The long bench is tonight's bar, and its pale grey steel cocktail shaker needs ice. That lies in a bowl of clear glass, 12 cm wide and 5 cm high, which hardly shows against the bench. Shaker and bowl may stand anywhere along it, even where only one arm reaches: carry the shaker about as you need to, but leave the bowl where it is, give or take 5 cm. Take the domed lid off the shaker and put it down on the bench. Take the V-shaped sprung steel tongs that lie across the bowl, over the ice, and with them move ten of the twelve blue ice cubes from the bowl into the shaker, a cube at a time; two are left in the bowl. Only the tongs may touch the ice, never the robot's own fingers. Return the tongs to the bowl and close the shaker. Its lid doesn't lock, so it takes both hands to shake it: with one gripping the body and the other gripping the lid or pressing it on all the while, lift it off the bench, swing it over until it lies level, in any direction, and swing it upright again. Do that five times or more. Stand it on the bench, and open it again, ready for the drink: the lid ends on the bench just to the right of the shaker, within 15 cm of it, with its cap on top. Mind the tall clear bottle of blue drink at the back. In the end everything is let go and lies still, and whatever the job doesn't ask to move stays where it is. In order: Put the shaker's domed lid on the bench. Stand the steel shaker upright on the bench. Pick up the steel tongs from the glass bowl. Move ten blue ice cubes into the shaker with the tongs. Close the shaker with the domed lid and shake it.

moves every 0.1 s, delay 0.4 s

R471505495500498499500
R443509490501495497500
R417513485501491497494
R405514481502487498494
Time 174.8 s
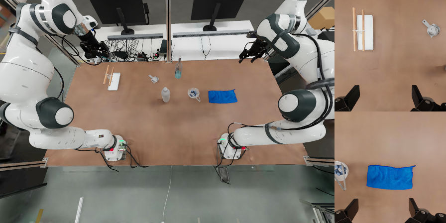C570 R641663410498600494600502508089e635595294 L382640404500600503600500502089e373595285

R406513477503485498492
R412512476503485498500
R416511476504485499495
R417511477504485499500
R416511478503484500494
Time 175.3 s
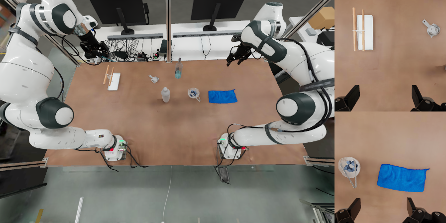C570 R612668406500600493598502521083e632595293 L382640404500600503600500502088e373595285

R415512479503484500500
R413513483503484500494
R411515486502485500500
R410517489502485500495
R409515493502484499500
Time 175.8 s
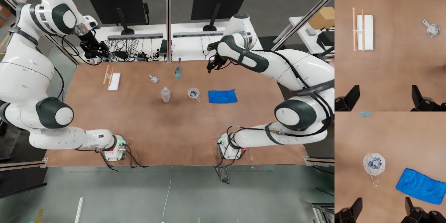C570 R581673398501600495591501541077e627594291 L382640404500600503600500502088e373595285

R408514496502484500500
R406513497502484500500
R405513497502485500500
R403513497502485500500
R402515496501485501500
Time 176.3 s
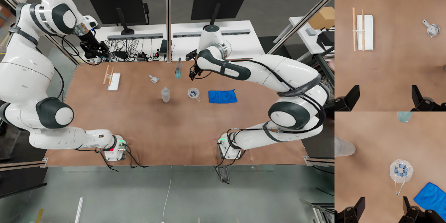C570 R543680388501600498578501563070e619598297 L382640404500600503600500502088e373595285

R402517496501485501500
R417535498500491500500
R430551499499496499500
R457542503
R476525508
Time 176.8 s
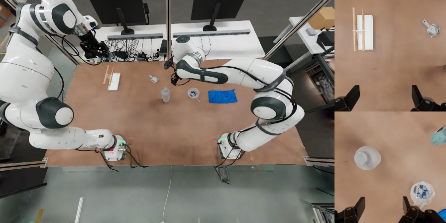C570 R508686381500600500562500579070e605607309 L382640404500600503600500502088e373595285

R489505511
R495492511502502501500
R498488508503502501500
R500491505
R501494502
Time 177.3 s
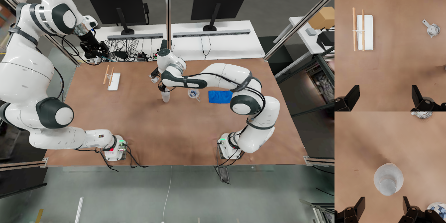C570 R491702379501600498558501582070e592618317 L382640404500600503600500502088e373595285

R501497500
R501498498
R502499498
R502499498
R503499499
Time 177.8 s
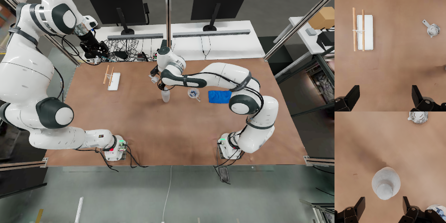C570 R490700381500600500559500581070e592619317 L382640404500600503600500502088e373595285

R503500499
R503500499
R502500499
R502501499
R501501499
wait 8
R498511502
R495522504
R494531504
R492536505
R492535506
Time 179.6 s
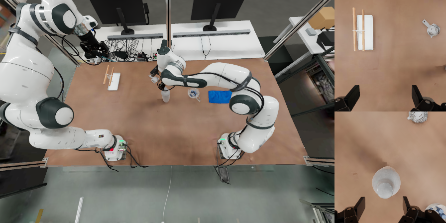C570 R490700381501600500559500581070e592619317 L382640404500600503600500502088e373595285

R492532507
R492522507
R492514507
R492508507
R492505507
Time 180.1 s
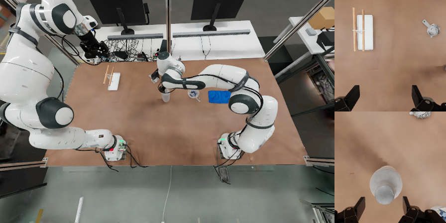C570 R491709380502600500558499581070e591620318 L382640404500600503600500502088e373595285

R493505506
R494505504
R495503503500500500460
R495501502500500500460
R496498501500500500460
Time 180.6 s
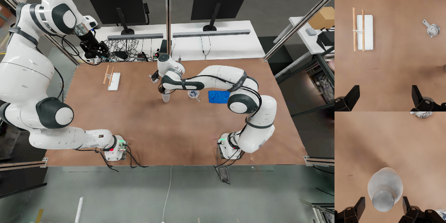C570 R490712381501600500559500581070e591621319 L382640404500600503600500502088e373595285

R498498501500500500468
R500499500499500500476
R502499499499500499477
R502500499499500499478
R502501498499500499479
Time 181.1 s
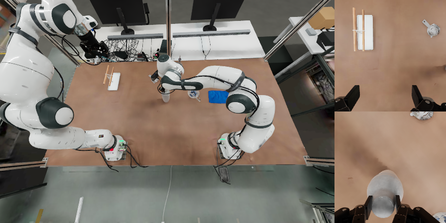C570 R488713382500600501559500581043e590622320 L382640404500600503600500502088e373595285

R502501498499500500479
R501501498499500500479
R501501498
R501501498
R501501498
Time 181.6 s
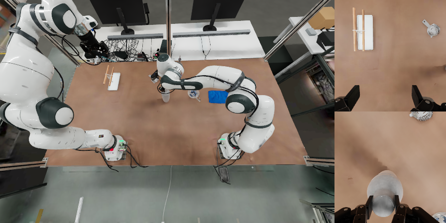C570 R489712382500600500559500581041e590622320 L382640404500600503600500502088e373595285

R501501498
R501501498
R501501498
R501501498
R501501498
R501501498
R501501498
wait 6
R500481498
R500462498
R517460490
R532462484501501501490
R555483474
R575503465503501500490
R584523461504501500490
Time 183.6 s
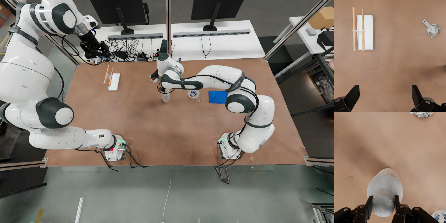C570 R489709381501600498560501580041e592620318 L382640404500600503600500502088e373595285

R588535459504501500490
R578550463505500501490
R568564468504500501490
R554582476504500500490
R540593483503500500490
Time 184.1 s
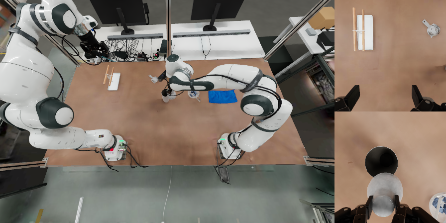C570 R509712372501600496563502578042e602609311 L382640404500600503600500502088e373595285

R522572495504499500490
R508550504504499501490
R497528509505499501490
R493514512505499501490
R500500500500500500490
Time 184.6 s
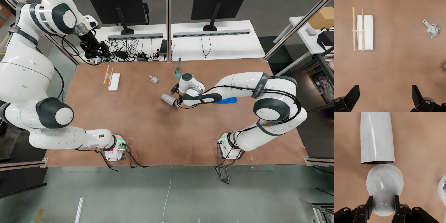C570 R528737361501600497564502577041e609603305 L382640404500600503600500502088e373595285

hold
hold
hold
R503493498
R506486495
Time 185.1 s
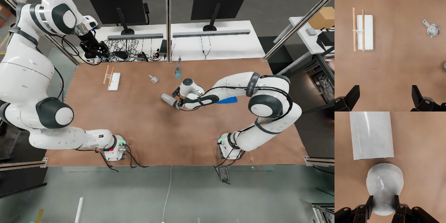C570 R530746360501600496564502576041e607605309 L382640404500600503600500502088e373595285

R513486491495499493490
R519486488490498487490
R521488490487498482490
R516491494485498481490
R511497497484498480490
R507504499483498480490
R501512503488498485490
R497517509493498490490
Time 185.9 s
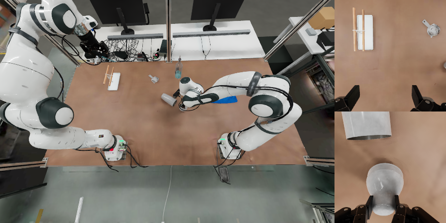C570 R540743354519597483565500576041e606607311 L382640404500600503600500502088e373595285

R495516513498498495490
R497510514501498497490
R498505515503497498490
R498503515504497498490
R499503514504497498490
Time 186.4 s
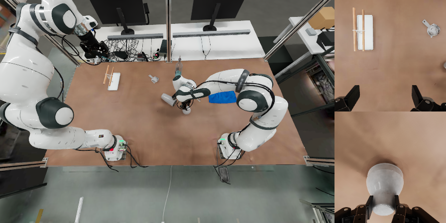C570 R543748349536587466565503576041e600614319 L382640404500600503600500502088e373595285

R499503514504497498490
R499503515504497499490
R499503515504497499490
R499503515504497499490
R498503513504498499490
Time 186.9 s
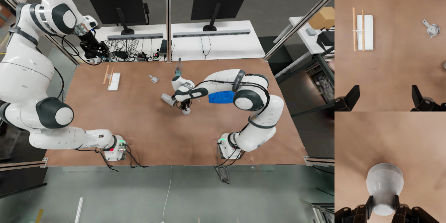C570 R543749349536586465565503576041e598617321 L382640404500600503600500502088e373595285

R498503509
R498502505
R499502502
R499502501
R499502501
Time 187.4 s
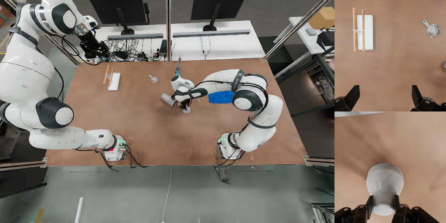C570 R543749352538587468564501577041e598617321 L382640404500600503600500502088e373595285

R499502501
R499502501500501500521
R499502501500501500521
R499502501500501500521
R500501499500500500513
R500497498
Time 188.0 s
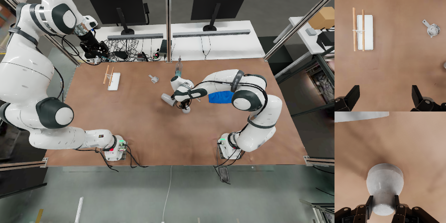C570 R543749353539587469563500578041e597618321 L382640404500600503600500502088e373595285

R500494498
R500493498
R500493498
R501494497
R502494496
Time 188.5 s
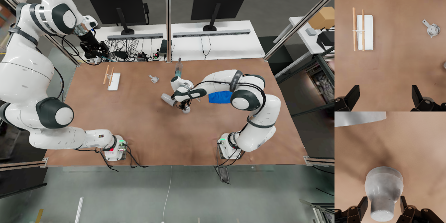C570 R542751354538587469564500577062e597619322 L382640404500600503600500502088e373595285

R503494497
R503485497
R503477498
R503469498 L523516494499506500500
R502464498 L545531488498511500500
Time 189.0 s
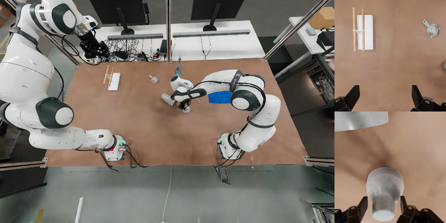C570 R542750354538587469563500577062e597618321 L382640404500600503600500502088e373595285

R510458505505507508500 L564544484497523501500
R517454511510512514500 L572549480496532501500
R533461520516517520495 L571549478496538501500
R547470526520520522495 L567547478496540501500
R558482528523521522493 L564547480496541501500
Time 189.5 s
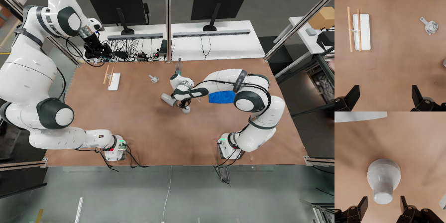C570 R542742354539587471563498578062e600614318 L388644403499600502600501496088e374595285

R562491528525521521500 L564547482496541502500
R561500528526520519500 L564548484496542503500
R558504528527520518500 L564548486497542504500
R549522524525519516500 L563548488497542505500
R542537521522518513500 L563548488498542506500
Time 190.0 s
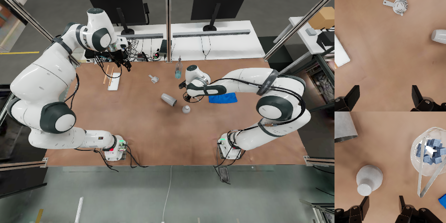C570 R552729367513598486578498562056e614600304 L417663395498600496587500451088e378595285

R528532512514512508500 L564547489499542506500
R515522505507507505500 L565547489499542506500
R504510505503503503500 L566546490499542506500
R500503507502502502500 L567545491499542506500
R500502507 L569544493500542506500
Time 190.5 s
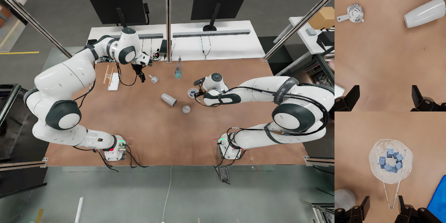C570 R572736378493598520591498541054e624595292 L445683387489599494546500411088e384598294

R500502506 L571544494500542505500
R501503505 L572544494501542505500
R501503504 L573544494501542505500
R501504502 L573547494502541505500
R500503501 L573550494502541505500
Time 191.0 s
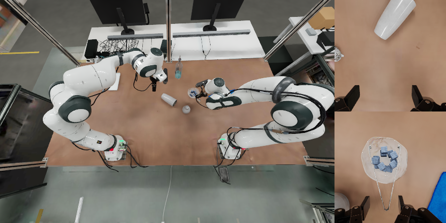C570 R572738378492597522592499539055e624595293 L469701380480598502494501400088e393605304

R500501501 L557549498501528503500
L541547501500516501500
R499498501 L527544506500508500500
R499498501 L520541510501504500500
R499498501 L514527510
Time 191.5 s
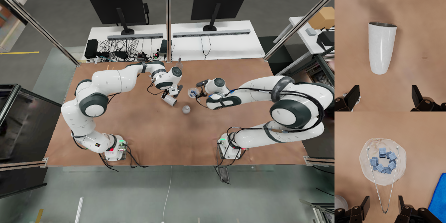C570 R573739379491597522592500538055e624596295 L492718375477596514450501413088e404615313

L512513508
L510502508
L508495508
L506494508
L505496507
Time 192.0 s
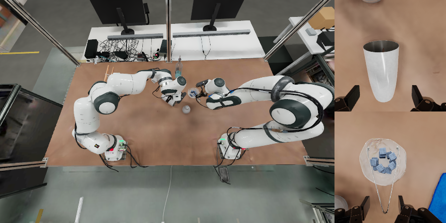C570 R573739379491597522593500538055e624596295 L500735373478597514442499419088e412624319

L503498505
L502499503
hold
hold
hold
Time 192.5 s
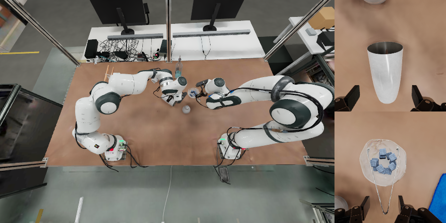C570 R573739380491597522593500538055e624596295 L502735375479596516441501419088e413625319

hold
hold
hold
hold
hold
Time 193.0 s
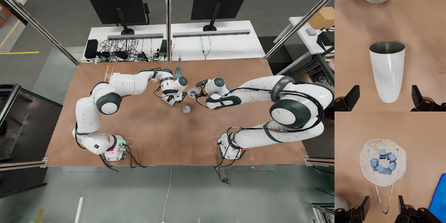C570 R573739380491597522593500538055e624596295 L502735376478596517441501419088e414626320

L499510500
L497520502499500499500
L496528503
L496533505
L496533505
L495531504
L495528504
L495525503
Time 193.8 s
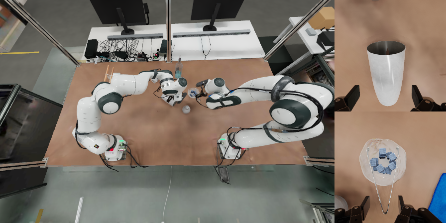C570 R573739379491597522593500538055e624596295 L501741376477596516442500419088e414628321

L495522503
L495521502
L495520502
L495520501
L496514500
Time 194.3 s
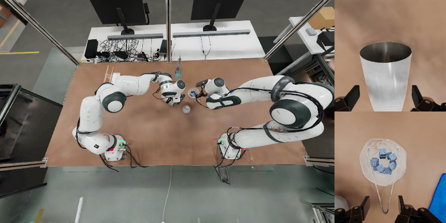C570 R573739379491597522592500538055e624596295 L499751378477596516442499419088e415633324

L497509499
L498504498
L499501499
L498500498500500498466
L496499498500500499466
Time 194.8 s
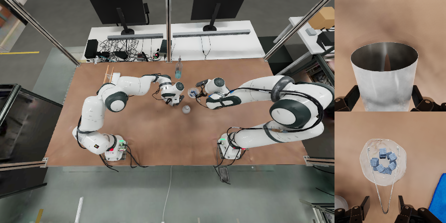C570 R573739379491597522592500538055e624596295 L498758379477596515442499419088e416636325

L495498499500500500468
L495498499500500500478
L495498499500500500478
L496498499500500500478
L497498499
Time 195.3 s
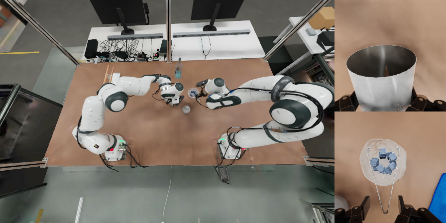C570 R573739379491597522592500538055e624596295 L498758379479597516441500419077e416636326

L498498499
L500498499
L501498499
L502498500
L502498500
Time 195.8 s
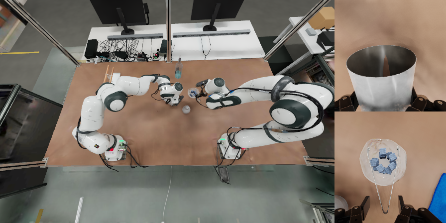C570 R573739379491597522592500538055e624596295 L497758379479597516441500419077e415635326

L502498500
L502498500
L502498500
L502498500
L502499500
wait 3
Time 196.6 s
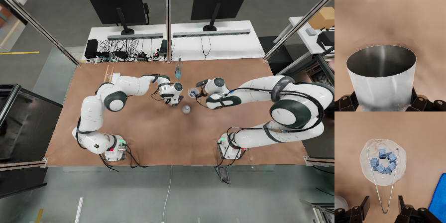C570 R573739379491597522592500538055e624596295 L497758379479597516441501419077e415634325

L500488501
L500476501
L500465500497500498490
L499458498495499495490
L498461494489498489490
L495467491485497484490
L494474490482497480490
L494479490482497478490
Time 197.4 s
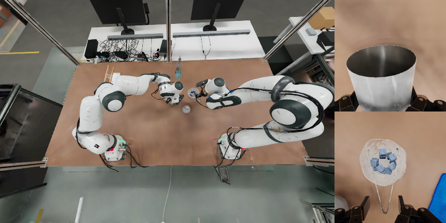C570 R573739379491597522592500538055e624596295 L499752380481597517442503419077e413632325

L496484489482498477490
L499486488483498476490
L501488488483497475490
L502488488484497475490
L503489490484496474490
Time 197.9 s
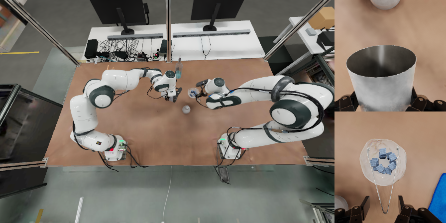C570 R573739379491597522592500538055e624596295 L499740379502600501447502415077e401624326

L505490491485496474490
L508492492484496472490
L511494493484496471490
L513495495484496470490
L515495497484495469490
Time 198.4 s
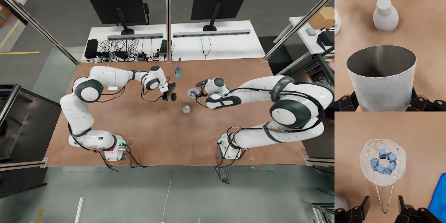C570 R573739379491597522592500538055e624596295 L498735375531594483451501413077e385623331

L516495498484494468490
L516495498484494467490
L516495499484494467490
L516494500484493466490
L516493501484492465490
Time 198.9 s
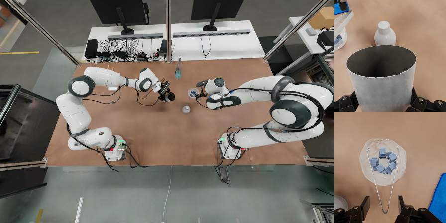C570 R573739379491597522593500538055e624596295 L498735372559576471455500411077e367633339

L515492502485492465490
L514489504488493472490
L512486507492494480490
L511484509495495487490
L509485510497496492490
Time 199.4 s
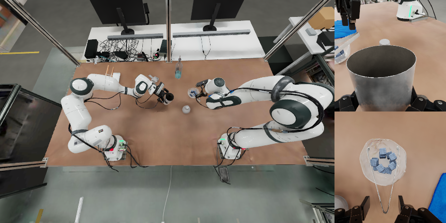C570 R573739379491597522593500538055e624596295 L499738369580548463459499409077e352655346

L507487510499497495490
L506490510499497495490
L504494509499497496490
L503498507499498497490
L502500504499499498490
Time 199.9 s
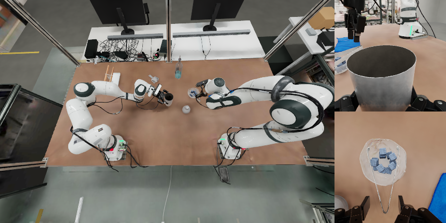C570 R573739379491597522593500538055e624596295 L501737368587534464461499408077e345670347

L502500501
hold
hold
hold
hold
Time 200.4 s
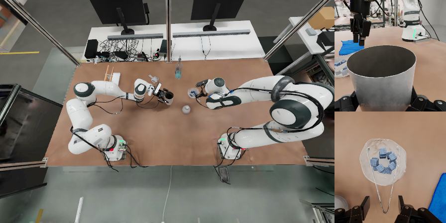C570 R573739379491597522593500538055e624596295 L502735371588532465464500407077e345670347

hold
hold
hold
hold
L498503500
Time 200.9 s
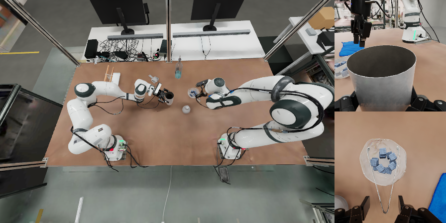C570 R573739379491597522592500538055e624596295 L502735371589531465464500407077e345672347

L498506500
L499507500
L499510500
L499513499
L499513499
L500513499
L502512499
L502512499e507500502
L502511499e507499502
L503511499
L503511499
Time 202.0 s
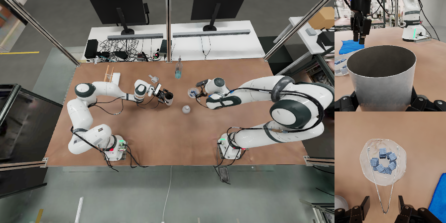C570 R573739379491597522592500538055e624596295 L501737371589531466464500407077e345672347

L503511500
L503511500
L503511500
L503511499
L504511499
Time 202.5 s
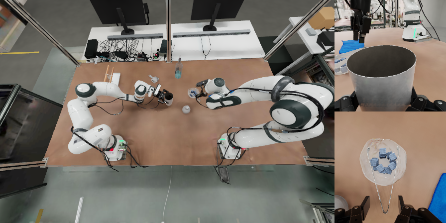C570 R573739379491597522592500538055e624596295 L501740370589530466464500407077e345673347

L500500500500500500490
hold
hold
hold
L500500500500500500514
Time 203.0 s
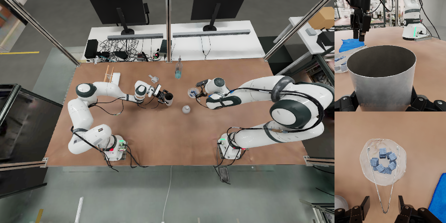C570 R573739379491597522592500538055e624596295 L501741371589531466464500407077e346673347

L500500500500500500512
L500500500500500500512
L500501500500500500505
L499502500
L499503500
L499503500
L499503500
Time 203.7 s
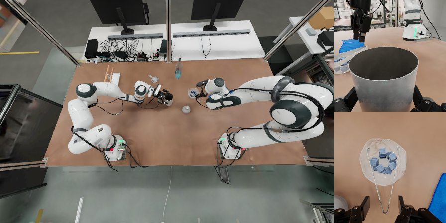C570 R573739379491597522592500538055e624596295 L501740371589530466464500407088e346673347

L499503499
L499503499
L499502499
L494499502
L488496504
L482493507
L478491507
R498510504500498500500 L471488508
R496520507500496500500 L467485508
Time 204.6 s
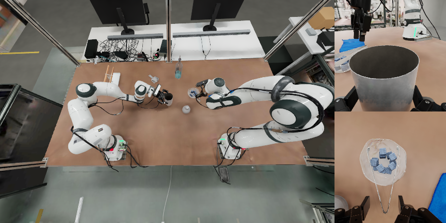C570 R573739379491597522592500538055e624596295 L501741371589530466464500407088e345673347

R495527509500495500500 L457482511
R495533510499496500500 L449480512501502503500
R496535511 L440478513502502504500
R496534513 L435478513502502505500
R495527513 L433478512502503505500
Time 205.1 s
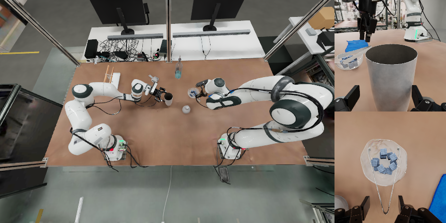C570 R572739379491597523592500540055e624596295 L492738377590528467466500406088e339672344

R493520512 L434480511502503505500
R493514510 L454487504502503506500
R494511509 L474494498502502506500
R495510509 L491500492501502506500
R496510508 L500503489501503505500
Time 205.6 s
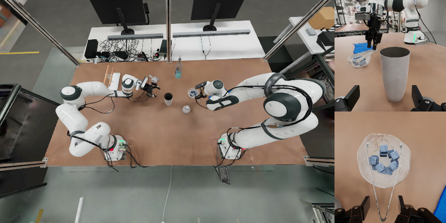C570 R573747380490597522590500543055e622598302 L471730386591526467466501406088e327668337

R497510507 L501503489501503505500
R497509505 L500503491501502505500
R498506503 L499503493501502505500
R499502501 L498503496501501505500
R500499500 L497503498500500504500
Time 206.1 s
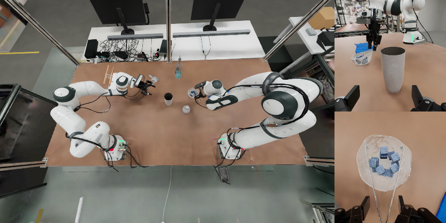C570 R571748382490597522591500542055e621599305 L462726388591526467465501406088e321663333

R500497499 L498503500500500503500
R501497499 L499503501
R501497499 L500503501
R502497499 L501502501
R502497499 L502501501
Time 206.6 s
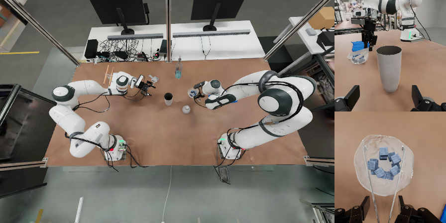C570 R571751383490597521591500542055e620601308 L462726386589530465463501407088e322661333

R502497499 L502500501
R502497498 L502499502
R501497498 L502499502
R501497498 L501499502
R501497498 L501499501
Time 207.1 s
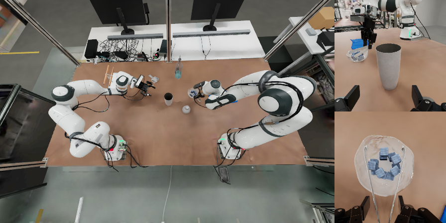C570 R570750383490597521591500542055e620601308 L462727386588532465463500407088e323659333

R502498498
R502499497
R502500497
R502500497
R501500498
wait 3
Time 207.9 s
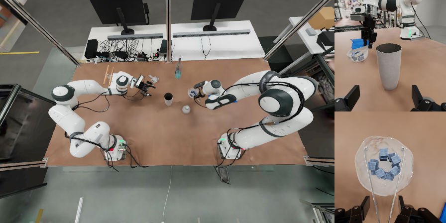C570 R571750383490597521591500542055e620601307 L462727386588532465464500407088e323659333

hold
hold
hold
L500499502
L499499502
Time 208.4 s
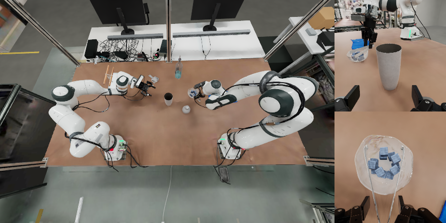C570 R571750382490597521591500542055e620600307 L462727386589531465464500407088e323660333

L499499502
hold
hold
hold
hold
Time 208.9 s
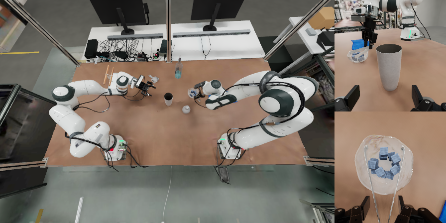C570 R571750382490597521591500542055e620600307 L462727386589531466464501407088e322660333

hold
R500500500500500500473
R500500500500500500472
R500500500500500500474
R500500500500500500490
hold
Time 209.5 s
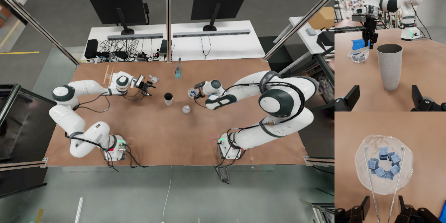C570 R571750382490597521591500542054e620600307 L462727386589531466464501407088e322661333

hold
hold
hold
hold
hold
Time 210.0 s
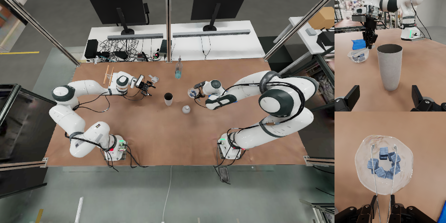C570 R571750382490597521591500542027e621600307 L462727386589531466464500407088e322661333

hold
R502491501500497500500
R503482501500494500500
R509482505500483500494
R514485509500473500494
R520491512500467500494
R522497513500463500500
R519499515500463500500
R514499517500463500500
R506499520500465501500
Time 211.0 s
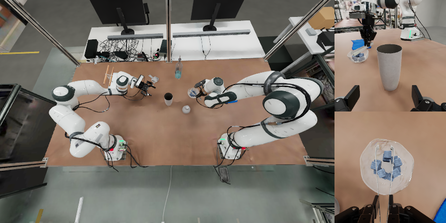C570 R572745384487597519583500556021e623599305 L462727386589531466464500407088e322661333

R500499523499467502500
R496501525499469504500
R493504526499470505500
R492506527498470505500
R492507528498470505500
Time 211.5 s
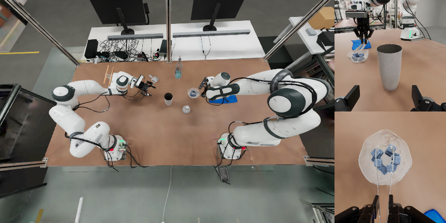C570 R582744388484598512549498587021e628599305 L462727386589531466464500407088e322661333

R492511525499476505500
R492514523499481505500
R492518517499488505500
R491520513499493504500
R491516512500496504500
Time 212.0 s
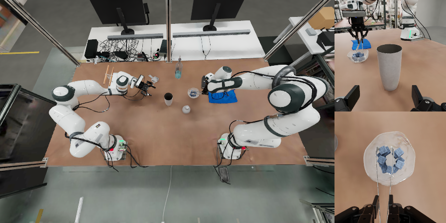C570 R583744394481598503510499599021e632601311 L462727386589531466464500407088e322661333

R492511512500497504500
R494507513501498503500
R495506513501498503500
R495505513501498503500
R495506512501498503500
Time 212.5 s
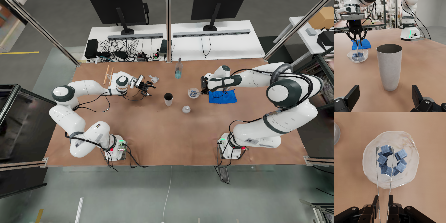C570 R583748395480598499502501600021e634604316 L462727386589531466464500407088e322661333

R495506511501499503500
R497505508
R498504505
R498502502
R498500499
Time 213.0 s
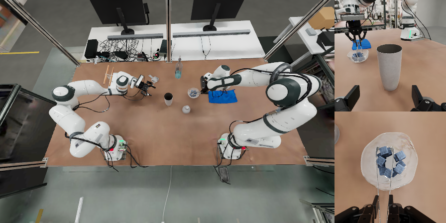C570 R582748397479598499501501600021e634604318 L462727386589531466464501407088e322661333

R498499497
R498499497
R500500497
R501500497
R502500498
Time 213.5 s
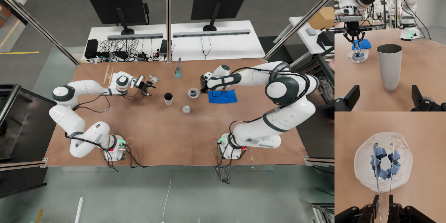C570 R581750399477597500500500600021e635606320 L462727386589531466464501407088e322661333

R502500498
R502500498
R502500498
R502500498
R502499498
R501499498
R501499498
R501499498
R501499498
R501499498500500500537
R501499498500500500537
R500499498500500500536
R500497501500500500523
R499496502501500500510
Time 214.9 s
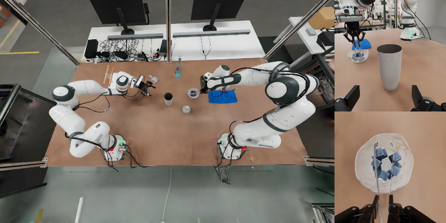C570 R581750399477597500500500600022e636606320 L462727386589531466464501407088e322661333

R499496503
R500496503
R500497502
R500498501
hold
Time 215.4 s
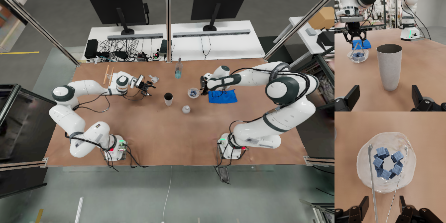C570 R581750398477597499500501600058e636606320 L462727386589531466464501407088e322661333

hold
hold
R500487499
R500474499499500502500
R499469499499500511500
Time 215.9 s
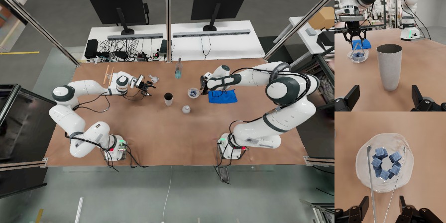C570 R581749399477597500500500600058e636605319 L462727386589531466464501407088e322661333

R500469498500499520500
R503478498501498528500
R506489497501498531500
R504498498500498533500
R498503501500499534500
R490507504500499536500
R485509507501499537500
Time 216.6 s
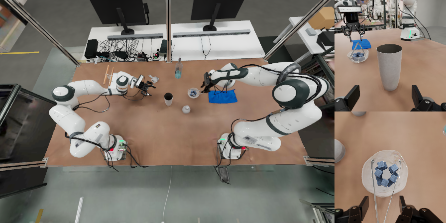C570 R581739398454589501501499600058e642603315 L462727386589531466464501407088e322661333

R483509510501500538500
R483507514501501539500
R485502517501501530500
R488500517502502521500
R490499515502501512500
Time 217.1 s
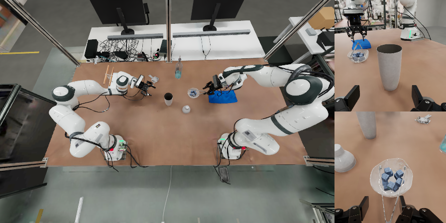C570 R584741395428570499500501600058e657609317 L462727386589531466464501407088e322661333

R491498511501500507500
R492497509501500504500
R494497508501500503500
R495499506
R496500504
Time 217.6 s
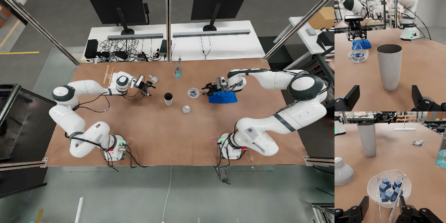C570 R581743396412548500501501600058e675623324 L462727386589531466464501407088e322661333

R498502503
R499503502
R501503501
R501502500
hold
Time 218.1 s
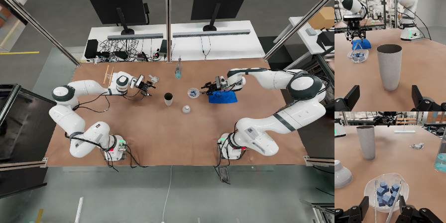C570 R579742398412547500500500600058e675624325 L462727386589531466464501407088e322661333

hold
hold
hold
R500506498500502494500
R499512497500505490500
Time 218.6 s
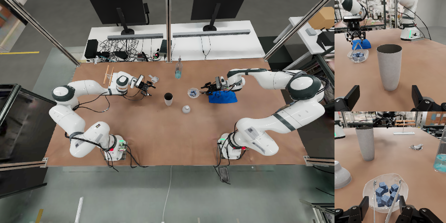C570 R579742398411545501501500600058e676625326 L462727386589531466464501407088e322661333

R499517495500505488500
R498518491499504487500
R500516489499502490500
R503514490500501492500
R505509492500501494500
R507507493500501495500
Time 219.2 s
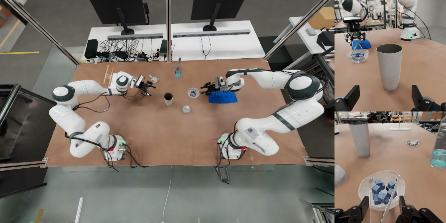C570 R578745400413549505505500600058e675625327 L462727386589531466464501407088e322661333

R506505493500500496500
R506504493500500496500
R505504493500500496500
R505503493500500496500
R504502493500500497500
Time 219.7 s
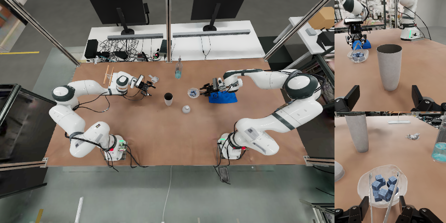C570 R578749399416553506507500600058e673625328 L462727386589531466464501407088e322661333

R503501494
R503499497
R502498498
R502497500
R500498500
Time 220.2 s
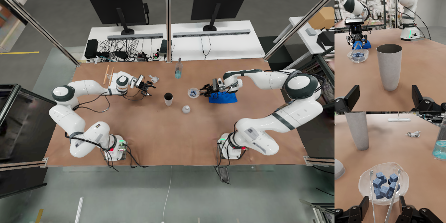C570 R578750398416555506507500600058e673625328 L462727386589531466464501407088e322661333

hold
R498499500
R498499501
R498499501
R498499501
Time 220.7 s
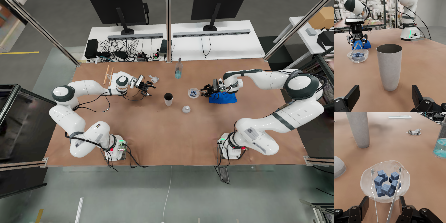C570 R579750397418557506507500600058e672623327 L462727386589531466464501407088e322661333

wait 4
R500500501499500501470
R500500501499500501470
R500500501499500501471
R500500501499500501487
hold
hold
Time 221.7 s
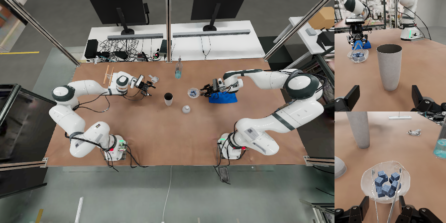C570 R579750397418556506507499600041e672623327 L462727386589531466464501407088e322661333

hold
hold
hold
hold
hold
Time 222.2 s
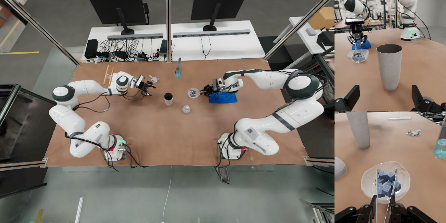C570 R579749397417556506507500600028e672623327 L462727386589531466464501407088e322661333

R500491501
R499481501
R499468498499501490492
R500457494498502479492
R501451487497503466492
R504452478496504455500
R505462471495507449500
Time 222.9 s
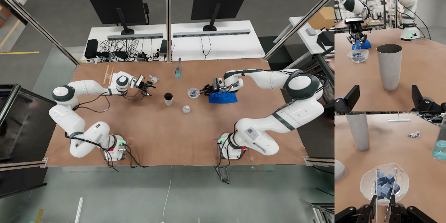C570 R578747398416554506508501600028e670621325 L462727386589531466464501407088e322661333

R507469471495510447500
R508475475495512452500
R510481483498512464500
R509483488498512470500
R511489494499510478500
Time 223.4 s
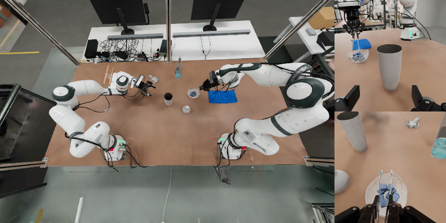C570 R573731397438578503513506599020e649603312 L462727386589531466464501407088e322661333

R504489497496511479500
R500488501497510484500
R491484502494512483500
R487486503496509487500
R479487503492513485500
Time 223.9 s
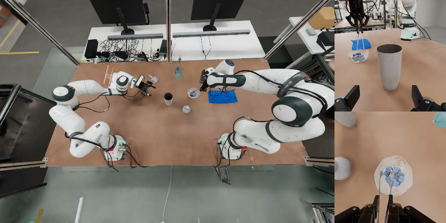C570 R574725390481598503530503595020e627596296 L462727386589531466464501407088e322661333

R474488503489517482500
R475500504490515486500
R475514506492511492500
R482524506494506498500
R489525504496503500500
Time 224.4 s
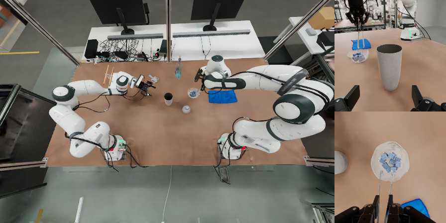C570 R575720389509600497547498588020e629598303 L462727386589531466464501407088e322661333

R491515503
R491505502
R490497502
R490495502
R490495501
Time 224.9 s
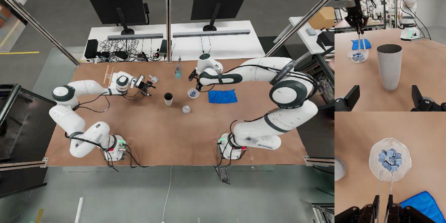C570 R571727390516598488557501582020e633605318 L462727386589531466464501407088e322661333

R491496501
R493496500
R496497501
hold
R502499501
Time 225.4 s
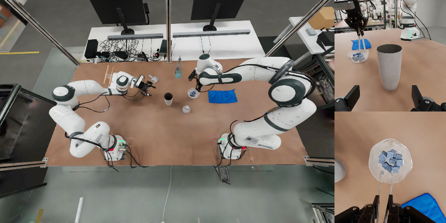C570 R570727390515598488557501582020e633606320 L462727386589531466464501407088e322661333

R503500500
R502500499
hold
hold
hold
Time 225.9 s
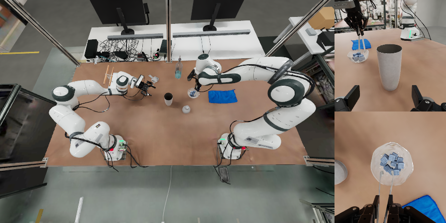C570 R568727390515598489556501583020e633606320 L462727386589531466464501407088e322661333

R503497508502499501500
R505494518503499503500
R507498527505500506500
R508502534506500508500
R507504527504499507500
R504504516502498505500
R498503508501498504500
R495502504501497503500
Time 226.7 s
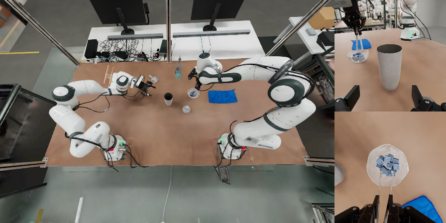C570 R570726394514599491557500582020e633606320 L462727386589531466464501407088e322661333

R494503504501498503500
R495503503501498503500
R496503502500498503500
R497503501
R498504499
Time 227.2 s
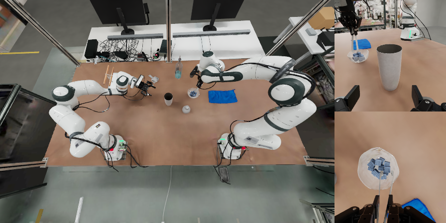C570 R572726399511599494557499582020e634606320 L462727386589531466464501407088e322661333

R499503499
R499502499
hold
hold
hold
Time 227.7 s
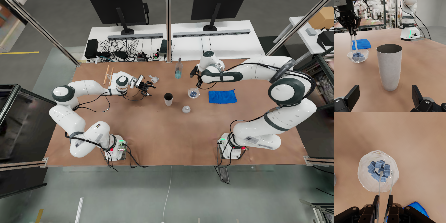C570 R571727400509599494556500583020e635606321 L462727386589531466464501407088e322661333

hold
hold
hold
hold
R501504499
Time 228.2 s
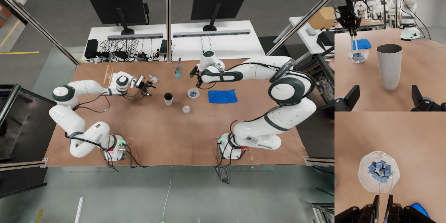C570 R571727400508599494556501583020e635607321 L462727386589531466464501407088e322661333

R500508499
R500512499
R499515499
R500513501
R501509502
R501506503
R501504503
R501503503502501498493
R501503503502501498493
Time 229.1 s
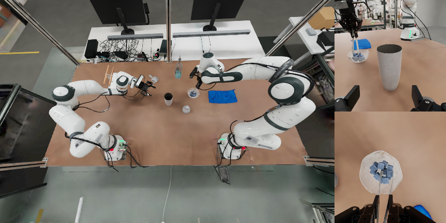C570 R570730399507599493555502583020e636607322 L462727386589531466464501407088e322661333

R500503502501501498493
R500502501
hold
hold
hold
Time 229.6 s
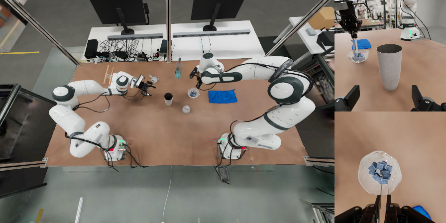C570 R570731399508599494555501583014e636608323 L462727386589531466464501407088e322661333

hold
hold
hold
R500489501
R500479500
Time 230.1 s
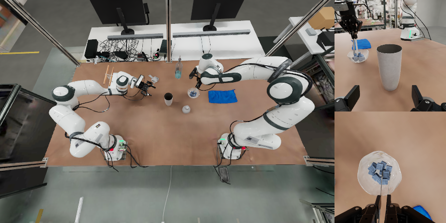C570 R570731399509599494556500583014e635608323 L462727386589531466464501407088e322661333

R500458500
R500439497
R484425489
R470418481
R450426469499498498500
R436437462498497497500
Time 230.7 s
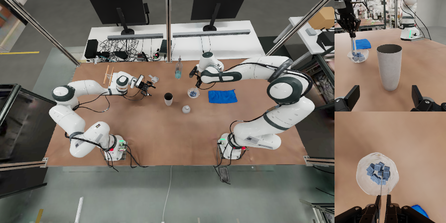C570 R570727401508599494557500582014e634607322 L462727386589531466464501407088e322661333

R426448458497498497500
R421454458496499498500
R419462460495500499500
R417470465495500499500
R416483468495500499500
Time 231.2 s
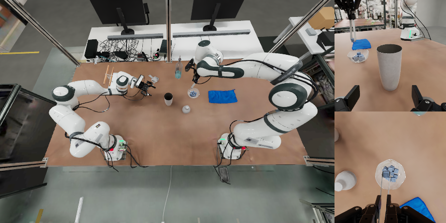C570 R552701394512599495556497583014e627604315 L462727386589531466464501407088e322661333

R413494469494500499500
R412504468493500499500
R411509468493500499500
R437507478494500500500
R463503489495500500500
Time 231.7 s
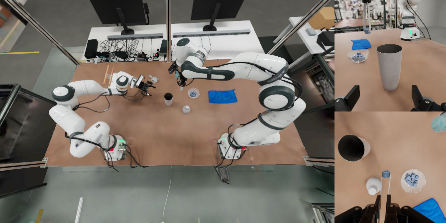C570 R522689378515599495556496583014e613609319 L462727386589531466464501407088e322661333

R486497499496500501500
R499492504497500501500
R502489502
R502490498
R500493495498498501500
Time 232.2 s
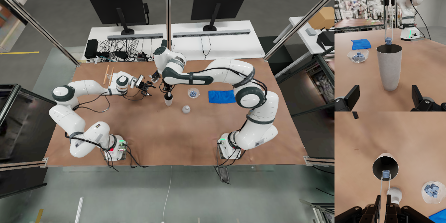C570 R499694369517598492555498583014e597621324 L462727386589531466464501407088e322661333

R499496494498498501500
R499499495498498501500
R500500497
R501501498
R501501498
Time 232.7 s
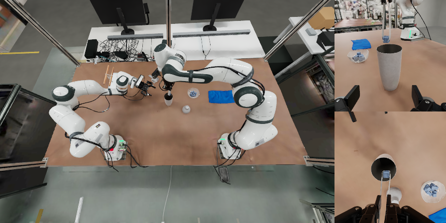C570 R500692371516598491556498583014e596623325 L462727386589531466464501407088e322661333

R500502498
R500502497
R500502497
R500502498
hold
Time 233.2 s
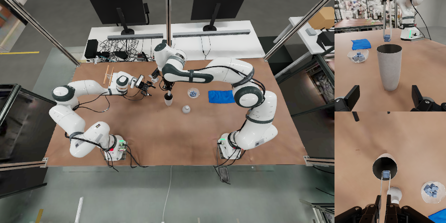C570 R500691370516598490555499583014e596622325 L462727386589531466464501407088e322661333

hold
hold
hold
hold
hold
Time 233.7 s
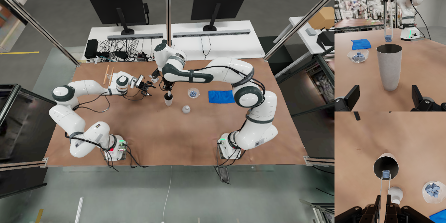C570 R500692370516598489555500583014e596623326 L462727386589531466464501407088e322661333

R496517502
R493535502
R491552504
R490562506
R493564507
R494562507
R496556507504501498500
R497552507504501498500
R498542507505501498500
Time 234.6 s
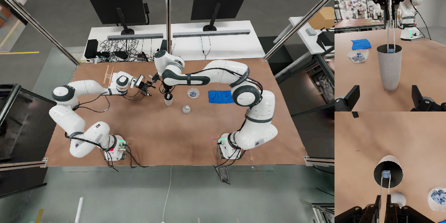C570 R498708369515598486554503584014e596626328 L462727386589531466464501407088e322661333

R498534507505501498500
R498521508505501498500
R498510508506501498500
R498504508506501499505
R498502508506501499505
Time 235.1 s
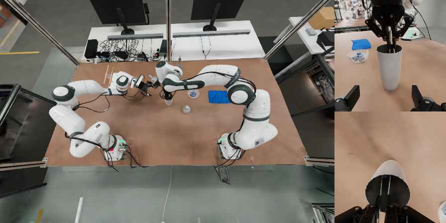C570 R497725369515598485555505584014e594631332 L462727386589531466464501407088e322661333

R499502508506501498505
R500502507506501498500
R500501506505501498500
R500500504503500499500
R501499503
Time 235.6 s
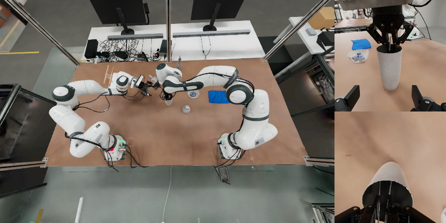C570 R497729369515598485555505584019e594633332 L462727386589531466464501407088e322661333

R501498503
R502497502
R501497502
R501479501
R500462500
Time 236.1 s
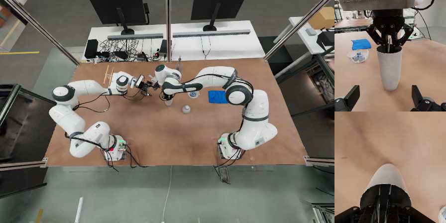C570 R497730370516598489555500583019e593633332 L462727386589531466464501407088e322661333

R502442498
R504428494
R504422490496499500500
R504421488496499500500
R513428491495498501500
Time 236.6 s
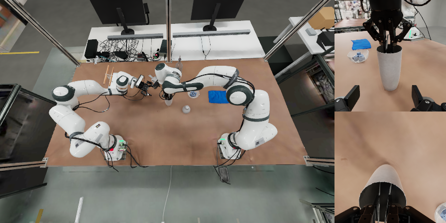C570 R497723373516598492556498583019e594630330 L462727386589531466464501407088e322661333

R521436495495498501500
R544458504495497502500
R565477512495497503500
R582496517496497503500
R592508518497497503500
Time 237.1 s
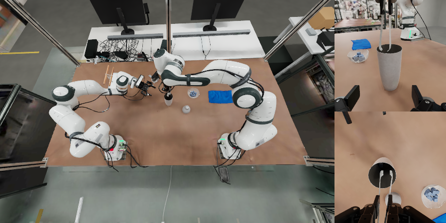C570 R499697372516598494557495582019e596621324 L462727386589531466464501407088e322661333

R593519515498498503500
R590525511499498503500
R585532509500497503500
R582535508500497502500
R580537510500497502500
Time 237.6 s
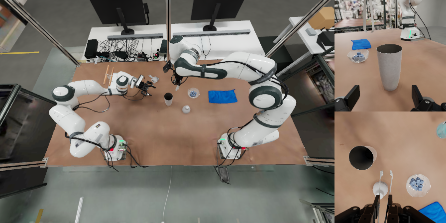C570 R522688382513599493557498582019e611610319 L462727386589531466464501407088e322661333

R578537512500498503500
R569543512500498504500
R561549510500498504500
R537553503500498504500
R517554498499498503500
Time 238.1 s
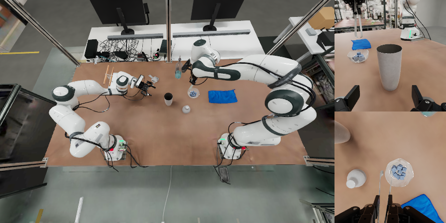C570 R558702392512599494556498583019e624600308 L462727386589531466464501407088e322661333

R501544496499497502500
R493536498499496502500
R490524501499498502500
R490514503
R491507503
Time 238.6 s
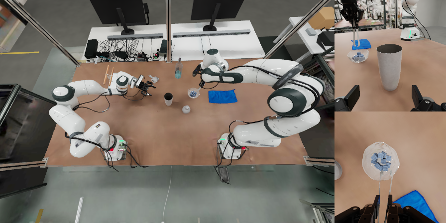C570 R576719395510599495557498582019e627599307 L462727386589531466464501407088e322661333

R491504503
R491503503
R491503503
R492503503
R494503503
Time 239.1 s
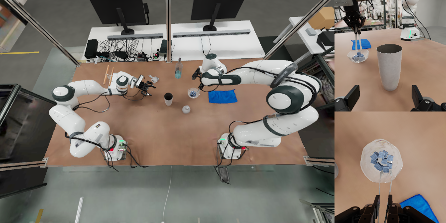C570 R576726394510599494555499583019e628601310 L462727386589531466464501407088e322661333

R496502504
R497501504
R499500502
hold
hold
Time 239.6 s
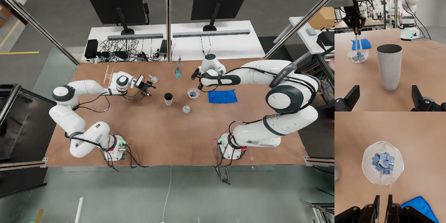C570 R574727394509599494555500584019e628601311 L462727386589531466464500407088e322661333

R502498499
R502498499
R502498499
R502498498
R502498498
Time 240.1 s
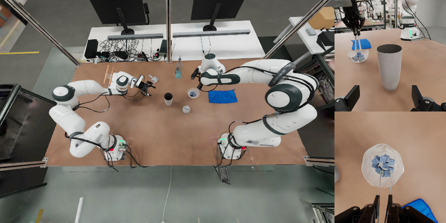C570 R573727395509599494555500584019e628602312 L462727386589531466464500407088e322661333

R502498498
R502499498
R502498498
R501498499
R501498499
R501498499
hold
R501502500
R501506500
R502510500
R502514500
R501514500
R500514500
R498513500
R497512501
R496512501500500501495
R496512501500500501495
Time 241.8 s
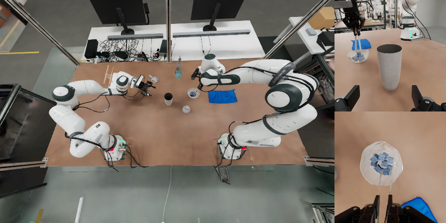C570 R575728395510599494555499584019e628602312 L462727386589531466464500407088e322661333

R496511501500500501495
R496508501
R498504501
hold
hold
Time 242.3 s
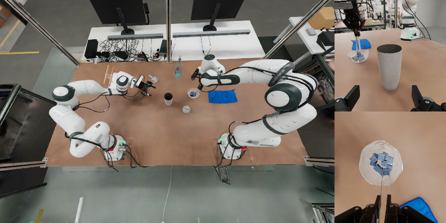C570 R574730395510599494555500584014e628602313 L462727386589531466464500407088e322661333

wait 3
R500487500
R500477500
R501455500
R501435498
R482422488498503500500
R462419479498505499500
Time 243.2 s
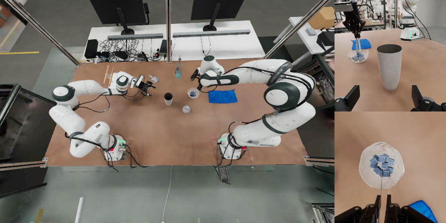C570 R574731395509599494555500584014e628603314 L462727386589531466464500407088e322661333

R440429470497508499500
R424441465497511499500
R417452463495513500500
R415458465494513500500
R412466468493514501500
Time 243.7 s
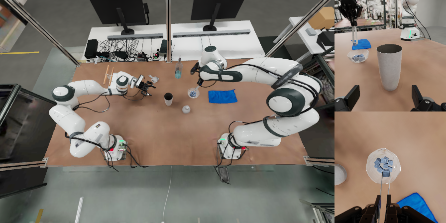C570 R566708395511599495559497580014e625600307 L462727386589531466464500407088e322661333

R410473472493514501500
R408485475492515500500
R407494475492515499500
R406504476492515499500
R406509477492515499500
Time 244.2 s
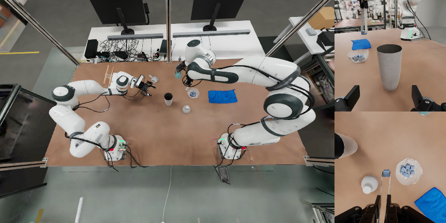C570 R535691380511599493573496569014e616603308 L462727386589531466464500407088e322661333

R434509486493510499500
R462505494494506500500
R487500502495503500500
R501494506496501500500
R505491504
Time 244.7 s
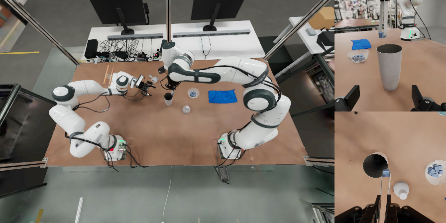C570 R504691369511599488583497555014e602613319 L462727386589531466464500407088e322661333

R503491500
R501495498
R499499497
R498502496
R498502497
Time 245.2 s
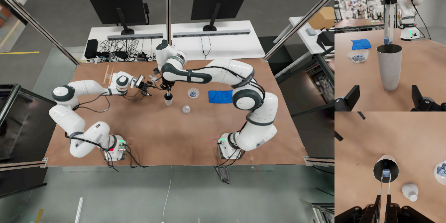C570 R498692369511598485586498551014e595621322 L462727386589531466464500407088e322661333

R498502498
hold
hold
R501498499
R501498499
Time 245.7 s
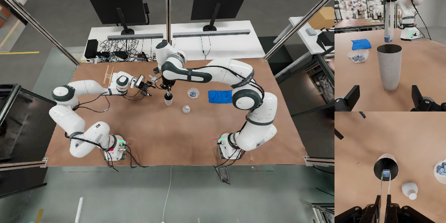C570 R498692369511598484585499552014e594621323 L462727386589531466464500407088e322661333

hold
hold
hold
hold
hold
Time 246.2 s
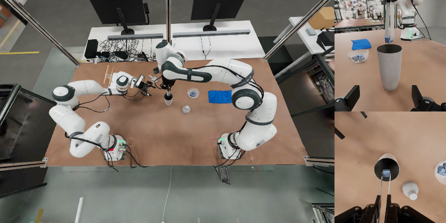C570 R497692369511598483585500553014e594622323 L462727386589531466464500407088e322661333

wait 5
R502518498
R503536496
R504553495
R505563495
R505565496
R504563497
R502559499
R500556501
R499547502
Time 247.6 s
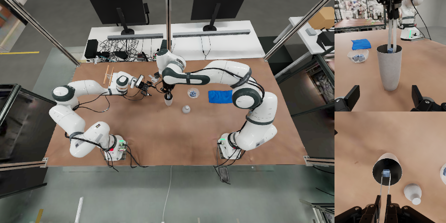C570 R498707367511598482585500553014e595622325 L462727386589531466464500407088e322661333

R498540503503502501500
R497526504503501501500
R498519504504501500500
R498513504504501500505
R498509505504501500505
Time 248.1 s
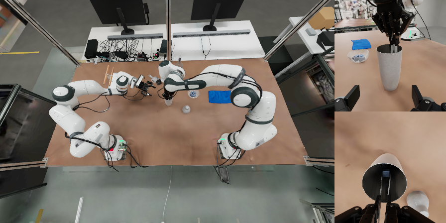C570 R499723365511597480585501553014e596624327 L462727386589531466464500407088e322661333

R498508505504501500505
R499508505504501499500
R499507504503501499500
R499506502
R498504501
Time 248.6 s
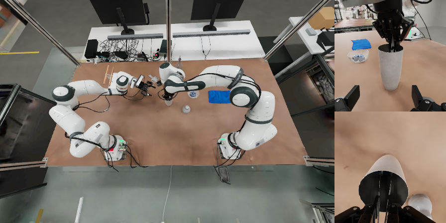C570 R499727366510598481585502553019e595625327 L462727386589531466464500407088e322661333

R498502500
hold
hold
R500481501
R500463501
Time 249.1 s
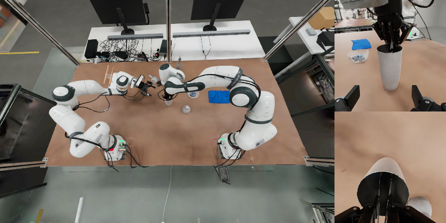C570 R499729366511598483585500552019e595625327 L462727386589531466464500407088e322661333

R499441502
R500424501
R500414499
R499411497
R509419499497501501500
R518427502497502501500
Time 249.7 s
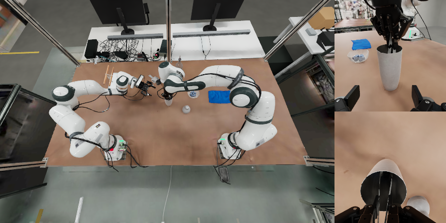C570 R498720369511598485586499551019e595624326 L462727386589531466464500407088e322661333

R543450509497507502500
R565469515498512502500
R584490520499515502500
R594504520501516502500
R595519516502516501500
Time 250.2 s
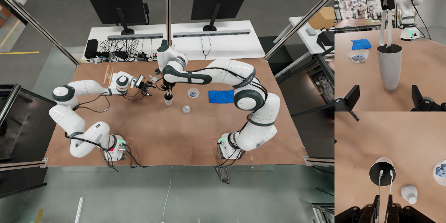C570 R501692372510599487588498547019e599617321 L462727386589531466464500407088e322661333

R592528512502515501500
R587536509502514501500
R582541508502513502500
R571548506502511502500
R562554505502510502500
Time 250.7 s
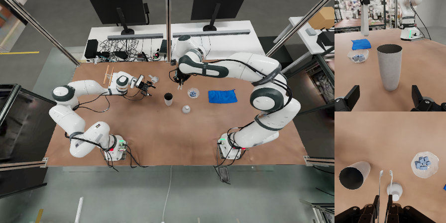C570 R530694385505599487596499527019e613607315 L462727386589531466464500407088e322661333

R541554499501506502500
R523552494500502502500
R509540493
R501532495
R500518499
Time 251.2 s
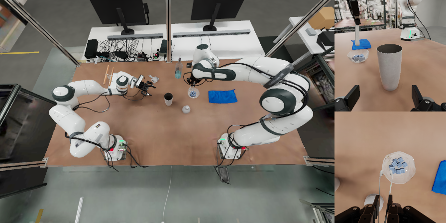C570 R554712392504599489599498511019e620602310 L462727386589531466464500407088e322661333

R500508501
R500502502
R501498502
R501498502
R501498501
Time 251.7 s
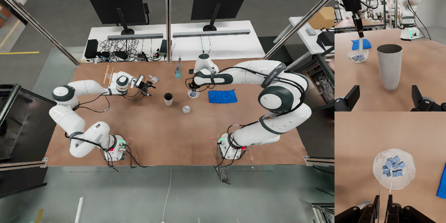C570 R557727390502599489600499510019e621603313 L462727386589531466464500407088e322661333

R501498501
R501498501
R501498501
R501498500
R500498500
R500498500
R500498500
R500498500
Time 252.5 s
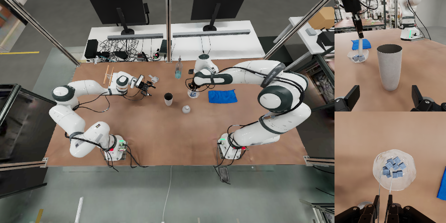C570 R558728390502599489599499511019e621603313 L462727386589531466464501407088e322661333

R500498500
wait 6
R501504498
R500508498
R500512498
R500516498
R500515498
R499514499
R498512501
R498511501
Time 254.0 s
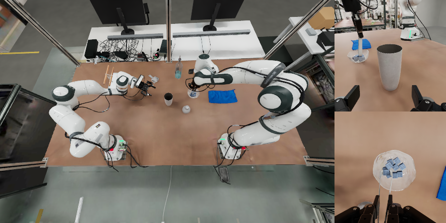C570 R558728390502599489599499511019e621603313 L462727386589531466464501407088e322661333

R498511502500500501494
R498510502500500501494
R498510501500500501494
R499507501
R499505501
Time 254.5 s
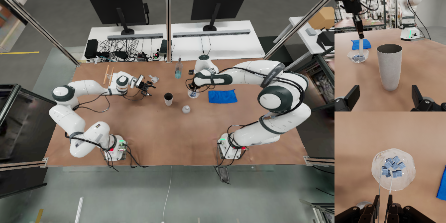C570 R558729390502599489599499511019e621603313 L462727386589531466464501407088e322661333

hold
hold
hold
hold
hold
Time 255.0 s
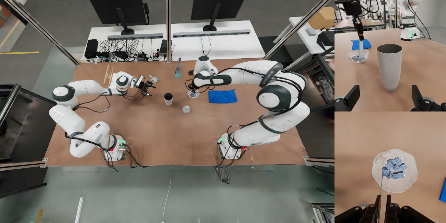C570 R557731390501599489599500511014e621604314 L462727386589531466464501407088e322661333

R500489500
R500478500
R500456500
R500435499
R484418490498497500500
R467409481497494500500
R445414471496490500500
R430424466495488501500
R419438463494487501500
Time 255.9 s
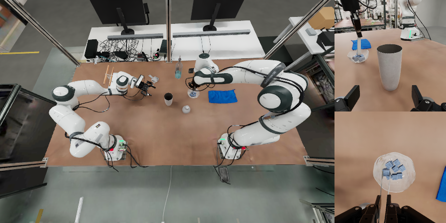C570 R557724392502599490599499511014e620603313 L462727386589531466464501407088e322661333

R414449464493487501500
R410466466492488500500
R407480470492489499500
R405495472493489498500
R404503473493490498500
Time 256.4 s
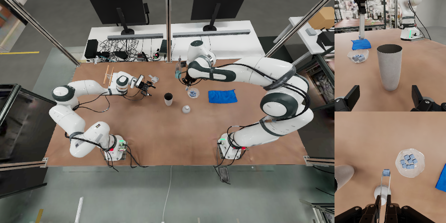C570 R534695381504599489596499527014e615603309 L462727386589531466464501407088e322661333

R431503481494494499500
R459500490495497499500
R485494499496500500500
R499487502
R503484499
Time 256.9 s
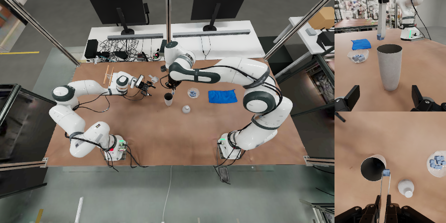C570 R504692370508599486591499541014e602612317 L462727386589531466464501407088e322661333

R502485495
R500489493
R499494493
R499498494
R499500496
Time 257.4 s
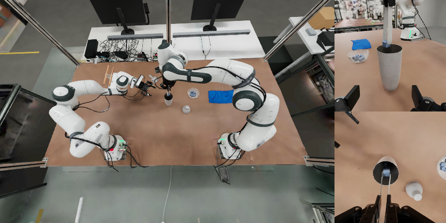C570 R498693370508598483591500542014e595620321 L462727386589531466464501407088e322661333

R500501497
hold
hold
hold
R499518498
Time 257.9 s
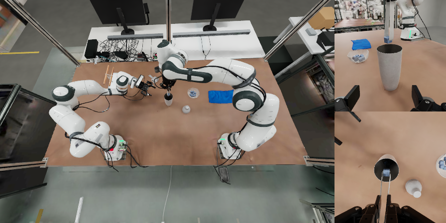C570 R497691369508598483591500542014e595620321 L462727386589531466464501407088e322661333

R497536497
R495552498
R494562499
R495565500
R496563501
R498557503
R499552504
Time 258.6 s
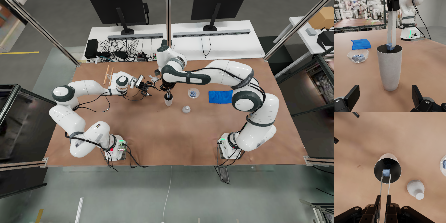C570 R497699367509598482591500542014e594620321 L462727386589531466464501407088e322661333

R500543505
R500535505503499500500
R500523506504499499500
R499513506504499499500
R499507507505499500505
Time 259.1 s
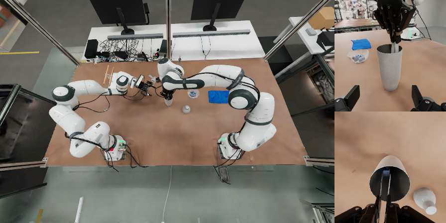C570 R496722366508597479591502541014e593625325 L462727386589531466464501407088e322661333

R499505507505499500505
R499505507505499500505
R500505507504499500500
R500504505503499500500
R501503503
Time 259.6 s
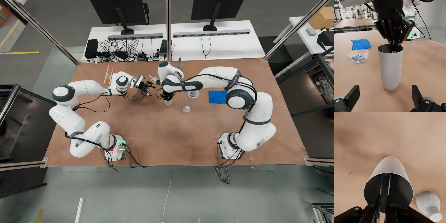C570 R496727365508597478591501541016e592626326 L462727386589531466464501407088e322661333

R501502501
hold
hold
hold
R501480501
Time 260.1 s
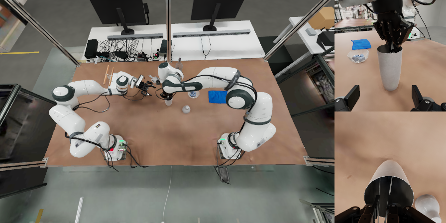C570 R495728367508598482591500542019e592626326 L462727386589531466464501407088e322661333

R501461501
R502439501
R504422499
R505413497
R504412494497500500500
R518425500497497501500
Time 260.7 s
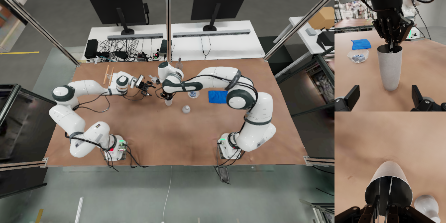C570 R495725368508598483591500542019e592625325 L462727386589531466464501407088e322661333

R531439506496494502500
R554463515496490502500
R572480523497487502500
R585498525497486502500
R590509523498486503500
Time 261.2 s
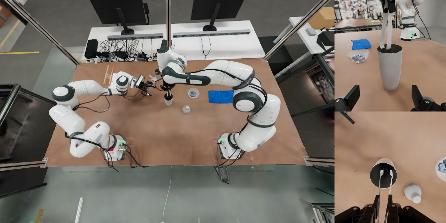C570 R500694371509599488591497542019e597617319 L462727386589531466464501407088e322661333

R588521520499487503500
R585529518500487503500
R581536517500487503500
R577539516500488504500
R569546515500489504500
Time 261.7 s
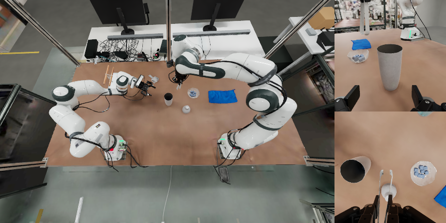C570 R524691384510599489584498554019e608609316 L462727386589531466464501407088e322661333

R563551514500490504500
R541554506499493504500
R522555500499495503500
R506545496499496502500
R497536497499496502500
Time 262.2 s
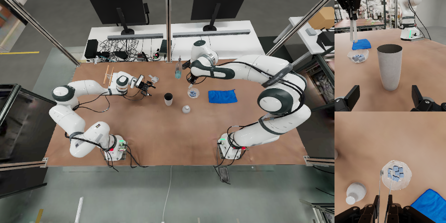C570 R554707396510599492577497564019e619603311 L462727386589531466464501407088e322661333

R495522500499496502500
R495511502499497501500
R496503504
R496500504
R496499504
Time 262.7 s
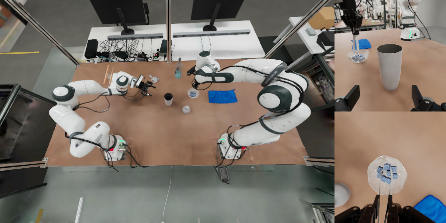C570 R564726396508599492574499567019e621603314 L462727386589531466464501407088e322661333

R496499504
R496499504
R496499504
R497500504
R498501503
R499502501
hold
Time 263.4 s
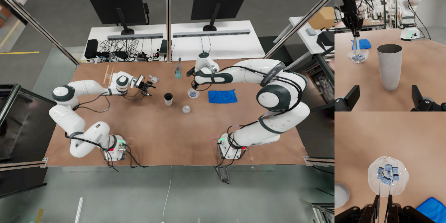C570 R563727396508599492573499568019e621604315 L462727386589531466464501407088e322661333

hold
R501499499
R502498498
R502498499
R501498499
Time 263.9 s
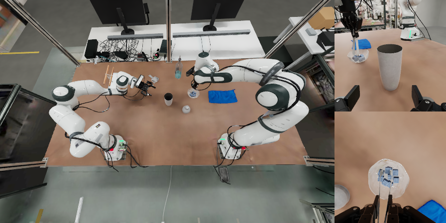C570 R562727397507599492573500569019e620605316 L462727386589531466464501407088e322661333

R501499499
hold
hold
hold
hold
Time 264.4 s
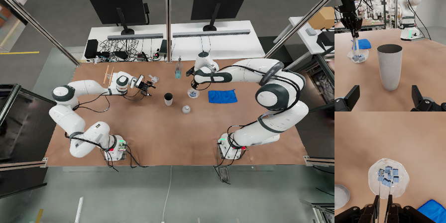C570 R562727397508599492573500569019e620605316 L462727386589531466464501407088e322661333

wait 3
R500498503
R499498507499500499500
R499498506
R498499506
R497502504
R497504503
R497504503
R497504503
R497504503
R497503503
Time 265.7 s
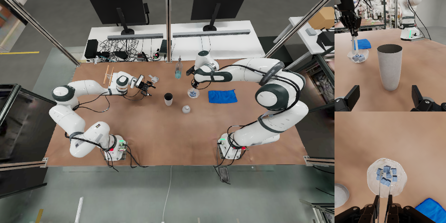C570 R563726398509599491573499569019e620605316 L462727386589531466464501407088e322661333

R498502502
hold
hold
hold
R500499499
R501499499
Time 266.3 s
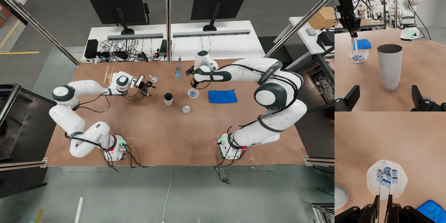C570 R562727399509599491573500569019e620606318 L462727386589531466464501407088e322661333

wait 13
R501503499
R501507499
R501511499
R500515499
R499513499
R497511501
R495510502
R494509503
R494508503501501502494
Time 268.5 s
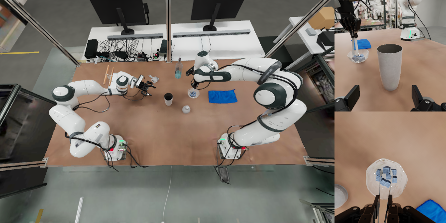C570 R563728398510599490572500569019e620606318 L462727386589531466464501407088e322661333

R494508503501501502494
R495508503501501501494
R496507502
R497505501
R498504501
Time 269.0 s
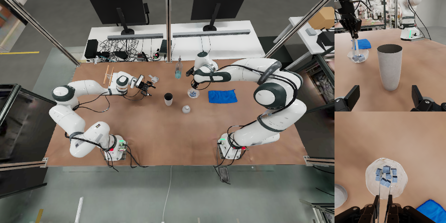C570 R563729398510599490572500569016e620606318 L462727386589531466464501407088e322661333

R499502500
hold
hold
hold
R500491500
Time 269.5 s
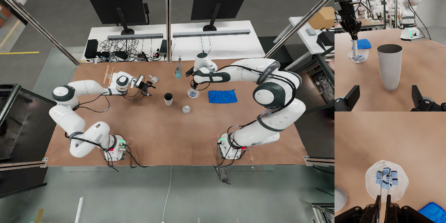C570 R562731399509599491573500568014e620607319 L462727386589531466464501407088e322661333

R500482500
R500462500
R500442500
R488424492
R475413483498502500500
R455419471497503500500
R440429463496505500500
R431441459495506500500
R427448459495507500500
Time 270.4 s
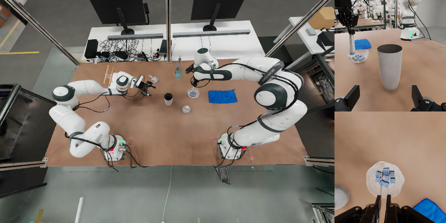C570 R560717400510599492574498568014e619605316 L462727386589531466464501407088e322661333

R425457460494508500500
R421464462493508500500
R419477463493507501500
R417487465493507500500
R417496466493507500500
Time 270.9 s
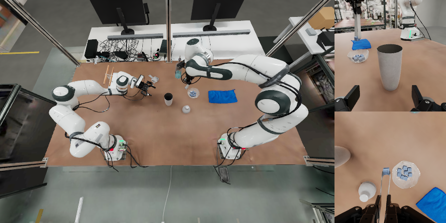C570 R536695387512599491578496562014e612605312 L462727386589531466464501407088e322661333

R417500467493507499500
R442499479495504500500
R467495491496502500500
R489491501497501500500
R502486504
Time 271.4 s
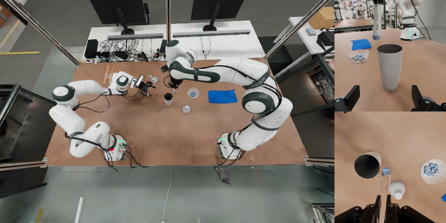C570 R509692372511598486584498555014e601612316 L462727386589531466464501407088e322661333

R504484503
R504485499
R502488498
R501493497
R500497496
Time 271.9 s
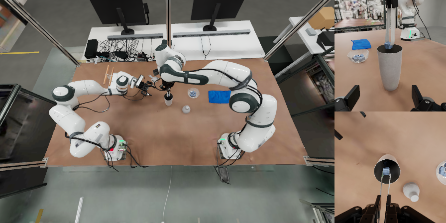C570 R497694369511598483586499552014e592621319 L462727386589531466464501407088e322661333

R500500497
R500501498
hold
R500502499
R500502499
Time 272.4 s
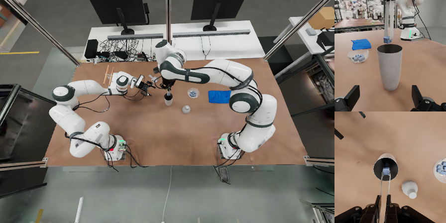C570 R498691369512598483586499552014e592621319 L462727386589531466464501407088e322661333

R500502499
hold
hold
hold
hold
hold
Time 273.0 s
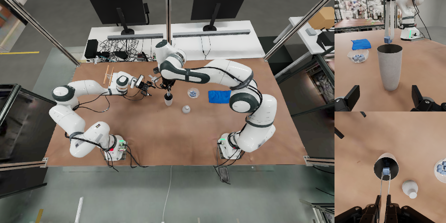C570 R498691369512598482585499552014e592621320 L462727386589531466464501407088e322661333

R502517500
R503535501
R504550502
R505558502
R504558502
R504556502
R503551503
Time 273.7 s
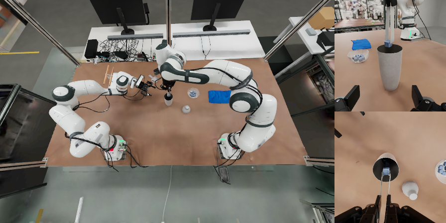C570 R498696369512598482585499552014e592621320 L462727386589531466464501407088e322661333

R502547504
R502538505
R502531506
R502519507503499500500
R501509508503499500500
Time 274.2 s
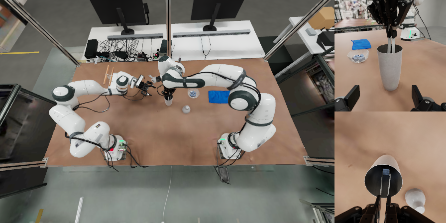C570 R499719368511597480585501552014e592623323 L462727386589531466464501407088e322661333

R501503508504499500505
R501501508504499500505
R501501508504499500505
R502501508504499499500
R503501507503499499500
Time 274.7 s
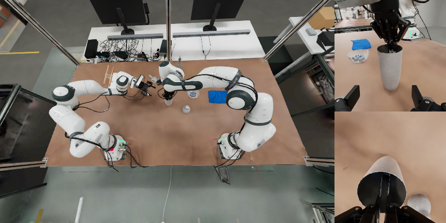C570 R499727367511597479585502552014e592625325 L462727386589531466464501407088e322661333

R502500504
R501500502
hold
hold
R501498500
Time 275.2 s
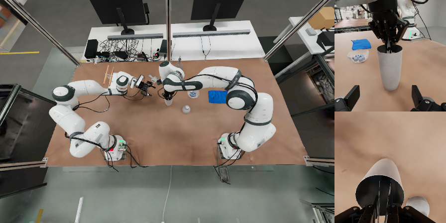C570 R499727369511598481585501552019e592625325 L462727386589531466464501407088e322661333

R501479500
R501460500
R500439499
R499425496
R496418493
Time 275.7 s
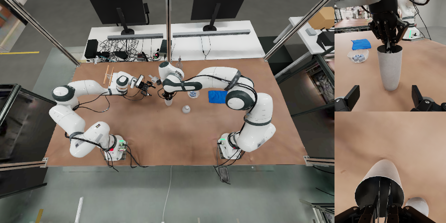C570 R499727369511598482585500553019e592624324 L462727386589531466464501407088e322661333

R493418491497501501500
R508431496496503501500
R524445503496504502500
R550468513497507502500
R570484520497508503500
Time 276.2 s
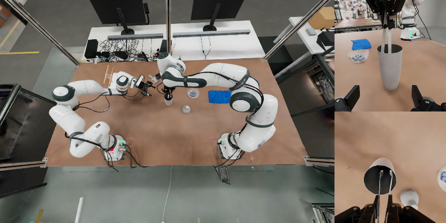C570 R500702371512598486585497553019e594619320 L462727386589531466464501407088e322661333

R585503522498509502500
R590515521499509503500
R587528516500509503500
R582537512500508503500
R577544510501508503500
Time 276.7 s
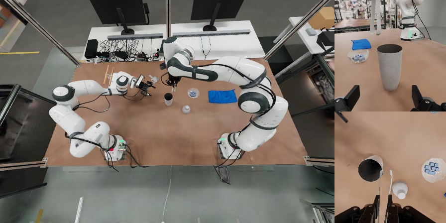C570 R515688379510599486588498547019e602611315 L462727386589531466464501407088e322661333

R572547510501508503500
R558556507500507503500
R546564505500505503500
R524565499499503503500
R508563495499502503500
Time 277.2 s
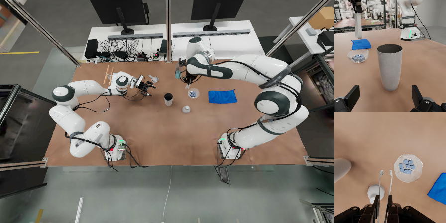C570 R547702391508599489592497538019e615603310 L462727386589531466464501407088e322661333

R497551496498501503500
R493540498
R493525502
R494513504
R494505504
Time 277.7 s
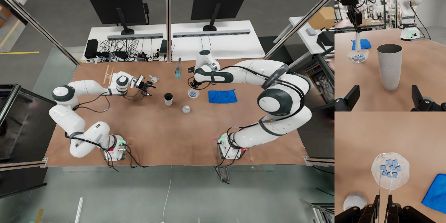C570 R561723392506599489594498534019e619602310 L462727386589531466464501407088e322661333

R494502504
R494502504
R495502503
R495502503
R495502503
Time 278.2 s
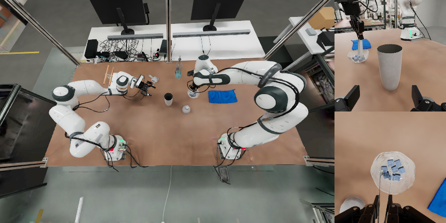C570 R560730391505599488594500534019e618604313 L462727386589531466464501407088e322661333

R496502502
R497501501
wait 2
R501499499
R501498498
R502499498
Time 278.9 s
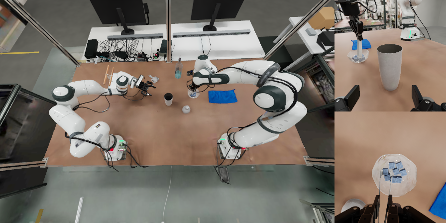C570 R559731392504599488594501534019e618605315 L462727386589531466464501407088e322661333

R502499498
R502499499
R502499499
R502499498
R501499499
R501499499
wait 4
R500498500501500500500
R500498500502500500500
hold
hold
R500503501
R501507500
R500512500
R500516499
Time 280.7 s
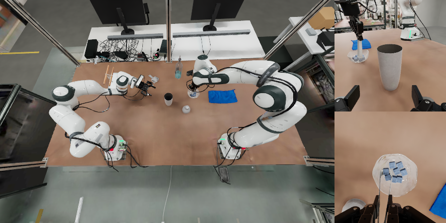C570 R558731392504599488594500534019e618605315 L462727386589531466464501407088e322661333

R500515500
R499513500
R499510501
R498509502
R498509502501500501494
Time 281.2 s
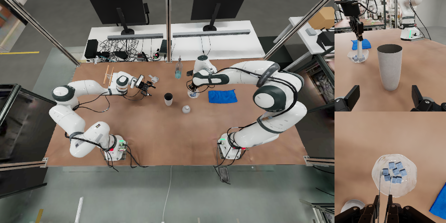C570 R559732392504599489594500534019e618605315 L462727386589531466464501407088e322661333

R498509502501500501494
R499509502500500500495
R500507501
R500506501
R500504501
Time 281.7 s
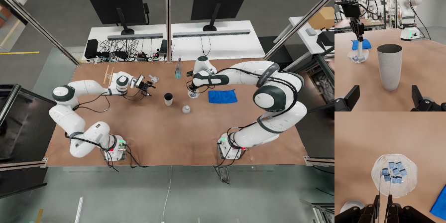C570 R559733392504599489594500534016e618605315 L462727386589531466464501407088e322661333

R499501501
R499500501
hold
hold
R499490501
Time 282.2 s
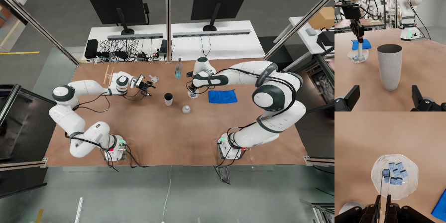C570 R559735392504599489594500534014e617605316 L462727386589531466464501407088e322661333

R499481501
R499462501
R500445499
R495425494499497500500
R489412489499495500500
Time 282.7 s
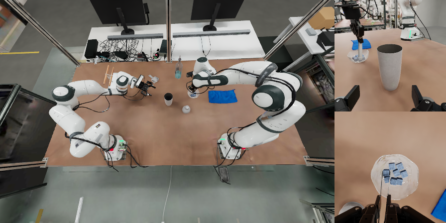C570 R558734392504599490594500534014e617605315 L462727386589531466464501407088e322661333

R469413479498486501500
R452421471496478501500
R438434466495472501500
R431444465494470501500
R427455467494469500500
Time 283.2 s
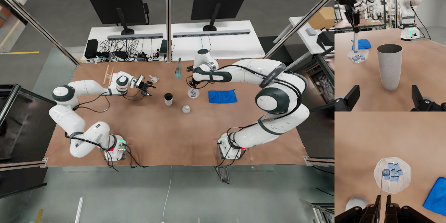C570 R556714394507599491593497537014e617603311 L462727386589531466464501407088e322661333

R425464472494468499500
R422479475494468498500
R418489476494469498500
R416499476494470498500
R415504475494471498500
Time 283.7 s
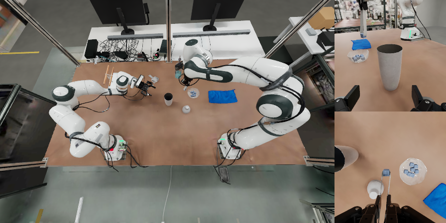C570 R534694382511599492577497563014e612603307 L462727386589531466464501407088e322661333

R440502483494479499500
R465499492494487500500
R487494500495493501500
R500489504496496502500
R503486501497496502500
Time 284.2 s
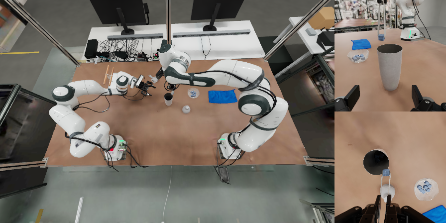C570 R502693370519598495548495588014e596614315 L462727386589531466464501407088e322661333

R503486497497496501500
R502489494497497501500
R501493494498498501500
R500498495
R501500497
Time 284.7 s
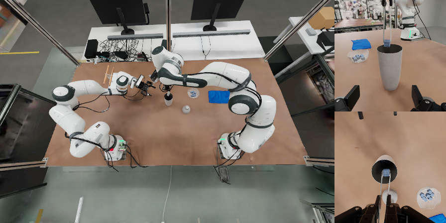C570 R499693371518598493545498589014e590621318 L462727386589531466464501407088e322661333

R502501498
R502501498
R502501498
R502501497
R502501498
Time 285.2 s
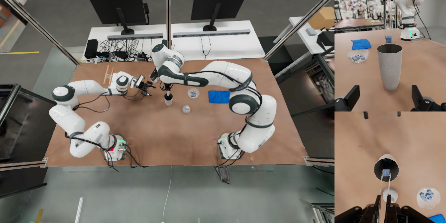C570 R499691371518598492543500590014e590620318 L462727386589531466464501407088e322661333

R502501498
hold
hold
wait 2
R498500502
R498501502
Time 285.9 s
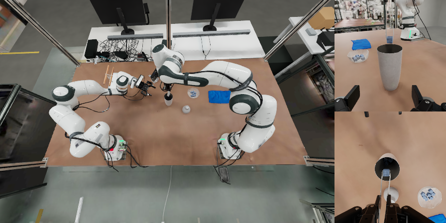C570 R499692370518598491543500590014e591620318 L462727386589531466464501407088e322661333

R498501502
R498501501
hold
hold
hold
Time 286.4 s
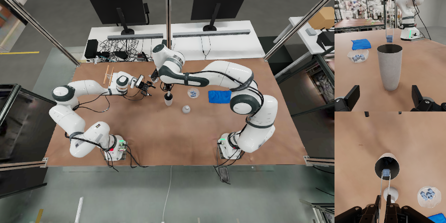C570 R499691370518598492543500590014e591620318 L462727386589531466464501407088e322661333

R497522502
R495543503
R494561503
R494571502
R495571501
R496568501
R497554502
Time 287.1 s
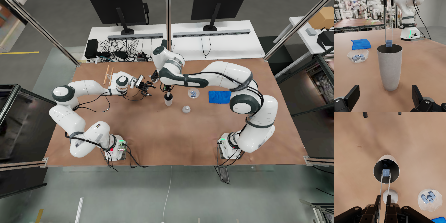C570 R499696370517598492543500590014e591620318 L462727386589531466464501407088e322661333

R497542502
R497524503
R497511503
R497504504503500498505
R497502504503500498505
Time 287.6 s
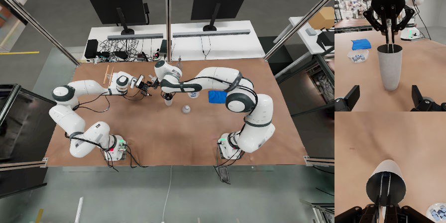C570 R498723370517598490542502591014e589624321 L462727386589531466464501407088e322661333

R497502504503500498505
R497502504503500498500
R496502503
R496502501
R496501501
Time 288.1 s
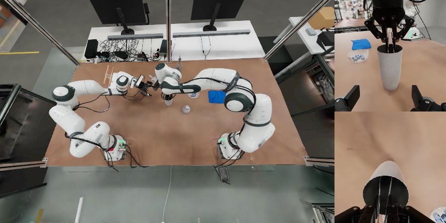C570 R498725370517598490542502591019e589626322 L462727386589531466464501407088e322661333

R497501501
R498500501
hold
R501480500
R501461499
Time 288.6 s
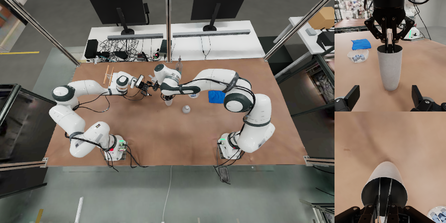C570 R498726371518598493542499591019e588626322 L462727386589531466464501407088e322661333

R502440498
R504426497
R507418495
R508415493
R527431498499491502500
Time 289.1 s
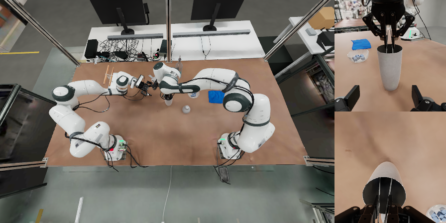C570 R497719371519598492543499590019e588626322 L462727386589531466464501407088e322661333

R545448505498483503500
R569471513497475504500
R588488518497471504500
R597505519498470504500
R601517516499469504500
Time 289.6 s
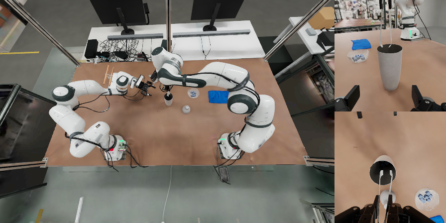C570 R500694373519598495541497591019e591621318 L462727386589531466464501407088e322661333

R599530512500471504500
R595538509500472504500
R592545509500474504500
R590548510500475504500
R577557508500479504500
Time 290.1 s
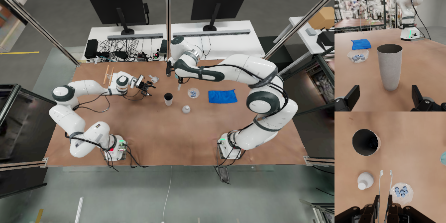C570 R529691388516599499503501600019e609607313 L462727386589531466464501407088e322661333

R565564505500482504500
R543566497500489504500
R526564493501494503500
R514551493501497502500
R509541495
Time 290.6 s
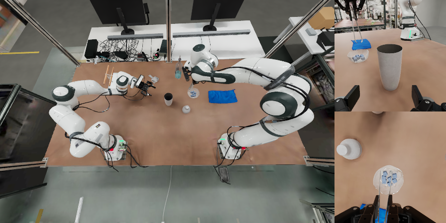C570 R557711397513599502472501596019e619601308 L462727386589531466464501407088e322661333

R508524498
R509512500
R510504500
R510500500
R510500500
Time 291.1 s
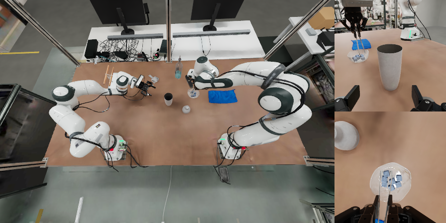C570 R561729395511599502466502594019e620602311 L462727386589531466464501407088e322661333

R510500498
R508499496
R506497496
R503495496
R502495497
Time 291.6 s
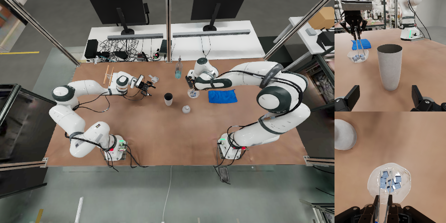C570 R562731396510599502467501594019e620603312 L462727386589531466464501407088e322661333

R500497499
hold
hold
R499502501
R499502501
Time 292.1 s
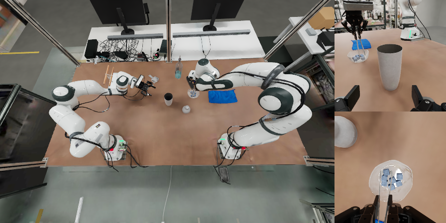C570 R564730395511599504467500594019e620602311 L462727386589531466464501407088e322661333

R498502500
R498502500
R498502500
R498502500
R498502500
R498502500
R498502500
R498502500
R498502500
R498501501
R498500501
R498500501
R498499502
R498499502
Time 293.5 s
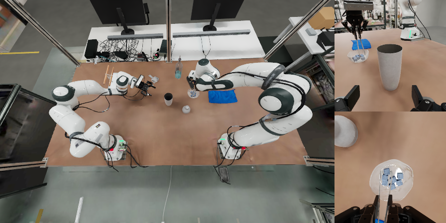C570 R564731395511599504467500594019e620602310 L462727386589531466464501407088e322661333

R498500502
R499501501
R499501501
hold
R500504500
R500508500
R500511500
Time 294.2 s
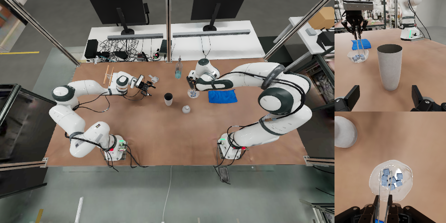C570 R564731395510599503467500595019e620602311 L462727386589531466464501407088e322661333

R500514500
R501511501
R502507501
R503503502
R504500502
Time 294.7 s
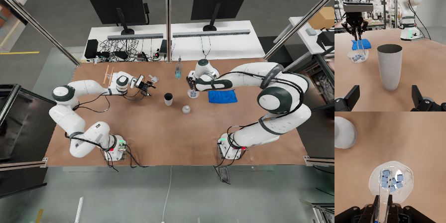C570 R563733395510599502467501594019e620603312 L462727386589531466464501407088e322661333

R504499502502500498494
R504499502502500498494
R504499502502500498494
R504499502
R503499501
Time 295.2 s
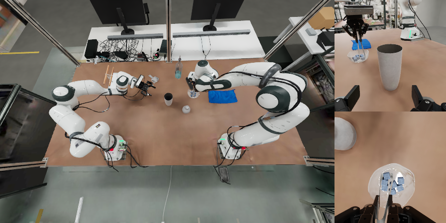C570 R563735395509600502467501594019e620604314 L462727386589531466464501407088e322661333

R503499501
R502499500
hold
hold
hold
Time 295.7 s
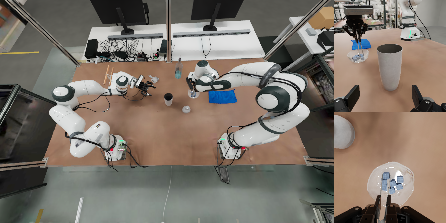C570 R563735395511599503467500595014e620604313 L462727386589531466464501407088e322661333

R501490499
R501481499
R501460499
R501443498
R492425492
R482414486
R460420477497500500500
R443431471497500499500
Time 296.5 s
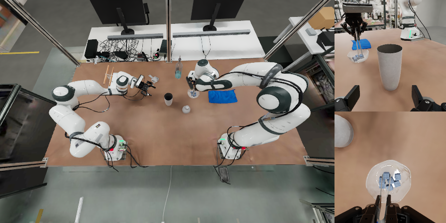C570 R564729397511599505468498595014e620602310 L462727386589531466464501407088e322661333

R429445467497502499500
R422455467497503499500
R419465469496503499500
R417474474496503498500
R414488478496503497500
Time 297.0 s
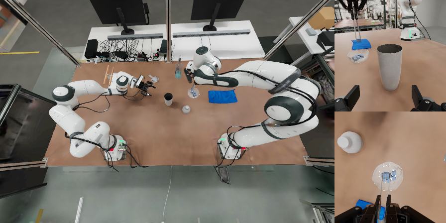C570 R551700392514599508469497595014e618599301 L462727386589531466464501407088e322661333

R411499479496503497500
R408509479496504498500
R408514478495504498500
R434512486495503498500
R460509495495502499500
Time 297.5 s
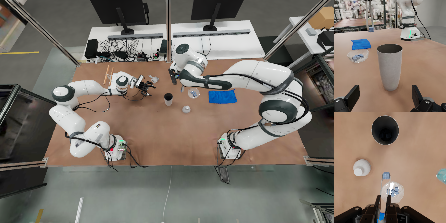C570 R522688378517598509473496596014e609603305 L462727386589531466464501407088e322661333

R484505503495501500500
R497500506496501500500
R502497504496500500500
R501497500496499499500
R499500498496499500500
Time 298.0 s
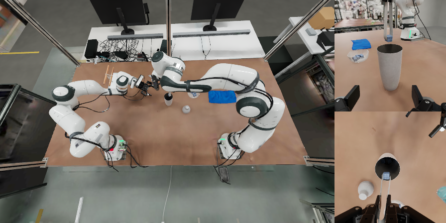C570 R499692372519598508476497597014e594614313 L462727386589531466464501407088e322661333

R497503497497498500500
R496504497497498501500
R498503497
R499501498
hold
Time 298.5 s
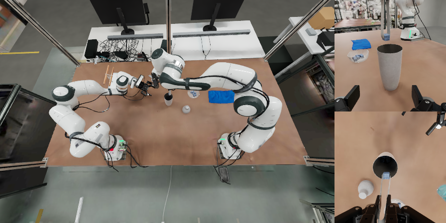C570 R500691373520598506478498597014e593616315 L462727386589531466464501407088e322661333

R501498498
R501499498
R501499498
R501499498
R501499499
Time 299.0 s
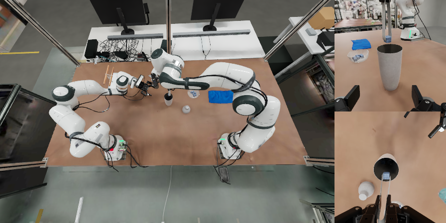C570 R499692373519598505476500597014e592617316 L462727386589531466464501407088e322661333

R501499499
R502499499
R502499500
R502499500
R502499500
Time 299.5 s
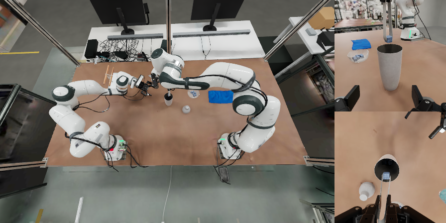C570 R499692373519598504476501597014e592617316 L462727386589531466464501407088e322661333

R502499500
R502499500
R502499500
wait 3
R502501499
R502501499
R504522500500500503500
R506542501499500507500
R507558503499500508500
R510566503499500508500
R508565500500500505500
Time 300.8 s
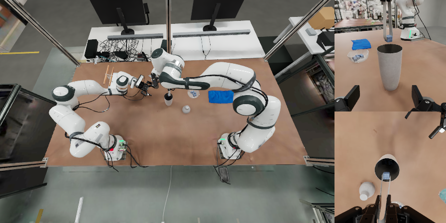C570 R499692372519598504476501597014e593617316 L462727386589531466464501407088e322661333

R503561498500499504500
R498548497
R493538498
R490523500
R488513503
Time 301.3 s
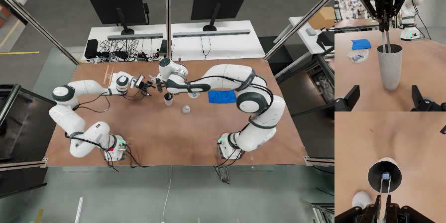C570 R502713374512599501477501597014e597615318 L462727386589531466464501407088e322661333

R488507504502500502505
R488507504502500501505
R488507504502500501505
R488507504
R489507504
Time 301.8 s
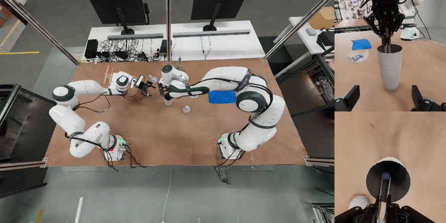C570 R504723372511599501476502597014e598616319 L462727386589531466464501407088e322661333

R490507503
R492506502
R493506502
R494506502
R495506502
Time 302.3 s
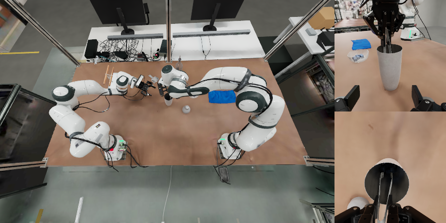C570 R503723372510599502475501597019e598616319 L462727386589531466464501407088e322661333

R496485502
R497461503
R497435502
R499418498
R500408494
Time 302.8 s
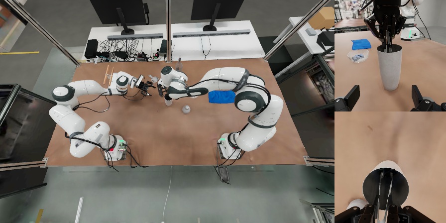C570 R502725372510599502476501597019e597617319 L462727386589531466464500407088e322661333

R501406490
R526424495497499501500
R551444502497500502500
R578468510496501503500
R597484514497501503500
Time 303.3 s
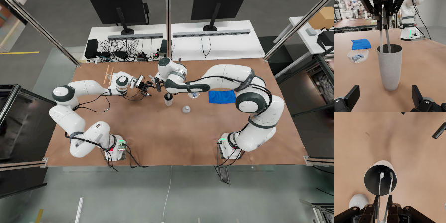C570 R499706376510599504478498597019e598615317 L462727386589531466464500407088e322661333

R605500513498502503500
R606510510499502503500
R602521506500502502500
R597529504500502503500
R592534503500502503500
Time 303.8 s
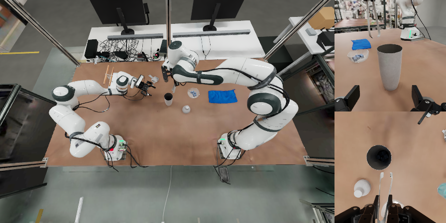C570 R518691384506600501481500598019e608606311 L462727386589531466464500407088e322661333

R590536503500502503500
R577545501500501503500
R565554499500501504500
R541557493500500503500
R523557490
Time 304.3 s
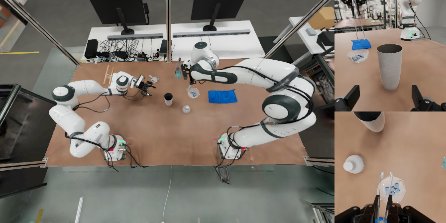C570 R552704394504600500485501599019e619599304 L462727386589531466464500407088e322661333

R509546490
R504535493
R505518497
R506505499
R507497499
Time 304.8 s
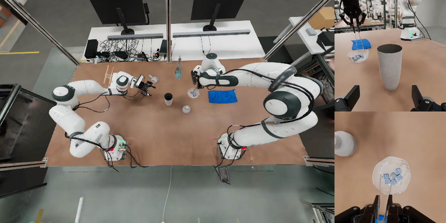C570 R567724395502600500487500599019e623599305 L462727386589531466464500407088e322661333

R508493499
R508493499
R508493499
R507493498
R506493498
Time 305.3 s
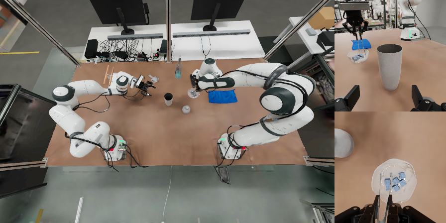C570 R566733394501600499485501599019e622601310 L462727386589531466464500407088e322661333

R505494497
R504496496
R503498496
R502500497
R501501498
hold
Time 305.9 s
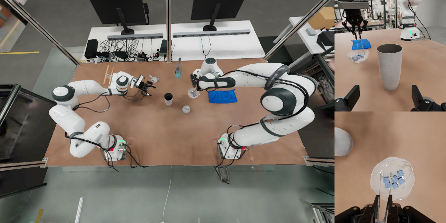C570 R568731394501600500486500599019e622601308 L462727386589531466464500407088e322661333

hold
R499501501
R499500501
R498500501
R498500501
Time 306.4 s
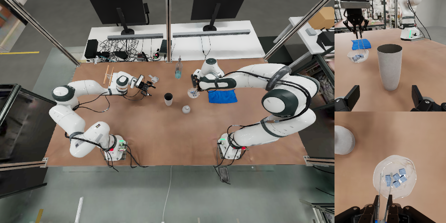C570 R569731393502600500486500599019e622600307 L462727386589531466464500407088e322661333

R498500501
R498500501
R498500501
R498500501
R498501501
R498501501
R501500501500499499500
R504500501500498497500
R504500501500498497500
R504500501
R504500501
R504500501
R503500501
hold
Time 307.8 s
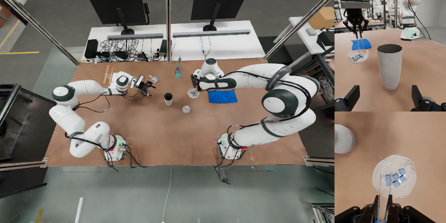C570 R569731393502600501484500599019e622600307 L462727386589531466464500407088e322661333

hold
hold
hold
hold
R499502500
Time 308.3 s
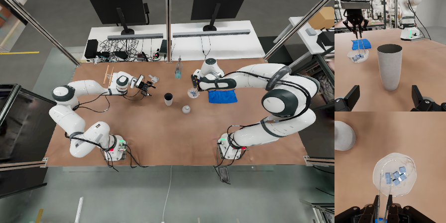C570 R570731394504600501483500598019e622600307 L462727386589531466464500407088e322661333

R499502500
R499502500
R499502500
hold
hold
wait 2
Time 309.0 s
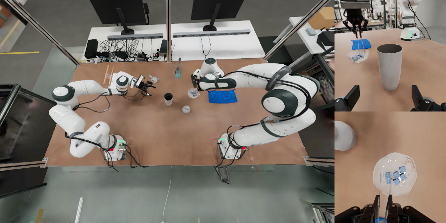C570 R570731394504600501483500599019e622600307 L462727386589531466464500407088e322661333

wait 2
R500504500
R501508500
R501512500
R501514501
R500511501
R500508501
R500504501
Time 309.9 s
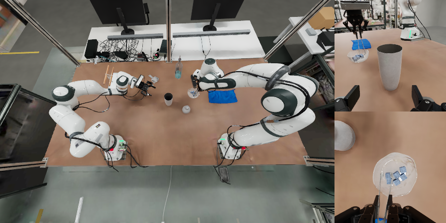C570 R570732393505600500483501599019e622601308 L462727386589531466464500407088e322661333

hold
R500500501501500501494
R499500501501500501494
R500500500501500501495
R500501500
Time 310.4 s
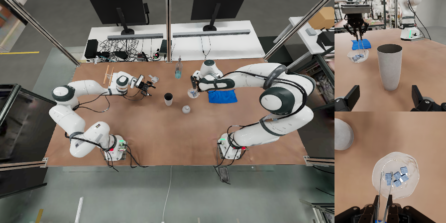C570 R570735394505600499483501599019e622601310 L462727386589531466464500407088e322661333

hold
R501501498
R501501497
R501501497
R501500497
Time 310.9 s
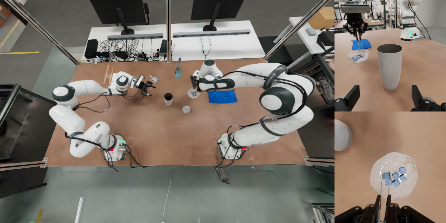C570 R570735394504600500484500599014e622601310 L462727386589531466464500407088e322661333

R501500497
R501490497
R501479497
R501457498
R501436497
R488416493499504500500
R474406489499507500500
R450414480499514499500
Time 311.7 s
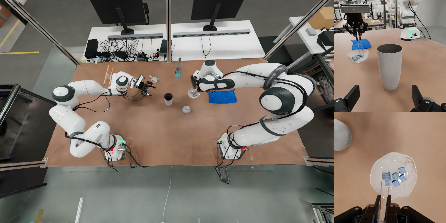C570 R570734395504600501484500599014e622601309 L462727386589531466464500407088e322661333

R431428474499520498500
R419442470498525498500
R415451470498526498500
R414460475497527498500
R413468480497528497500
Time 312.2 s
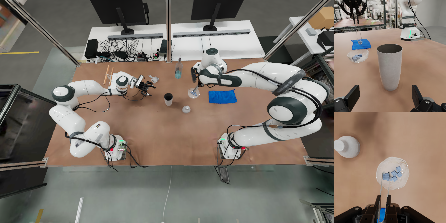C570 R563708392506600502493499600014e622597298 L462727386589531466464500407088e322661333

R410481484496528497500
R407492485496528497500
R405501485495527497500
R404507485495527497500
R432505493496519498500
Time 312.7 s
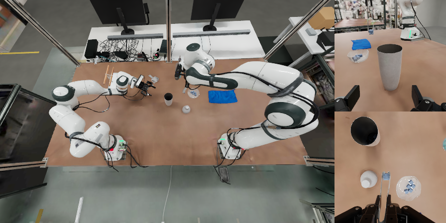C570 R532691377508600500527498596014e615599299 L462727386589531466464500407088e322661333

R460502502497511499500
R485497510498506499500
R499492512498504499500
R503489509
R502490505
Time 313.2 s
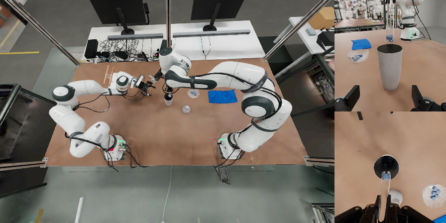C570 R501693367510599495554499584014e599610312 L462727386589531466464500407088e322661333

R500493503
R498498502
R498502501
R498503500
R498502499
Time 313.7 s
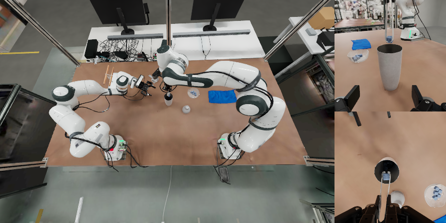C570 R499691370511599493558500581014e595614315 L462727386589531466464500407088e322661333

hold
R500498499
R501498500
R502499500
R502499500
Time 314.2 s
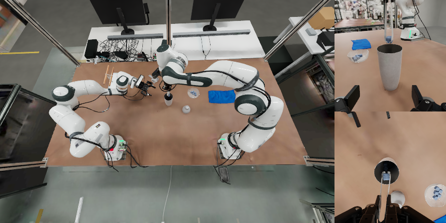C570 R498692370511599492558500581014e595615316 L462727386589531466464500407088e322661333

R502500500
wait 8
R500520497
R499540495
R498557495
R497566497
R498567500
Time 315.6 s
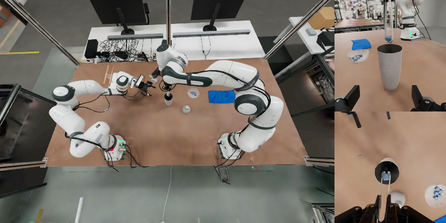C570 R498692370511599492558501581014e595616316 L462727386589531466464500407088e322661333

R498565503
R498553504
R497542505
R496525505
R496512505
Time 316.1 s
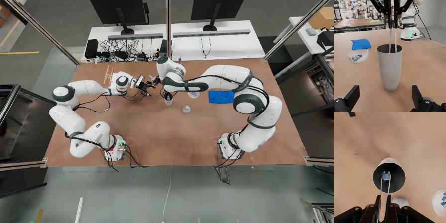C570 R499713367512599491557500582014e594617317 L462727386589531466464500407088e322661333

R496505505502501501505
R496503505502501501505
R496503505502501501505
R496503505
R497503504
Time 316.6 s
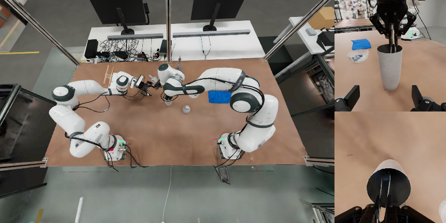C570 R499723367512599491557501582014e593620320 L462727386589531466464500407088e322661333

R498503503
R499503501
R499502500
hold
hold
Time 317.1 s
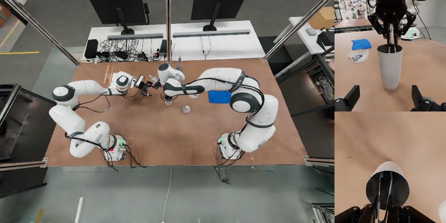C570 R498723368511599492558500582019e593620320 L462727386589531466464500407088e322661333

R500482500
R500462501
R501439501
R503421500
R505411498
R506409496
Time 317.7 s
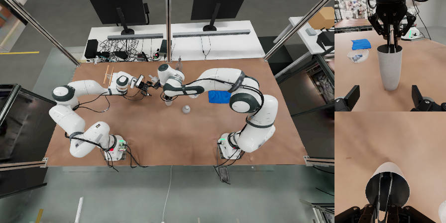C570 R498723368511599493558500581019e593619319 L462727386589531466464500407088e322661333

R530430500497509502500
R553452506497518503500
R578476512498526503500
R595492514499530503500
R600507512500530503500
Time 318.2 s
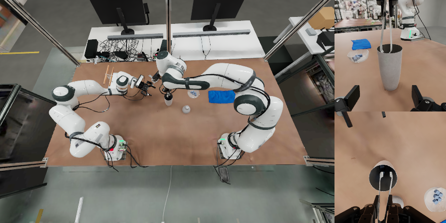C570 R499695372511599496561496579019e597614314 L462727386589531466464500407088e322661333

R599516508501530503500
R595526505501527502500
R589532504501525503500
R585536504501524503500
R582537506502523503500
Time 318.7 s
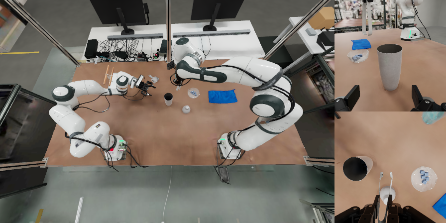C570 R528692383506600494584498554019e610603307 L462727386589531466464500407088e322661333

R570546504501520503500
R557554502501517503500
R534558496500511503500
R515558493500507503500
R502548493499503503500
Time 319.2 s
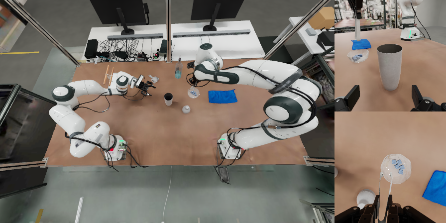C570 R558706390504600496596497529019e620598301 L462727386589531466464500407088e322661333

R496538496499502502500
R496521499
R497509501
R498500502
R499496502
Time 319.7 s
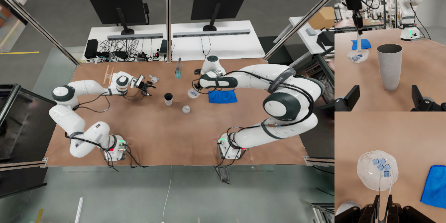C570 R570727390502600496598499518019e622599303 L462727386589531466464500407088e322661333

R499496502
R499496502
R499496501
R499496501
R499497501
R500497500
R500498499
R501499498
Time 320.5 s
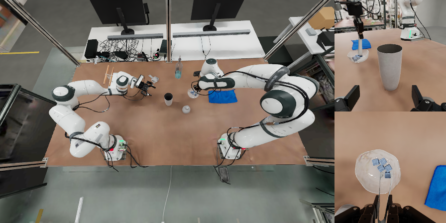C570 R569732390501600496599500517019e621600306 L462727386589531466464500407088e322661333

R501499498
R501499498
R501499498
R501499498
R501499498
R501499498
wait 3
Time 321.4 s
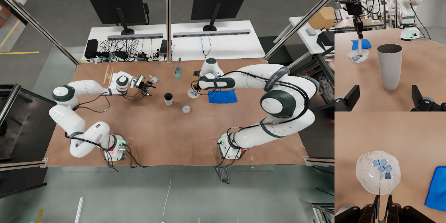C570 R569731391501600496599500517019e621600306 L462727386589531466464500407088e322661333

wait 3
R500504499
R501508499499500500500
R501512499
R501515499498500500500
R501515500
R499513502
R499512502
R498511503
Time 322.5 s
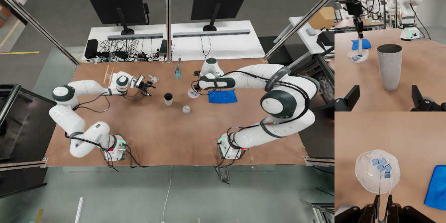C570 R570731390502600495599499517019e621600306 L462727386589531466464500407088e322661333

R498510503499500501494
R497510503499500501494
R497509503499499501495
R497506504
R497504505
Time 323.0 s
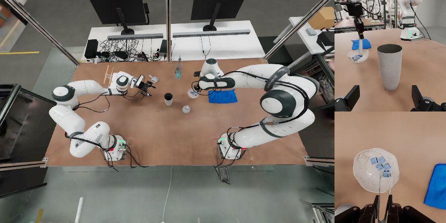C570 R571732390502600495599499516019e621600307 L462727386589531466464500407088e322661333

R497502505
R498501504
R499500502
hold
hold
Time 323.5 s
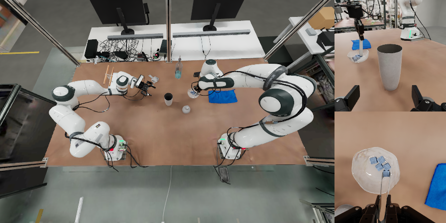C570 R570735390502600494599499516014e620601308 L462727386589531466464500407088e322661333

R500489500
R500478500
R501456499
R503436497
R491418490500502498500
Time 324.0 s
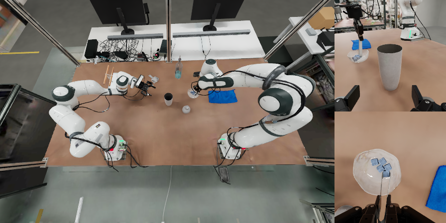C570 R570735390501600494598500517014e620601308 L462727386589531466464500407088e322661333

R478407484500503498500
R454416475499505498500
R436430468498508498500
R424445466497510498500
R420454468496511498500
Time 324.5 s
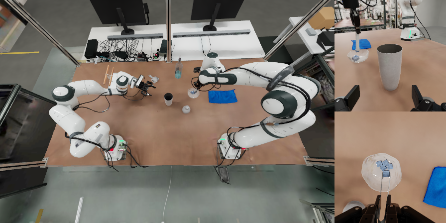C570 R566717393500600493598502517014e621599304 L462727386589531466464500407088e322661333

R418463471496511497500
R416469475495512497500
R412481477495512497500
R411490479496512497500
R410500480496511497500
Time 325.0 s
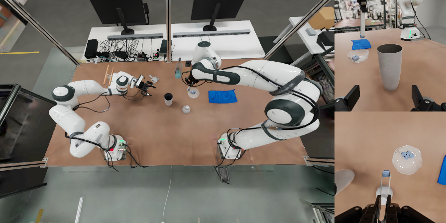C570 R538694380499600491600502509014e617599300 L462727386589531466464500407088e322661333

R411506481497511496500
R439505490499509495500
R467502498500506495500
R491497505501505495500
R504492507502504496500
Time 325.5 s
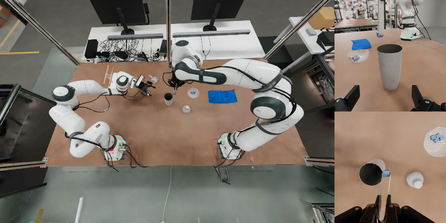C570 R504691368496599485600504498014e605606309 L462727386589531466464500407088e322661333

R508490505503504496500
R508491502503503495500
R506493499502502496500
R503495497502501497500
R501498497
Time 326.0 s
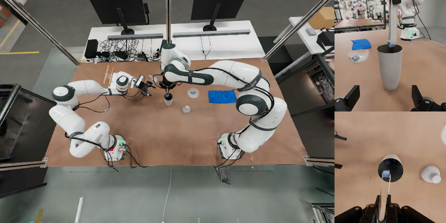C570 R494693368496598483600503494014e597613314 L462727386589531466464500407088e322661333

R501500498
R501500499
hold
R502500500
hold
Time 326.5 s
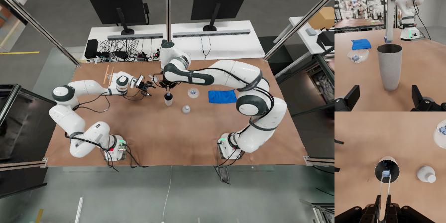C570 R495691368499599485600500492014e596613314 L462727386589531466464500407088e322661333

hold
hold
hold
hold
hold
hold
R502501500
R502501500
R502501500
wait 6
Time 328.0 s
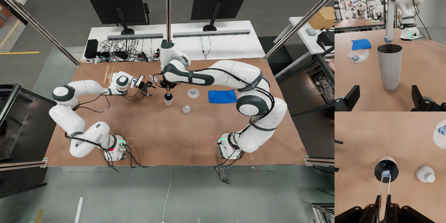C570 R496691368500599485600499492014e597613314 L462727386589531466464500407088e322661333

R501520500
R502539500
R502556500
R502564499
R500563500
R497561501
R495550502
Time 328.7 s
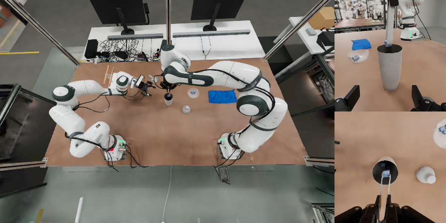C570 R497697368500599485600499491014e597613314 L462727386589531466464500407088e322661333

R493541503
R492526504
R491514504
R491507505500499502505
R491504505500499502505
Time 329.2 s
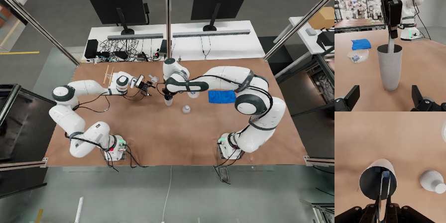C570 R499719366500599485600498491014e596614316 L462727386589531466464500407088e322661333

R492504504500499501505
R493504503
R494503503
R494502502
R496500501
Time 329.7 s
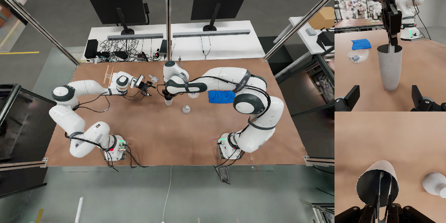C570 R498722367499599485600499491019e595616317 L462727386589531466464500407088e322661333

R498499499
R500498498
R501498498
R502480498
R503462499
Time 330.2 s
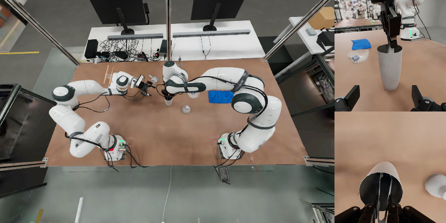C570 R497723368499599485600500492019e594617318 L462727386589531466464500407088e322661333

R502441498
R502427497
R502419495
R502417494
R525437502500511500500
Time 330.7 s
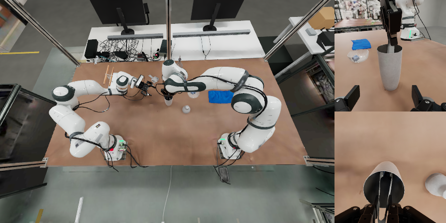C570 R496717369499599485600500492019e595617317 L462727386589531466464500407088e322661333

R548457511500521501500
R571481519500529500500
R589496522500533500500
R594511521501533500500
R593520518502532500500
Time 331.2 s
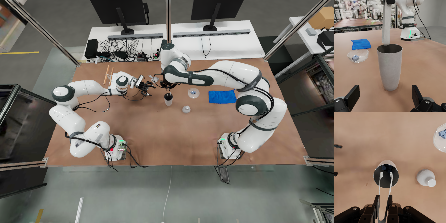C570 R498690372499599488599500487019e599611313 L462727386589531466464500407088e322661333

R589530514502530500500
R584536512502528500500
R581541512502527501500
R578543513502526501500
R566552509501522502500
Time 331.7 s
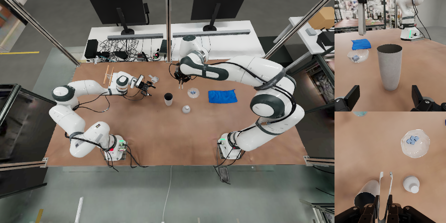C570 R529693387498600492588498453019e611603308 L462727386589531466464500407088e322661333

R554560504501519502500
R533562497501514502500
R516562492500510502500
R505551492500507502500
R502540494500505502500
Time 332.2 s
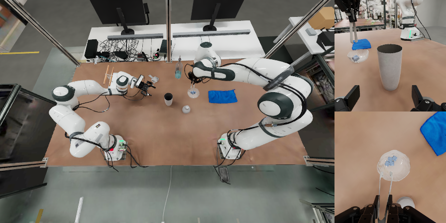C570 R555711397498600495574498432019e617601307 L462727386589531466464500407088e322661333

R502523496500505502500
R503510496500505502500
R504502496500505501500
R504498496501505501500
R504498496501505501500
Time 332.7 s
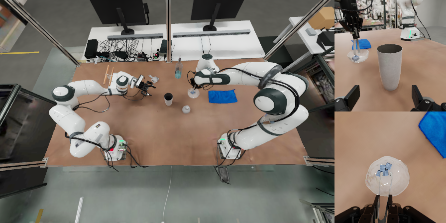C570 R559730396497600495570499429019e617603311 L462727386589531466464500407088e322661333

R504498496501504501500
R504499495500504501500
R504498494
R504498495
R503498495
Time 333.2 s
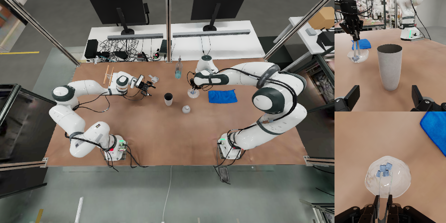C570 R558731396497600496569499428019e616604312 L462727386589531466464500407088e322661333

R501497497
R500498498
R499498500
hold
hold
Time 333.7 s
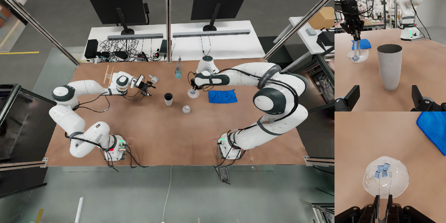C570 R560731395496600495567499426019e617603311 L462727386589531466464500407088e322661333

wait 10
R502500496
R505500492501500500500
R505500492
R505500492
R505498493
R504497495
R504497495
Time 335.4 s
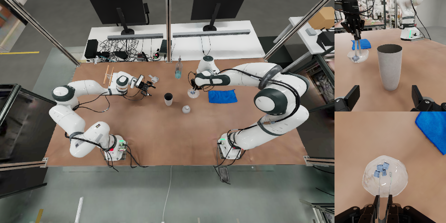C570 R560731394496600495567499426019e617603310 L462727386589531466464500407088e322661333

R504497496
R503498496
R503498497
R502499498
hold
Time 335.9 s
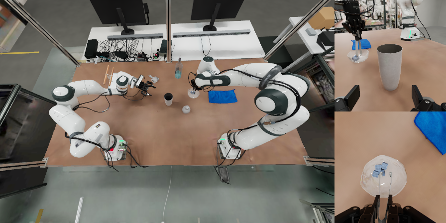C570 R560731394496600496567500426019e617602310 L462727386589531466464500407088e322661333

hold
hold
R499501502
R499501502
R499501501
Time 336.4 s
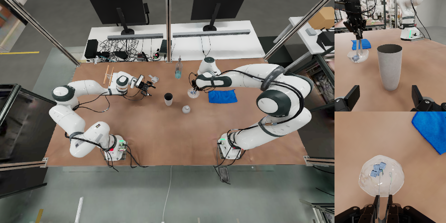C570 R561730392496600497567500426019e618601308 L462727386589531466464500407088e322661333

R499501501
R499501501
R499501501
R499501501
R499501501
R499501501
R499501501
R499501501
R499501501
R499501501
R499501501
R499501501
R499501501499500500491
R499501501499500500491
R499501501500500500491
R499500502
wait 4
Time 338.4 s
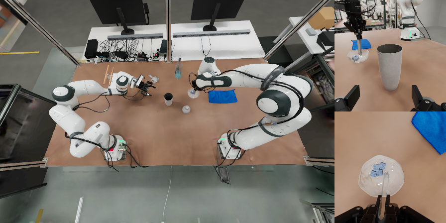C570 R561731392496600496567500426011e618601308 L462727386589531466464500407088e322661333

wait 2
R500504499
R500508499
R500511500
R500513500
R501510501
R501506501
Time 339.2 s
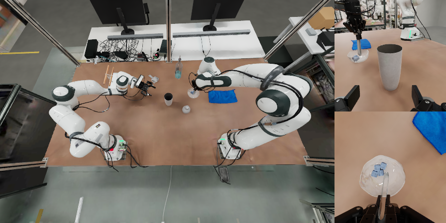C570 R561731393495600496567500426011e618602309 L462727386589531466464501407088e322661333

R501503501
hold
R498500501
R495500501
R492500500
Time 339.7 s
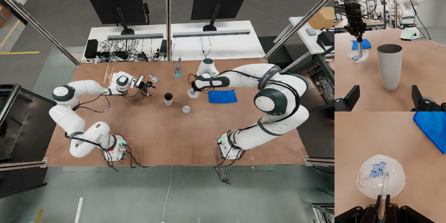C570 R561734392496600496567500426011e617603310 L462727386589531466464501407088e322661333

R490500500
R489500501
R489501502
R492501502
R495502502
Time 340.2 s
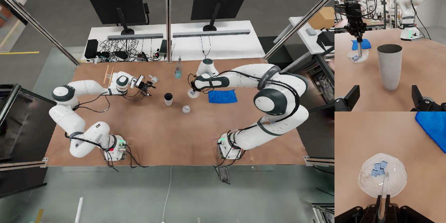C570 R559734392495600496568501426011e616603310 L462727386589531466464501407088e322661333

R498501501
hold
hold
hold
hold
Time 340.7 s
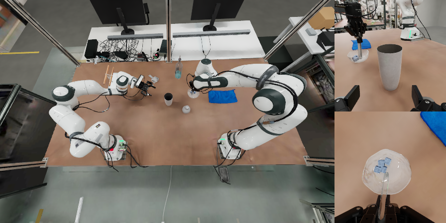C570 R556734393495600496568501427011e615603311 L462727386589531466464501407088e322661333

hold
hold
hold
hold
hold
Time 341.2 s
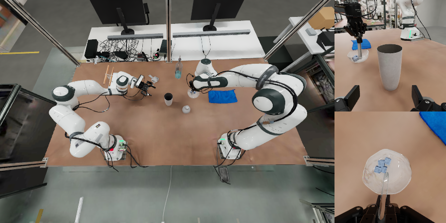C570 R556734393495600497567501425011e615603311 L462727386589531466464501407088e322661333

hold
hold
hold
hold
hold
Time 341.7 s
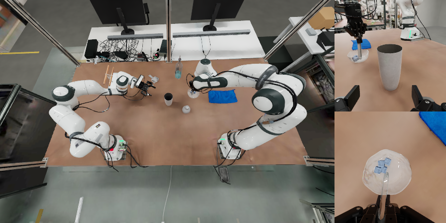C570 R556734393496600497567501426011e615604311 L462727386589531466464501407088e322661333

R501494500
R502488500
R502482500
R503478499
R504481498
R504484497
R507489496500488500500
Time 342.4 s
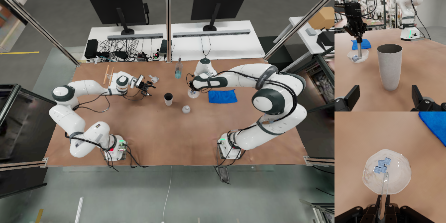C570 R556733393496600496567500426011e615603311 L462727386589531466464501407088e322661333

R509492496500475500500
R511493497500465500500
R513494499500461501500
R513494500500459501500
R512495500500458501500
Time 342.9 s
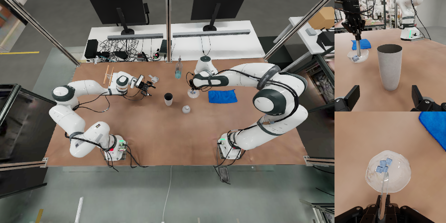C570 R556730394497600496573499431011e616603310 L462727386589531466464501407088e322661333

R511495500500458500500
R510495499500458500500
R510496499500458501500
R510497500500458501500
R509501500500466501500
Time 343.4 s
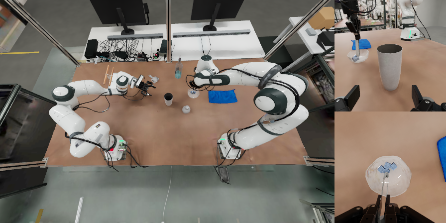C570 R560730394499600494597499475011e617603311 L462727386589531466464501407088e322661333

R508505499500473501500
R505505498500483501508
R503505497500490501508
R502504496500494500508
R502503497500496501500
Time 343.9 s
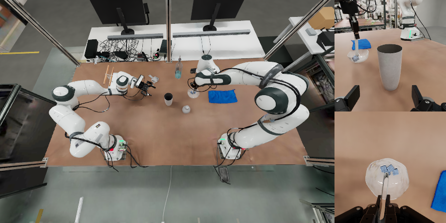C570 R562730395502600494598499517011e618603311 L462727386589531466464501407088e322661333

R502502497500496501500
R502502497500497501500
R502502497
R501501497
hold
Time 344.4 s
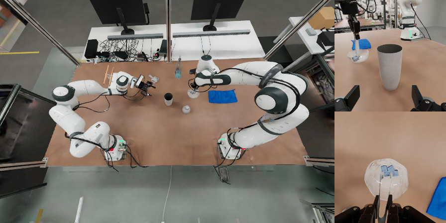C570 R563730396503600494596499527019e618603312 L462727386589531466464501407088e322661333

hold
hold
R499498499
R500498499
R500498499
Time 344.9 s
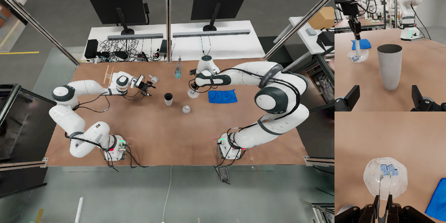C570 R564731395503600494596499529019e618603312 L462727386589531466464501407088e322661333

R500498499
R500498498
R500498498
R500498498
R500498499
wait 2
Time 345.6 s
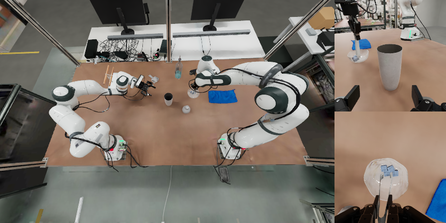C570 R563731395502600494596500529019e618603312 L462727386589531466464501407088e322661333

hold
hold
R500500500504499501500
R499500500507499502500
R500500499507500501500
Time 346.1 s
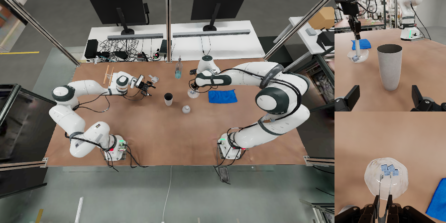C570 R563731395502600494596500528019e619602311 L462727386589531466464501407088e322661333

R502499497504500500500
R502498498
R501498500
R500499501
hold
hold
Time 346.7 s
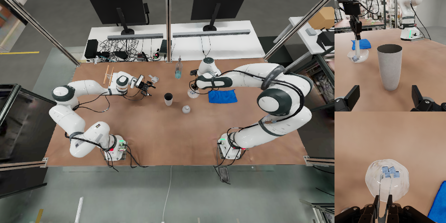C570 R563731395499600499596501529019e619602309 L462727386589531466464501407088e322661333

R500504501
R500508501
R500511501501502499500
R500514502
R500513503
R500511504
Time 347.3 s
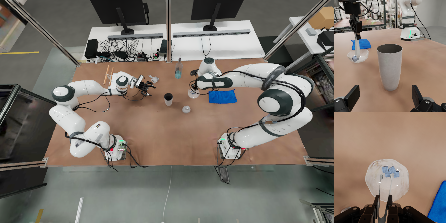C570 R563731394499600500596501529019e619601309 L462727386589531466464501407088e322661333

R499509505
R499508505
R499507506500501499494
R498507505500501499494
R498505505500501499495
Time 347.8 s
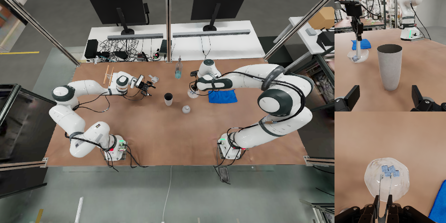C570 R564733393499600501596501528019e619601309 L462727386589531466464501407088e322661333

R498503505
R498501504
R499500503
hold
hold
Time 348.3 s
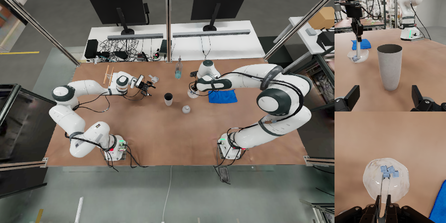C570 R564734394500600501596500527014e619602310 L462727386589531466464501407088e322661333

hold
hold
R501489499
R501479499
R501459498
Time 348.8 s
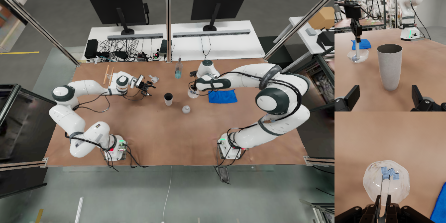C570 R563735395500600501596500527014e618602310 L462727386589531466464501407088e322661333

R501441497
R492423490
R482411483499499501500
R459418472498498502500
R441430465497498502500
R427445461496499502500
R421454461495499502500
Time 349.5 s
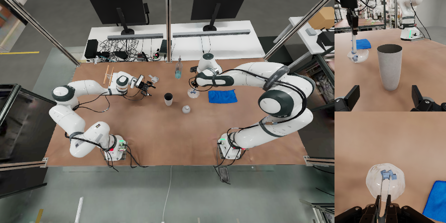C570 R562721398502600502596497527014e619600307 L462727386589531466464501407088e322661333

R419463462494499502500
R416470466494499502500
R413484468493498501500
R411494469493498501500
R410504471494498500500
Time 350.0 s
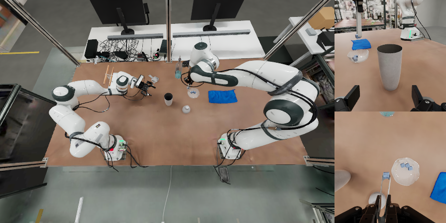C570 R541695386503600501596497529014e617598299 L462727386589531466464501407088e322661333

R410509472494498500500
R435507482495498500500
R461504491496499500500
R484499500
R496494502
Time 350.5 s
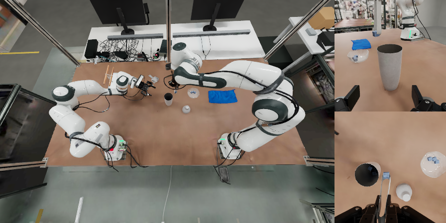C570 R507690370503600496595498530014e605605306 L462727386589531466464501407088e322661333

R500492500
R500492497
R499495496
R499498496
R500500497
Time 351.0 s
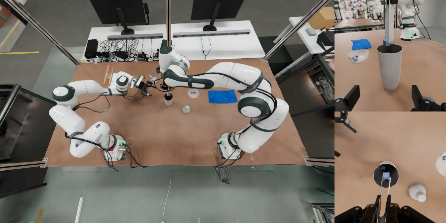C570 R497693369504600494595498530014e597612312 L462727386589531466464501407088e322661333

R501500498
hold
hold
hold
hold
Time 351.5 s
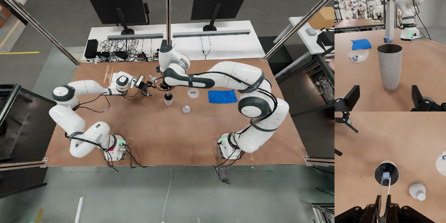C570 R497691368503600493595499531014e597612312 L462727386589531466464501407088e322661333

hold
hold
hold
hold
hold
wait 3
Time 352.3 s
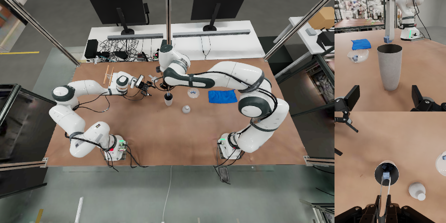C570 R497691368504600493595499531014e597612312 L462727386589531466464501407088e322661333

hold
R499519502
R498538504
R497554506
R496563507
R496563507
R496560507
R497548507
R497537507503499500500
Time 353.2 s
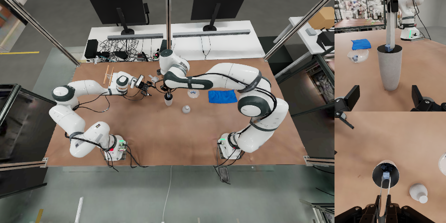C570 R497703368504600491595499531014e597613313 L462727386589531466464501407088e322661333

R497522508504499500500
R497511508504499500500
R498504508504499500505
R498502508504499500505
R498502508504499500505
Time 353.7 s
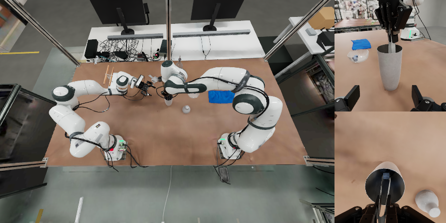C570 R497720368503599489595501530014e595616317 L462727386589531466464501407088e322661333

R499502508504499499500
R499502506503499499500
R499502504
R498502502
R498502501
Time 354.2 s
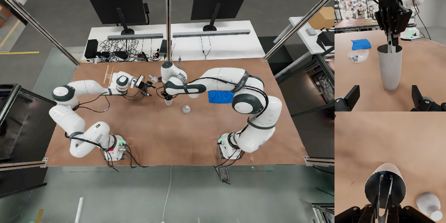C570 R497721369502600491595501531019e594617317 L462727386589531466464501407088e322661333

R498501500
hold
R499482501
R499462501
R500439499
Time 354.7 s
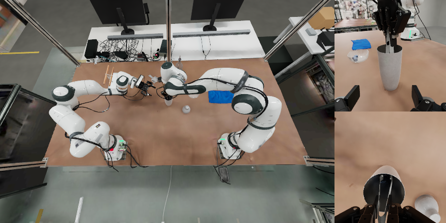C570 R497722370503600493595499532019e594617317 L462727386589531466464501407088e322661333

R503422494
R508413491
R512411488
R538435497498500501500
R561460508499499502500
R583485517499498502500
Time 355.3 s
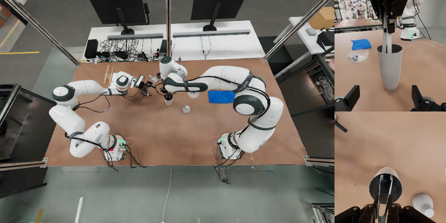C570 R496705372503600495595498532019e596614314 L462727386589531466464501407088e322661333

R597500520499498501500
R599513519500498502500
R596520515
R592527512501499502500
R588532511501499503500
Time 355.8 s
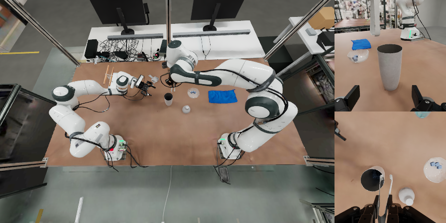C570 R511689378503600497595498532019e604606309 L462727386589531466464501407088e322661333

R585534511501499503500
R583535512501499503500
R571544509501499503500
R559553506500499504500
R536559498500499503500
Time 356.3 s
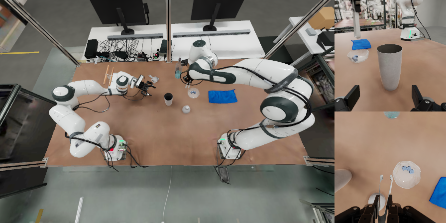C570 R545699391503600500594497534019e617599302 L462727386589531466464501407088e322661333

R517561493499500503500
R503551492499500503500
R498541495
R498523498
R499510499
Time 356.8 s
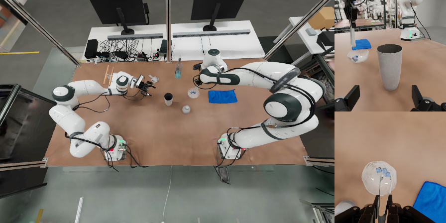C570 R570720398502600502594498535019e622599303 L462727386589531466464501407088e322661333

hold
R501497499
R501497499
R501497499
R501497499
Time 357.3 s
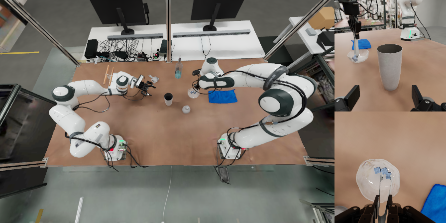C570 R569731397500600501594499535019e620601308 L462727386589531466464501407088e322661333

R501497499
R501497499
R501497499
R501497499
R501497499
R500498498
R500499497
R499500497
R499501496
R500501496
R500501497
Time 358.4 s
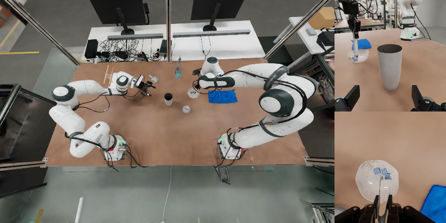C570 R570730397500600502594499535019e621601308 L462727386589531466464501407088e322661333

hold
hold
hold
hold
R497496501500509500500
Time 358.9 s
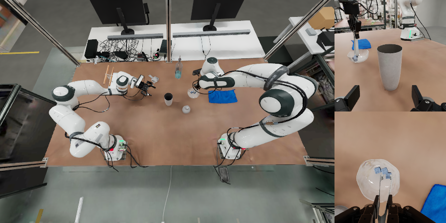C570 R569731396500600501594500535019e621600307 L462727386589531466464501407088e322661333

R493494502500518499500
R488494503500530499500
R483496505500538499500
R480497507501542499500
R479499510501544498500
R481502512501544497500
R482504514501545497500
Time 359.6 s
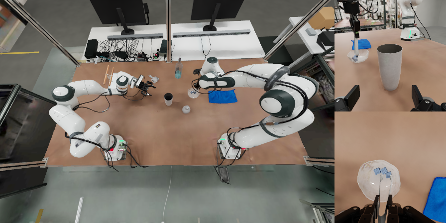C570 R568730396499600501598501517019e620600307 L462727386589531466464501407088e322661333

R482507517501545496500
R482509518501545496500
R483513519501542496500
R483516519501540496500
R488516518501528496500
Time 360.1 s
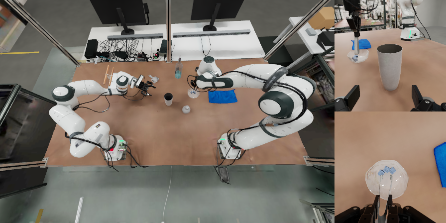C570 R561727395499600502593502462019e618600306 L462727386589531466464501407088e322661333

R493514517501516496500
R497511516501508496500
R499509515501504496500
R500508514501503496500
R499508513501503496500
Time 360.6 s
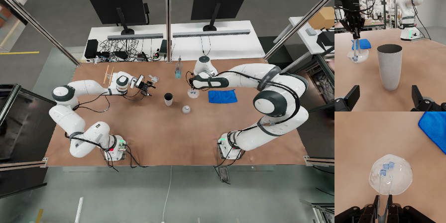C570 R555728396500600502564501423019e615603309 L462727386589531466464501407088e322661333

R498508511501502496500
R497507508
R498504505
R499501502
R501498500
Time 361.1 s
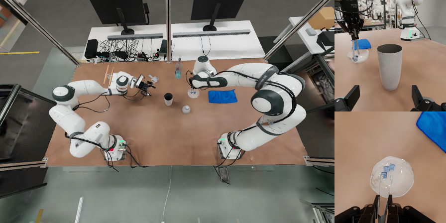C570 R556729398502600502562500421019e614604311 L462727386589531466464501407088e322661333

R502496499
R502496498
R502497497
R502497497
R502497497
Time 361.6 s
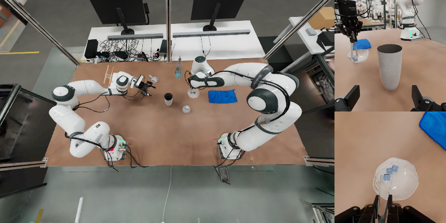C570 R554732400504600502561499421019e611606313 L462727386589531466464501407088e322661333

R502497497
R502497497
R502498497
R502499497
R502500497
R502501497
R501501498
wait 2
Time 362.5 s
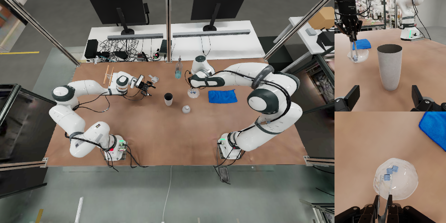C570 R554730400504600503561499421019e612605313 L462727386589531466464501407088e322661333

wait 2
R499504501
R498508501
R498512501
R498515502
R497513503
R497511504
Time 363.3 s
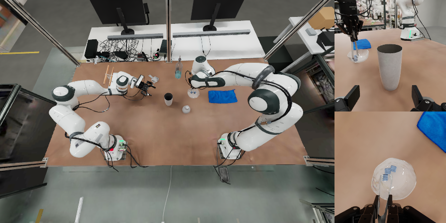C570 R555731399504600502561499421019e612605312 L462727386589531466464501407088e322661333

R496509505
R496508506
R496508506500500501494
R496508505500500501494
R497507505500500500495
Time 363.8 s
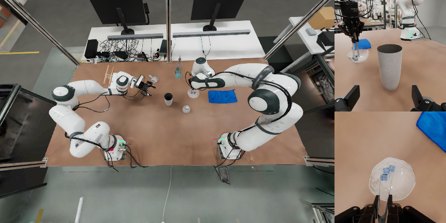C570 R556733398504600502561499421019e612605312 L462727386589531466464501407088e322661333

R497504504
R498502504
R498500503
R498500503
hold
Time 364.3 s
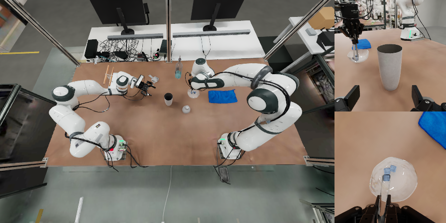C570 R555735399504600502562500421014e611606313 L462727386589531466464501407088e322661333

hold
hold
R501490498
R501481498
R501461498
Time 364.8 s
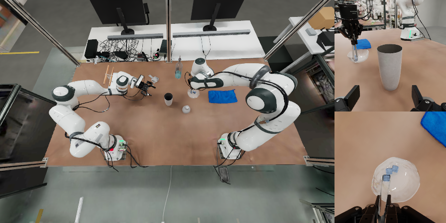C570 R554735400504600503562500421014e611606314 L462727386589531466464501407088e322661333

R502443496
R496424489499497500500
R489412482499494501500
R470417470498485502500
R453428460497478503500
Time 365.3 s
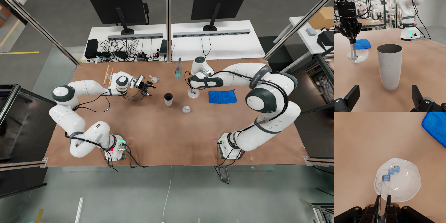C570 R554730402504600503561500421014e612605313 L462727386589531466464501407088e322661333

R439442453495472503500
R432451451494470504500
R428460452494468504500
R427465454494467504500
R424477455493467503500
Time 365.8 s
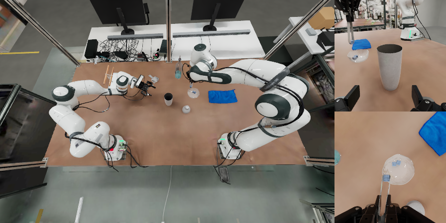C570 R543702395504600504573500432014e614601305 L462727386589531466464501407088e322661333

R420488456493467503500
R416500457492468502500
R415507458492468502500
R439507472494477501500
R464504486496485501500
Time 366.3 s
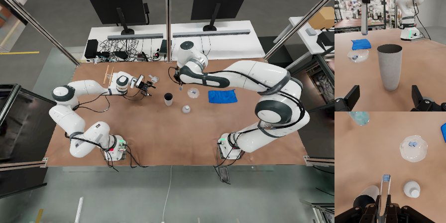C570 R519690380501600502592500461014e609602303 L462727386589531466464501407088e322661333

R486500497498492500500
R498495500498495500500
R501493497499495499500
R501493496499495499500
R500495495499496500500
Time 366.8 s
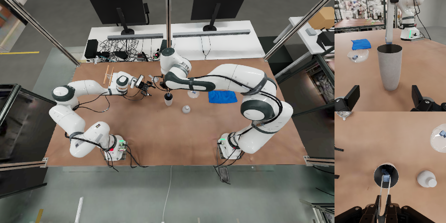C570 R495693368499600497599500488014e598609308 L462727386589531466464501407088e322661333

R499498495
R499500495
R499500496
R500500497
R500500498
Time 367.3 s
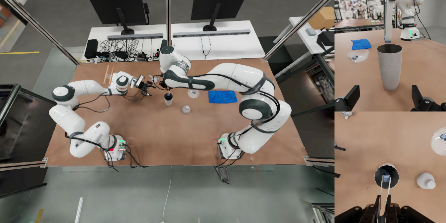C570 R496691369500600496600500492014e597610309 L462727386589531466464501407088e322661333

hold
hold
hold
hold
hold
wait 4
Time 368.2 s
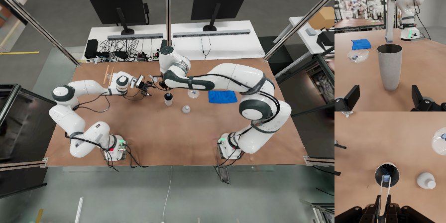C570 R495691368500600496600500493014e597610309 L462727386589531466464501407088e322661333

hold
R501519497
R501537495
R500553495
R499561496
R498561499
R497558501
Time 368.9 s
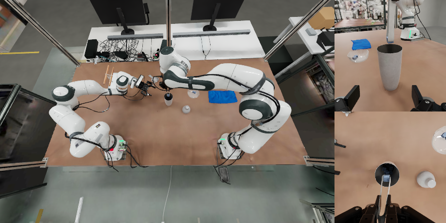C570 R495694367500600495600499493014e597610309 L462727386589531466464501407088e322661333

R497547503
R496538504
R496523504
R496512505503501500500
R496505505503501500505
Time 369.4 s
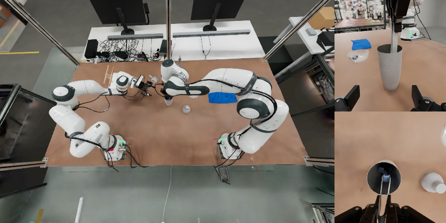C570 R496715365500600493600499493014e595612311 L462727386589531466464501407088e322661333

R496503505503501500505
R496503505503501500505
R496503505503501500500
R496503504503501500500
R497503503
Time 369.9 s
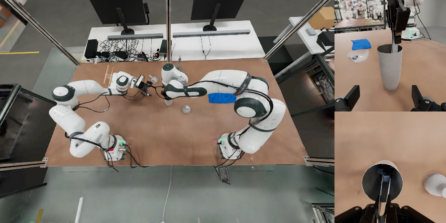C570 R496720365500600493600499493016e594613312 L462727386589531466464501407088e322661333

R498503502
R499503501
R500502501
hold
R500479502
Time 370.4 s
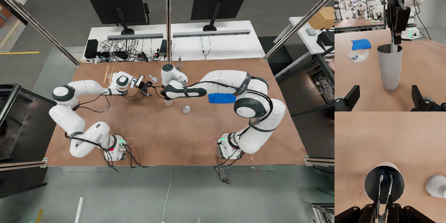C570 R495720366500600495600500492019e594613312 L462727386589531466464501407088e322661333

R500458503
R501438503
R504425501
R505420498
R504421496
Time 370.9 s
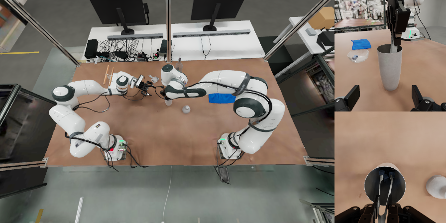C570 R494719367499600496600500491019e594613311 L462727386589531466464501407088e322661333

R502444493497499500500
R501467492496498500500
R500487491496498500500
R500496490496498500500
R500497490496498500500
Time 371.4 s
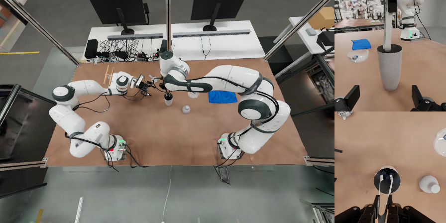C570 R495693370500600499600500490019e596610309 L462727386589531466464501407088e322661333

R500498491496498500500
R499497492496498501500
R499497495497498501500
R499497498
R500497500
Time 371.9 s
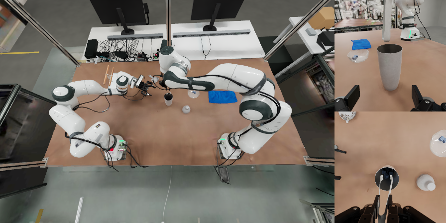C570 R496691369501600498600499490019e597609308 L462727386589531466464501407088e322661333

hold
hold
hold
hold
hold
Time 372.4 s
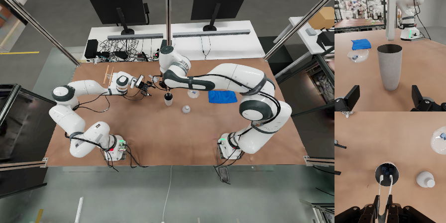C570 R495690368500600496600499492019e597609308 L462727386589531466464501407088e322661333

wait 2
R518491506500493500500
R537482513500486500500
R546476517500477500500
R550473515501471500500
R550476510501467500500
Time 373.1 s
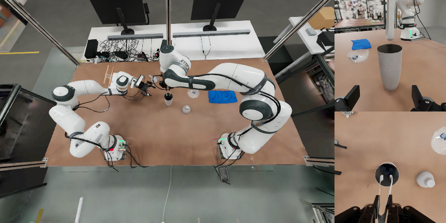C570 R496690368500600496600500493019e598609308 L462727386589531466464501407088e322661333

R549481505502465500500
R550487505502465500500
R552490506502465500500
R556494508503465500500
R558496509504465501500
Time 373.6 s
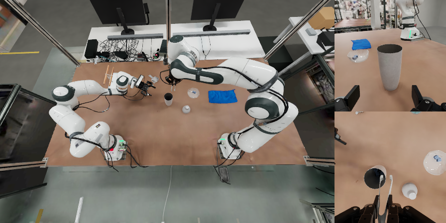C570 R510681377501600495595501531019e604606307 L462727386589531466464501407088e322661333

R560499510505465502500
R561500512506465504500
R564500513507466506500
R567500515507467508500
R571504516508468511500
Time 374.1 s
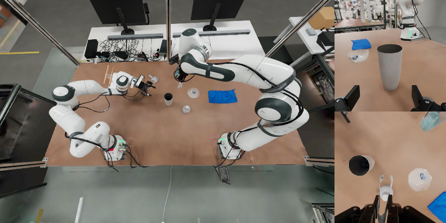C570 R527679383502600496570501572019e613600302 L462727386589531466464501407088e322661333

R573507516508469513500
R567523514508471517500
R561537511508473520500
R549552507507477524500
R541560504506480526500
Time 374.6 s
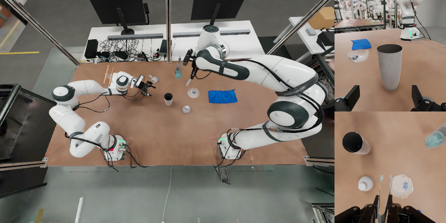C570 R548679392491600499530503595019e622596295 L462727386589531466464501407088e322661333

R535561502505484529500
R531559504503487530500
R528557507501491531500
R526555510499493531500
R523553509497495532500
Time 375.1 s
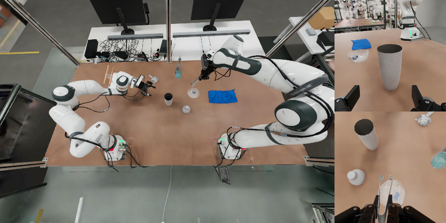C570 R564696396458590495495503600019e628595294 L462727386589531466464501407088e322661333

R521550509496496532500
R519546511495498533500
R517544513494499533500
R517561513495500524500
R516579512497500515500
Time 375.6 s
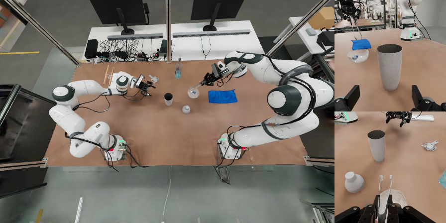C570 R572713397426567488484500599019e630600307 L462727386589531466464501407088e322661333

R510573509498500507500
R503557505498499503500
R499535503
R500520502
R502512501
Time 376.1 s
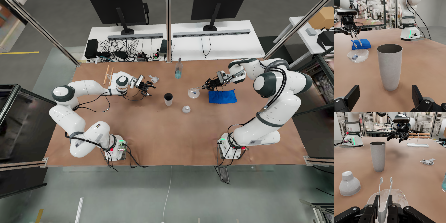C570 R579733400408537485483499599019e635616332 L462727386589531466464501407088e322661333

R504512499
R504510498
R504510497e506502501
R504509497e506501500
R505508498499501498500
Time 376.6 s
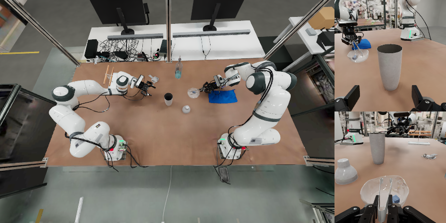C570 R578746402408534483481499598019e636627341 L462727386589531466464501407088e322661333

R507509497499501497500
R507510497499501496500
R505509495499500496500
R503507494499500497500
R502504493
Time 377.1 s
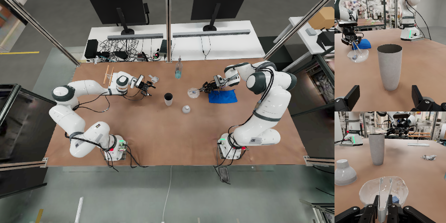C570 R578746402407533484482498598019e637627342 L462727386589531466464501407088e322661333

R501501494
R501499495
R501498497
R500497498
R500497499
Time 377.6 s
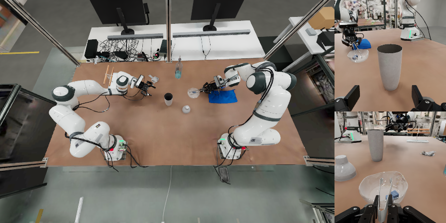C570 R579749402408535484483499599019e637628342 L462727386589531466464501407088e322661333

R500496500
R500496500
R500496500
R500497499
R500498499
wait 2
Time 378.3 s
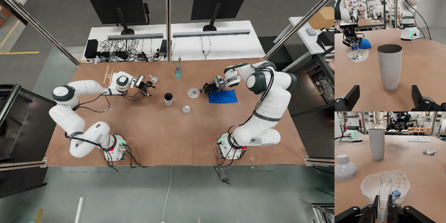C570 R579749401408536484482499598019e637627342 L462727386589531466464501407088e322661333

hold
hold
hold
R500501501500499500536
R500501501500499500536
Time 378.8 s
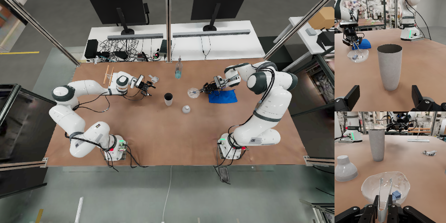C570 R579748401408536484483500598019e637627341 L462727386589531466464501407088e322661333

R500501501500500500536
R500500502500500500523
R500500502500500501510
hold
hold
hold
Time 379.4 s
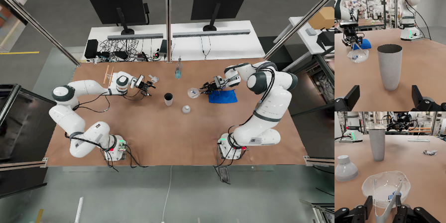C570 R579748401408536484482500598056e637627341 L462727386589531466464501407088e322661333

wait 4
R501489501
R503478501
R505460501
R508445500
R501439490500504493500
R494439480501508487500
R484455465501513480505
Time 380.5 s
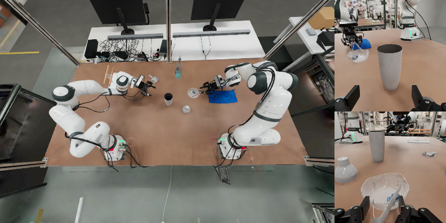C570 R579745402408534484482500598056e637624339 L462727386589531466464501407088e322661333

R475470455502516475505
R469482449501519473507
R469489446501520473500
R472493447499521473505
R477495450499521474500
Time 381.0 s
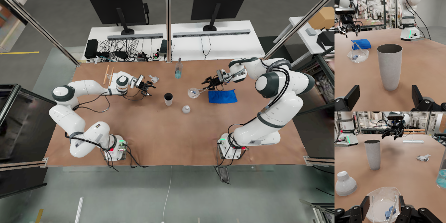C570 R577728401412547492491501600060e634610323 L462727386589531466464501407088e322661333

R479495453497521475505
R480495455497521475500
R482496457496519477500
R490496468497514483500
R493496472497512485500
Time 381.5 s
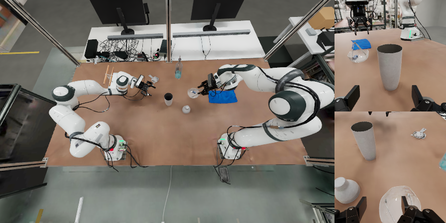C570 R563726386435575509515502599066e627596297 L462727386589531466464501407088e322661333

R501498481498510488500
R496498477496513485500 L509504496
R491497473495514484500 L517507493
R493496475496512486500 L517507493
R489497470494514483500 L522510491
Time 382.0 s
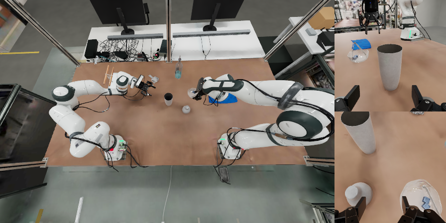C570 R555725374457590513534502594068e624594285 L462727386589531466464501407088e323661334

R487498467491516481500 L524511490
R484501466488518479500 L527513488
R480504468487519479500 L530513487498499498500
R479519476490515485500 L532513486498499497500
R478536482492510491500 L533512487498499497500
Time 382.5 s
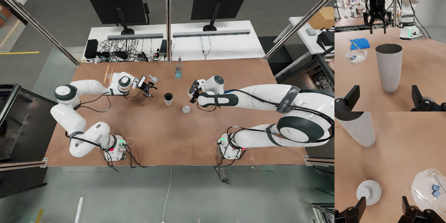C570 R549727364478597511548501587068e622594283 L468729384588532465463501407088e326661336

R484536491493505496500 L524508491498499496500
R490528495494502499500 L515505496498499496500
R492515500496501501500 L507502500498498496500
R494505503 L503500503499498497500
R496500503 L503500504499498497500
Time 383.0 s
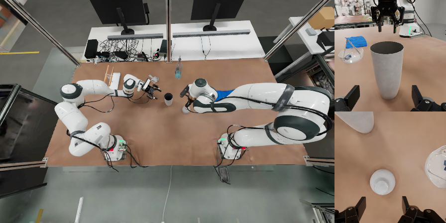C570 R544732353501600504564497577068e619595288 L478734379587533464461500408088e331663339

R496500502 L503499504499498497500
R497500501 L503499503499498497500
R498501500 L502499502499499497500
R498501500 L502498501
R499502499 L500498500
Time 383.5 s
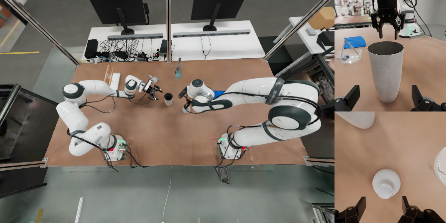C570 R543735353500600500565500576068e618597295 L479735378587533464461500408088e332664340

R499502499 L500498500
R499502499 L499498500
L499498499
L499498499
hold
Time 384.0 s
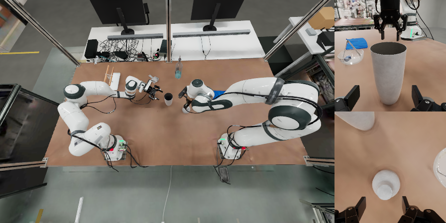C570 R542735353500600500565500576068e618597295 L480735379589530464463499407088e332667341

L499501498
L499501498
L499501498
L499501498
L499501498
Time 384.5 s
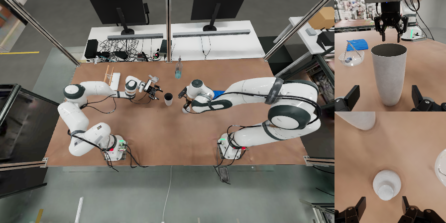C570 R542736353500600500565500576068e618597296 L480734380589529465463500407088e332667341

L499501498
L499501499
L499501499
L499501499
L499502499
R500511500 L508506495
R500523500 L518510490
R500533500 L526513487
R500540498 L532515486501499502500
R500537496 L535514487
R500532496 L535513488
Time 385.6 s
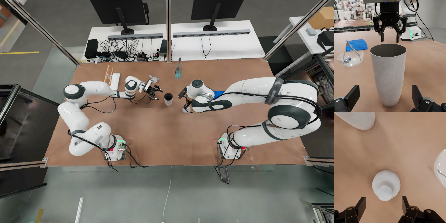C570 R542737354500600501564499577068e617598298 L481735378588529464462500407088e333667341

R500519497 L532512489
R499508498 L529512491498498499500
L528512493498497499500
R499497500 L528512495498497499500
R500497500 L522509499498497499500
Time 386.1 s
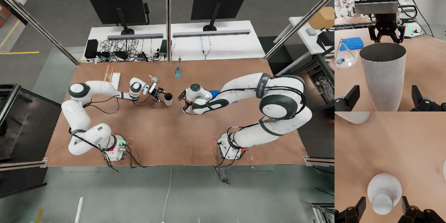C570 R542750353500600500564500577068e615601307 L491739373587533463461501408088e339668344

R501498500 L516507502498497499500
R501498500 L511506505498497499500
R501498500 L508505506498497499500
R501498500500500499460 L507504506498497499466
R501498500500500499460 L507504506498497499466e506506502
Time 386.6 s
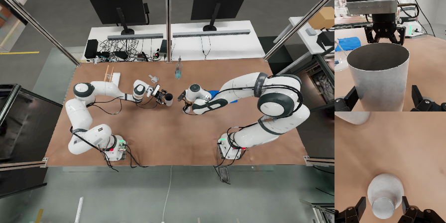C570 R542750353500600500564501577068e615602309 L498741369587532463461501408088e344670346

R501498500500500499460 L507504504498498499468e506505502
R502499499500500499470 L506503503499498499478
R503499498500500499479 L505503502499499499478
R504500498500500499479 L503503502499499500478
R504500498500500499479 L501503502
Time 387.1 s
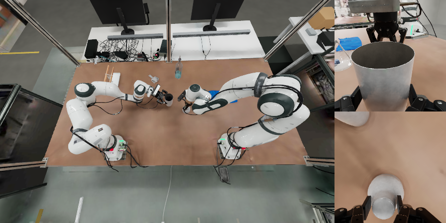C570 R541750354499600500565500576042e615602308 L498741370588532464462501408077e345671347

R505500498 L500503501
R504500498 L499503500
R504500498 L499503500
R504500498 L498503500
R504500498 L498503500
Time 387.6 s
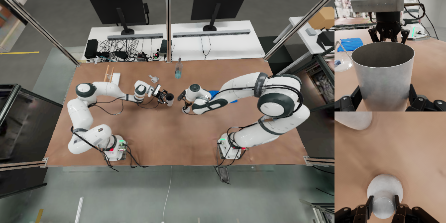C570 R541750354499600500565500576041e615602308 L500741371588530464463499407077e346673347

R504499498 L498503500
R504499498 L498503500
R504499498 L498503500
R504499498 L498503500
R503499499 L498503500
L498503500
L498503500
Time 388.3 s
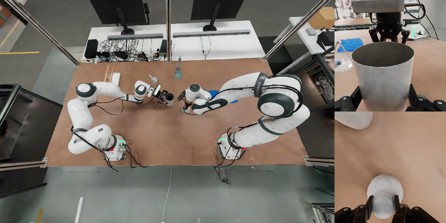C570 R541750354500600500565500576041e615602308 L500741371589530464463499407077e346673347

L498503500
L498503500
R498499501 L498503500
R498499501 L498503500
R498499501 L498503500
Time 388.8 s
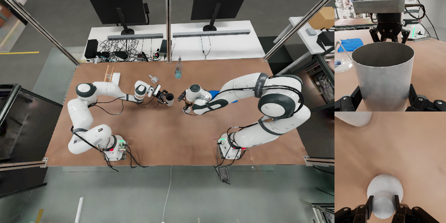C570 R542750353501600500564499576041e615602307 L500741371589530464463499407077e346673347

R498499501 L498503500
L498503500
L498503500
L498503500
L498503500
L498503500
L498503500
L498503500
L498503500
L498503500
L498503500
R498486500 L498503500501500501514
R499472500 L498503500501500501512
R497453501498498501490 L498503500501500501512
R497438502498495500490 L498501499501500501505
R496426505498493501490 L502494498
R494421508497492501490 L504491497
R493421508496492502490 L506491496
R491422509495492502490 L507491496
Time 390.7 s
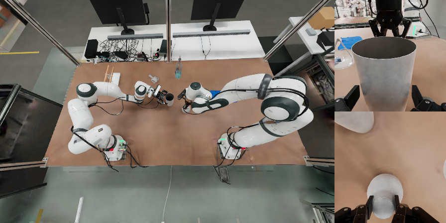C570 R540742353499600498566502575041e616600302 L500744371588531465463500407088e346673347

R485428512494492503490 L505491497
R480433515493491504490 L503492498e504491501
R469452522492491505490 L501492499e503490500
R461469529490490505490 L500492500
R453492534489490505490 L499493500
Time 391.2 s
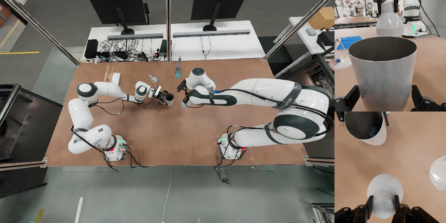C570 R536713355497600495561506579041e619595287 L501744370588532465463500407088e347673347

R447509538488490505490 L498493500
R445521539488490504490 L498494500
R446526539489491504490 L497496499
R457528533491493503490 L497498498500502501466
R468528528494496501490 L498499496500502501466
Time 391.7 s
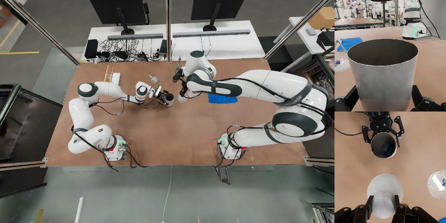C570 R525693361493599490553513584041e618596291 L502743370589530465464500407088e348673348

R483522521496497500490 L498500496499501500468
R493515515 L498501497499501500477
R499509512 L498501497499501500477e500498500
R502507510 L498501497499500500477
R503507510 L499501499
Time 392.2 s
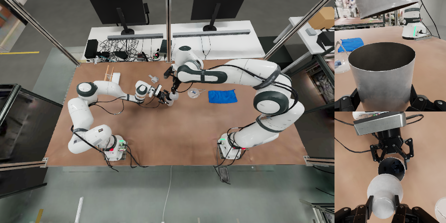C570 R508700370489597479545524586041e611606313 L502742370588531465463501407077e349670348

R503508510
R502509509
R499508506
R498506504
R498502501
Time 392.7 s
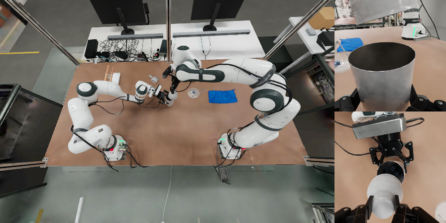C570 R507701371489597479545524586041e610608316 L502741370588531465463499407077e349670348

hold
R500497498
R501497498
R501498498
R502498498
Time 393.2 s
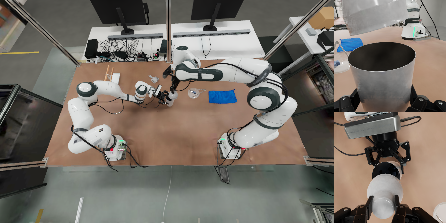C570 R507703373490597477545525586041e609610319 L502742370588531465463500407077e349670348

R503498499
R503498499
R503498499
R503498499
R503499499
R503499499
R502500499
R502501499
R502502499
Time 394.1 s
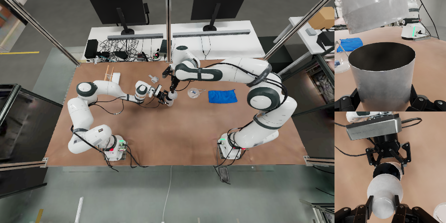C570 R507703373490597478545525586041e609610319 L502742370588531465463500407077e349670348

R502502499
R502502499
hold
hold
hold
R498499501
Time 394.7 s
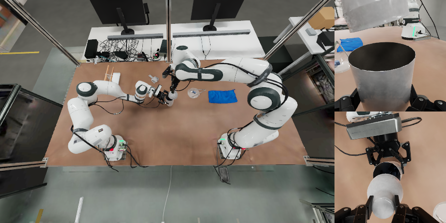C570 R507703372490597478545524586041e609610318 L502742370588531465463500407077e349670348

R498500501
R498500501
R498500501
R490503505
R482505510
R479510511
R476516513
R478516512
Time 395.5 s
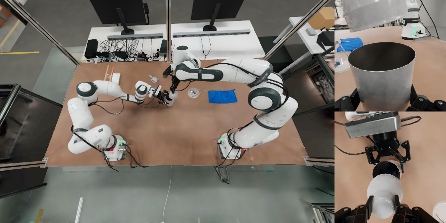C570 R508703373490597478545524586041e609610318 L502742370588531465463500407077e349670348

R482514511
R486510510
R489506509
R490505508
R491504506
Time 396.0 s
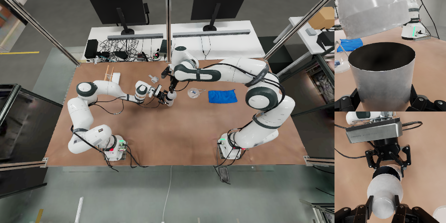C570 R504705374490597478543524587041e607612320 L502742370588531465463500407077e349670348

R493502504
R497500503
R500498501
R503497500
R503497499
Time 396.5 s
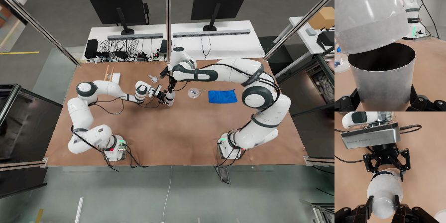C570 R501707375490597478544524586041e605614322 L502742370588531465463500407077e349670348

R503498498
R502499498
R502499498
R502499498
R502499498
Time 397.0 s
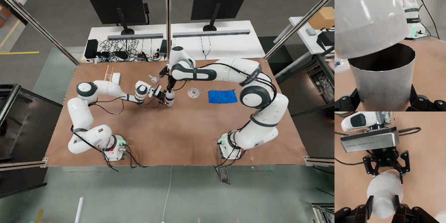C570 R501707376490597478545525586041e604615323 L502742370588531465463500407077e349670348

R502499498
R502499498
R502499498
R502499498
R502499498
R502499498
R502500498
R502500499
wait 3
R500504501
R500508501
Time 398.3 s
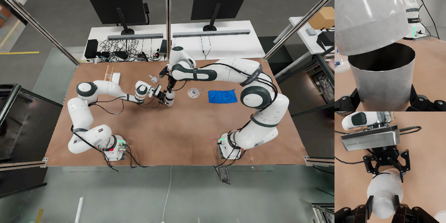C570 R501706376490597478545524586041e605615323 L502742370588531465463500407078e349670348

R499511501
R498512502
R497510503
R496507504
R496505505
R495504505
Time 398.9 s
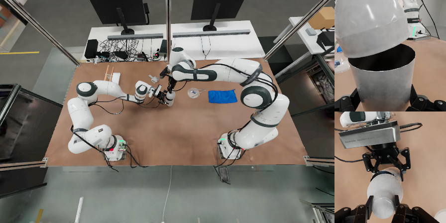C570 R502708375491597477545524586041e605615323 L502742370588531465463500407078e349670348

R494504502
R492504499
R491504495
R490504492
R491504492
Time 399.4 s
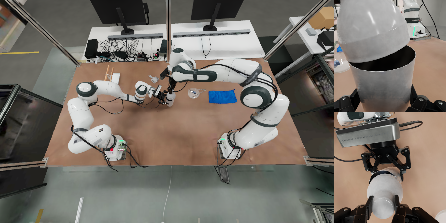C570 R502709375491597477545524586041e605615323 L502742370588531465463500407078e349670348

R493504493
R495503495
R496502496
R496502496
R496502496
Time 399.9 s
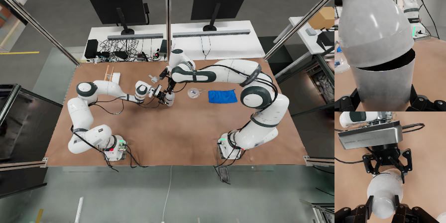C570 R501710374490597478544524586041e604615323 L502742370588531465463500407078e349670348

R497502496
R497502497
R497501497
R498501498
R498500498 L499501502
R498500499 L499501502
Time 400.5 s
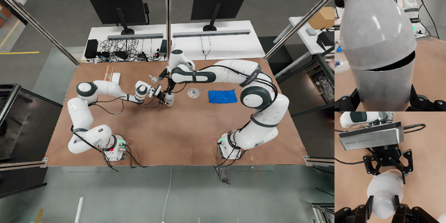C570 R500710373490597478545524586041e604615322 L502742369588531465463500407078e349670348

R498500499 L499501503
R498500499 L499501503
R498500499 L499501503
L499501503
L499501503
L500501503
L500501504
L500501504
L500501504
L500501504
L500501504
L500501504
R498500498504501498490 L500501504
R497501497507500496490 L500501504
R497502495510500494490 L500501504
R498502494513499493490 L500501504
R498503495514499493490 L500501504
R500504496513499493490 L500501505
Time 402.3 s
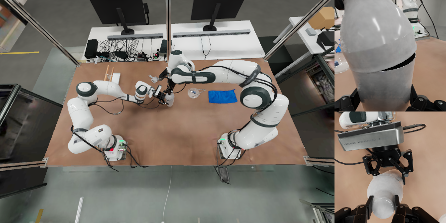C570 R499711373491597479546523586041e603615321 L502742369588531464462500407078e348669348

R501505497512499494490 L501501505
R502506499511499494490 L501501505
R503505501508500496490 L501501506
R503504502506500497490 L501501505
R504504502504499498490 L501501505
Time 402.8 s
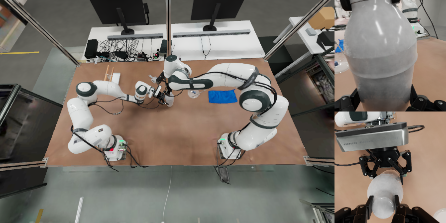C570 R498712371498600491547509588041e601614318 L502742368588531464462500407078e348669348

R504504503504499499490 L501501505
R504504503504499499490 L501501505
R504504503504499499490 L501501505
R504504503503499498490 L501501505
R504504503503499498490 L501501505
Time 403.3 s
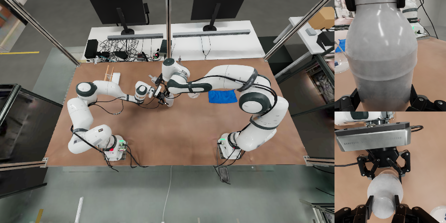C570 R498712370501600496547503588041e599613316 L502742368588531464462500407078e348669348

R504504503503499498490 L501501505
R504504503503499498490 L501501505
R504503503503499498490 L501501505
R504503503503499499490 L501501505
R504503503 L501501505
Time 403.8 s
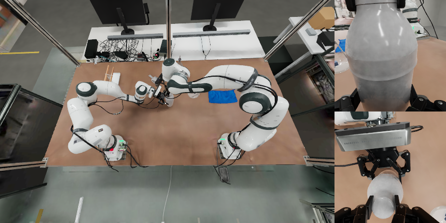C570 R498712370501600496547503588041e599613316 L502742368588531464462500407078e348669348

R504503503 L501501505
R504503503 L501501505
R504503503 L501501505
R504503503 L501501505
R503495501501500499490 L501490503500500500490
R502486499499500499490 L501479500
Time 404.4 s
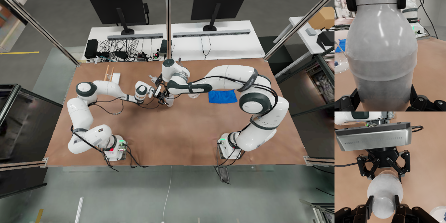C570 R498712370501600497547502588041e599612316 L502742368588531464462500407078e348668347

R502472499 L501464500
R503458499 L502448501
R502455497496500501490 L500444496497499500490
R501459495493500503490 L497447491493499502490
R496472487483499508490 L488457476484499507490
R493483481475497512490 L480465465477499511490
R488486475467497517490 L473463456470499515490
R485486472462496520490 L468459453465499518490
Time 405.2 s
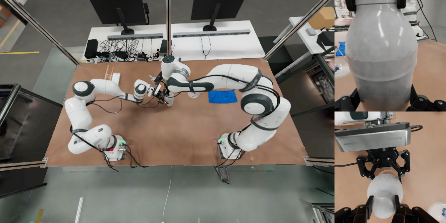C570 R497703369500600495548504587041e601611315 L501732367588532464462498407078e346662346

R482482470459496521490 L466450455463498520490
R480478469457495522490 L465444458462498521490
R481473470457495523490 L468435465462497522490
R482468471457494524490 L471429470462497522490
R484464474457494525490 L476422479462497522490
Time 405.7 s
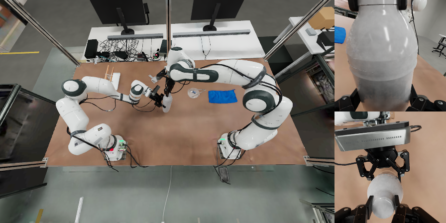C570 R494698360481590461545543578041e604613320 L492724347582530451466457417078e341648340

R486460476457494526490 L481418485462496522490
R489456479457494526490 L487413495462496522490
R491453482457495527490e510559543 L491410502462496521490
R493452487459495526490e509559539 L496413511465496520490
R495451490461496526490 L501416519467495519490
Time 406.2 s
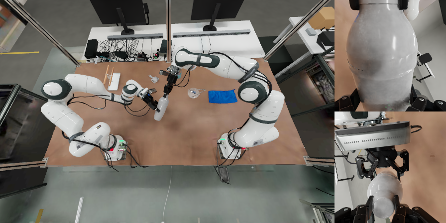C570 R489691352463557426530582549041e607623332 L481707329574524437482417447078e336632330

R497456494468496523490 L504429526474495515490
R498459496475496519490 L506441530481495511490
R499469496489496512490 L507466530494496504490
R499477495500497507490 L507485529505496498490
R500488495513497500490 L507509528517496492490
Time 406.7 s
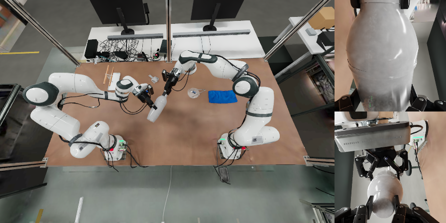C570 R487680348455501411505600499041e610639345 L476680320569508428509400498078e334622319

R500497494523497494490 L508528528526496487490
R502509495533496487490 L510548532535497483490
R503515495538496483490 L513558535541498479490
R506517497540496480490 L518560542544499477490
R508518499541497479490 L523557547544499476490
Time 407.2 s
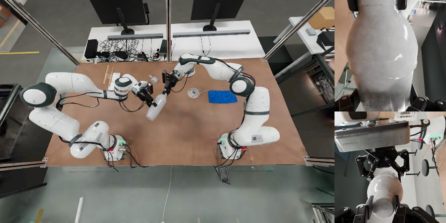C570 R486680349456497410502600496041e610643346 L477679322570508429509400498078e335621319

R513517503540497478490 L529550553543500475490
R517517506539498478490 L534543558542501473490
R521515513539499478490 L540535564541501472490
R524514518539499478490 L544529568539502471490
R527512524539500477490 L549520573538502471490e509570542
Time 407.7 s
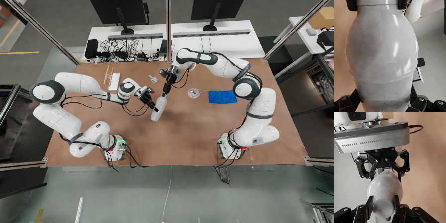C570 R486692353463552423524586546041e606630337 L479707329574528439489416447078e338626326

R529510528540500477490 L552513575538502470490
R529506530539500478490 L552504574535502471490
R528502531537500480490 L551497571533502472490
R525497528530500484490 L543491560526502476490
R521494525524500488490 L537489550520501480490
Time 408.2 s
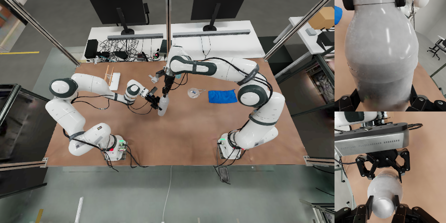C570 R491698360483590459542544579041e602617323 L488726348580539454470460414077e342640337

R517493519515500492490 L527487535512500485490
R514494515509500496490 L520486525506500489490
R512494512506500497490 L516486518503500492490
R511494511505500498490 L514486516502500493490
R511494510504500498490 L514486515502500493490
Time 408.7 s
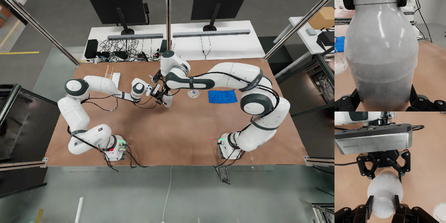C570 R495699366499600492546508588041e599612314 L498729364586536463462495407077e346653344

R511494509504500498490 L514486514502500493490
R511495508503500498490 L513487511500500494490
R509497504 L510489506499500495490
R506499501 L506493502498500496490
R503501499 L503495499498500497490
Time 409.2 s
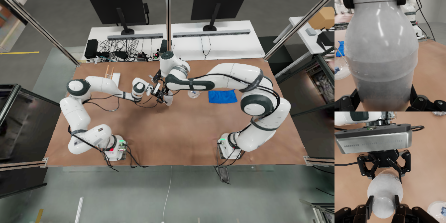C570 R496699369501600496546503589041e599611313 L500729368587535465462501407077e346656345

R501503498 L500497499
R500503498 L498497499
R500502498 L497497499
R499502498 L497497500
R499502498 L497497500
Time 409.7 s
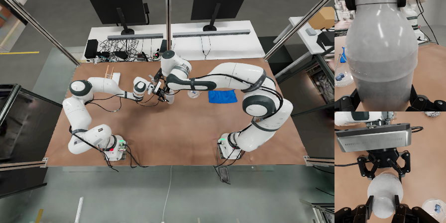C570 R498697370502600499546500589041e600610312 L503727369589530465463503407077e347661346

R499502498 L497497500
R499502498 L497497499
R499502499 L498497499
R500502499 L498497499
R500502499 L498498499
R499502498 L498498499
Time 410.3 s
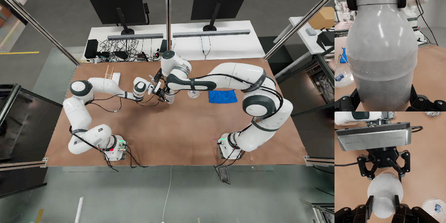C570 R498697370502600499546500589041e600610312 L503727369589530465463502407077e346662346

R499503498 L498498499
R499503498 L498499499
R499506494495500501490 L495497491496500503490
R498509491490500503490 L492496484492500505490
R494508483480500508490 L484493469483500510490
R490508476472499513490 L477490457476500515490
R486505471464498517490 L469483449469500519490
R481503467459497520490 L464476446465499522490
R478498466457496522490 L462466448462498524490
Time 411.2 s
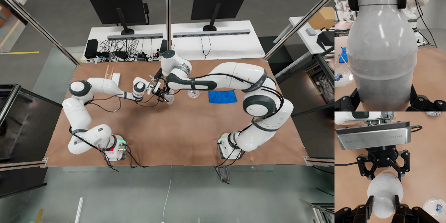C570 R498696369499600494548505588041e602610313 L501726366588529463462496407077e344659345

R475494466456496523490 L463459451462498525490
R473489468456495524490 L466451458461497525490
R473484471456495525490 L471445465461496525490
R474479475456496526490 L477438474461496524490
R475475479457497527490 L482433482461495524490
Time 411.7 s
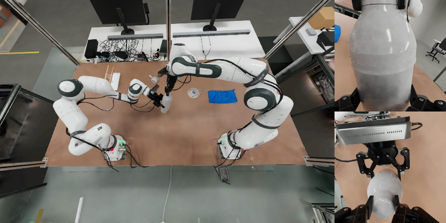C570 R495693359480588457544547576041e606613320 L491719346581528449465453419078e340647339

R478471484457497527490 L488429493461494523490
R480467489458498527490 L493426501461494523490
R483467493460498526490 L499429510464493522490
R485467497463499525490 L503433517466493521490
R487472500470500521490 L507447524473493517490
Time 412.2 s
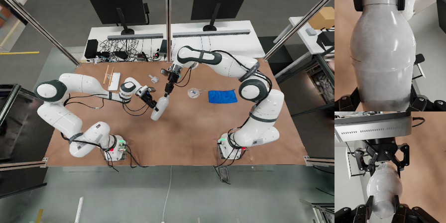C570 R491684349462541417522591535041e610626336 L478695325571519432488409461078e334628325

R489476503476500517490 L510459528479494513490
R490486503489501510490 L511484529492494505490
R490494503500501505490 L511503528502494499490
R490505502513501498490 L512526527515494492490
R490514501523501493490 L512545528524494487490
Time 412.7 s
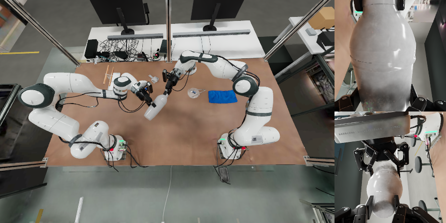C570 R489675346459494409501600493041e612641346 L475672321568507427511401501078e332621317

R491525501533500487490 L516565531533494483490
R492531501539500482490 L519575535538495481490
R494533504542500480490 L523576542541496479490
R496533507543501479490 L527573548542496478490
R499532511543501479490 L533566555541497476490
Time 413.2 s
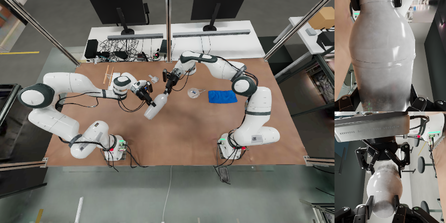C570 R489677348459500409502600499041e611642346 L475677322569510428505401491078e333621317

R502532514542501479490 L537559559539498475490
R506530519542501479490 L543550565538499474490
R510529524542501480490 L547543568537499473490
R513525530542501480490 L551534572536500472490
R515523533542501480490 L554527574536500471490
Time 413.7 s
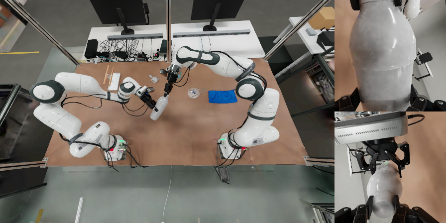C570 R490689352467555423526583549041e607627335 L479706330573530439484421441078e338625325

R515519534540501481490 L554518571534501472490
R515516534538501483490 L552512567532501474490
R511511529530500487490 L545507554524501478490
R508507525524500491490 L538504543519500483490
R504507518514500496490 L529502527511500488490
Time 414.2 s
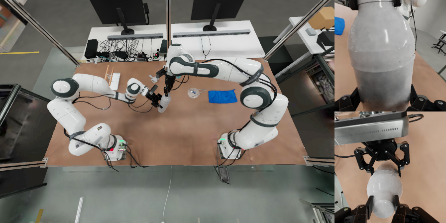C570 R495696362490594469544532584041e603614320 L490724354582538457466472410078e342642338

R501507513508500499490 L522502516506500492490
R499507510504500501490 L517502508502500495490
R497508508 L515502506501500496490
R497508507 L514502504501500497490
R497508507 L514502503501500497490
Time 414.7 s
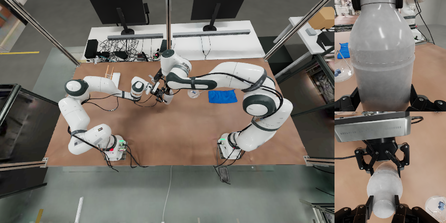C570 R498696368503600496547502588041e601610313 L498726367587533464462499407078e344655344

R497508506 L514502502500500497490
R495507505 L512502501
R494507505 L508501500
R492506504 L504500500
R491505504
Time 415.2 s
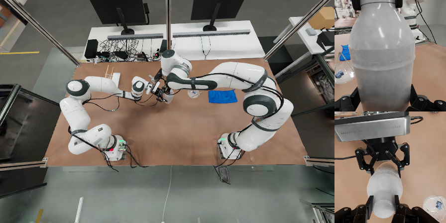C570 R499696369504600497547501588041e601610312 L500726369588532465462502407078e345657345

R490505503
R490504503 L498499501
R490504503 L498499501
R489507500497499504490 L495497494496500503490
R488509495492499506490 L491495486492500505490
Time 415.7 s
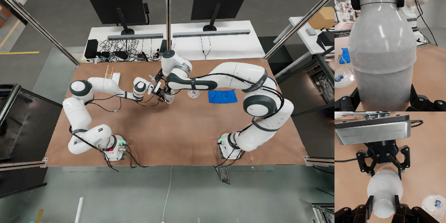C570 R500697369504600497547500588041e601609312 L503726369589530465462502407078e347661346

R484509487483500511490 L482492471483500510490
R479508479473499516490 L473489456475500515490
R474504471465498521490 L463480446468500520490
R469501466460498524490 L455473441463499523490
R465496464457497525490 L452463442461499526490
R463493463455497526490 L451457446460498527490
R463489465455496527490 L454449454460497528490
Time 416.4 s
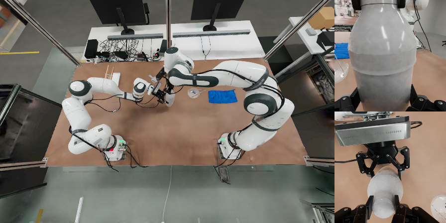C570 R500696366497599484548516586041e603610314 L501726362587528459462485409078e345658345

R464486467455496527490 L458444461460496528490
R467481471455496527490 L465438471460496528490
R469478474456496527490 L471434479460495527490
R472475479457497528490 L478430489460494526490
R475473483457497528490 L483428498460493526490
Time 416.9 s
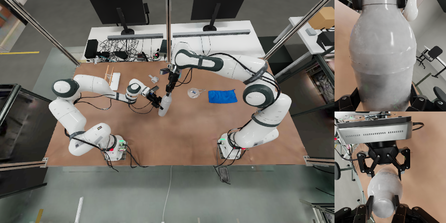C570 R495689355470571436536570561041e608617327 L487710336576525440471430434078e338640335

R478473488460498526490 L489432508463493524490
R480473492462498524490 L494436516465492523490
R482479495470499520490 L498451523472492519490
R484483498476500517490 L501464527478492515490
R486493498490500510490 L503490528491492508490
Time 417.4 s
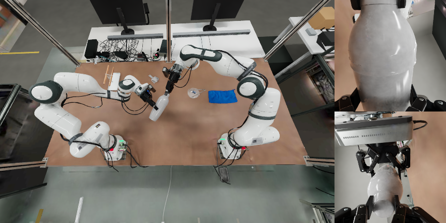C570 R491679349459524412514597520041e611630340 L479686323569514429494404474078e335626323

R487502498501500505490 L504510527501492502490
R487512497514501498490 L504534527513492495490
R487522496524501492490 L505552528523492490490
R488533497534500486490 L508572532532493486490
R488539497540500481490 L511582536537493483490
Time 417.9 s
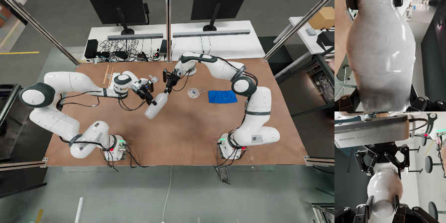C570 R489673348459489410499599488041e612643347 L477669321567505426510401502078e333621318

R490541500543500479490 L516583543540494481490
R492541503544500478490 L519579549540494480490
R495539507544501479490 L524571555539495479490
R498538510543501479490 L527563560538496477490
R501535516542502480490 L532553565536497476490
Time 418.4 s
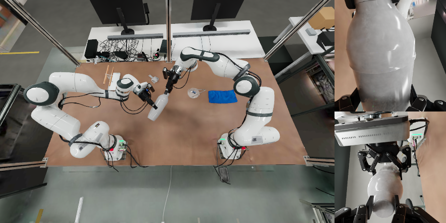C570 R491682350461526412514596523041e610634342 L479690324570519431491407466078e336624322

R505533521542502480490 L536545569535497475490
R508529526542501480490 L540536572535498474490
R510527529542501480490 L542528573535498474490
R510522530539501482490 L540518570532499475490
R509518530537500484490 L538511565530500477490
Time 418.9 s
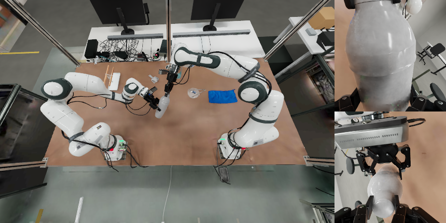C570 R493692356477577441537563568041e605619328 L486716340577535446472443423078e341634333

R506512526529500488490 L530506553523500481490
R503508522523500492490 L523503542518500485490
R499507515513500497490 L513501526510500490490
R497507511507500500490 L506501515505500495490
R495507507503500501490 L501501507502500497490
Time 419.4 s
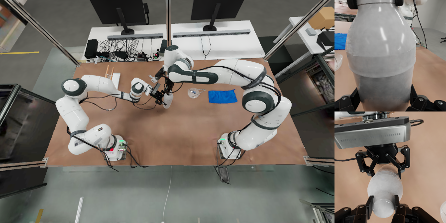C570 R498696365498598483546516587041e602611316 L498726361585535461463487408078e345650343

R495507505 L499501504
R494507504 L499501503
R494507503 L499501502
R494507503 L499501502
R494507503
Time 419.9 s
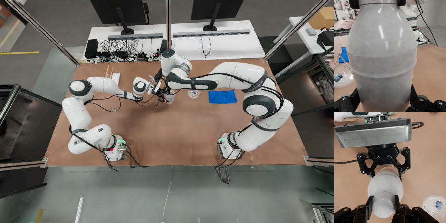C570 R499696369504600497547501588041e601610312 L502726369588531465462502407078e347659346

R494507503
R494507503
R494507502
R494507502 L498500500
R494507502 L498500500
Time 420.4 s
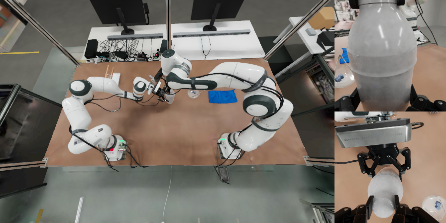C570 R499696369504600497547501588041e601610312 L503726369589530465462503407077e347659346

R494507502 L498500500
R493510498497500503490 L495499493495500503490
R492512494492500505490 L491497485492500505490
R488511486482500510490 L483493470482500510490
R483510478473499515490 L474490457475499515490
R478506471465498520490 L465481447468498520490
R473502465460497523490 L459473441464498524490
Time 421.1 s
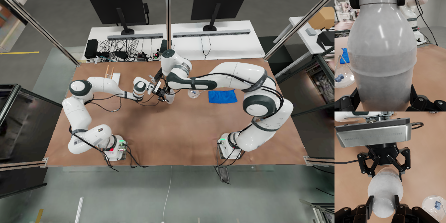C570 R499696369503600497547501588041e602610313 L502726369588530464462501408077e346659345

R470497463457497524490 L456463441462498527490
R468493462456496525490 L456456445461498529490
R468489464455495525490 L460449453461497530490
R468487465455495526490 L464444459461496530490
R470483469456495526490 L470438469461495529490
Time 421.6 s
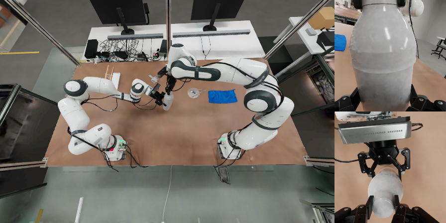C570 R497694361483591461545542579041e605612319 L494721350583526450462460417078e342651341

R471480472456495527490 L475435476461494529490
R474477477457496527490 L482431487461494528490
R476474481457497527490 L488430495461493528490
R479475487460498525490 L496434506464492526490
R482476491463498524490 L501439513466492524490
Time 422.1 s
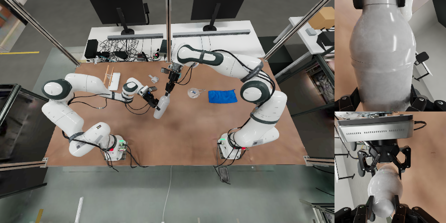C570 R492684352463551422527586544041e609623333 L481700329572520434479415451078e336632329

R484481494471498520490 L506454519473492520490
R485485496477499517490 L508467523479492517490
R486496497490500510490 L510492524492492510490
R487504496501500504490 L510512523502492504490
R487515496515500497490 L511537523515492497490
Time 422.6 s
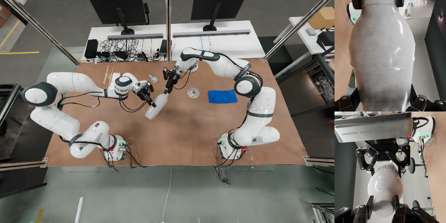C570 R490674348458503409505600501041e612637344 L476675322567507426502400492078e333622319

R488524495525500491490 L512556524524492492490
R488536496535500485490 L515575528534492487490
R488542496541500481490 L518585531539492484490
R490544499544500479490 L522586539541493482490
R492543502545500478490 L526582545541493481490
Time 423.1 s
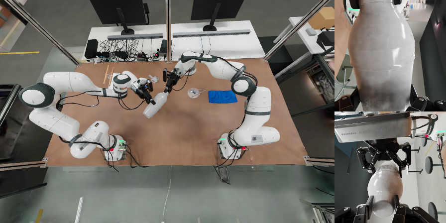C570 R490673349459494409500600494041e611641346 L476672322568506427503400495078e333622319

R495541506544501478490 L530573552540494480490
R499540510543501479490 L534565556539495479490e517539540
R502536515542501480490 L539555562538496478490e517547542
R506534520541501480490 L542547565538497477490
R508530525541501480490 L545537568537498476490
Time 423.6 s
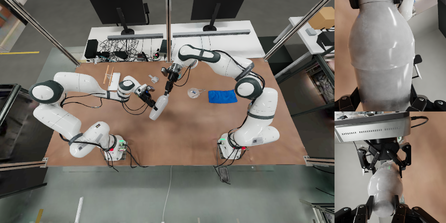C570 R491685352464544418521590539041e609629338 L479699328572524435484414451078e337625324

R510527529542501480490 L547530570537498475490
R510522530539501482490 L546519567534499476490
R510518530537501484490 L544512563532499478490
R506512525529500488490 L536505550525499482490
R503507521523500492490 L528502539520499486490
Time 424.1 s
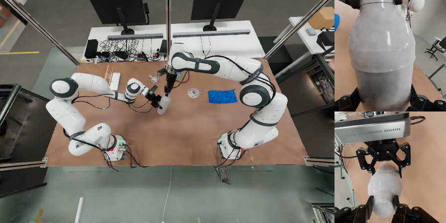C570 R495694359484588455541548577040e604616323 L489721347580535451467457416078e342639336

R500506515514500496490 L519499523511499492490
R497506511508500499490 L512499512506499496490
R496506507504500501490 L507499505
R495506505 L505499502
R495506504 L505499501
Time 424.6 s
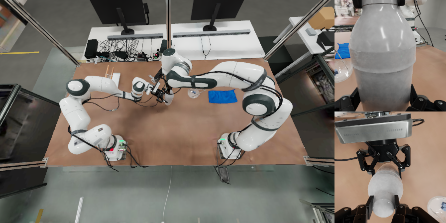C570 R499696368503600495547503588040e601610313 L500727368588531464462500408078e346656345

R495506504 L505499500
R495506503 L505498499
R495505503 L504498499
R494505503 L503498499
R493505503 L502498499
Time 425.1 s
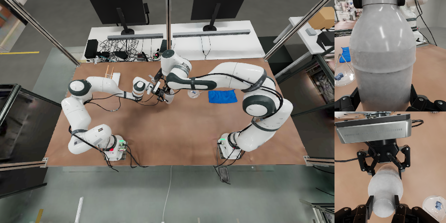C570 R499696369504600497547501588040e601610312 L501727370589530465462502407078e347658346

R492505503 L501498499
R492505503 L500498499
R492506503 L500499499
R492506503
R491509499497500504490 L497498492496500502490
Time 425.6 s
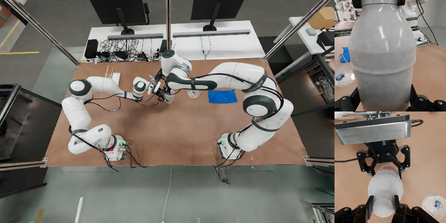C570 R500696369504600498547500588040e601610312 L502726370589530465463502407078e347658346

R490511495492500506490 L493496484492501504490
R486511487482500511490 L484493469482500509490
R481510479473499516490 L475489455474500514490
R476506472465498520490 L464480446467500519490
R470503467461498523490 L456473442463499523490
R466498465458497525490 L452463444461499526490
R464495465457496526490 L451456448460498527490
R464491467456496526490 L454449456459497528490
R465488468456496526490 L458444463459496528490
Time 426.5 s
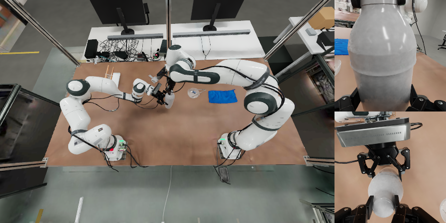C570 R499695363490595470547531582041e604611317 L498723354584528454462471412078e345652343

R468484472456496527490 L464438473459495527490
R470481475457496527490 L470433482459494527490
R473477480457496527490 L477429493460493526490
R476474483458497527490 L482427501460492526490
R479474488461498525490 L488432512463492524490
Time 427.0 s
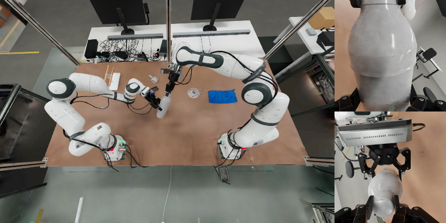C570 R494687354468566432534575557041e608618328 L486708333575525438473427438078e340635333

R481475492463498524490 L493437520465491523490
R483480495471499520490 L497452526472491518490
R485484498477500517490 L500465531478491515490
R486494498490500510490 L501490532491492508490
R487502497501500504490 L501510531502492502490
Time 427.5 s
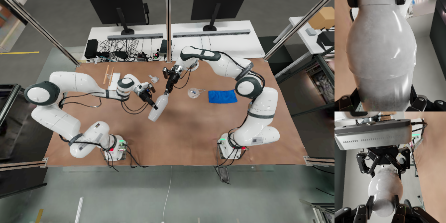C570 R490675348458508410507600505040e611635342 L478678320567511427502401487077e336621320

R487513497514500497490 L503534531514492495490
R487522496524500492490 L503553531523492489490
R488533497534500485490 L507572535533492485490
R489540497540501481490 L509582539538492482490
R491542500544501479490 L514583547540493480490
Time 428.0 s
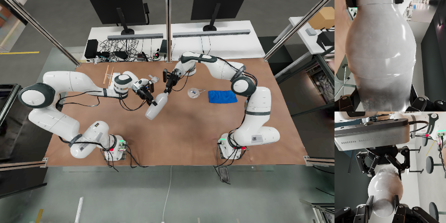C570 R489673348459490410498599489040e611642346 L478670320567506426509400501077e336619317

R492542503545501478490 L517579552541494479490
R496540507544501478490 L522571559540495478490
R500539510543501478490 L526563563538496477490
R503536516542501479490 L531553568537497475490
R507535522542501479490 L535546572536497474490
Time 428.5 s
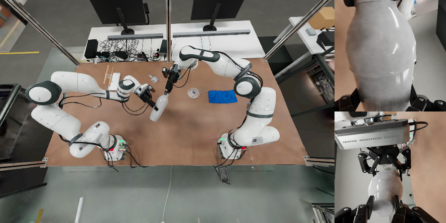C570 R490683351461532413516595528040e610633340 L480693324571521432490409461077e339621322

R510532527542501480490 L538537575536498473490
R512529530542501480490 L540529576535499473490
R512524531539501482490 L539519573533499474490
R512520531537500483490 L537512569531500475490
R509514526529500487490 L529506556524500480490
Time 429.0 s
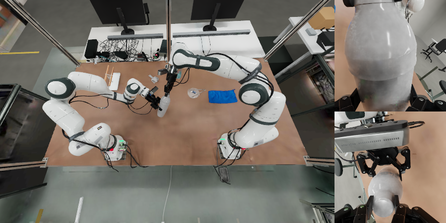C570 R494693358481584450540553575040e604617325 L489720343578537450470452418077e344635335

R505510522523500491490 L521503545519500484490
R502509516514500496490 L512501529511500490490
R499510511507500499490 L505501518505499494490
R498510508503500500490 L500501510502499497490
R498510506 L498501507
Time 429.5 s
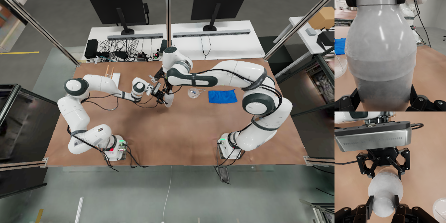C570 R498695367501600492547506588040e601610314 L501726365587533463462496408077e348651344

R497510505 L497501506
R497509504 L497501505
R497510504 L497501505
R497510503 L497501504
R497510503 L497501503
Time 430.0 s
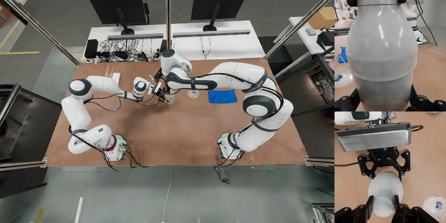C570 R499695369503600497547501588040e601610312 L503726368588531465462501407077e349656346

R497510502 L497501502
R497510501 L497501501
R497509501 L497501501
R497509501 L497501500
R497509500 L498500499
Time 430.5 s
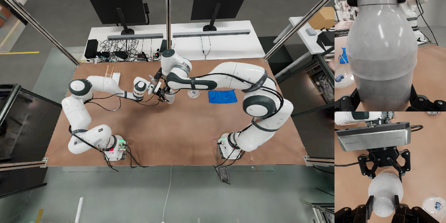C570 R499695370503600498547501588040e601610312 L503726369589531465463503407077e348657346

R497509500 L498500499
R497509500 L499500498
R497509500 L499500498
R496511496496499502490 L495499491496501503490
R495514492491499504490 L492497484492501505490
R491513484482499509490 L484494468482501510490
R488512477473499513490 L476490456475500515490
R483509470465498518490 L468481446467499520490
R478505465460497521490 L462474441463499524490
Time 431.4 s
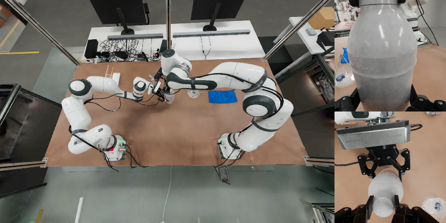C570 R499695370502600498547501588040e601610312 L502726369589530465463502407077e347657345

R475500463457496523490 L460463442461499527490
R472496462456495524490 L460456446461498529490
R472491464456494524490 L463448454461497530490
R471488466456494525490 L467443460461496530490
R472484470456494526490 L473437470460496529490
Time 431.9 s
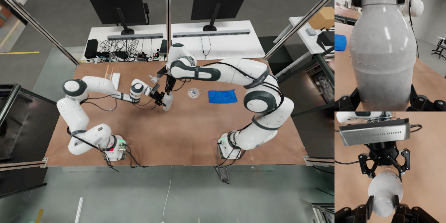C570 R496693361482591462545542578040e605612319 L493721350583526450462460416078e342649340

R474482474457495526490 L479434478460495528490
R476478479457496526490 L486430489460494528490
R478475483458497526490 L493428497460493527490
R481475488461497525490 L499432507463492526490
R483475492464498524490 L504437514465492524490
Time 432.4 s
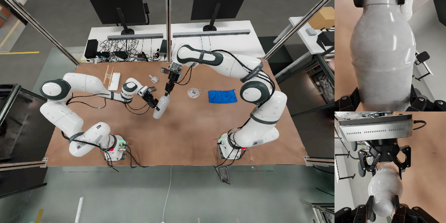C570 R492684351463551422527586543040e609623332 L480700329572520434479416451077e337630328

R484481495471499520490 L509452521473492520490
R486485497477499517490 L511465525479492517490
R488495497491500510490 L513490526492492510490
R488503497501500504490 L514510524502492504490
R489514496514500497490 L515534524514492496490
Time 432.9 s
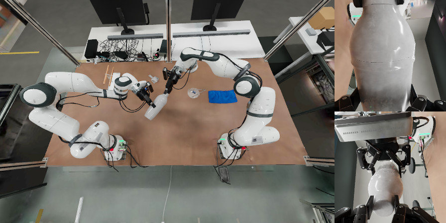C570 R489674348458503409505600501040e611637344 L475675321568508427502400492077e334620317

R489523496524500491490 L516553525524492491490
R490534496535500485490 L519573529533493487490
R490540497541500481490 L521583533538493484490
R492542500544500479490 L525584540541494482490
R493542503545500478490 L529580546541494481490
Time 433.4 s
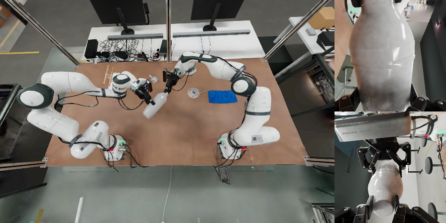C570 R489674349458494409500600494040e611641346 L475673322568506427504400495077e335619316

R496541507544501478490 L533571552541495480490
R500539510543501479490 L537564557540496479490
R504536516542501479490 L542553563538497477490
R507534521542501479490 L546546566537498476490
R510530526542501479490 L549536570537499475490
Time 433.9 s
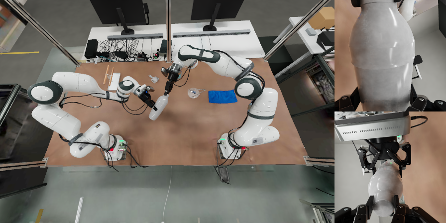C570 R491686352465550420524587544040e608628336 L479702329573526437483417446077e339624324

R512528530542501480490 L551529571536499475490
R512523531539501482490 L550519568534499476490
R512519531537500483490 L548511564532500477490
R509513526529500487490 L540505551525500482490
R506509523523500491490 L533502539519500486490
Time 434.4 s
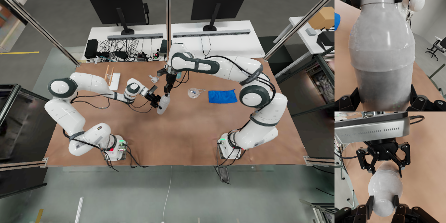C570 R494694360486590460543542580040e603615322 L489722350581535453467462414077e343638336

R502525516513500496490 L523516522510500492490
R499541510506500500490 L515532509503500497490
R498548507 L511540501
R497549505 L510540499
R496541506 L510534498
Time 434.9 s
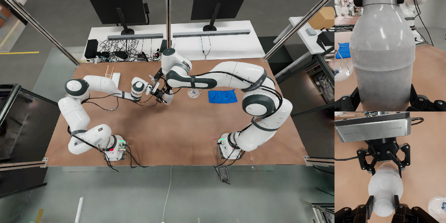C570 R498696367502600493547505588040e601610313 L498727367588532464462498407077e346654344

R495534506 L510528499
R495524507 L509518500
R494517507 L508511500
R493512506 L507506500
R493512506 L507506499
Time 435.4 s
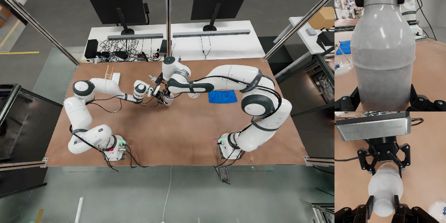C570 R499709368502600496547503588040e600611313 L500740368588530464462501407077e348663347

R493512506 L507506499
R493512506 L506506499
R493512505 L506506498
R492512505 L505506498
R492512505 L505506498
R492512504 L505506498
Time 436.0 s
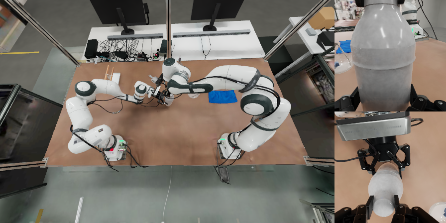C570 R500710369502600496547502588040e600611314 L500741369589529464462501407078e349666347

R492508504500500498490 L501504500499500499490
R492505504498500495490 L496503502498500495490
R487505506497500493490 L494503503497500493490
R481505509496500492490 L492503503496499491490
R477505511496500492490 L490504504495499491490
R476505511496500493490 L489504504495499492490
R480505509497500495490 L491504504497499494490
R484505507498500497490 L493504502498499497490
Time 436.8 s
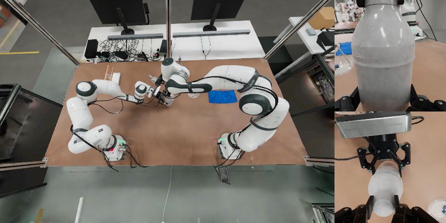C570 R500710368507600495547501588040e598613315 L501741369589526463461501408078e348668348

R488499505 L495504501
R490494504 L496504500
R491486503 L496504500
R491479503 L496504500e502493500
R491470502 L496504499e503492501
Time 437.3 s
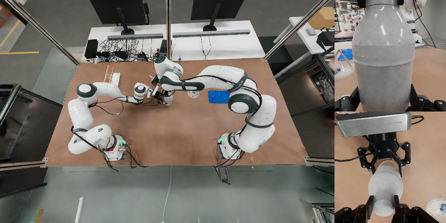C570 R496710370514599491547501588040e591621319 L499741370591518463462501407077e345674347

R490464502 L497504498
R490460503 L498504495
R491457504 L498504493
R492468505 L499504493
R492479505 L499504494
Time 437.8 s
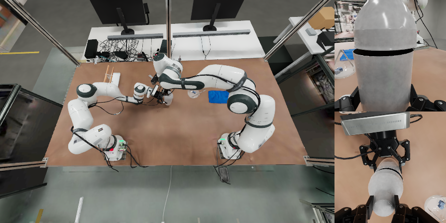C570 R496704370515598491547501588040e590622319 L498741372592517464464501407077e345675347

R493489504 L499504494
R493494503 L499504495
R493495503 L499504496
R493495503 L499504496
R494496503 L499504497
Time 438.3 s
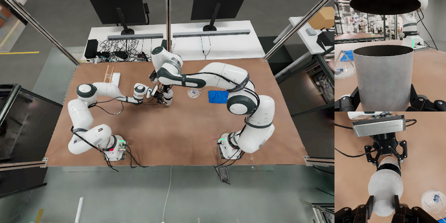C570 R495695370515598491548500588040e589622318 L498741371592515464464501407077e345674347

R495498503 L498504497
R496501503 L498504498
R497503502 L498504498
R498503501 L498504498
L498504498
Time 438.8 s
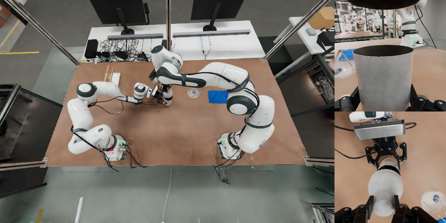C570 R494693371515599492548500588040e588622318 L498741371591517463462502407077e346672347

L498504498
R501498500 L498504498
R501498500 L498504498
R502498500 L498504498
R502499499 L498504498
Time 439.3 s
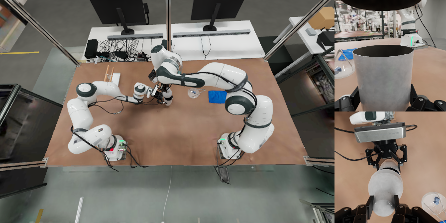C570 R493694371514599491547501588040e587623318 L498741371591518463462502407077e346672347

L498504498
L498504498
L498504498
L498504498
L498504498
L498504498
L498504498
L498504498
R519500499501497500490 L497503499498499498490
R536501500501494500490 L495502500497499496490
R551502500501492500490 L495502500497500496490
R561502500501491501490 L496502501498499496490
R564502498501491501490 L498502502499499496514
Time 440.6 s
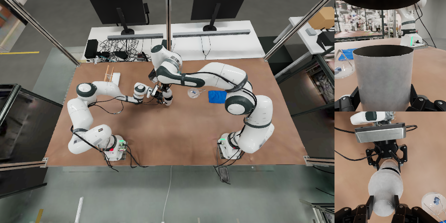C570 R493694371514599491547501588040e588622318 L498741371591518463462502407077e346672347

R564503495501490501490 L500502502499498497511e499505500
R554518493502491501490 L500501502499498497511e500504500
R543533493502492501490 L501500503499499497505
R525551493502495501490 L498493506500499497500
R511563493502497501490 L494489509500499497500
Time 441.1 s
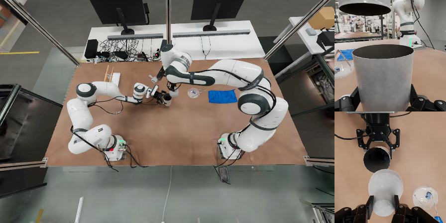C570 R513694373515598491537502593040e600611314 L497742370591516462461500408083e345672347

R501569496 L488488512
R497570500 L484488514
R496571505 L477487516
R494572507 L472487516e484486494
R493567508 L466485517e482481492
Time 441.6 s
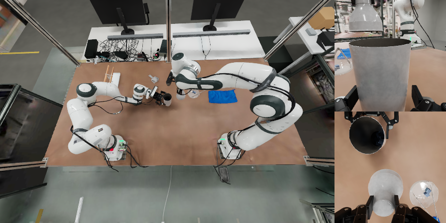C570 R525711371516598492531503595040e607606310 L495744370592515463462500407088e344672346

R491562507 L462484518
R490550507 L456477519
R489540506503500501490 L453471520
R489529506503500501490 L450466519
R489521506503500501490 L449463518
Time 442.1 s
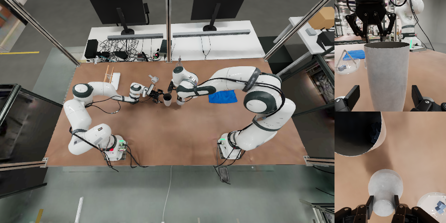C570 R527736370516598492530503595040e604610316 L485740375592513464463501407088e338669344

R490517506504500500490 L464471511
R490515506504500500490 L480481504
R489512505504500500490 L494490498
R489509505504500501490 L502493495
R489508505503500501490 L503494496
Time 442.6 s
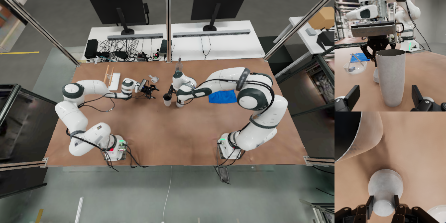C570 R527747370515598491530504595040e602615321 L467731384592512464463503407088e331662339

R490508505503500501490 L502494499
R490508505503500500490 L501495501
R490508505503500500490 L500496502
R490507504 L499498502
R492506504 L499500501
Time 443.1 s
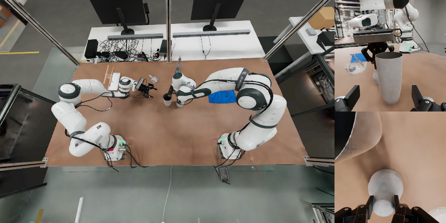C570 R526748371516598491530503595040e601616321 L466729383592513463462502407088e329659337

R494505503
R496505502
R497505501
R498505501
R498505500
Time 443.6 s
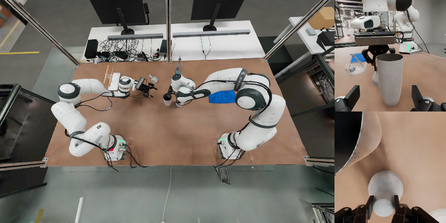C570 R525748371516599494530501595040e600616322 L466728383592513463463501407088e329658337

R499505500
R499505499
R499505499
R499505499
R499503499500500500527
R499501499500500500527
R499489499500500500527
R499476499499500500517
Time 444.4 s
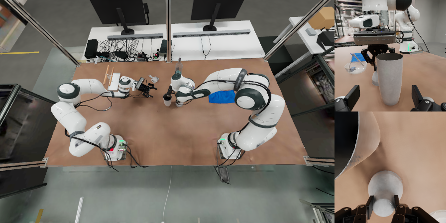C570 R524748372515599495530500595040e600617322 L466728383592513463463501407088e329658337

R500459499
R503447498
R513432495
R521421493
R527414491
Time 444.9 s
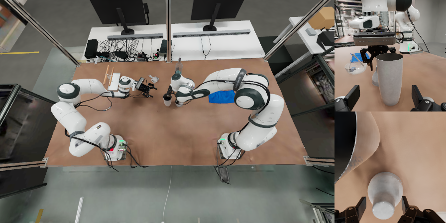C570 R523748373515599495530500595067e600617322 L466728383592513463463501407088e329658337

R530411489
R525433487
R519457486498498500500
R514479484497498500500
R511491483496498500500
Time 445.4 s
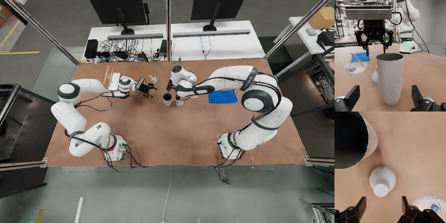C570 R525726376515599496532499595066e605610316 L466728383592513463463501407088e329658337

R511493483496498500500
R510492485496498501500
R509490488497498501500
R509489492
R506491495
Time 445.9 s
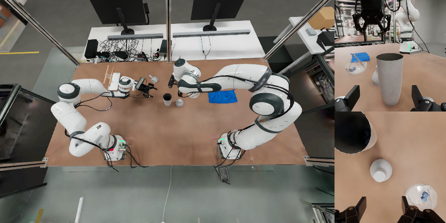C570 R528717375516599497532498595066e608606311 L466728383592513463463501407088e329658337

R503495497
hold
R499502500
R498503502
R497503503
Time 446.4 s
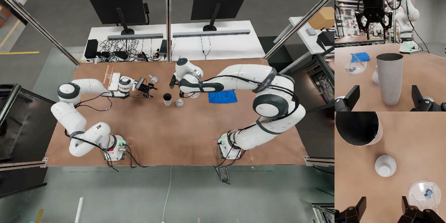C570 R530715372515599494530501595066e610604309 L466728383592513463463501407088e329658337

R497502503
R497502503
R497502503
R497502503
R496502502
R496502502
R496502502
R496502502
R497501502
R497500502
R498499501
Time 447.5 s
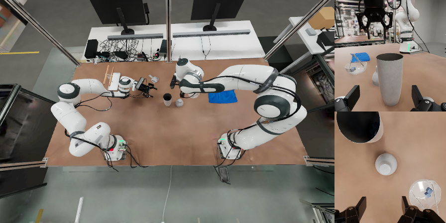C570 R531715371515599494530501595066e611603308 L466728383592513463463501407088e329658337

hold
hold
hold
hold
hold
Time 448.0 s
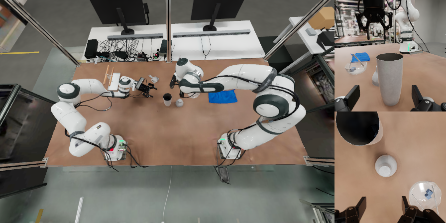C570 R530715372514599494530501595066e610604309 L466728383592513463463501407088e329658337

hold
hold
hold
hold
R502500500
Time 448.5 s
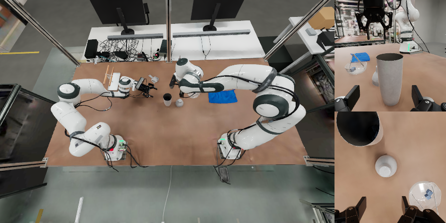C570 R530715372514599494530501595066e610604309 L466728383592513463463501407088e329658337

hold
hold
hold
hold
hold
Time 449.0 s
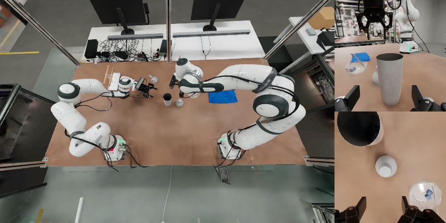C570 R530715372514599494530501595066e610604309 L466728383592513463463501407088e329658337

done
